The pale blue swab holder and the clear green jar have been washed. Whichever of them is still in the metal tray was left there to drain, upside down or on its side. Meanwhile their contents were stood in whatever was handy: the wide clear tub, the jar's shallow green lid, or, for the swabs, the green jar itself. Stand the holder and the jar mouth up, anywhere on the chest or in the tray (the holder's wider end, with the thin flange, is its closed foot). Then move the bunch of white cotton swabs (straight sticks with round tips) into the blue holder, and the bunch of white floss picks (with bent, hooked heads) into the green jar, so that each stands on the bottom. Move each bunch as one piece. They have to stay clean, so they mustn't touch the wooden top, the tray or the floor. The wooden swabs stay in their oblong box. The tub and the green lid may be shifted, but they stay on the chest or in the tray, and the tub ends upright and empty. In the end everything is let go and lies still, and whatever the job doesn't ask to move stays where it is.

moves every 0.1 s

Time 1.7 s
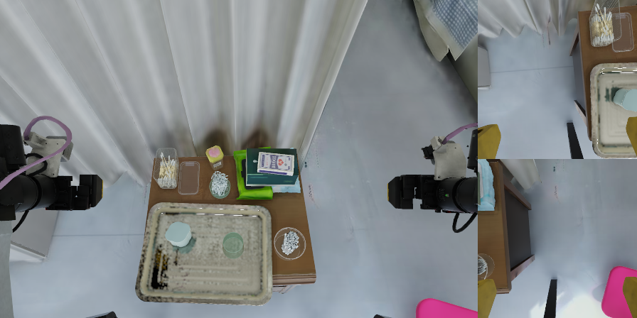C561 R596648315501590543600500499095 L418645316499589546600502498095

R489506500499502500500
R478513499497504500500
R467519499496504500500
R464517498497505500500
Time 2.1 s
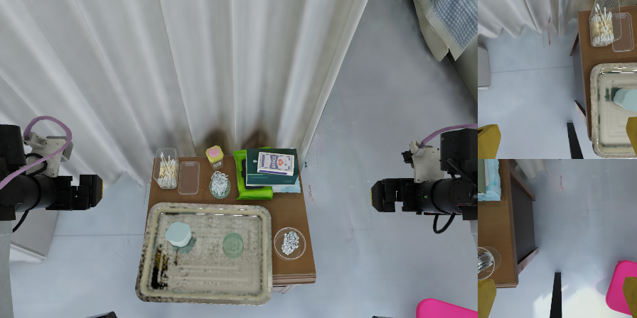C561 R587653315499593536600500501095 L418645316499589546600502498095

R468513499499506499500
R469513499500507499500
R468514500500507500500
R466515500499507501500
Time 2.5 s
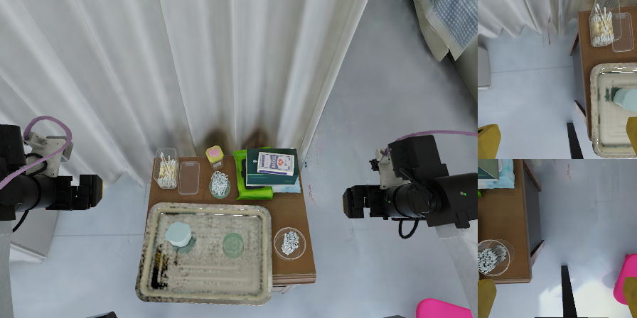C561 R575659313500595532600500501095 L418645316499589546600502498095

R478508501500507501500
R477510502499506500500
R474515502498506500500
R465521501496504500500
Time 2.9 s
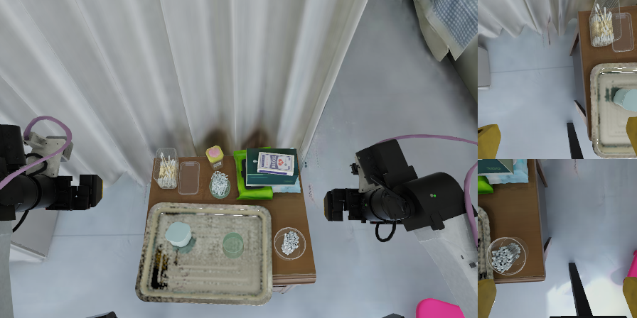C561 R565663312500596529600501500095 L418645316499589546600502498095

R475516502497504500500
R476515503498505500495
R473516502498505500495
R465520500497504500500
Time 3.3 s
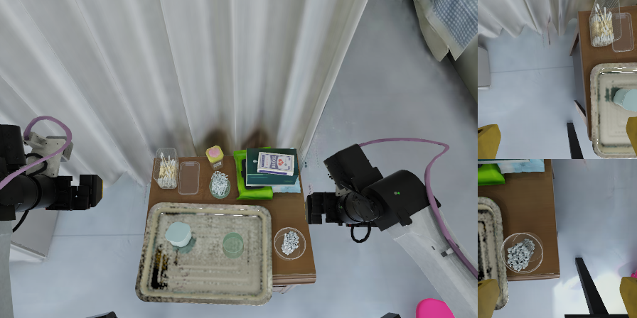C561 R555668311499597524600501499090 L418645316499589546600502498095

R474516500497504500500
R475516501497505500500
R472516500497505500500
R464520499496503500500
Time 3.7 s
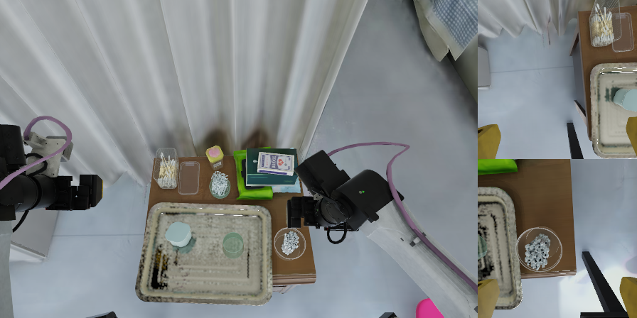C561 R546674310500598519600500498090 L418645316499589546600502498095

R473514500498503500500
R473512502498504501500
R469512501498504502500
R460516500496502502500
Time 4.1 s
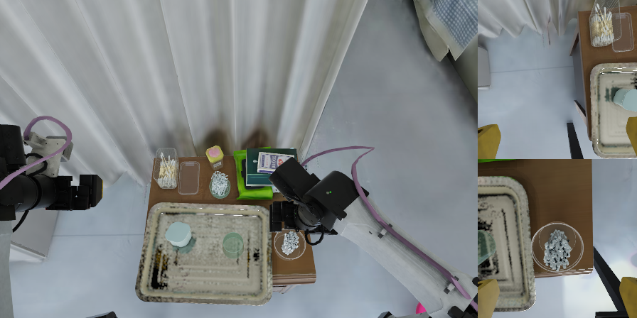C561 R537680309501599515600499498090 L418645316499589546600502498095

R456519499495502502500
R456518499495502502500
R457516499496502502500
R458516498495502502500
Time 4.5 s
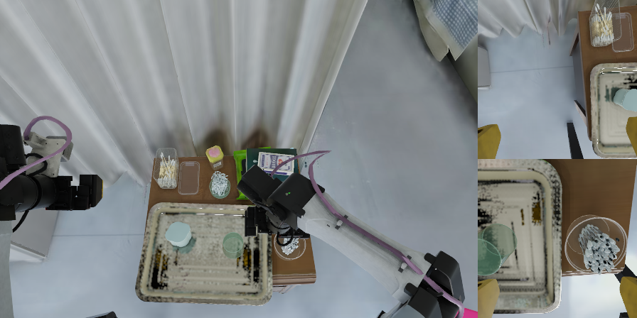C561 R525686307501600509600499499090 L418645316499589546600502498095

R458518498495502501500
R459518497494503501500
R472512497496503501500
R476510497496502501495
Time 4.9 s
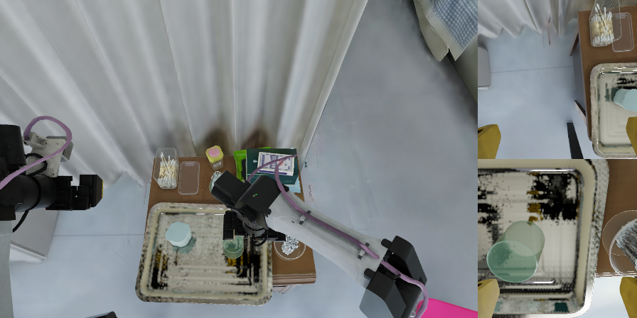C561 R512693306500600503600500498089 L418645316499589546600502498095

R480507497497502500495
R477508498497501500500
R480510495496501499500
R485509495496501498500
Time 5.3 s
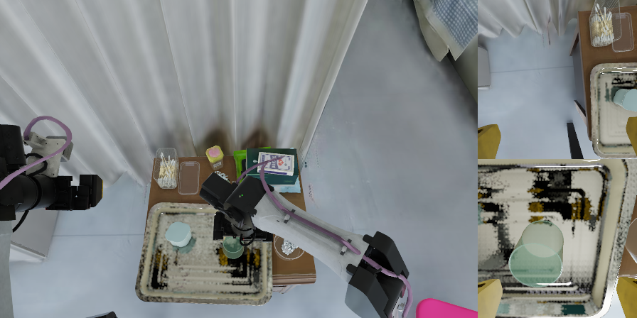C561 R506695307499600502600501498085 L418645316499589546600502498095

R491506496497501498500
R493504496
R494504496498500498500
R493504496
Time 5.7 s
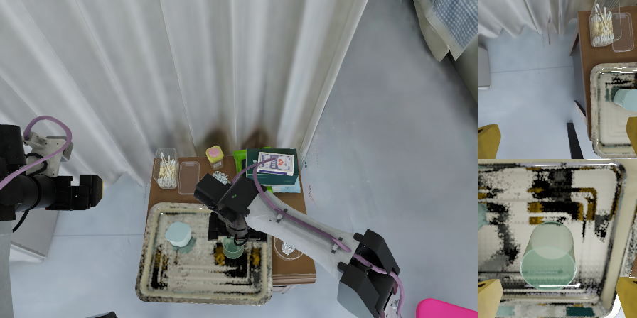C561 R503697307499600501600501498085 L418645316499589546600502498095

R492505496497500498500
R492506496497500498500
R494505496497500498500
R498504495498500497500
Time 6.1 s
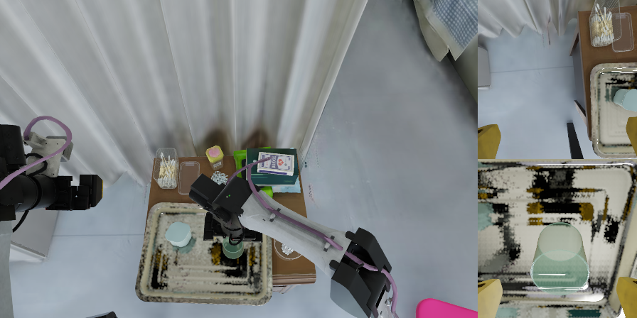C561 R500698307498600500600502498085 L418645316499589546600502498095

R500502495498500497500
R500501495498500498500
R501501496498500498500
R501502496498501497500
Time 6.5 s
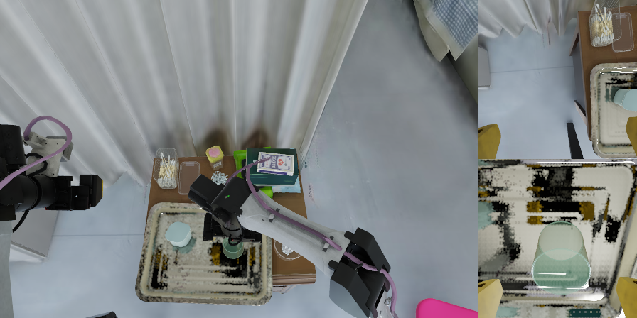C561 R500698306499600500600501498085 L418645316499589546600502498095

R501502496
R501501497
R502500498
hold
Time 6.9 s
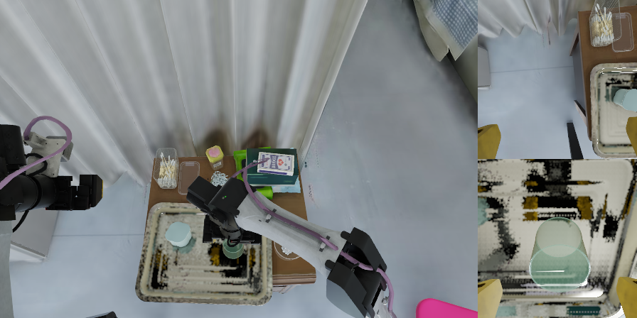C561 R500699305501600498600499498085 L418645316499589546600502498095

hold
hold
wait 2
R499507501501500501495
R497512501502500502495
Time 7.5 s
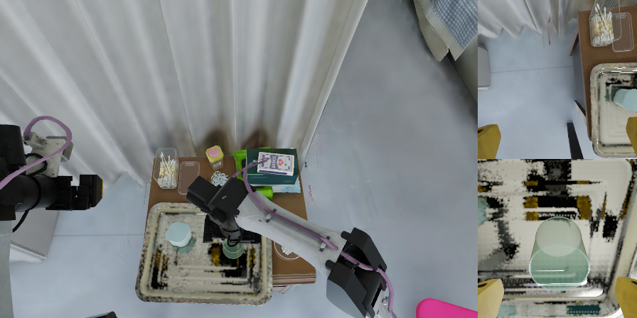C561 R500699305501600498600499498082 L418645316499589546600502498095

R497512501502500502495
R498513500502499502494
R497512501502499502495
R498512500
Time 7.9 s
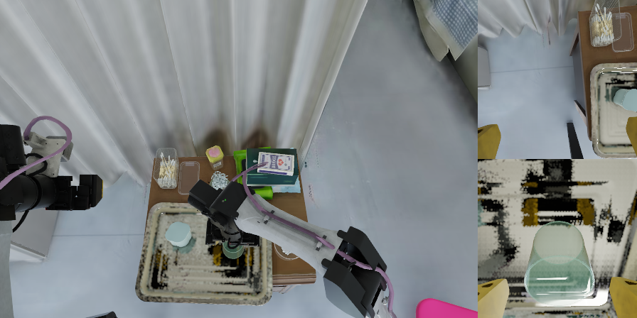C561 R500703305501600498600499497075 L418645316499589546600502498095

R498509500
R499509499
R500510499
R501510498501499500500
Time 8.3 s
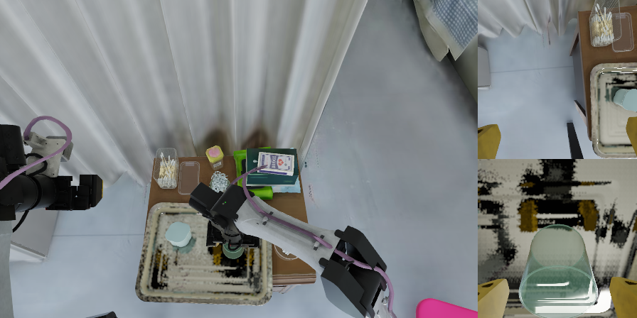C561 R500706305501600498600499498075 L418645316499589546600502498095

R500507499
R500505499
R501505499
R501504499
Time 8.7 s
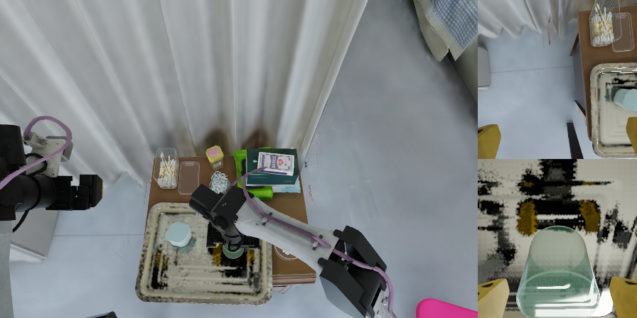C561 R500707305501600498600499498075 L418645316499589546600502498095

R501502499500499500495
R501502499500499500495
R500502499501499500492
R500502499500499500492
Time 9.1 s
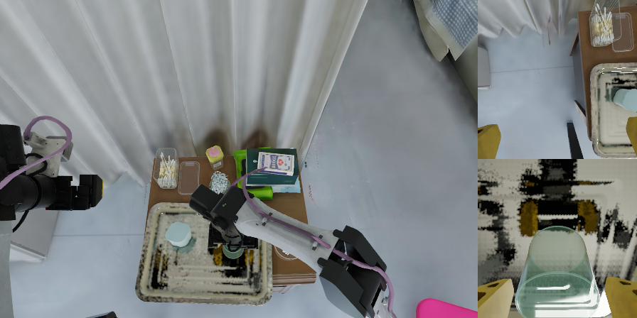C561 R500708305501600498600499498068 L418645316499589546600502498095

R500501499500499500492
R500500500500500500492
R500499500500500500492
R500499500500500500492
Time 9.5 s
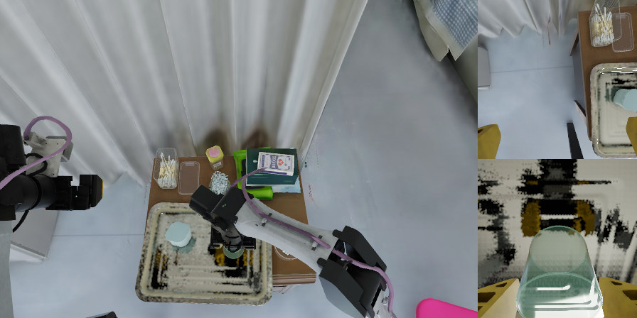C561 R500708305501600498600499498058 L418645316499589546600502498095

R501500500500500500492
R501499500500500500495
R501499500500500500495
R501500500500500500506
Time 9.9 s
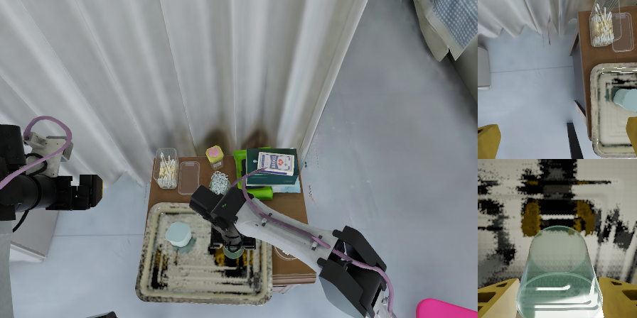C561 R500708305501600498600499498058 L418645316499589546600502498095

hold
hold
hold
R500491499500500501500 L509501501503505496500
R500483498499500502500 L518503501506510492500
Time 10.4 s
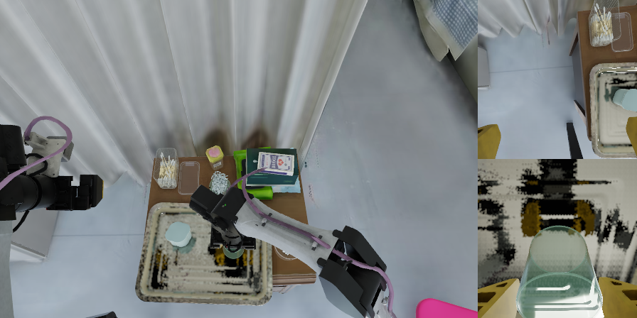C561 R500708305501600498600499498058 L419646316501589546600500497095

R498474500499500508500 L528506500508516488500
R495466501500501514500 L534503498512519486500
R496462502500502522500 L536500497514521485500
R498463502500503526500 L537500497515521484500
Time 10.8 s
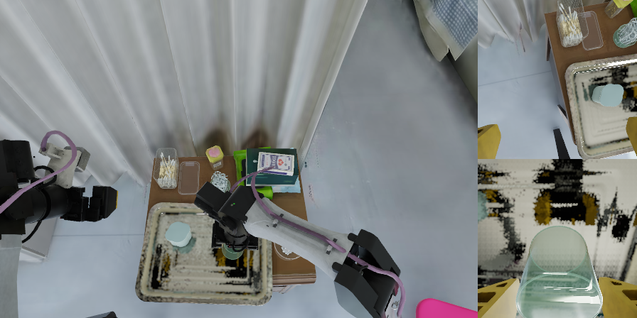C561 R501702303491600497600509496058 L427651314520585549598488482095

R498469504499503528500 L538501498515522483500
R494473505499503530500 L539501499515522483500
R490474505499502532500 L539500499516522483500
R487472505500501534500 L539498498517522482500
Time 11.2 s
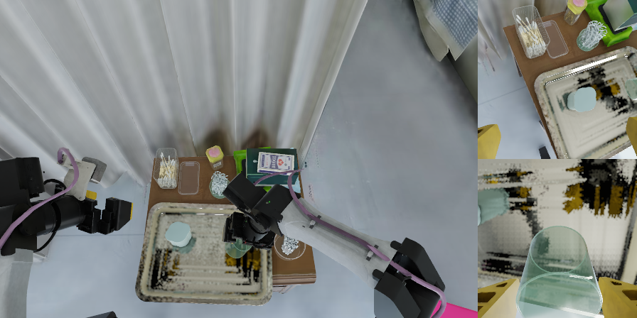C561 R505698303469595494595530489058 L437656313541576551590475464095

R484469506501501535500 L540498497517523482500
R483466507502501536500 L540496497517523482500
R483464507502501537500 L540496496517523482500
R484463508502502537500 L541496495517523482500
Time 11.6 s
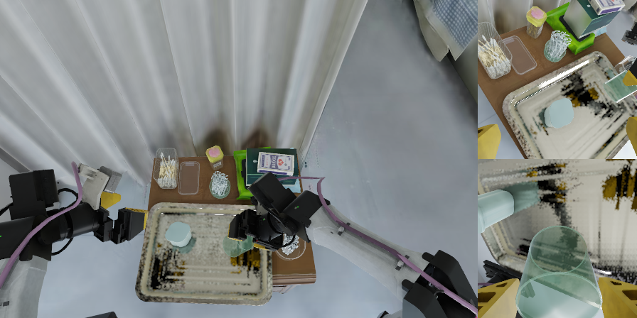C561 R506695303448585493585551485058 L445660312559564549579467448095

R484461508502502538500 L540496493517523481500
R484460508502502538500 L539496493517523481500
R485458508503501538500 L538495493516522480500
R486455509503501538500 L538495492516522480500
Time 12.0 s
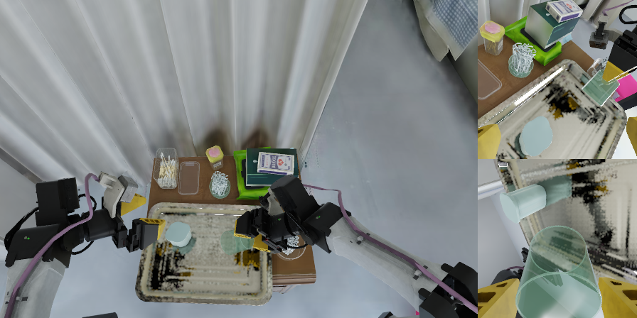C561 R506691303424564495564574477058 L457665310579547539559460430095

R487453509504501538500 L538495491516522480500
R488451509505501538500 L537495491515522480500
R489450508505501539500 L535494491514521480500
R491448508506501539500 L534495492513521480500
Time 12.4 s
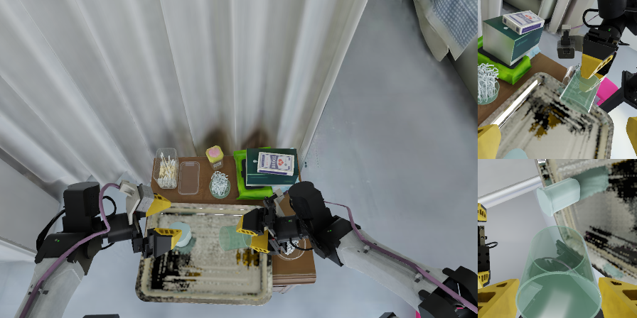C561 R505688304410544498542586470058 L467668308590532528540460418095

R492444507507500538500 L532496492513521481500
R493443507508500535500 L529495493514519482500
R494448506508499529500 L523491495513516485500
R497459504508498522500 L519488495513514487500
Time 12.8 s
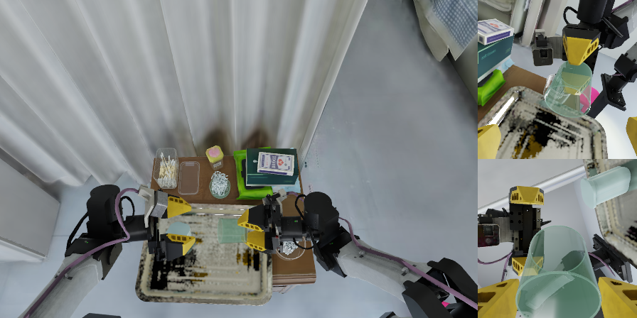C561 R503681305401517502515593467058 L476673307598517514520460411095

R498467503508498516500 L516486495513512488500
R499475502507498512500 L514489494511511490500
R500481501506498510500 L511491493510509491500
R501485501506498508500 L508489494509508493500
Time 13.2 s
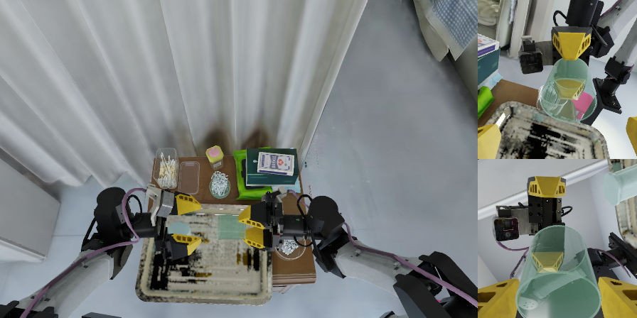C561 R503676306400506503505595468058 L481673307600507506508465407095

R501487500506498506500 L507492494509507494500
R500486500506498505500 L507494494508507495500
R500487500505498504500 L507498493507506496500
R500488500505498504500 L506498493505505496500
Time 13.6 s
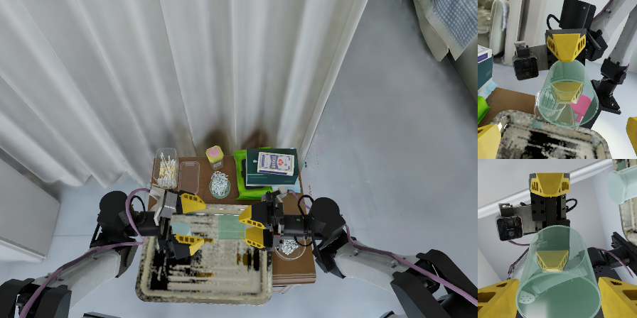C561 R503675306400504503503595469058 L483673307600503503504468405095

R500490501505498504500 L503496494505504497500
R500492501504499503500 L502495495504503498500
R499495501502499502500 L501495495504503499500
R499496501 L501497495503503499500
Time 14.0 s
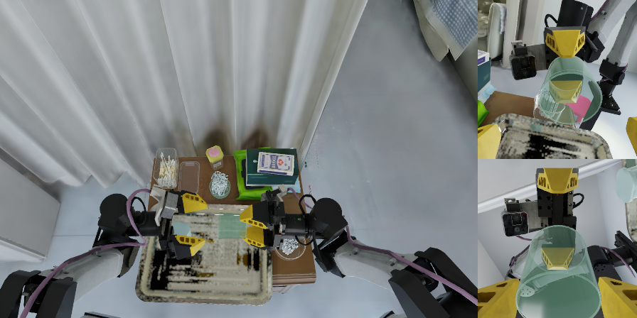C561 R503673305400501501501596472058 L483673307600501502502470405095

R499497502 L501497495503503499500
R499498502 L501497495503503499500
R500499502 L500499496
L500500497
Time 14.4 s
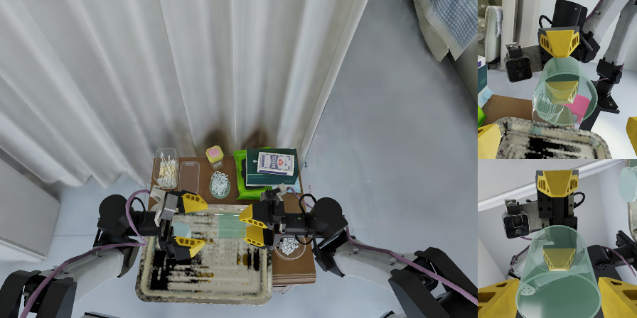C561 R503672306400500501500596473058 L483672306600500499499473404095

hold
hold
hold
hold
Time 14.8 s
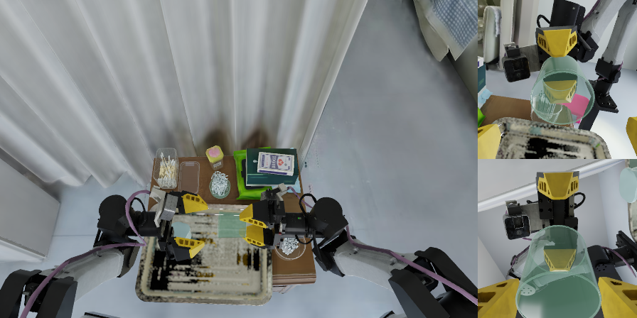C561 R503672306400500501500596473058 L483672306600500499499473404095

hold
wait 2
L509499502499498500495
L517498503499497500495
L523497504499497500493
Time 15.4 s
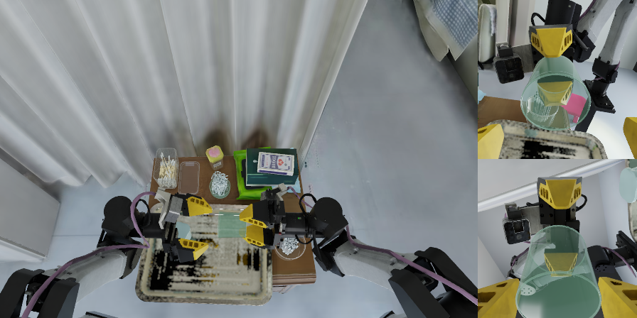C561 R503672306400500501500596473058 L486672304600500497497473404090

L521497507500495500500
L518495510500495500500
L514494511501495500500
L512494512501495500500
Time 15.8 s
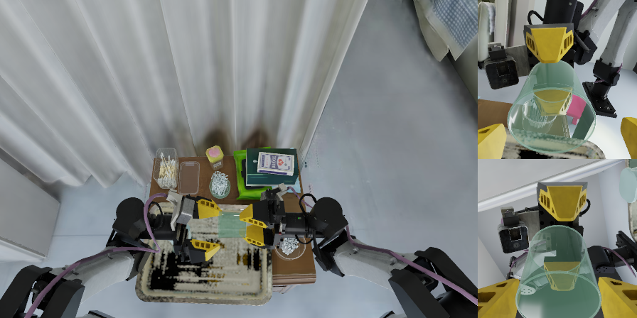C561 R503672306400500501500596473058 L492673303600501497497472404086

L510495510501496500500
L510495509501497500500
L510495508
L508494508502497500500
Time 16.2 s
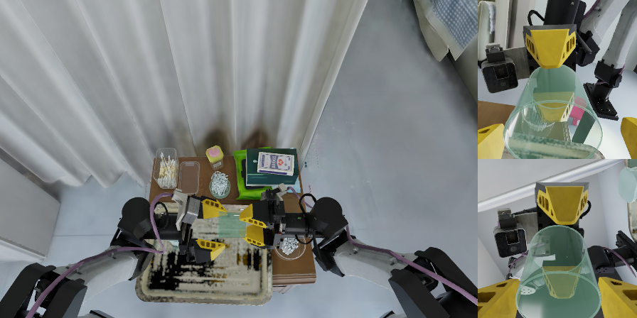C561 R503673306400500501500596473058 L495673303600501497498471404086

L507495508502498500500
L506495508
L505494508502498499500
L504495507502498499500
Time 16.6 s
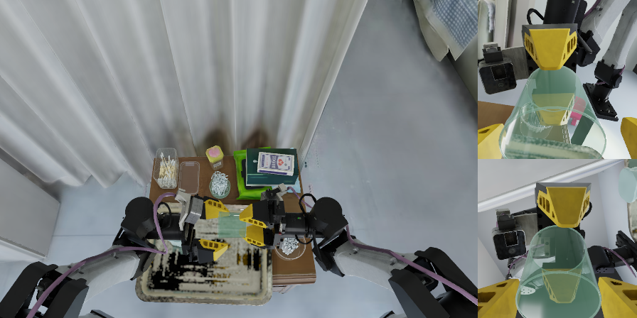C561 R503673306400500501500596473058 L496673303600502497497470405086

L502494508503498499495
L502492507503498499495
L502492507503498499492
L502492507503498499492
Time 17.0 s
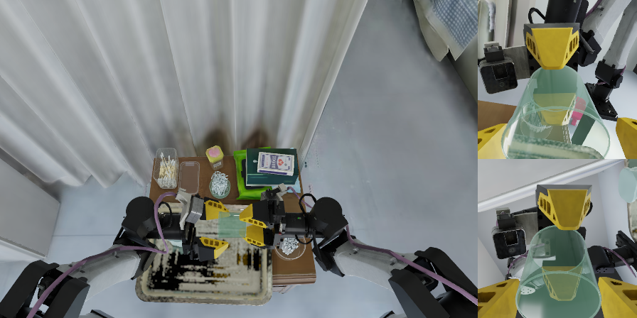C561 R503673306400500501500596473058 L497673304600502497498470405077

L501493506503498499492
L501496504502499499492
L500498502501499500492
L500498501501499500492
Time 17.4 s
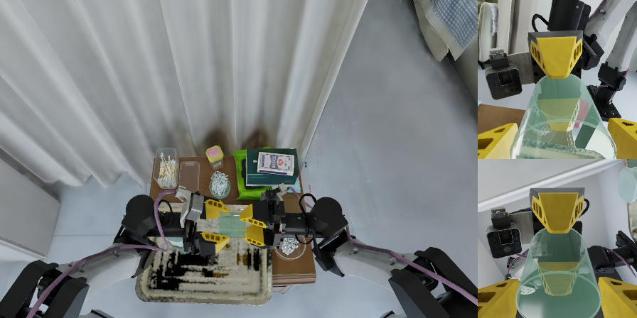C561 R503673306400500501500596473058 L497672305600501498499471404065

L500499501501500500492
L500499500501500500492
L500499500501500500492
L500499499500500500492
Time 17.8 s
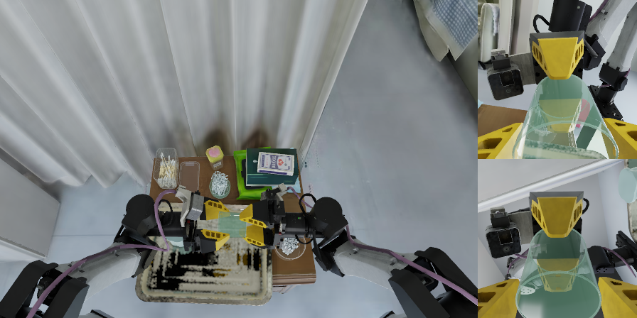C561 R503673306400500501500596472058 L497672305600501499499472404057

L500499499500500500492
L499499499500500500495
L499499499500500500506
hold
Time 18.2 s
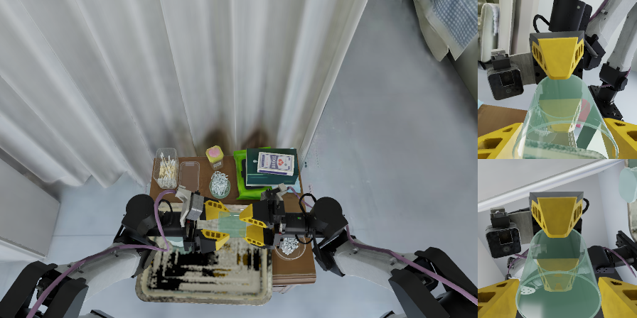C561 R503672306400500501500596473058 L497672305600501499499472404057

hold
hold
hold
R500500500500500500523
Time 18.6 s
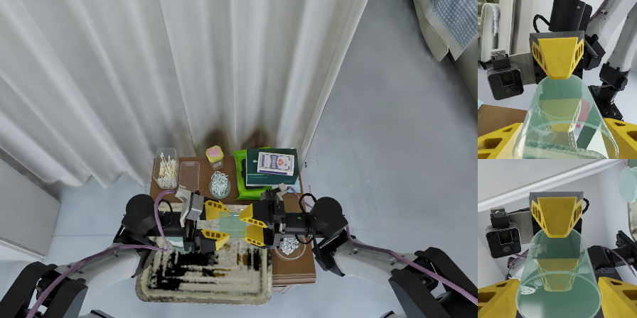C561 R503672306400500501500596473062 L497671305600501499499472404057

R500500500500500500523
R500500500500500500514
hold
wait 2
R512501497
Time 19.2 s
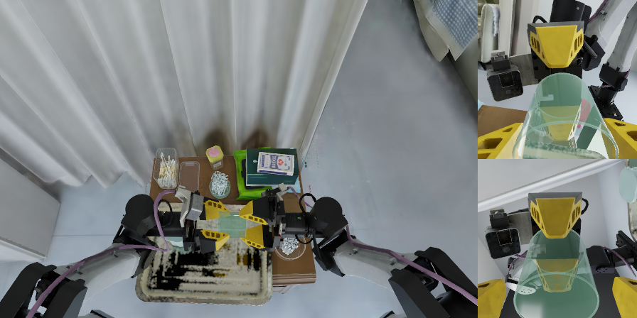C561 R503672306400500501500596473080 L497671305600501499499472404057

R524501495499498499500
R538502495496502499500 L499507501500499505500
R544500492495504499500 L498512502500498511500
R532498490495503499500 L498512502500498511500
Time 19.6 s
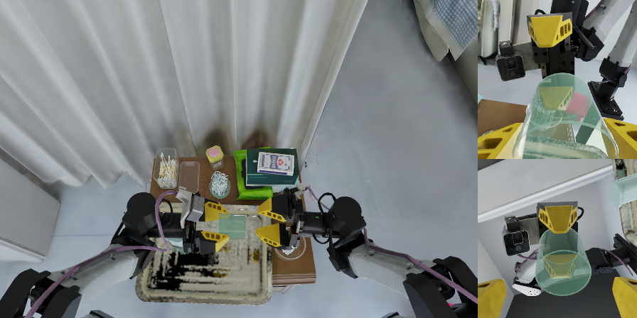C561 R515673308400502508499595469080 L496672305600506500501472404057

R530498490492507499500 L498514505500498516500
R532500492489512498500 L496522505498497521500
R538501492486517498500 L494526505497497527500
R541500496484521498500 L491530502497497530500
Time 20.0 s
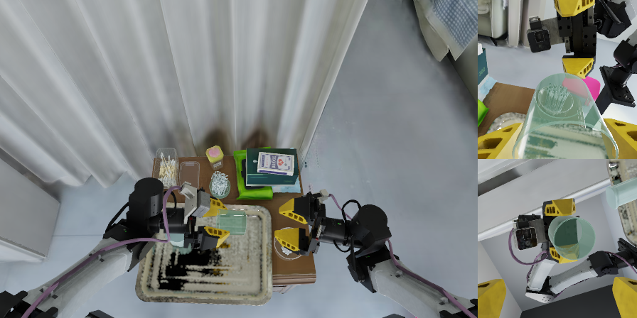C561 R524671307402503517497593465080 L496674307598520503508474404057

R540504496482522498500 L490533499495498532500
R540509496480522497500 L488535495494498532500
R540513496478522497500 L488534493493498532500
R540515496477522497500 L487534494493498532500
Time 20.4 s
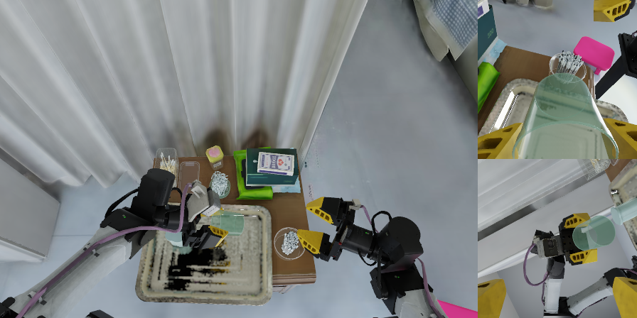C561 R538666307408507540488590458080 L494679309589546506519475405057

R540517495476522498500 L487533496493498532500
R540515495476522498500 L486532498493498532500
R539510495477522499500 L486530498494497532500
R539507494479521498500 L485528498494497532500
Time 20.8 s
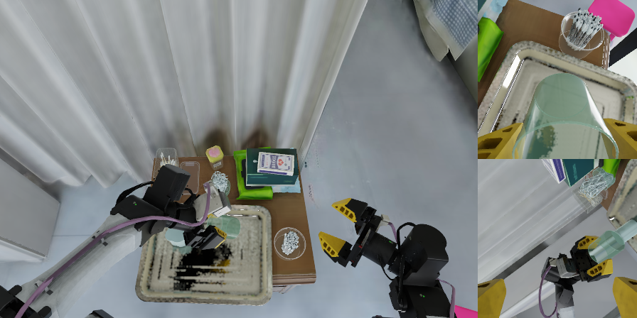C561 R553667307424519562476580445080 L492686309569572505530477407057

R536507493481520498500 L485526498495497532500
R533508492482518498500 L484525500495497531500
R525506493487513499500 L484525500495497531500
R519502495491510498500 L483525500495496531500
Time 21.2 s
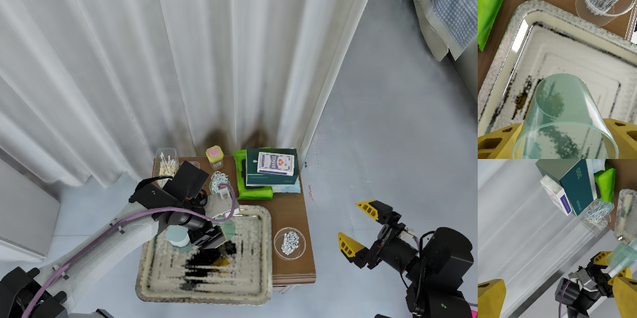C561 R564667307437529572465573441080 L490691310547588504537485408057

R509502495495505498500 L483524499495496531500
R503501496498502498500 L483522499495495532500
R500501497 L484521500496495531500
R500499497 L484520500496495530500
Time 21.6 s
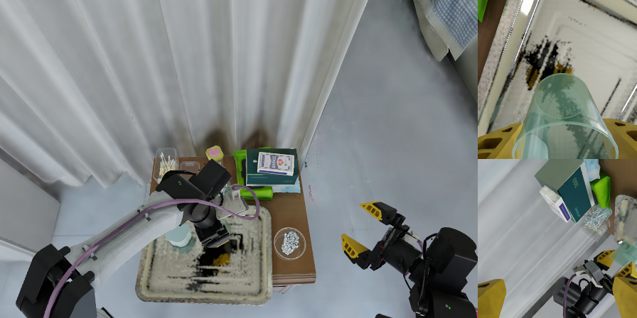C561 R566668307440532573464570439080 L489695311522598503542493409057

R500499498 L486522499496496526500
R500498498 L488524499496496523500
R500498499 L489518498497497516500
R500498499 L491517497497498511500
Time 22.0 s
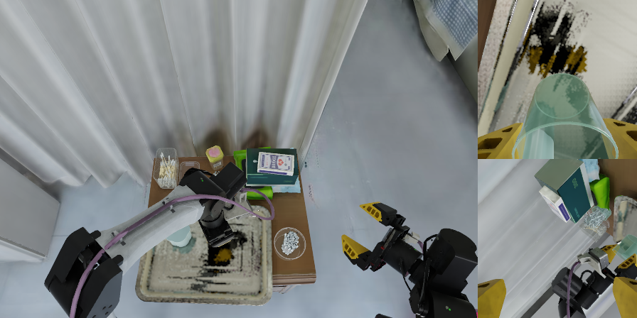C561 R566668306440533573465571439080 L488701313505600502545500410057

L493515497497498508500
L495517496497499506500
L496517495496499506500
L495517494496500505500
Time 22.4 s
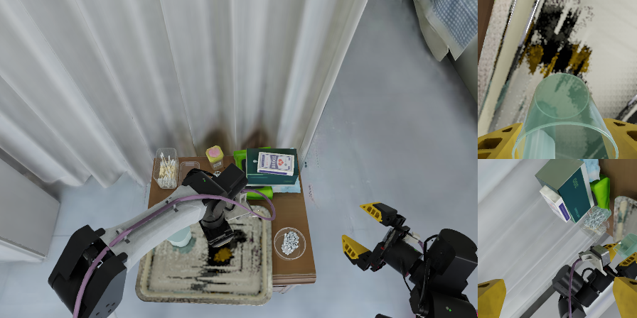C561 R566667306440533573465572440080 L488702313503600502545501411057

L495519493496500505500
L494519492495500505500
L493519491495500506500
L493519491495500506500
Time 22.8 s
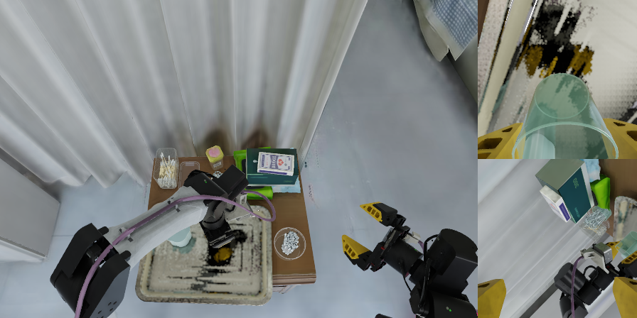C561 R566667306440533573465572440080 L488704313503600502545501411057

L493517491495500505500
L493515492495499505500
L493513492495499505500
L493513493496499505500
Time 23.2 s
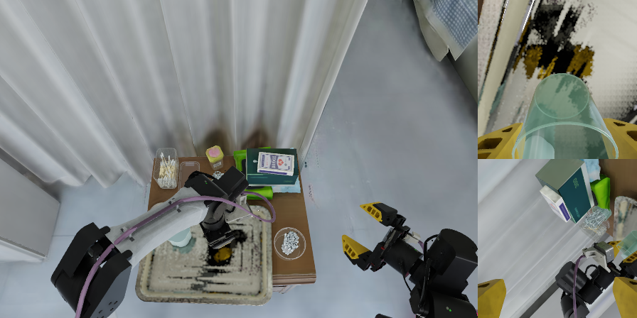C561 R566667306440533573465572440080 L488705313503600502545501411057

L493512492495500505500
L493512492495500505500
L494511493496500505500
L495506495497500503500
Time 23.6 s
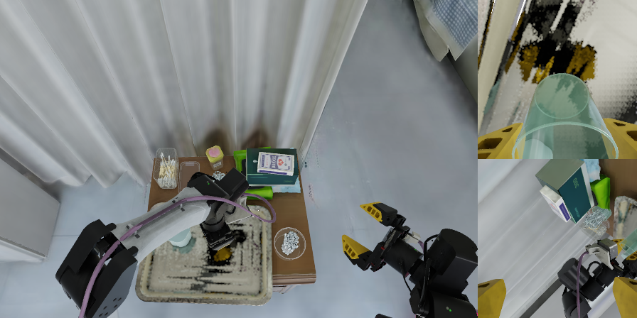C561 R566667306440533573465572440080 L487708312501600500545500411057

L497502496
L498500497
L498500497
L498500497
L498500498
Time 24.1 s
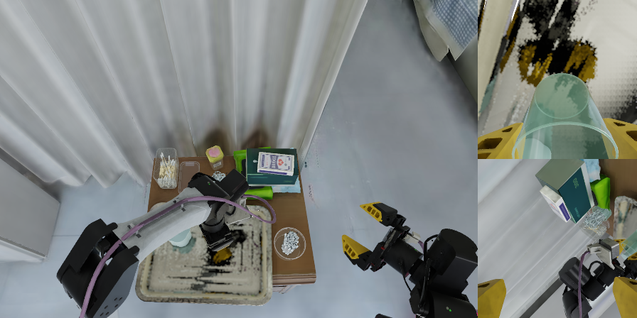C561 R566667306440533573465572440080 L486708312499600499545499411057

hold
hold
hold
L499500500500500500523
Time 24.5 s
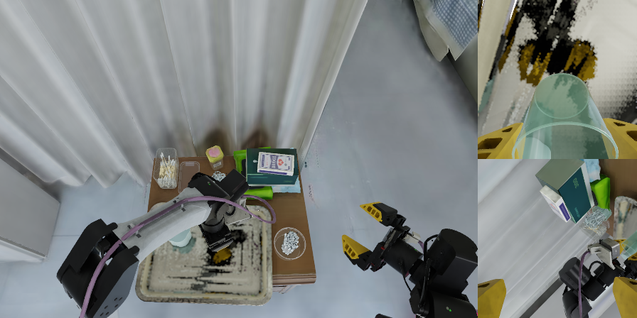C561 R566667306440533573465572440080 L486708311499600498545499411061

L499500500500500500523
L500500500500500500514
hold
L502499502
L502499502
L500491500500500500500
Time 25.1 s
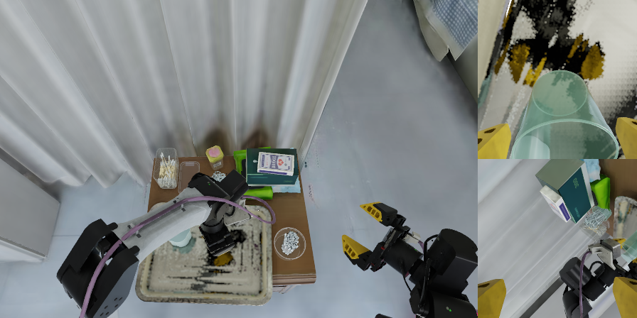C561 R566667306440533573465572440080 L486708311498600497545499411079

L498484498499500501500
L497473499
L499464502501501499500
L492463504502502498500
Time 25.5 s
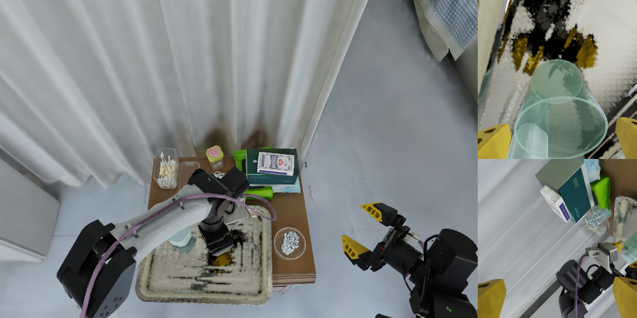C561 R566667306440533573465572440080 L485704310496600495545497411079

L483464503503504497500
L469469503503505497506
L461474504503505497506
L463483501502505498500
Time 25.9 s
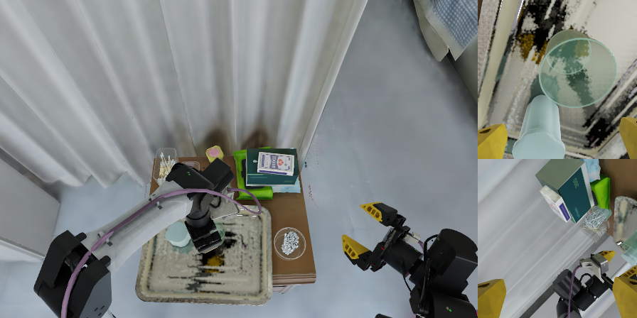C561 R566667306440533573465572440080 L476697311498600497544498410085

L468489499501505499500
L475492499502505499500
L478492500502505499500
L481491501503504498500
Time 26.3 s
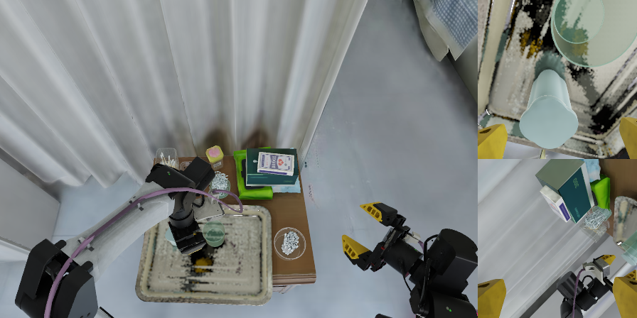C561 R566667306440533573465572440080 L469696310497600496542498409085

L484490501503504498500
L489491501503503498500
L491491501503502498505
L491492501502501498505
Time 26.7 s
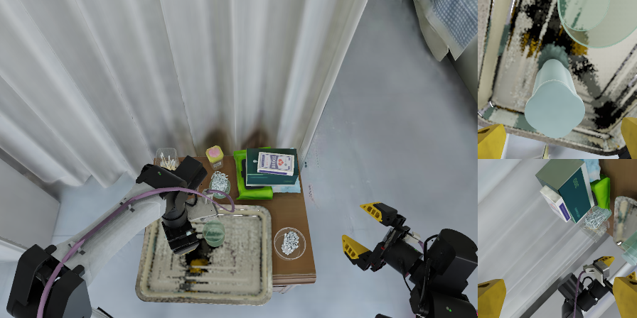C561 R566667306440533573465572440080 L465696310497600496541498409087

L489493501
L489492501
L490492500502501498500
L493492500503501498500
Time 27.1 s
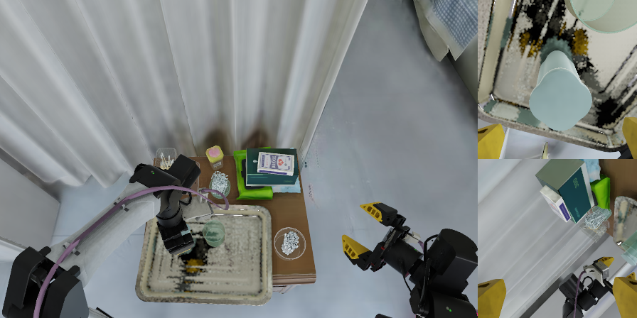C561 R566667306440533573465572440080 L462696310497600496542498409089

L496492499502501498500
L498493500502501498500
L498493500502501498500
L498493500502501498500
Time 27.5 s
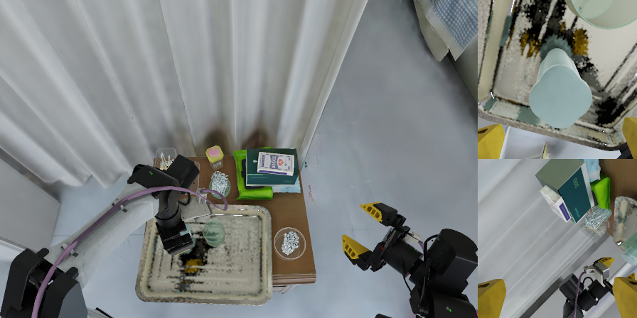C561 R566667306440533573465572440080 L461695310497600496542498409089

L498493500502501498500
L499494500
L500497500
L500499499
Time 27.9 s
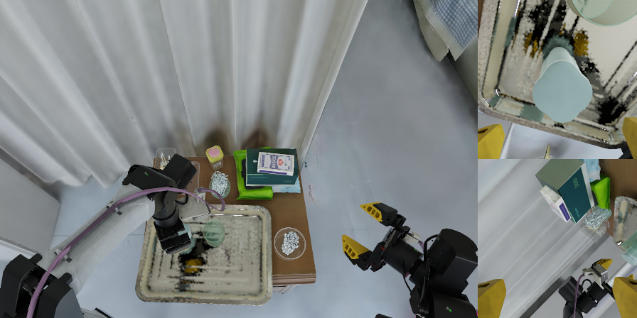C561 R566667306440533573465572440080 L461694310499600499541499409089

hold
hold
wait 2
L504507502501500499495
L508514505502499499495
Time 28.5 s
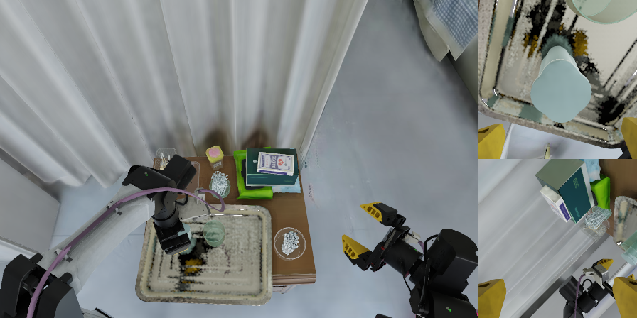C561 R566667306440533573465572440080 L461695310498600498541499409086

L508513506
L509515507503499499495
L508517507502499499495
L508519505
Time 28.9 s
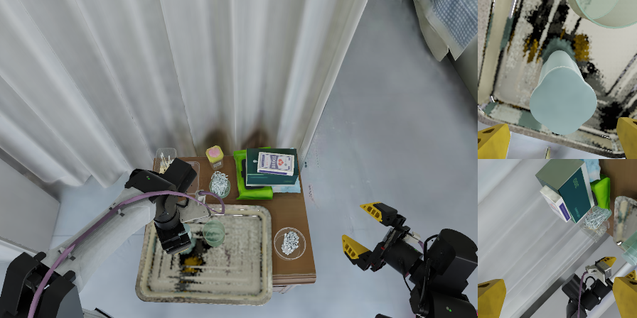C561 R566667306440533573465572440080 L461698310499600499541500409080

L508517505
L507516505
L506516503
L505516502
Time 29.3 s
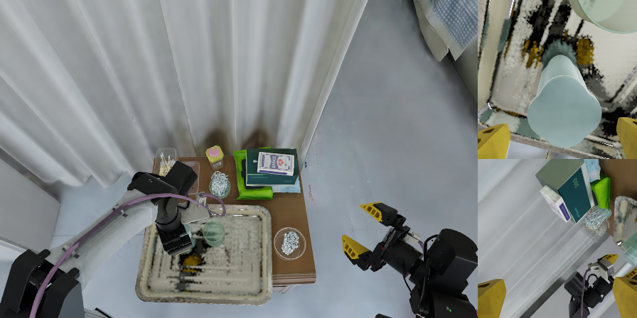C561 R566667306440533573465572440080 L461701310500600500541500409080

L505515502
L505514502499499501500
L505512502
L505511502
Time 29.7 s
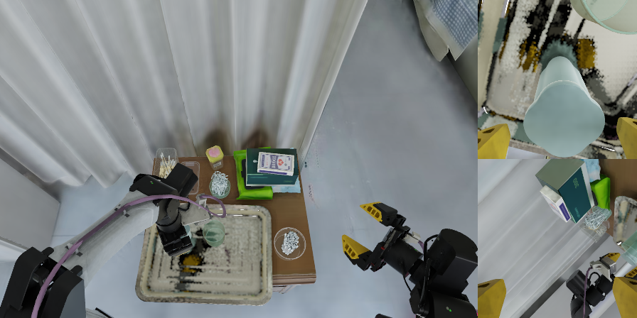C561 R566667306440533573465572440080 L461703310499600499541500409080

L505509501
L505508502499500501495
L505508502499500501495
L504508502499500501492
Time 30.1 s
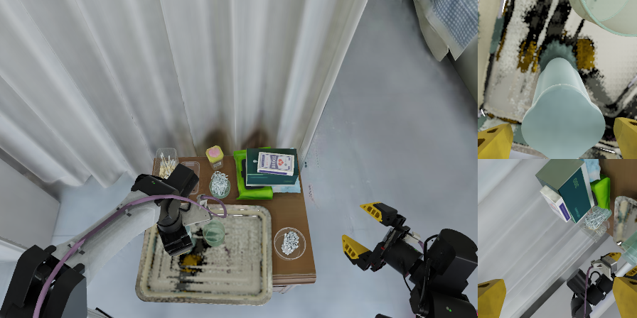C561 R566667306440533573465572440080 L462704310499600498541499409075

L504506502500499500492
L502502502501499500492
L501501502501499500492
L500501500500500500492
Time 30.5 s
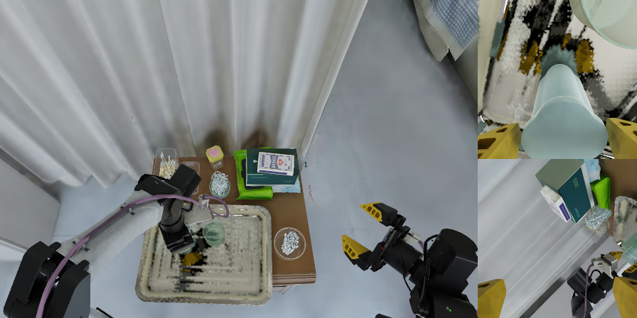C561 R566667306440533573465572440080 L462705311499600499542499409062

L500501500500500500492
L499501499499500501492
L499501499499500501492
L499500499499500501492
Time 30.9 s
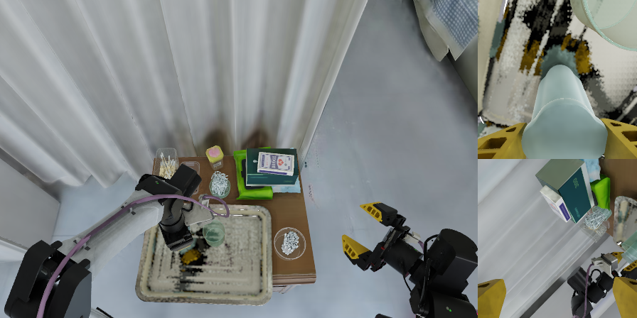C561 R566667306440533573465572440080 L462705311499600499542499409052

L499499499500500500492
L499499499500500500492
L499499499500500500495
L499499499500500500495
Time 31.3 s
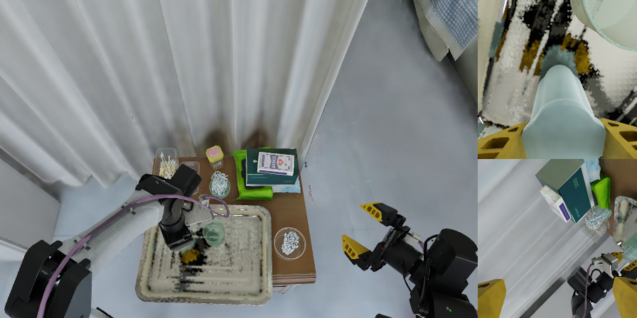C561 R566667306440533573465572440080 L462705311499600499542499409049

L499499499500500500506
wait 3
L498490497499500501500
L496481494497500502500
L497468494
L501456499500501499500
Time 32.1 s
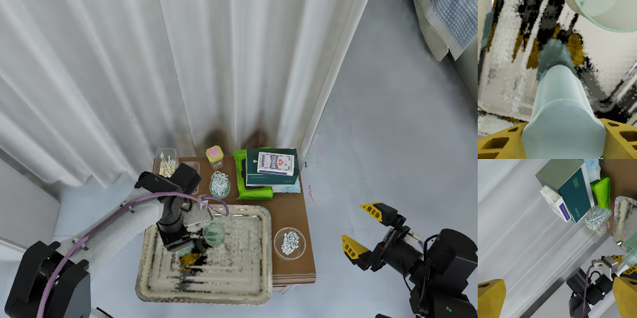C561 R566667306440533573465572440080 L461703309497600494542496409049

L506453503502501494500
L510454502503502490500
L514462500502503484500
L519468500503504479500
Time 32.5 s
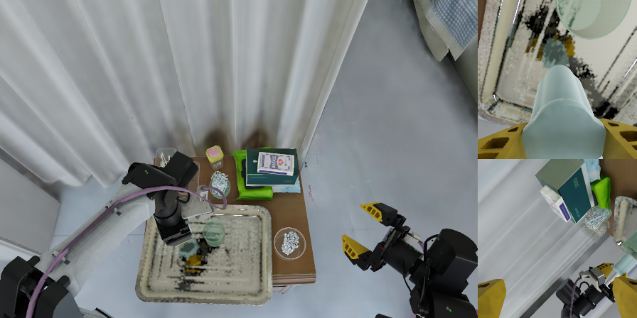C561 R566667306440533573465572440080 L464690309505600497541496409049

L521472500503504475500
L523474501504505472500
L525476502505505470500
L526478501505506469500
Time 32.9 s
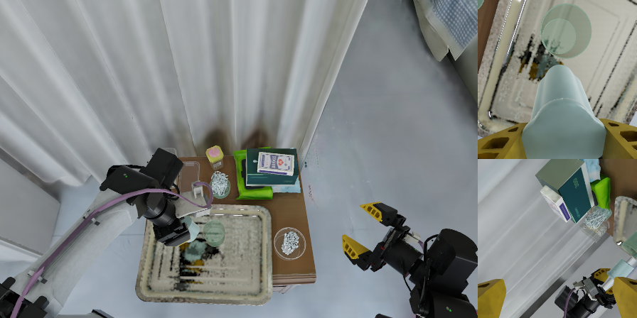C561 R566667306440533573465572440080 L467685308524597499538489408049

R492498501504496500500 L527478502505506469500
R484496503508492500500 L528476503506506468500
R475498503511487501500 L528474503507506467500
R468504501512483501500 L528473503508506467500
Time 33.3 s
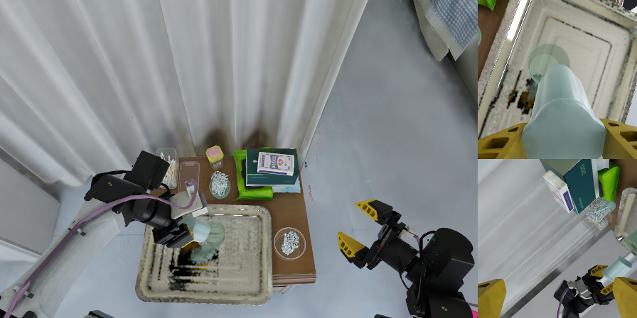C561 R562665307436528572469576443080 L472682307548588500533481408049

R465507500512481502500 L528471504508506466500
R463505501513480501500 L528470504508506466500
R463503501515480501506 L527469504508506466500
R463501500516480501506 L527468503508506466500
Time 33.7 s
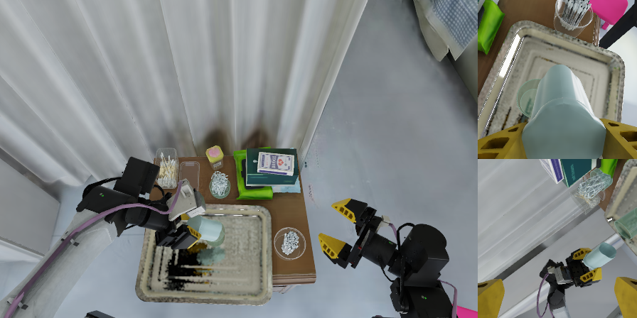C561 R550668307421519558480582446084 L479678306572569501524476406049

R464501500517480501505 L526466502507505466500
R463500499518480501500 L525464502507505466500
R463499498519480502500 L523463502507505466500
R463499496520480502500 L522462502508505466500
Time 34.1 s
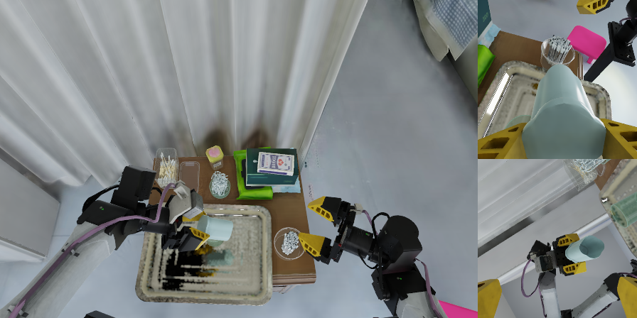C561 R539670307411513544488586451087 L484675305586551500517472406049

R464496495521480502500 L521462503509505466500
R464495495522480502500 L520461503510505467500
R464496495522479501505 L520463503511505468500
R466493496523480502505 L518463503512505470500
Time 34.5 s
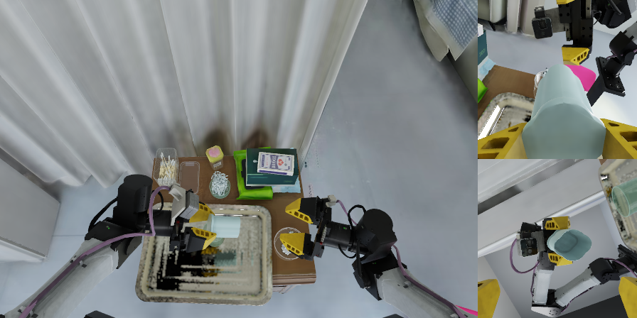C561 R527673307403506523497592461090 L489673305597524502510468406049

R476489496520486502500 L514464502513505476500
R480492496517488502500 L511474502513505479500
R482496495514489501500 L509483501512504483500
R480501497511489500500 L507490500512503486500
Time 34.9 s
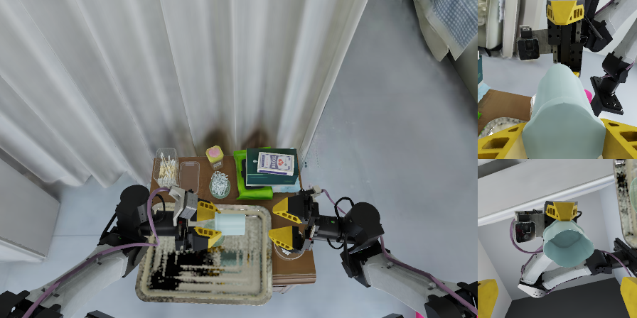C561 R520671307401501511498597474091 L492672306600509501504469405049

R486503497508492500500 L505485500512503489500
R491502496506494500500 L503485500512502491500
R494503497505496500500 L502488499511502493500
R493504497504496500500 L501495498509502495500
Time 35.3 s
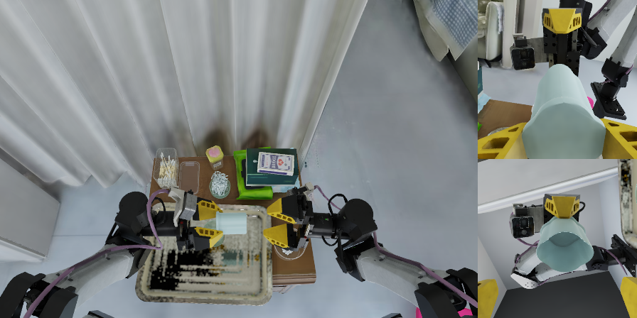C561 R517671307400500506499598478091 L493672306600503501502473404049

R493505498503497499500 L501499498508502497500
R493505498502497499500 L501499499507502497500
R493504498502497499500 L501501499507502497500
R494506498 L501500499507501498500
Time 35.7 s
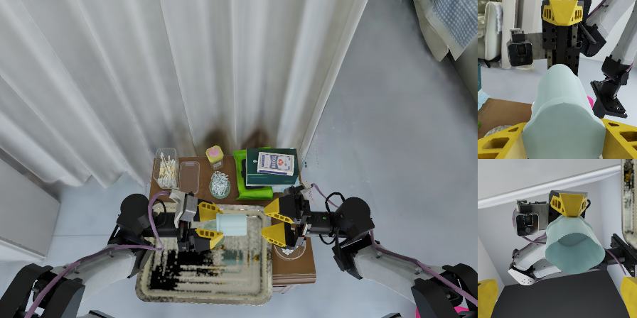C561 R516671307400500504499598480091 L493674306600503500501473404049

R496507498 L501497498507501498500
R497507498 L501493499508501497500
R497507498 L501492499508501497500
R497506498 L501492499508501497500
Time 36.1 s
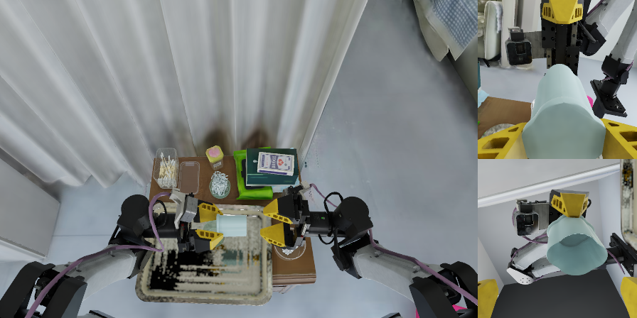C561 R516671307400500503500598480091 L493674306600503500501474404049

R498505498 L501493499507501497500
R499503499 L501494500506501498500
R500503499 L500496500504501499500
R500502500
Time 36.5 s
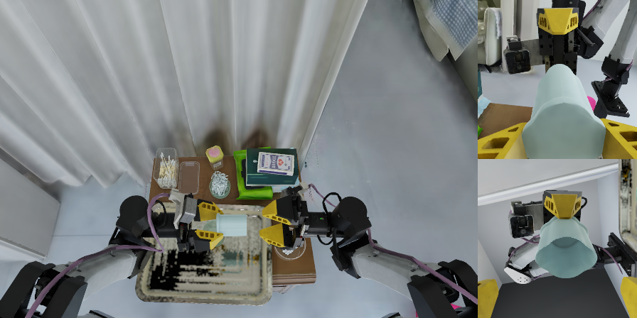C561 R515672306400500502500598481091 L493673305600501500500478402049

hold
hold
hold
hold
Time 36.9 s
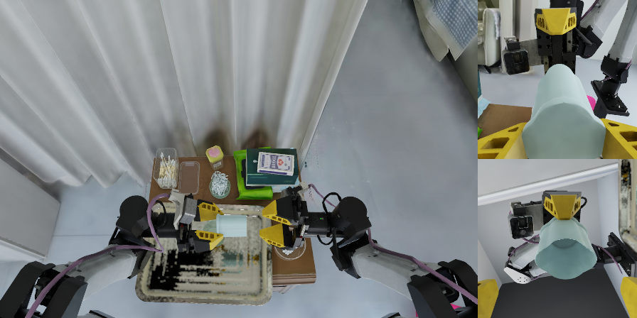C561 R515672306400500502500598481091 L493673305600501499499479402049

R491502501499501500500
R482503503500502500500
R476503504500502500495
R478501507501504501495
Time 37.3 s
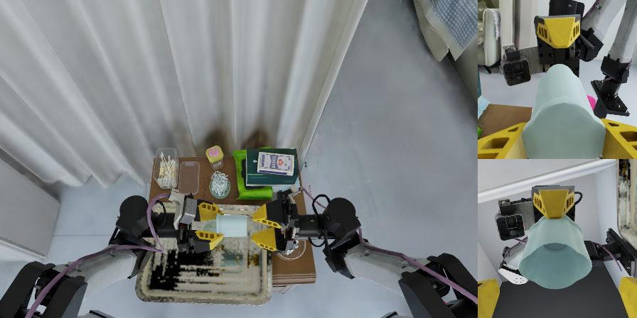C561 R509674304400502499502598479088 L493673305600501499499479402049

R483498509502505501495
R488497508502505501500
R490495507503504502500
R491495507502503502500
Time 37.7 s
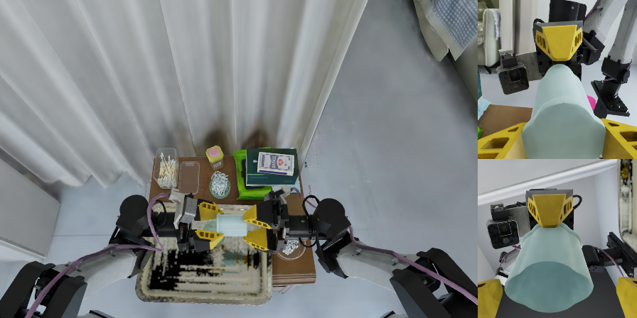C561 R505675305400502500502598479085 L493673305600501499499479402049

R491496506502503501500
R491495505502502501500
R494494504502502502500
R495496504
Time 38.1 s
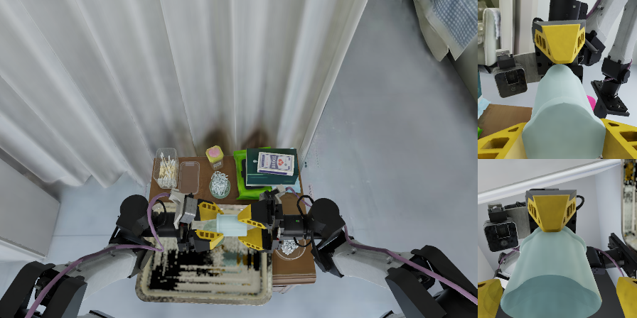C561 R502675305400502500502598479085 L493673305600501499499479402049

R496498504
R497496504
R498494504502502502500
R499493504502502502495
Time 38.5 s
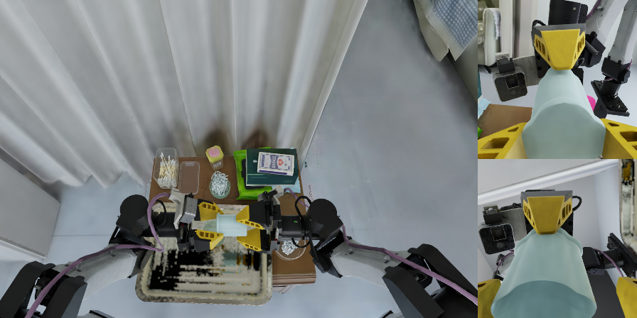C561 R501676305400502500502598479085 L493673305600501499499479402049

R499494504502502502495
R499494504502502502492
R500494504502502502492
R500495504502501501492
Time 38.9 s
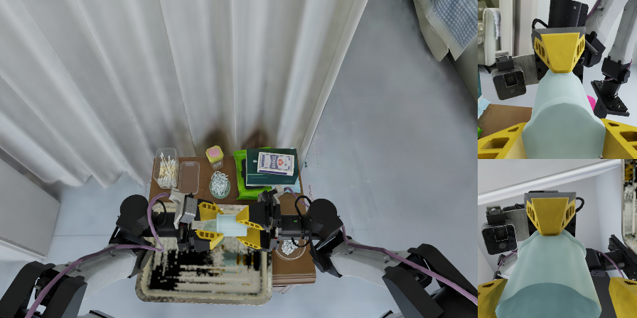C561 R501675305400502501502598480074 L493673305600501499499479402049

R500496503501501501492
R500498502500501501492
R501500501500501500492
R501501500499500500492
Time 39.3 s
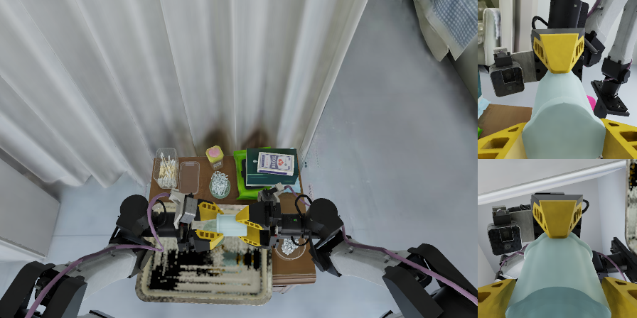C561 R501674306400501502500598481062 L493673305600501499499479402049

R501502499499500499492
R501501499499500499492
R501501499499500499495
R501502499499500499495
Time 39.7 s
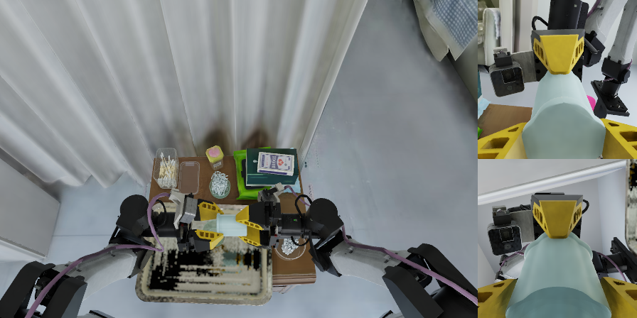C561 R501674306400501502500598481061 L493673305600501499499479402049

R501502499499500499506
hold
hold
hold
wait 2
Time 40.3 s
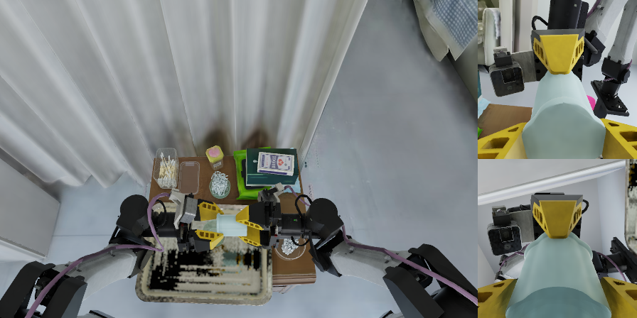C561 R501674306400501502500598481061 L494673305600501499499479402049

hold
hold
hold
L500500500500500500532
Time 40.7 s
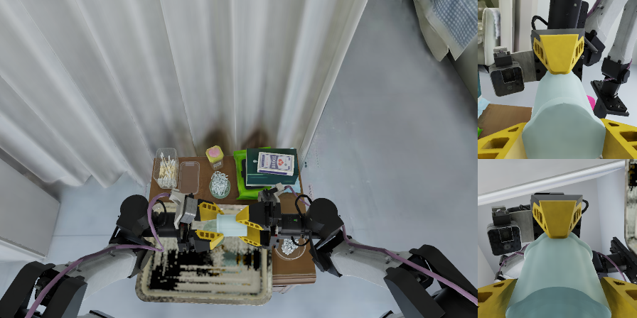C561 R501674306400501502501598480061 L494673305600501499499479402056

L500500500500500500532
L500500500500500500518
R500496500
R499495500503500502500
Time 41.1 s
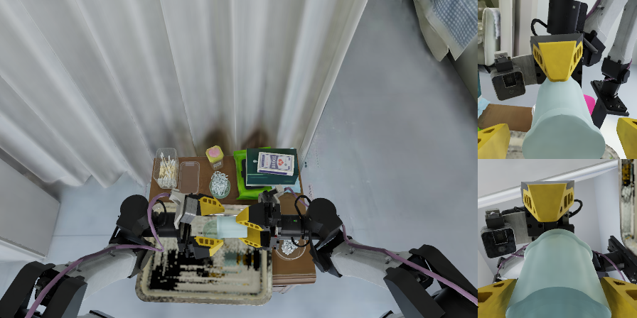C561 R501675305400503502503598478061 L494673305600501499499479402080

R499495501503500502500
R500495501503500502500 L488501498
R500496501 L475501497499502500500
R500503499502499495500 L463502499496498501500
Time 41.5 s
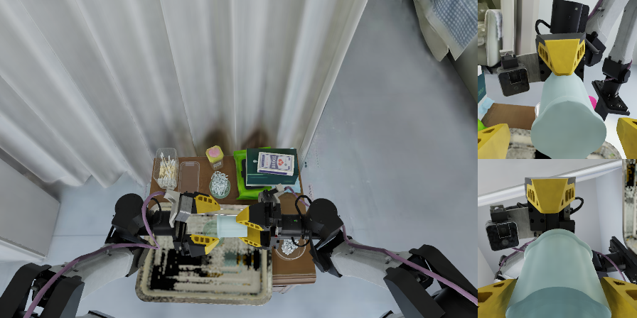C561 R501675305400502502502598480061 L489672307600501500501480402080

R500510497501499488500 L458504498493495502500
R500515495501499481500 L462506496489490503500
R500515495502499477500 L466507497486486503500
R500520493501498473500 L470509496482482504500
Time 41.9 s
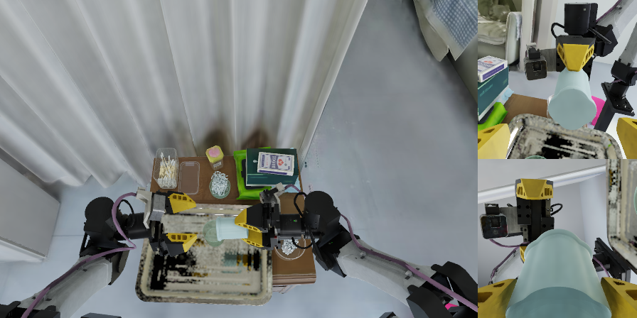C561 R501675305401515502515598485061 L477669307599502513513476404080

R502528490499498469500 L472511498480479504500
R505533487497498467500 L472514500478477504500
R507533485497497466500 L472518503476476504500
R509531484497497466500 L471521504474476504500
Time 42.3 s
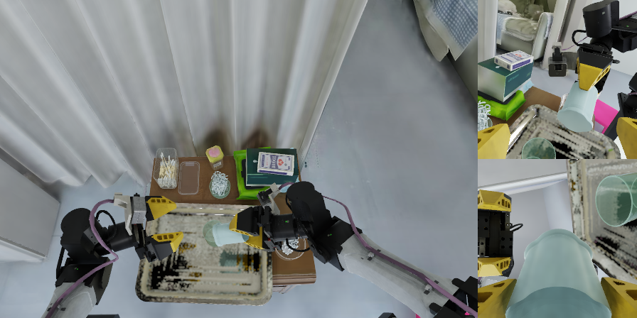C561 R501681303409541501541590487061 L468666307594506534534467412080

R510528484497497466500 L471522503473476504500
R511527483497497466500 L470520503474475504500
R512528484497498466500 L470515503476475504500
R513531484496498466500 L470512503477475504500
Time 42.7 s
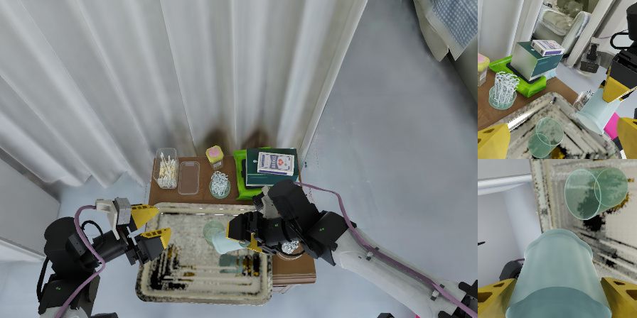C561 R501683300421562500561578490061 L461668307584515552553455428080

R515531484496498465500 L470512502477475504500
R515529485496498465500 L472512501478477503500
R516525486497498466500 L473512500479478502500
R517524486498498466500 L479509500484483501500
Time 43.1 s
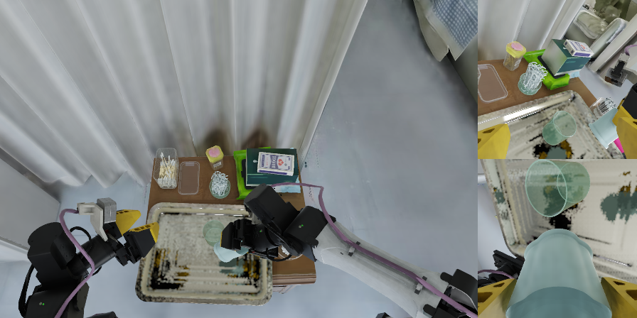C561 R501690297444583499583555493061 L452667307568527568570447451080

R518523485498499466500 L484505501488487501500
R518522485498499466500 L490505500492492500500
R519521485498499466500 L493504500494495500500
R519520486498499466500 L495505500496496500500
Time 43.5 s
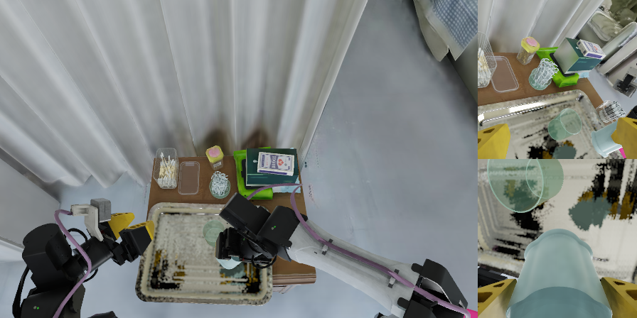C561 R501694294468595499595532498061 L449667307563532570573445460080

R520519486497500466500 L497503500497497500500
R517520488498500470500 L498502500498498500500
R516521489498501474500 L498502500
R516521491498501480500
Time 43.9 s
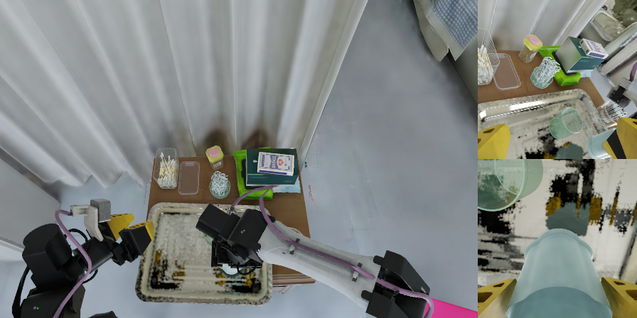C561 R500699292487599500599513501061 L449668307562533571574444461080

R515519493498502485500
R514515494498502488500
R513512495498502490500
R512513494498501491500
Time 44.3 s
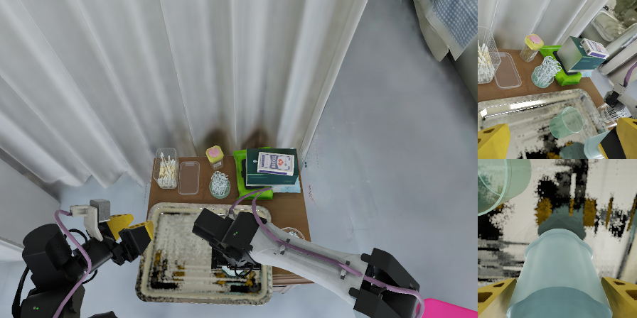C561 R501703292493600500600507500061 L449668307562534571574444462080

R512515493498501492500
R512514493497501492500
R514515492497501491500
R514515492497501491500
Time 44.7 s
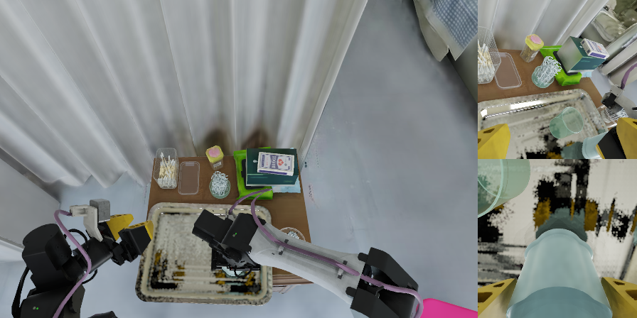C561 R501704292493600501600507501061 L449668307562534571574444462080

R514514492497501491500
R514512492497501491500
R513510493497501491500
R514510493497501492500
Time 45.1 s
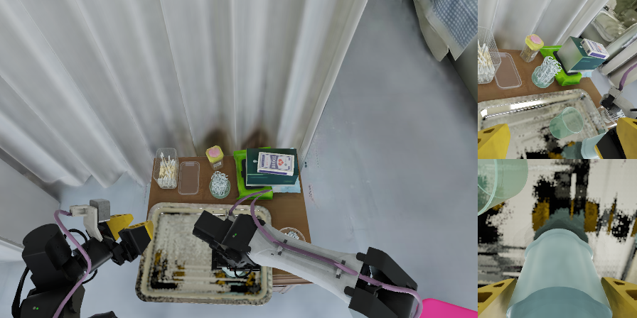C561 R501706292494600501600506501061 L449668307562534571574444462080

R514509493497501492500
R513508493497501492500
R510505494498501494500
R507502496498501496500
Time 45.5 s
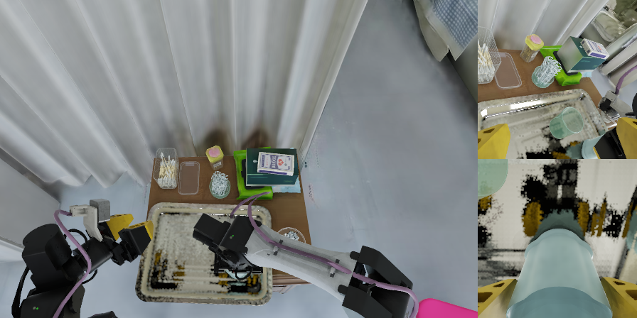C561 R503708291499600499600501500061 L449668307562534571574444462080

R504499498
R502499500
hold
hold
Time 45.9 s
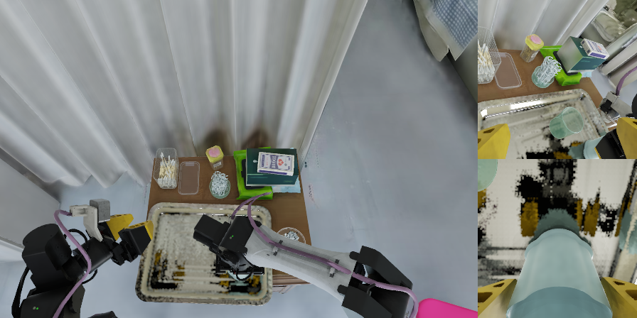C561 R504708290501600498600499500061 L449668307562534571574444462080

R499499502
R499499501
R499499501
R499499501
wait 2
R498499500
R498499500501500501522
R498499500501500501522
R499499501500500501514
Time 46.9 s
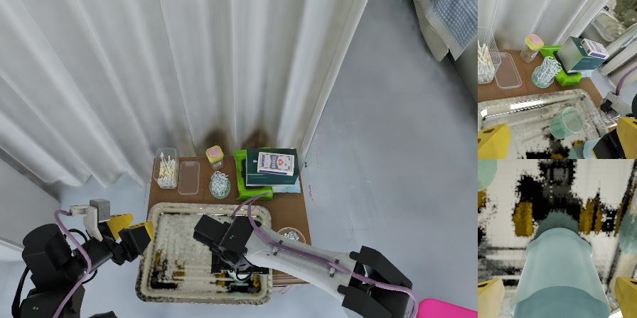C561 R504708290501600498600499500082 L449668307562534571574444462080

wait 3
R501489499500499499500
R504480497499499498500
R508469500
R513463503500498499500
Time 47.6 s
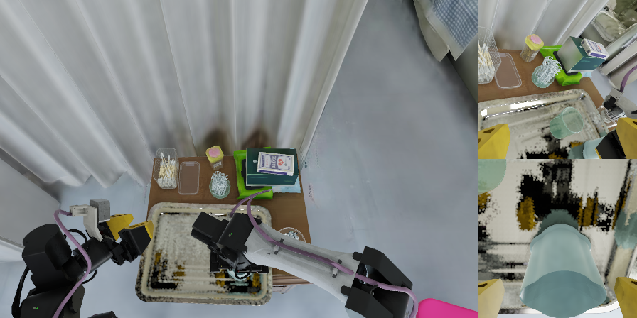C561 R504704290502600498600498500083 L449668307562534571574444462080

R526466507500498500496
R537469512501497501500
R535476511501497501500
R539486509500496499494
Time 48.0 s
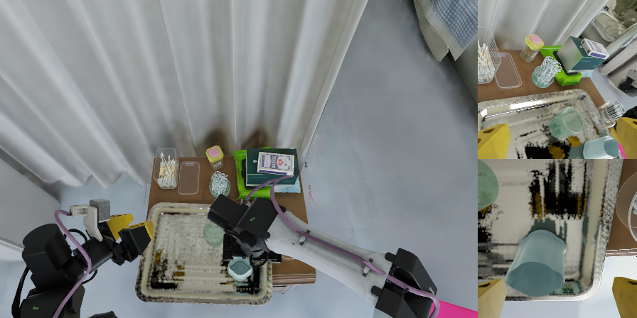C561 R512695296499600500600501498078 L449668307562534571574444462080

R540494509499495498495
R545497510499496498500
R536495508499496499500
R532493507500496500495
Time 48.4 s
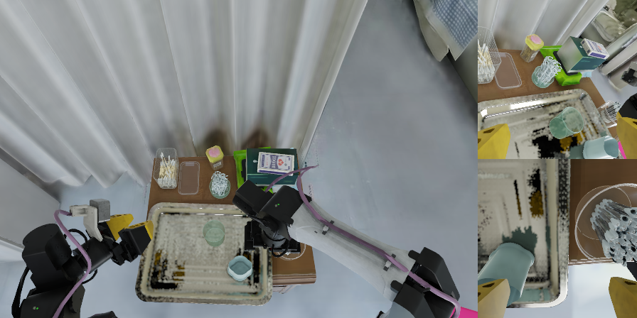C561 R524695300500600498600500497073 L449668307562534571574444462080

R527494506500495500495
R527496504500496500500
R525496504500496500500
R522495503500497500500
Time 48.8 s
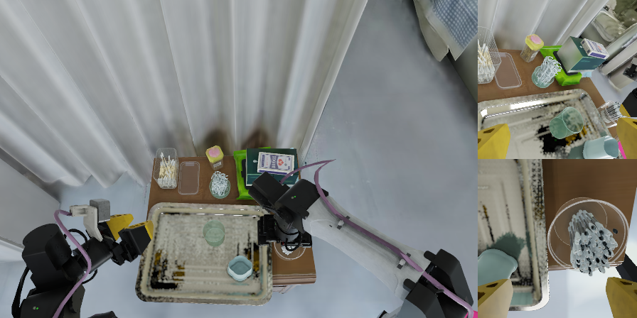C561 R531694303500600498600500498069 L449668307562534571574444462080

R514495500500496500500
R512496499
R512497498500498500500
R514497499
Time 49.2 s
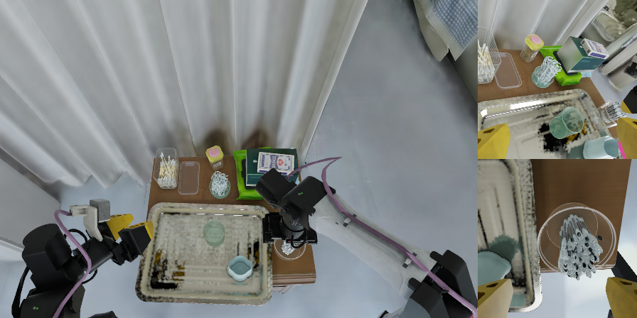C561 R533694304500600498600500499069 L449668307562534571574444462080

R514496500
R513495500500499500500
R511496499
R509497497
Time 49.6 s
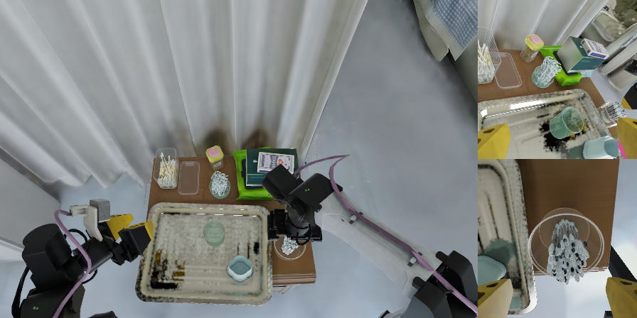C561 R536694306500600499600500497069 L449668307562534571574444462080

R507497496
R506497495
R505496496
R505496495
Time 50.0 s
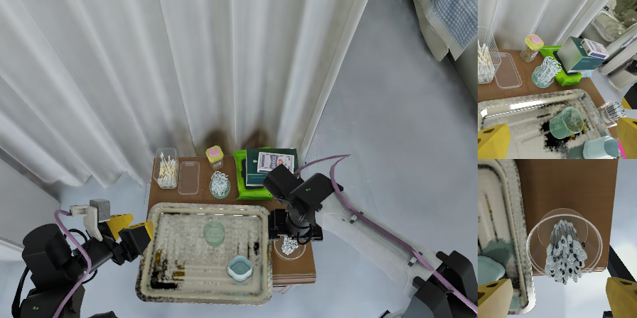C561 R536694306500600499600500498069 L449668307562534571574444462080

R505496495
R504497496
R503499497
R502501499
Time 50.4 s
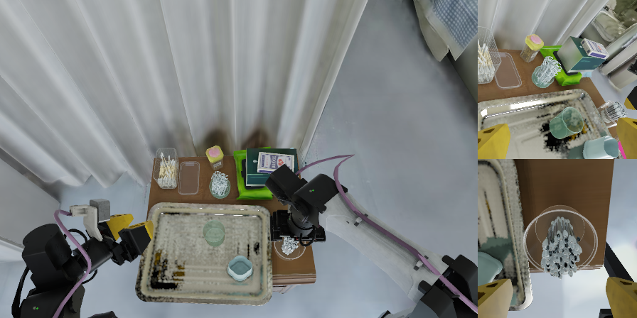C561 R538693305500600499600500499069 L449668307562534571574444462080

hold
hold
hold
hold
R498507502501501501495
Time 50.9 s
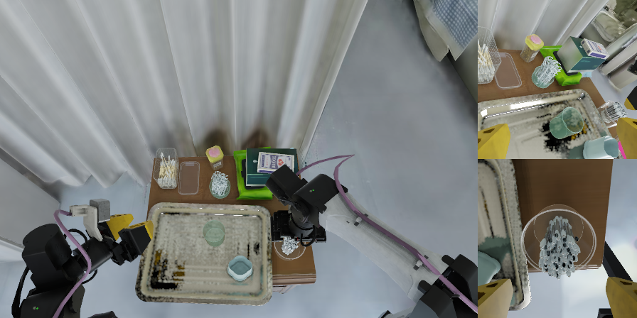C561 R538693305500600498600500499068 L449668307562534571574444462080

R497514504502501501495
R497513504502501501492
R495513507503501502492
R495512507503501502492
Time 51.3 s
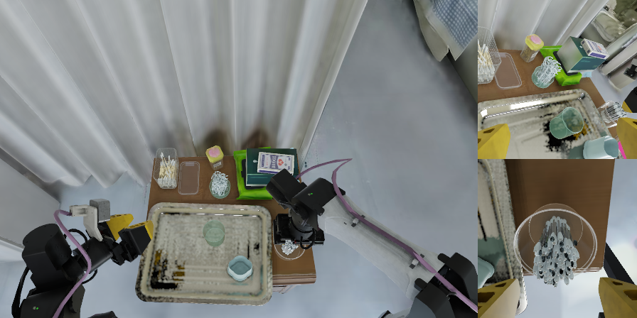C561 R539697304501600498600499499057 L449668307562534571574444462080

R496514506502501501494
R497513505
R496512506
R497512505
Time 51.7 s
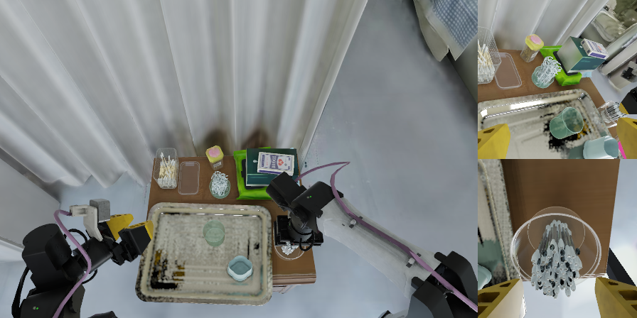C561 R538700304500600498600500499053 L449668307562534571574444462080

R498513504
R498511504
R498510503
R498508504500501500500
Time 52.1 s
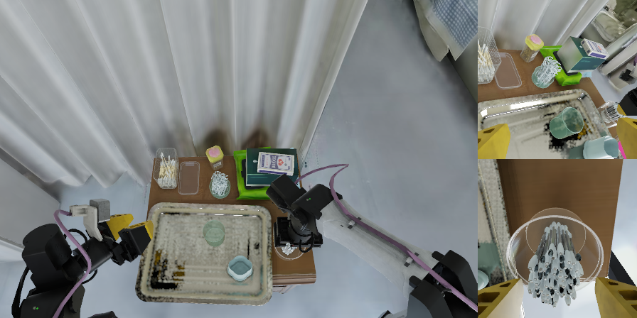C561 R539702304500600498600500499053 L449668307562534571574444462080

R498508503
R498506503
R498506503500501499495
R498506503500501499495
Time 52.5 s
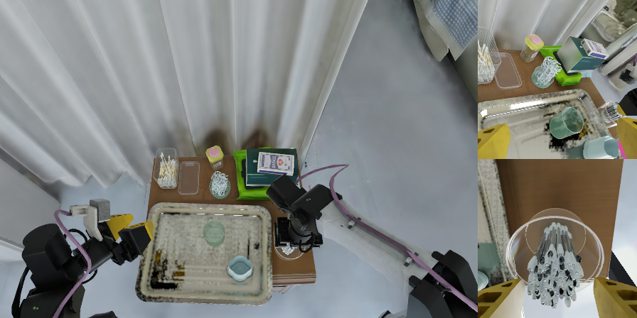C561 R539702304500600499600500499050 L449668307562534571574444462080

R498506503499501499492
R498506503499501499492
R498504502500501500492
R498500503501501500492
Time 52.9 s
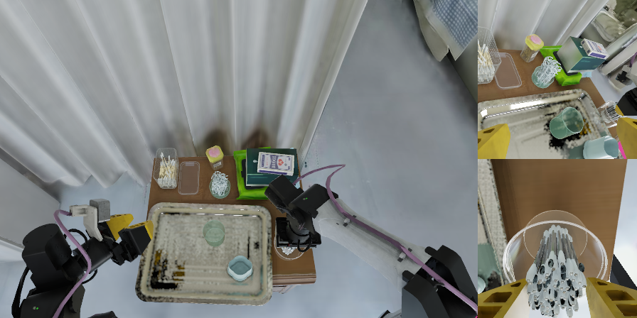C561 R538704304501600497600499499038 L449668307562534571574444462080

R499499502501501501492
R500498501501501500492
R500498501500500500492
R500499501500500500492
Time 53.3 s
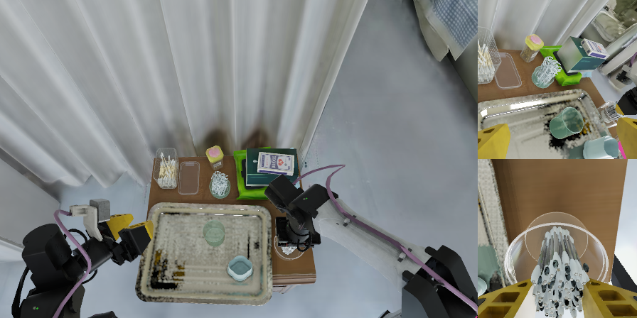C561 R538704304501600498600499499031 L449668307562534571574444462080

R500499501500500500495
R499499500500500500495
R500499500500500500506
hold
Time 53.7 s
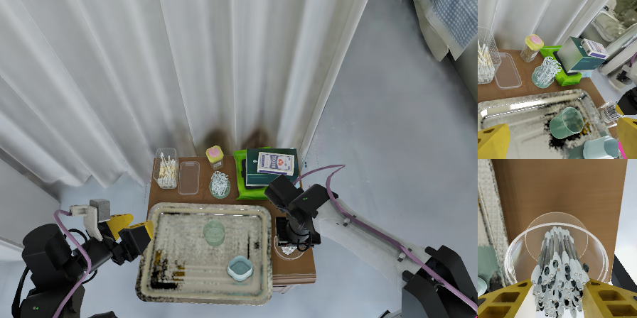C561 R538704304501600498600499499031 L449668307562534571574444462080

hold
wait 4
R501490498499500499500
R503481495498500499500
R504470494
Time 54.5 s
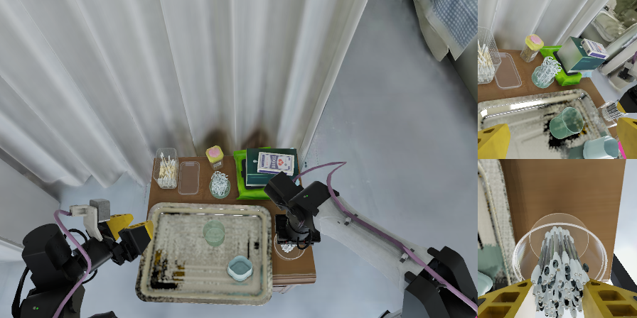C561 R538700305500600498600500499031 L449668307562534571574444462080

R506463492497500498500
R504458491498501498500
R502455491
R492462486499502499500
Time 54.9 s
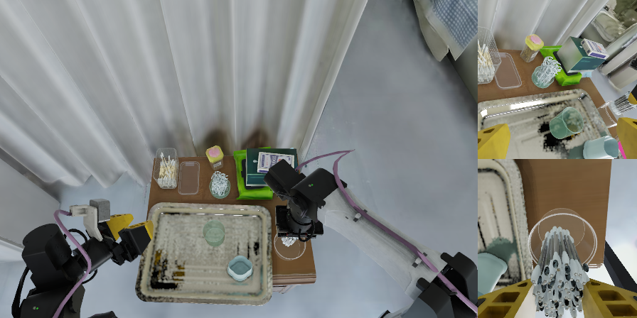C561 R536689307500600499600500497031 L449668307562534571574444462080

R482468481498503499500
R471480476498502499500
R465489475497502499500
R463499476496503498500
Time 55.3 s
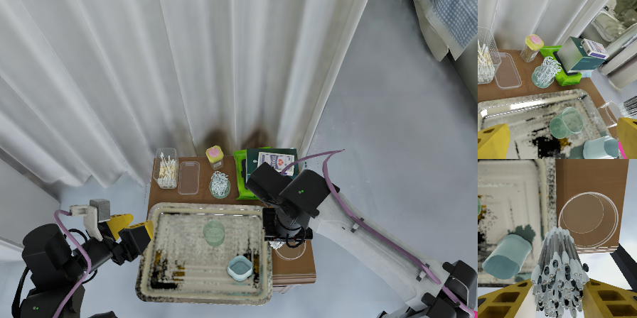C561 R526680301498600501600502498031 L449668307562534571574444462080

R463503477496503497500
R464503479497503498500
R468501482498503498500
R475501485498503498500
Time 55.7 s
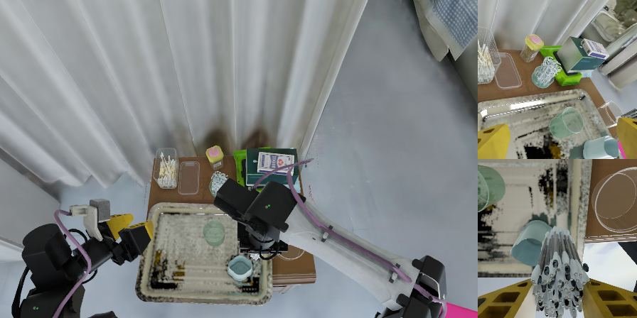C561 R513680296499600500600501498031 L449668307562534571574444462080

R480503487498503498500
R485505489498502498500
R488506490498501498500
R490506491
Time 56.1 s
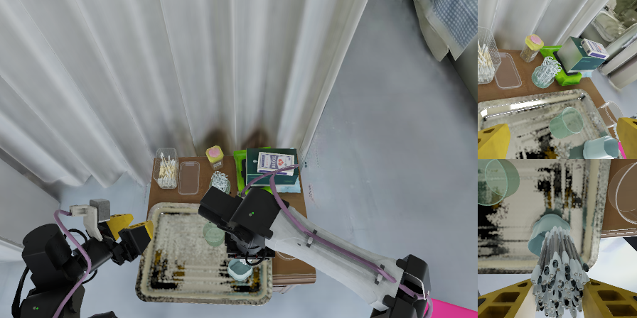C561 R508681293499600500600501497031 L449668307562534571574444462080

R491505492
R491505492
R494504493
R495506493498499498500
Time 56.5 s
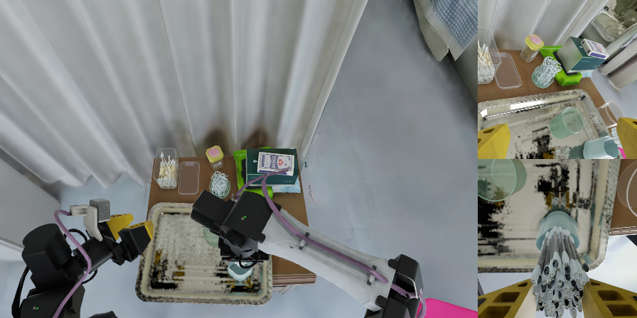C561 R505682292499600500600501496031 L449668307562534571574444462080

R496508493498498498500
R497508494498498498500
R498507494
R498506495
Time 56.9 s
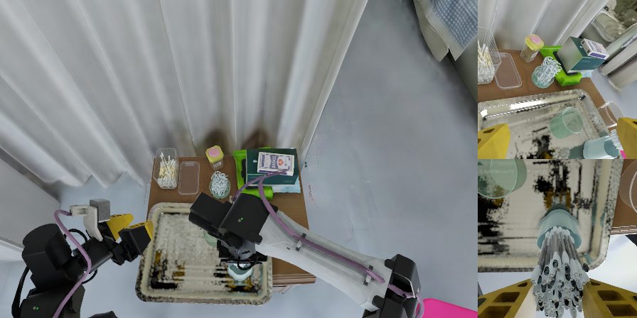C561 R504682291500600500600500497031 L449668307562534571574444462080

R499506496
R499506496
R499506496
R499505496
R500504497
R501503498
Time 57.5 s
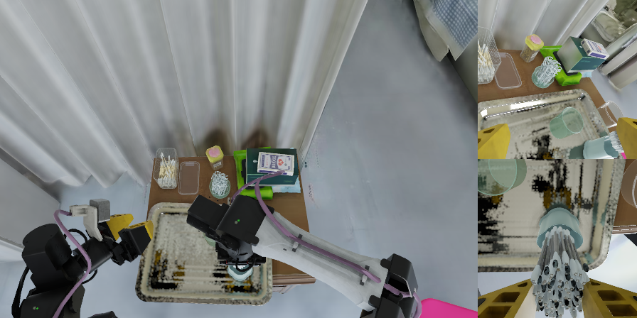C561 R504683291501600499600499498031 L449668307562534571574444462080

R501501498
R501501499
hold
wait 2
R500502499
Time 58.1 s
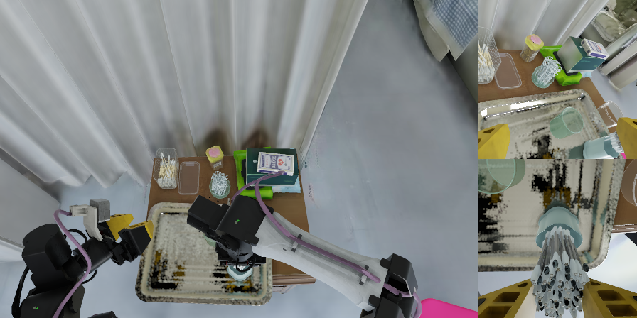C561 R504684290501600499600499498031 L449668307562534571574444462080

R500503498
R500505497
R499505497501500502500
R498505498
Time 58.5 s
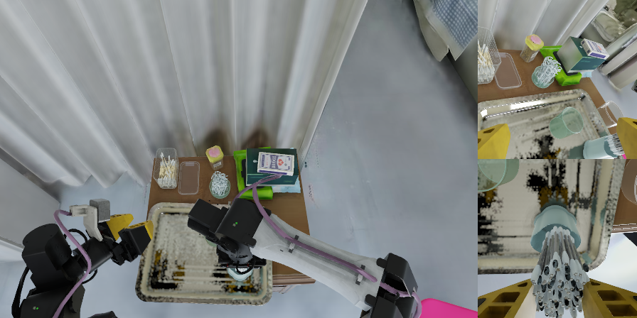C561 R505687289503600497600497499031 L449668307562534571574444462080

R497503499502501503500
R496501501502501504500
R496501502503501504500
R497504502503501504500
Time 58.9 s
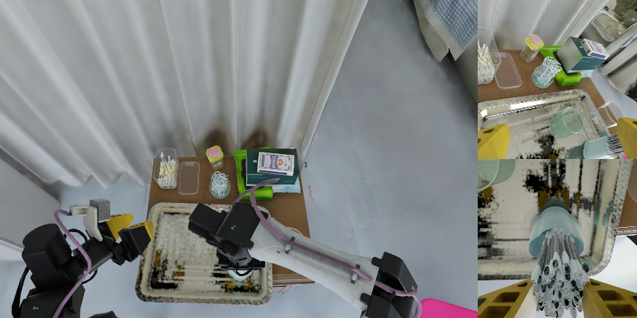C561 R505691289503600497600497498031 L449668307562534571574444462080

R496507502503500504500
R496509502503500504500
R495509503503500505500
R495504503503500504500
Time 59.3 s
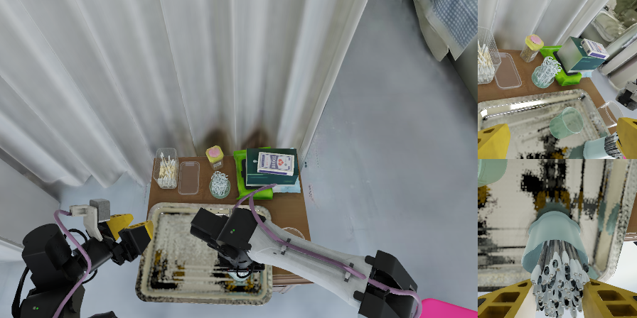C561 R505697289503600497600497498031 L449668307562534571574444462080

R495503503503500504500
R495502503503500504500
R497504501502500503500
R498501501502500503500
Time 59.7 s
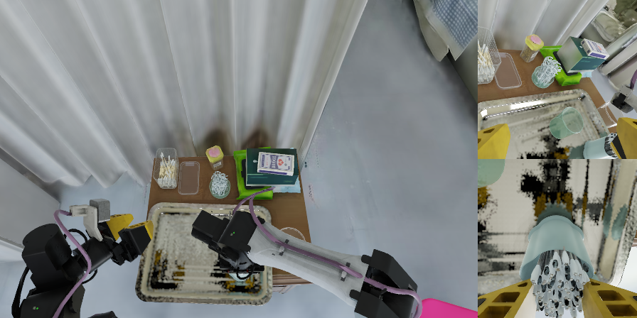C561 R505700289502600498600498498031 L449668307562534571574444462080

R497500501502500503500
R498501501502500503500
R498501501
R498499501
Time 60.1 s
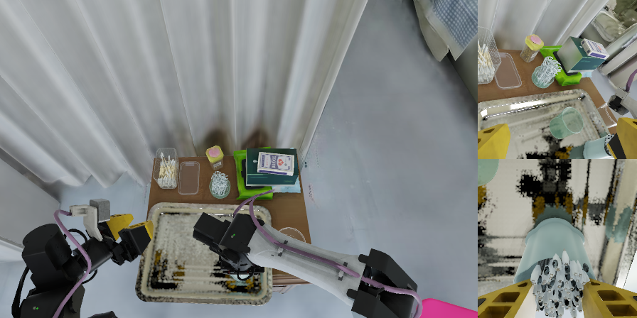C561 R505703289502600498600498498031 L449668307562534571574444462080

R498497501502500502500
R499497501
R500497500
R500496500
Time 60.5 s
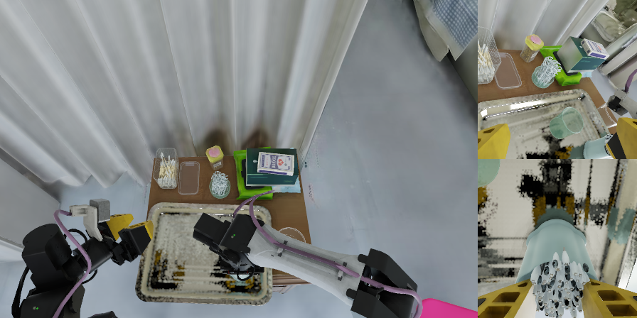C561 R505703289502600498600498498031 L449668307562534571574444462080

R500496500
R501496500
R501496500
R501496500
R500496500
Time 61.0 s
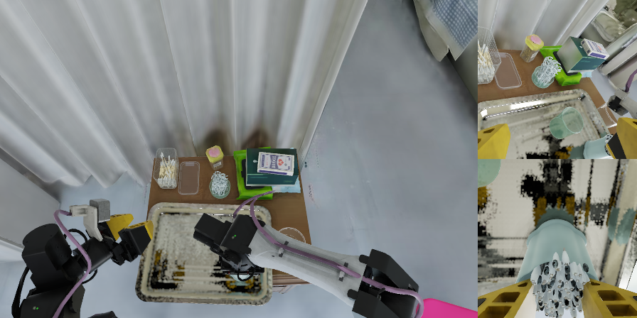C561 R505703289501600498600499498031 L449668307562534571574444462080

R499496500
R500496501
R500496501
R500497501
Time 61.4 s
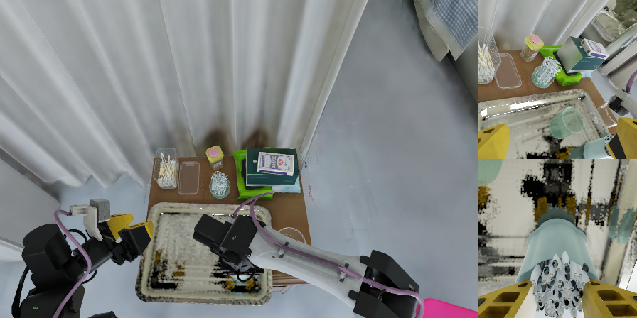C561 R505703289501600499600499499031 L449668307562534571574444462080

R500497501
R500498501
hold
hold
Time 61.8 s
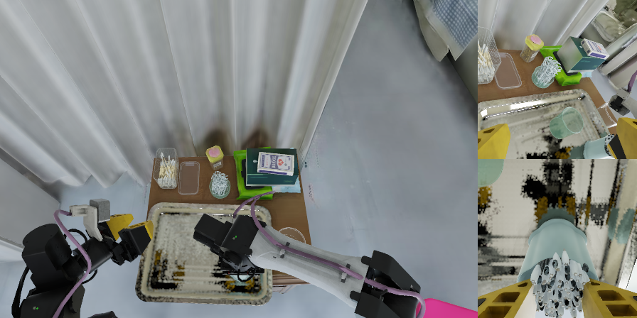C561 R505703289500600499600500498031 L449668307562534571574444462080

R500499501499500500526
R500499501499500500526
R500499500499500500515
hold
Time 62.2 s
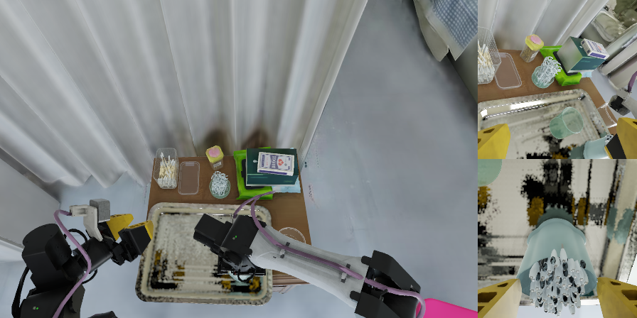C561 R505703289501600499600499498056 L449668307562534571574444462080

hold
hold
R501491500499500499500 L504505507495498504500
R503483498 L508510514491496507500
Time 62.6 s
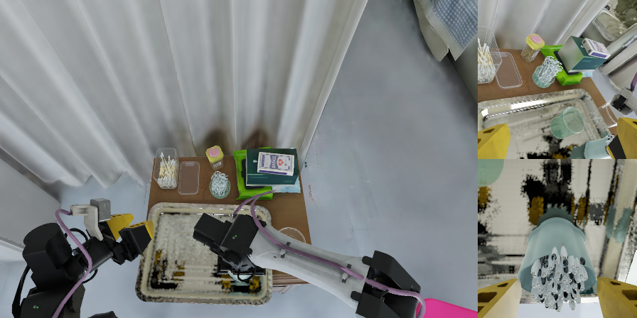C561 R505701289501600499600499498056 L450668308562536570574444463080

R508474500500503499500 L516515522485495512500
R514470501501505500500 L517519527483493515500
R527470504502510501500 L515520529482491518500
R536471508504514502500 L511521528483489519500
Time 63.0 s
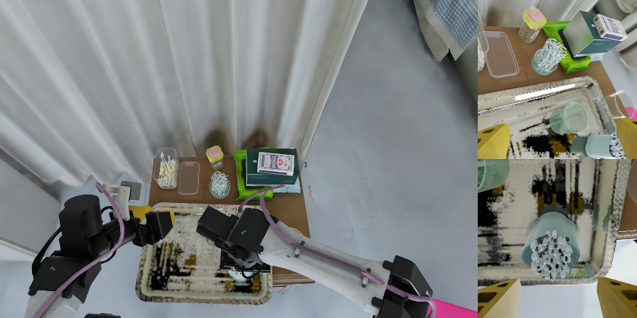C561 R508691290498600501600502494056 L459673315558556559580448470080

R534481508503513501500 L504518521486489516500
R538489506503514500500 L503516517487490515500
R540495506502514499500 L504516515487491514500
R543496506502515499500 L507518515486493515500
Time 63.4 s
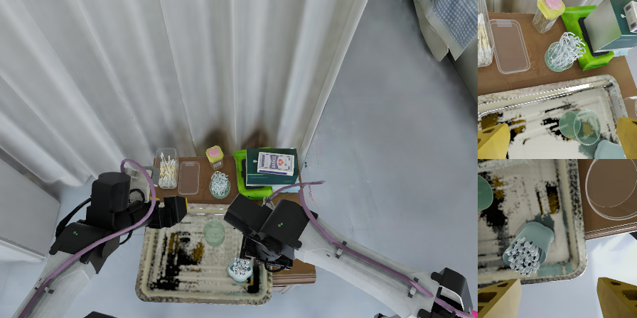C561 R518685292495600504598505482056 L462677321549568554587455479080

R544492510504516501500 L509519513485494515500
R544491509504516501500 L509519513484494515500
R544493508504515500500 L510518512484494515500
R544493508504515500500 L510518511484495515500
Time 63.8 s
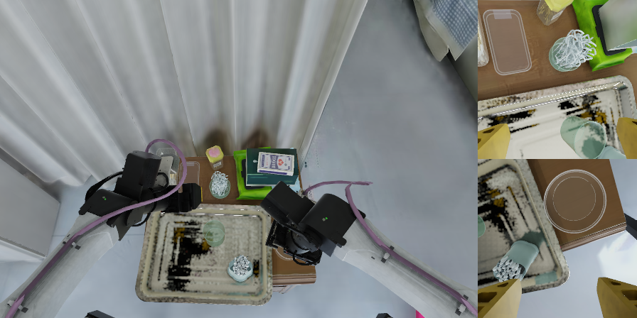C561 R532680296493599509593510465056 L468680328539580544592463485080

R544494508503515500500 L509519509484495516500
R543494507503515500500 L508518508484495516500
R543494508503515500500 L508519507484495516500
R542494507503514501500 L508519506483495517500
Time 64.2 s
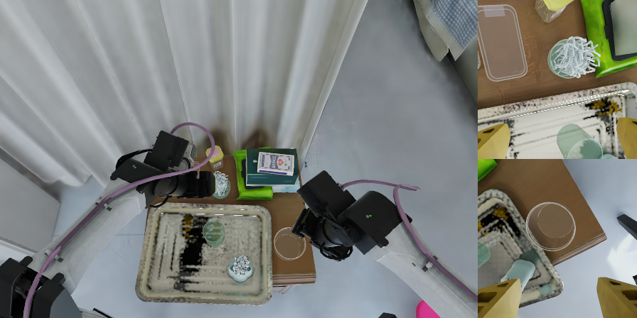C561 R547675300491598516584516448056 L476684336529590532596472490080

R542495507502513501500 L507520505483496517500
R541494507502513501500 L509521506481496518505
R537495506502511501500 L507521504481496519505
R531497505501509501500 L505520501482496518500
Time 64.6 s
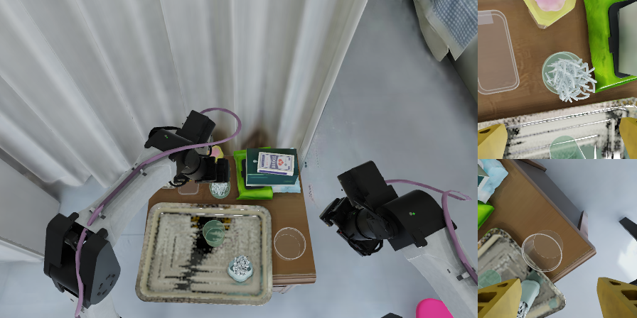C561 R561670303492597522572521434056 L483688344519596520598481494085

R522498504501506501500 L501519496482497518500
R515500504500504501500 L498517493483497518500
R510500504500502501500 L497515492484497517500
R508500505501501501500 L495515489485497516500
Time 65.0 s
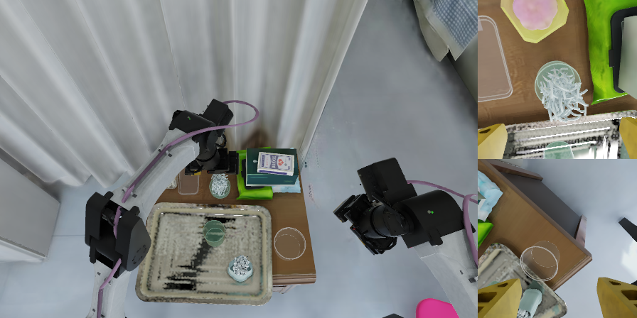C561 R567670304494597523567521429056 L488690349511599510599489496085

R504500504 L493514487487498514500
R501500504 L491512487489498512500
R499500503 L491510488491498511500
R498501504 L493510489492498510500
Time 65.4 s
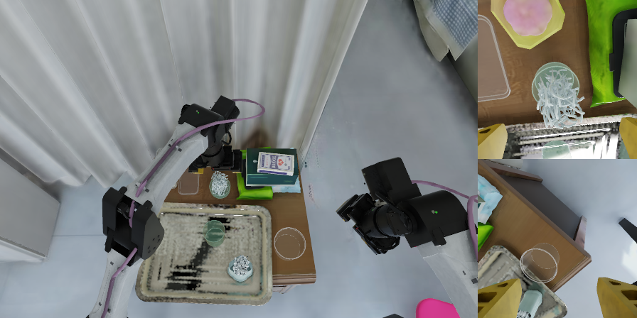C561 R568669304494597523567522429056 L490691351508599506600492497085

R498501504 L494510491493499510500
R498501504 L495511491493499510500
R499501504 L493511489493499510500
R499501504 L490510487493499509500
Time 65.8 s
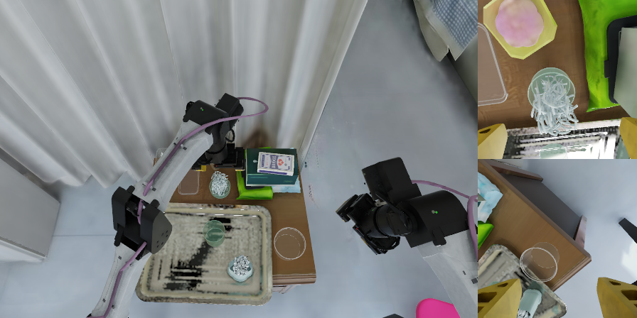C561 R567669304493597523567522429056 L491692352507600505600493497085

R499501504 L489510486493498509500
R499501503 L489509487494498509500
R499501502 L490508489495498508500
L490509489495499508500
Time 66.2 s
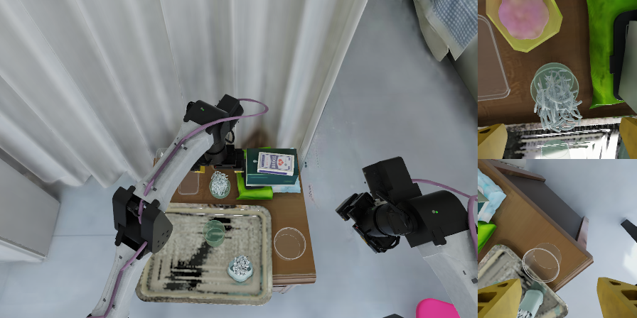C561 R567669305493597525568523430056 L490692351505600503600495497085

L492508490496499507500
L494507493497499505500
L496504495498499503500
L497504497
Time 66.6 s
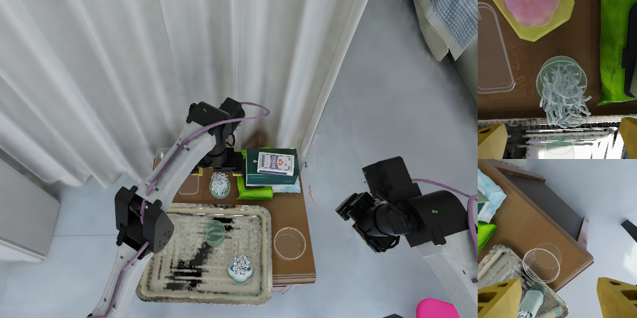C561 R567669305493597525568523430056 L489693349500600500600500498085

L498503498
L499502499
hold
hold
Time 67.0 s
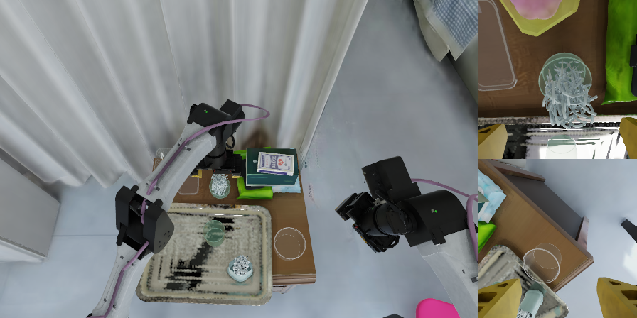C561 R567669305493597524568523430056 L488694348499600498600501499085

L501498502
L501498502
L502498502
L502498502
L502498502
L501498502
L501498502
L504504503501500499495
L507509503501500499495
L506510503501500499493
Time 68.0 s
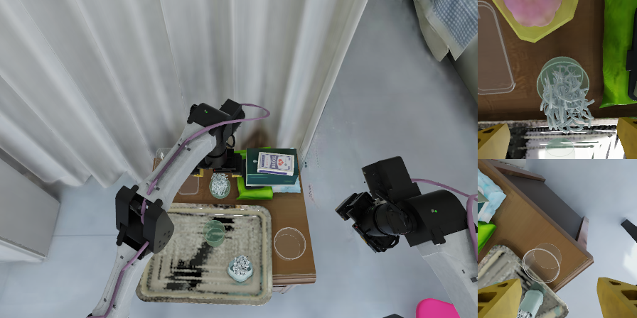C561 R567669305493597524568523430056 L489695350500600500600500499080

L505514500500500500492
L503517498499501500492
L503515498
L503509499
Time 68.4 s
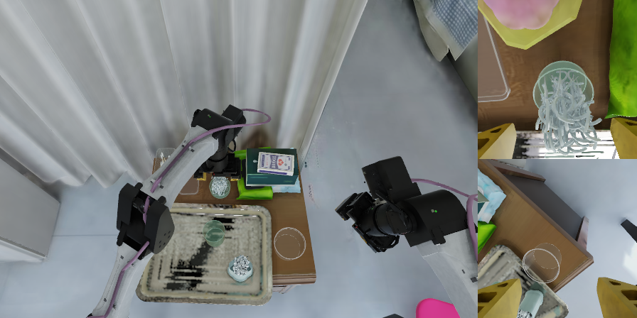C561 R567669305493597524568523430056 L489701349499600498600501499071

L504504500
L503504498501500499500
L502503497
L502499497500500499500
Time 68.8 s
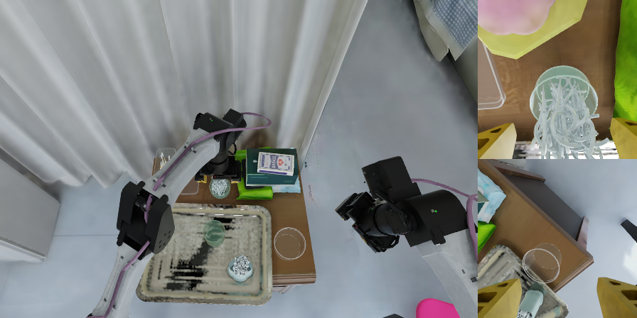C561 R567669305493597524568523430056 L489704349499600498600501499071

L501496497
L501494497
L501494497
L502491497501500499495
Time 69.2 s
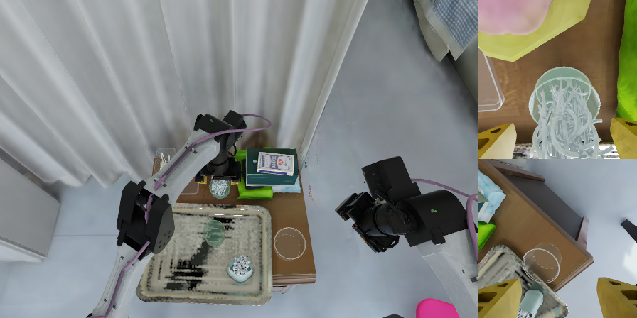C561 R567669305493597524568523430056 L489706349498600497600502499070

L502490498501501499495
L502490498501500499492
L502490498501500499492
L501490498501500499492
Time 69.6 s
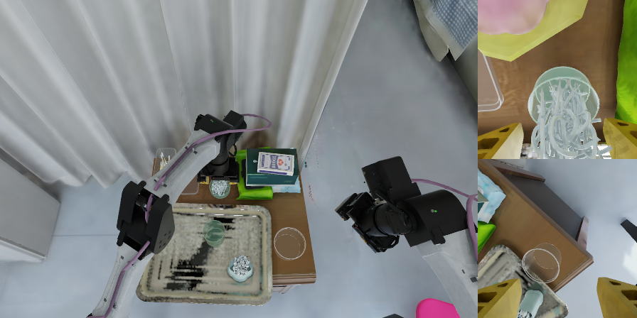C561 R567669305493597524568523430056 L489706349498600497600502498059

L501491498501500499492
L500491499501500499492
L500492499501500499492
L500495499500500500492
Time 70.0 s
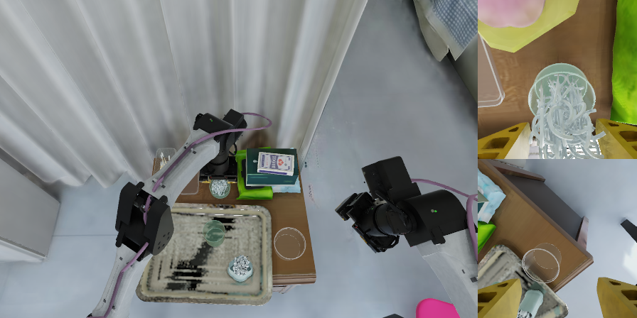C561 R567669305493597524568523430056 L490703348499600498600501498047

L500499499500500500492
L500501500500500500492
L500502500500500500492
L500502500500500500495
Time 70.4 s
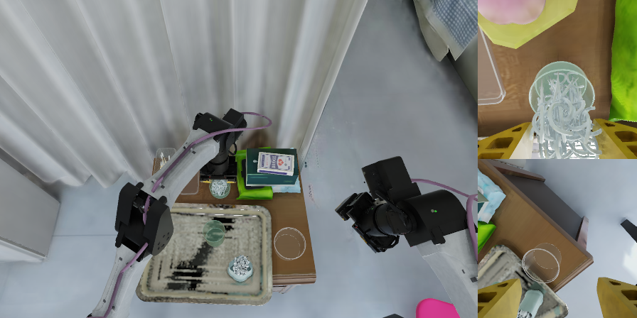C561 R567669305493597524568523430056 L490703348499600498600501498045

L500502500500500500506
L500502500
L500502500
hold
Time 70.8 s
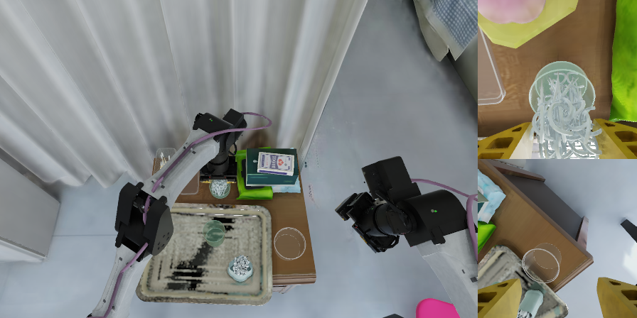C561 R567669305493597524568523430056 L490703348499600498600501498045

hold
hold
L499493499
L498485497
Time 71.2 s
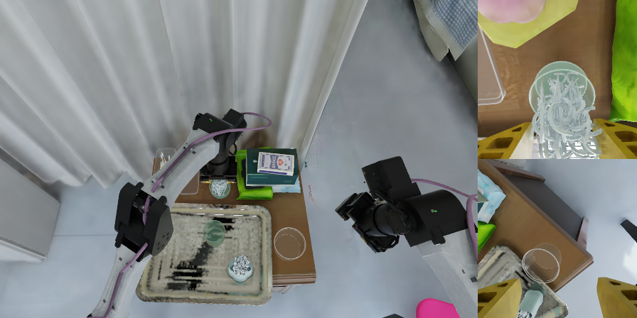C561 R567669305493597524568523430056 L489703348499600498600501498045

L498474497501500499500
L498463497503500498500
L499457494505500497500
L499456489505499497500
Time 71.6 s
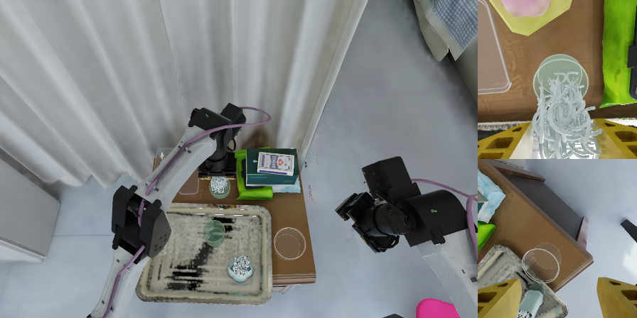C561 R567669305493597524568523430056 L489694347501600502600499498045

L498463476503499498500
L497473465
L496487471
L498493472499499501500
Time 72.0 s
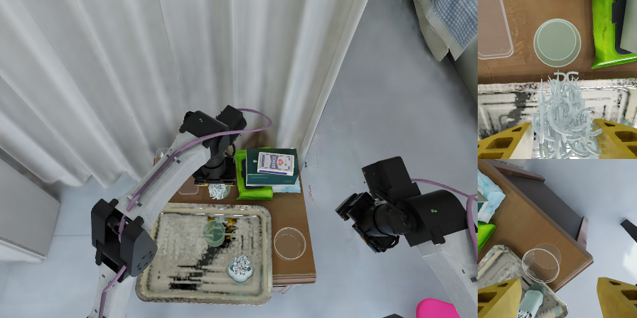C561 R567669305493597524568523430056 L489684337502600503600498498045

L497497470498498501500
L495498464497498502500
L498493463
L500492467500499500500
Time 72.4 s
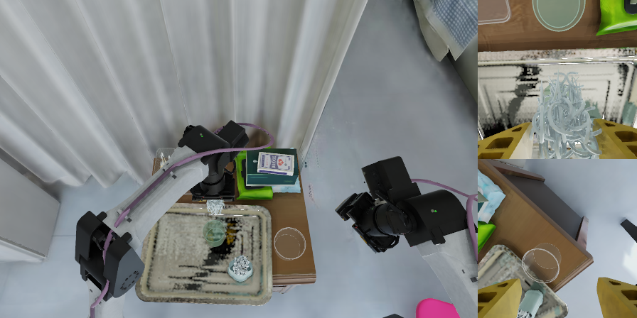C561 R567669305493597524568523430056 L488683325500600500600500498045

L499494472
L499497478499498501500
L499500488
L499502491
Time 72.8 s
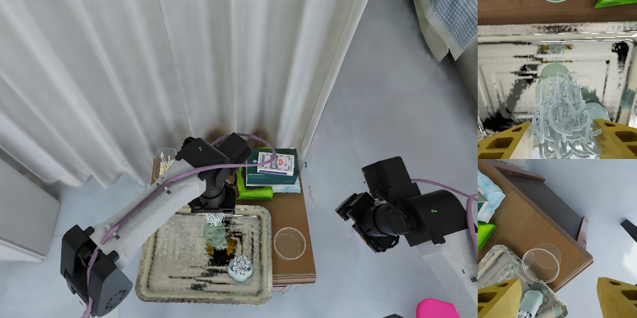C561 R567669305493597524568523430056 L489681318500600500600500499045

L498504490
L498503488
L500501490500500500500
L501500492
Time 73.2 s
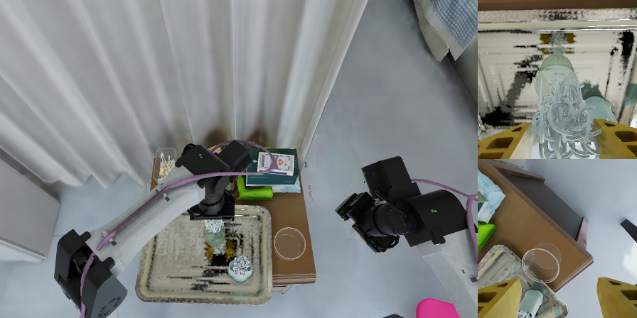C561 R567669305493597524568523430056 L488682314500600500600500499045

L500501494
L500504495499501501500
L499506496
L499506497
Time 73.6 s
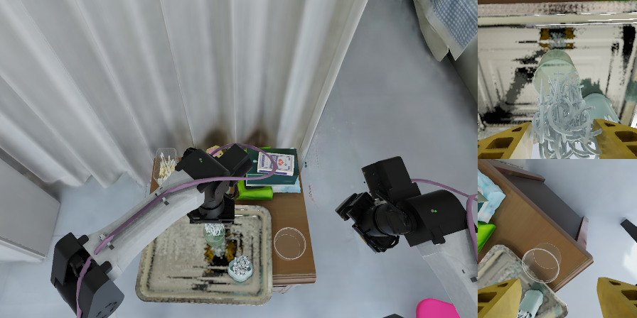C561 R567669305493597524568523430056 L488683312499600499600501499045

L499504498
hold
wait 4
L500502501
L498504501
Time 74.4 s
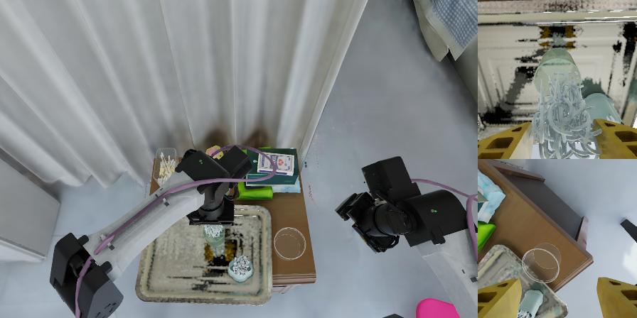C561 R567669305493597524568523430056 L488683312499600499600501498045

L498507501
L497509500
L498510501
L499510503501500499500
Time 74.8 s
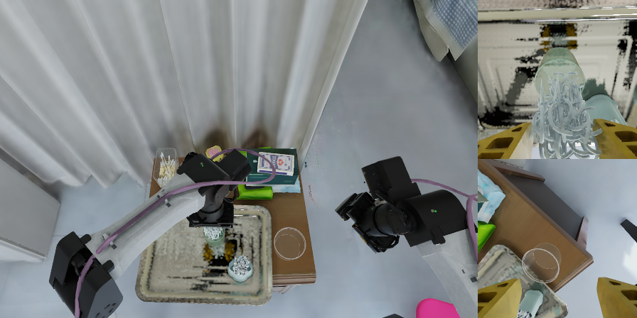C561 R567669305493597524568523430056 L487686311498600498600502498045

L500512503
L501514504
L502518504502500498500
L502521504
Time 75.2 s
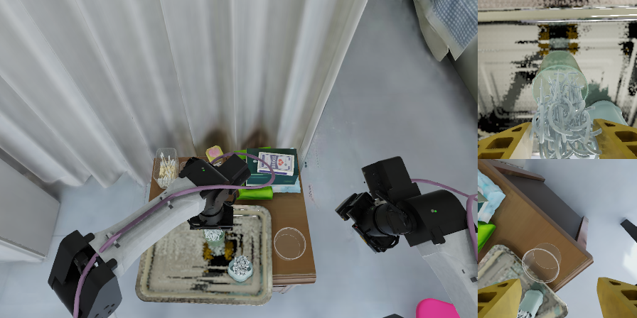C561 R567669305493597524568523430056 L487692311499600499600501498045

L502515504
L502513505
L502512505
L500515503
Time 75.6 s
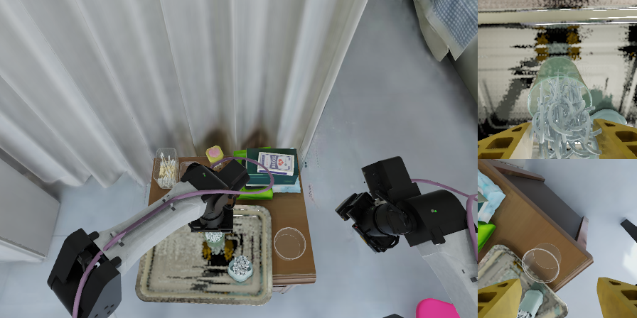C561 R567669305493597524568523430056 L487696311499600499600500498045

L500511503
L500508503
L500508503500500500500
L499510502
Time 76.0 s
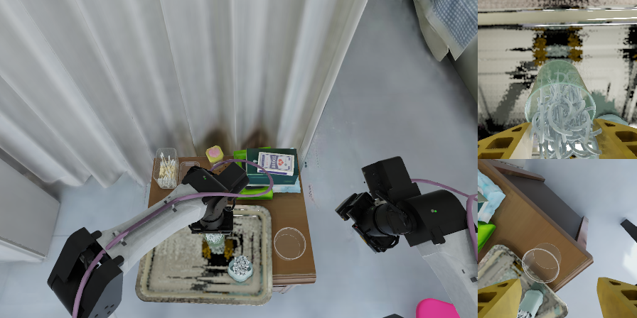C561 R567669305493597524568523430056 L487698311500600500600500498045

L499510501
L498511500
L497511499498500502500
L497509500
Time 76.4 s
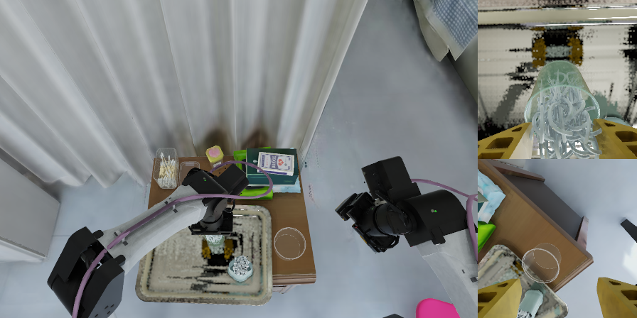C561 R567669305493597524568523430056 L487700311500600500600500498045

L498507501
L498507501
L498507500
L498507501
L498507501
L498507500
L499507500
L499506500
L499503500
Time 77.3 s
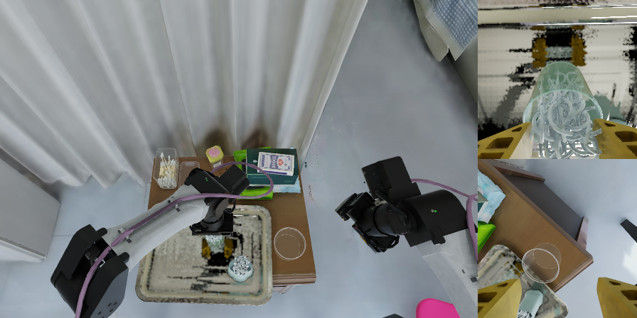C561 R567669305493597524568523430056 L487702311499600499600501498045

hold
hold
hold
L499500500500500500530
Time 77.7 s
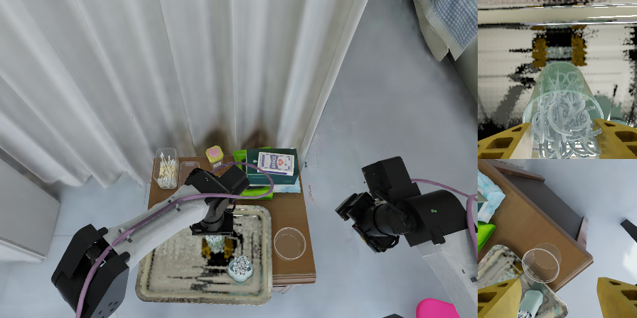C561 R567669305493597524568523430056 L487702311499600499600501498051

L499500500500500500530
L499500500500500500518
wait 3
L497491498499500500500
L496482496498500501500
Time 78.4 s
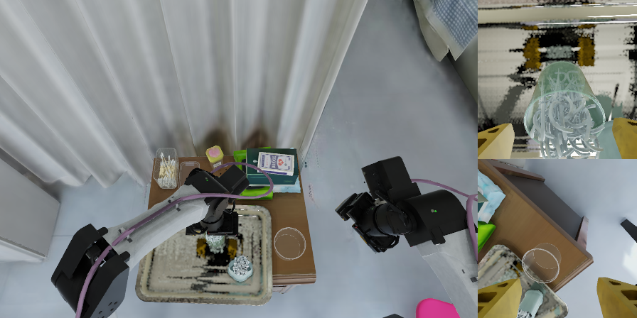C561 R567669305493597524568523430056 L487702311498600498600502498074

L493469493
L492458491
L488452487
L483449482502500499500
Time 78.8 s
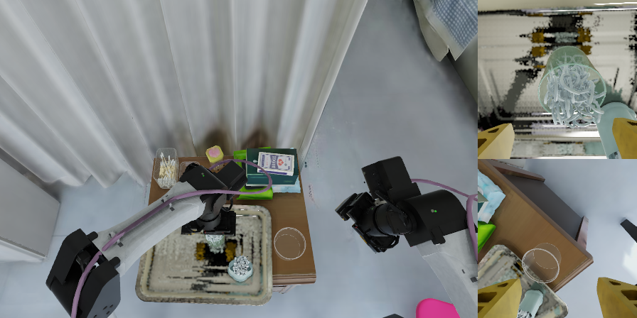C561 R567669305493597524568523430056 L484694308497600496600503498074

L483456483502500498500
L485464485503500498500
L491476490
L494484494
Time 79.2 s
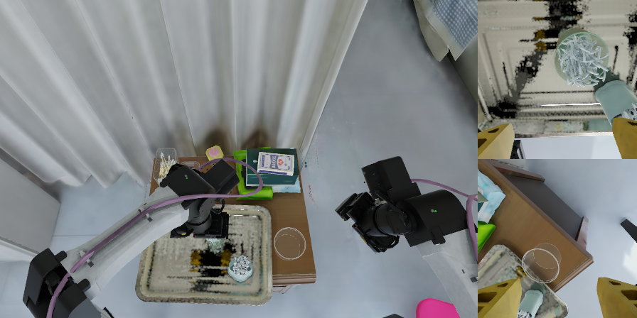C561 R567669305493597524568523430056 L481686304499600498600501498074

L497489496
L498490498
L498490498
L499490498
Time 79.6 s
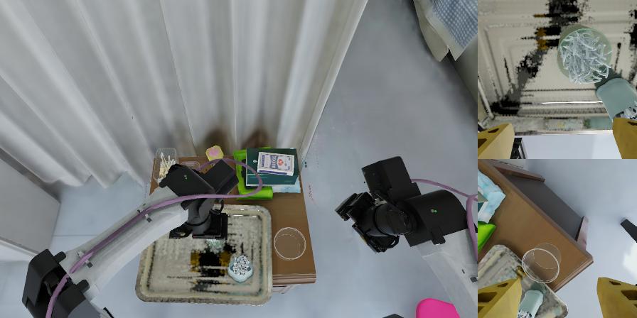C561 R567669305493597524568523430056 L480685304498600497600502498074

L499491499
L500492500
L501495501
L501497502
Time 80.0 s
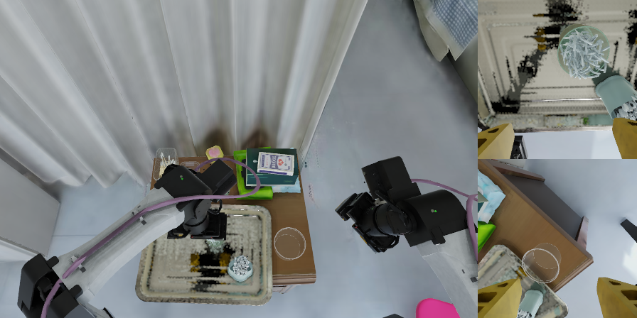C561 R567669305493597524568523430056 L480683304499600498600501498074

hold
hold
hold
hold
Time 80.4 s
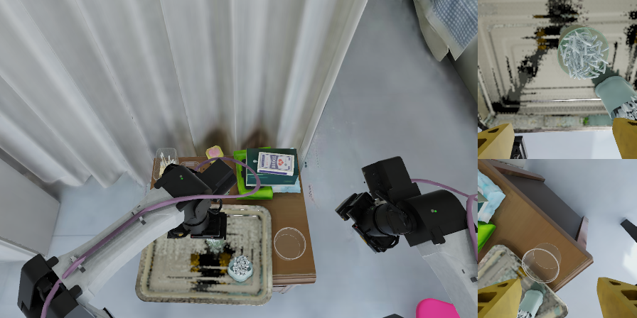C561 R567669305493597524568523430056 L480683304499600499600501498074

hold
hold
hold
hold
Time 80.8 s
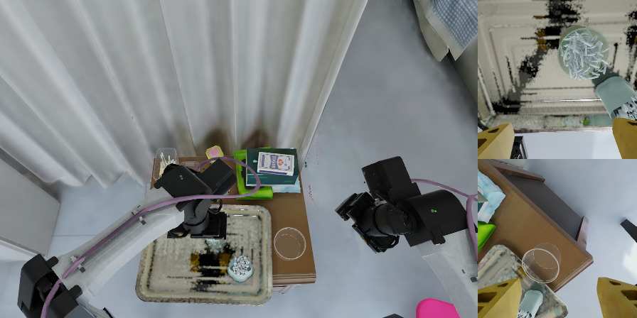C561 R567669305493597524568523430056 L480683304499600499600501498074

hold
hold
hold
hold
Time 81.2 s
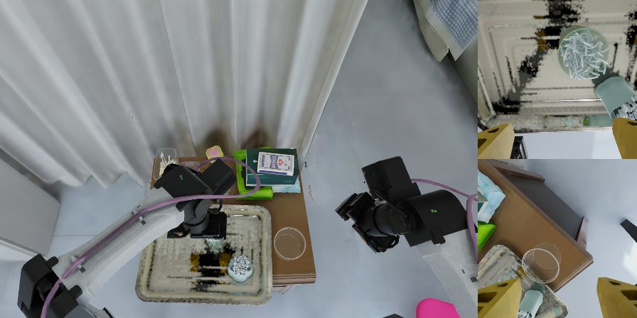C561 R567669305493597524568523430056 L480683304499600499600501498074

done
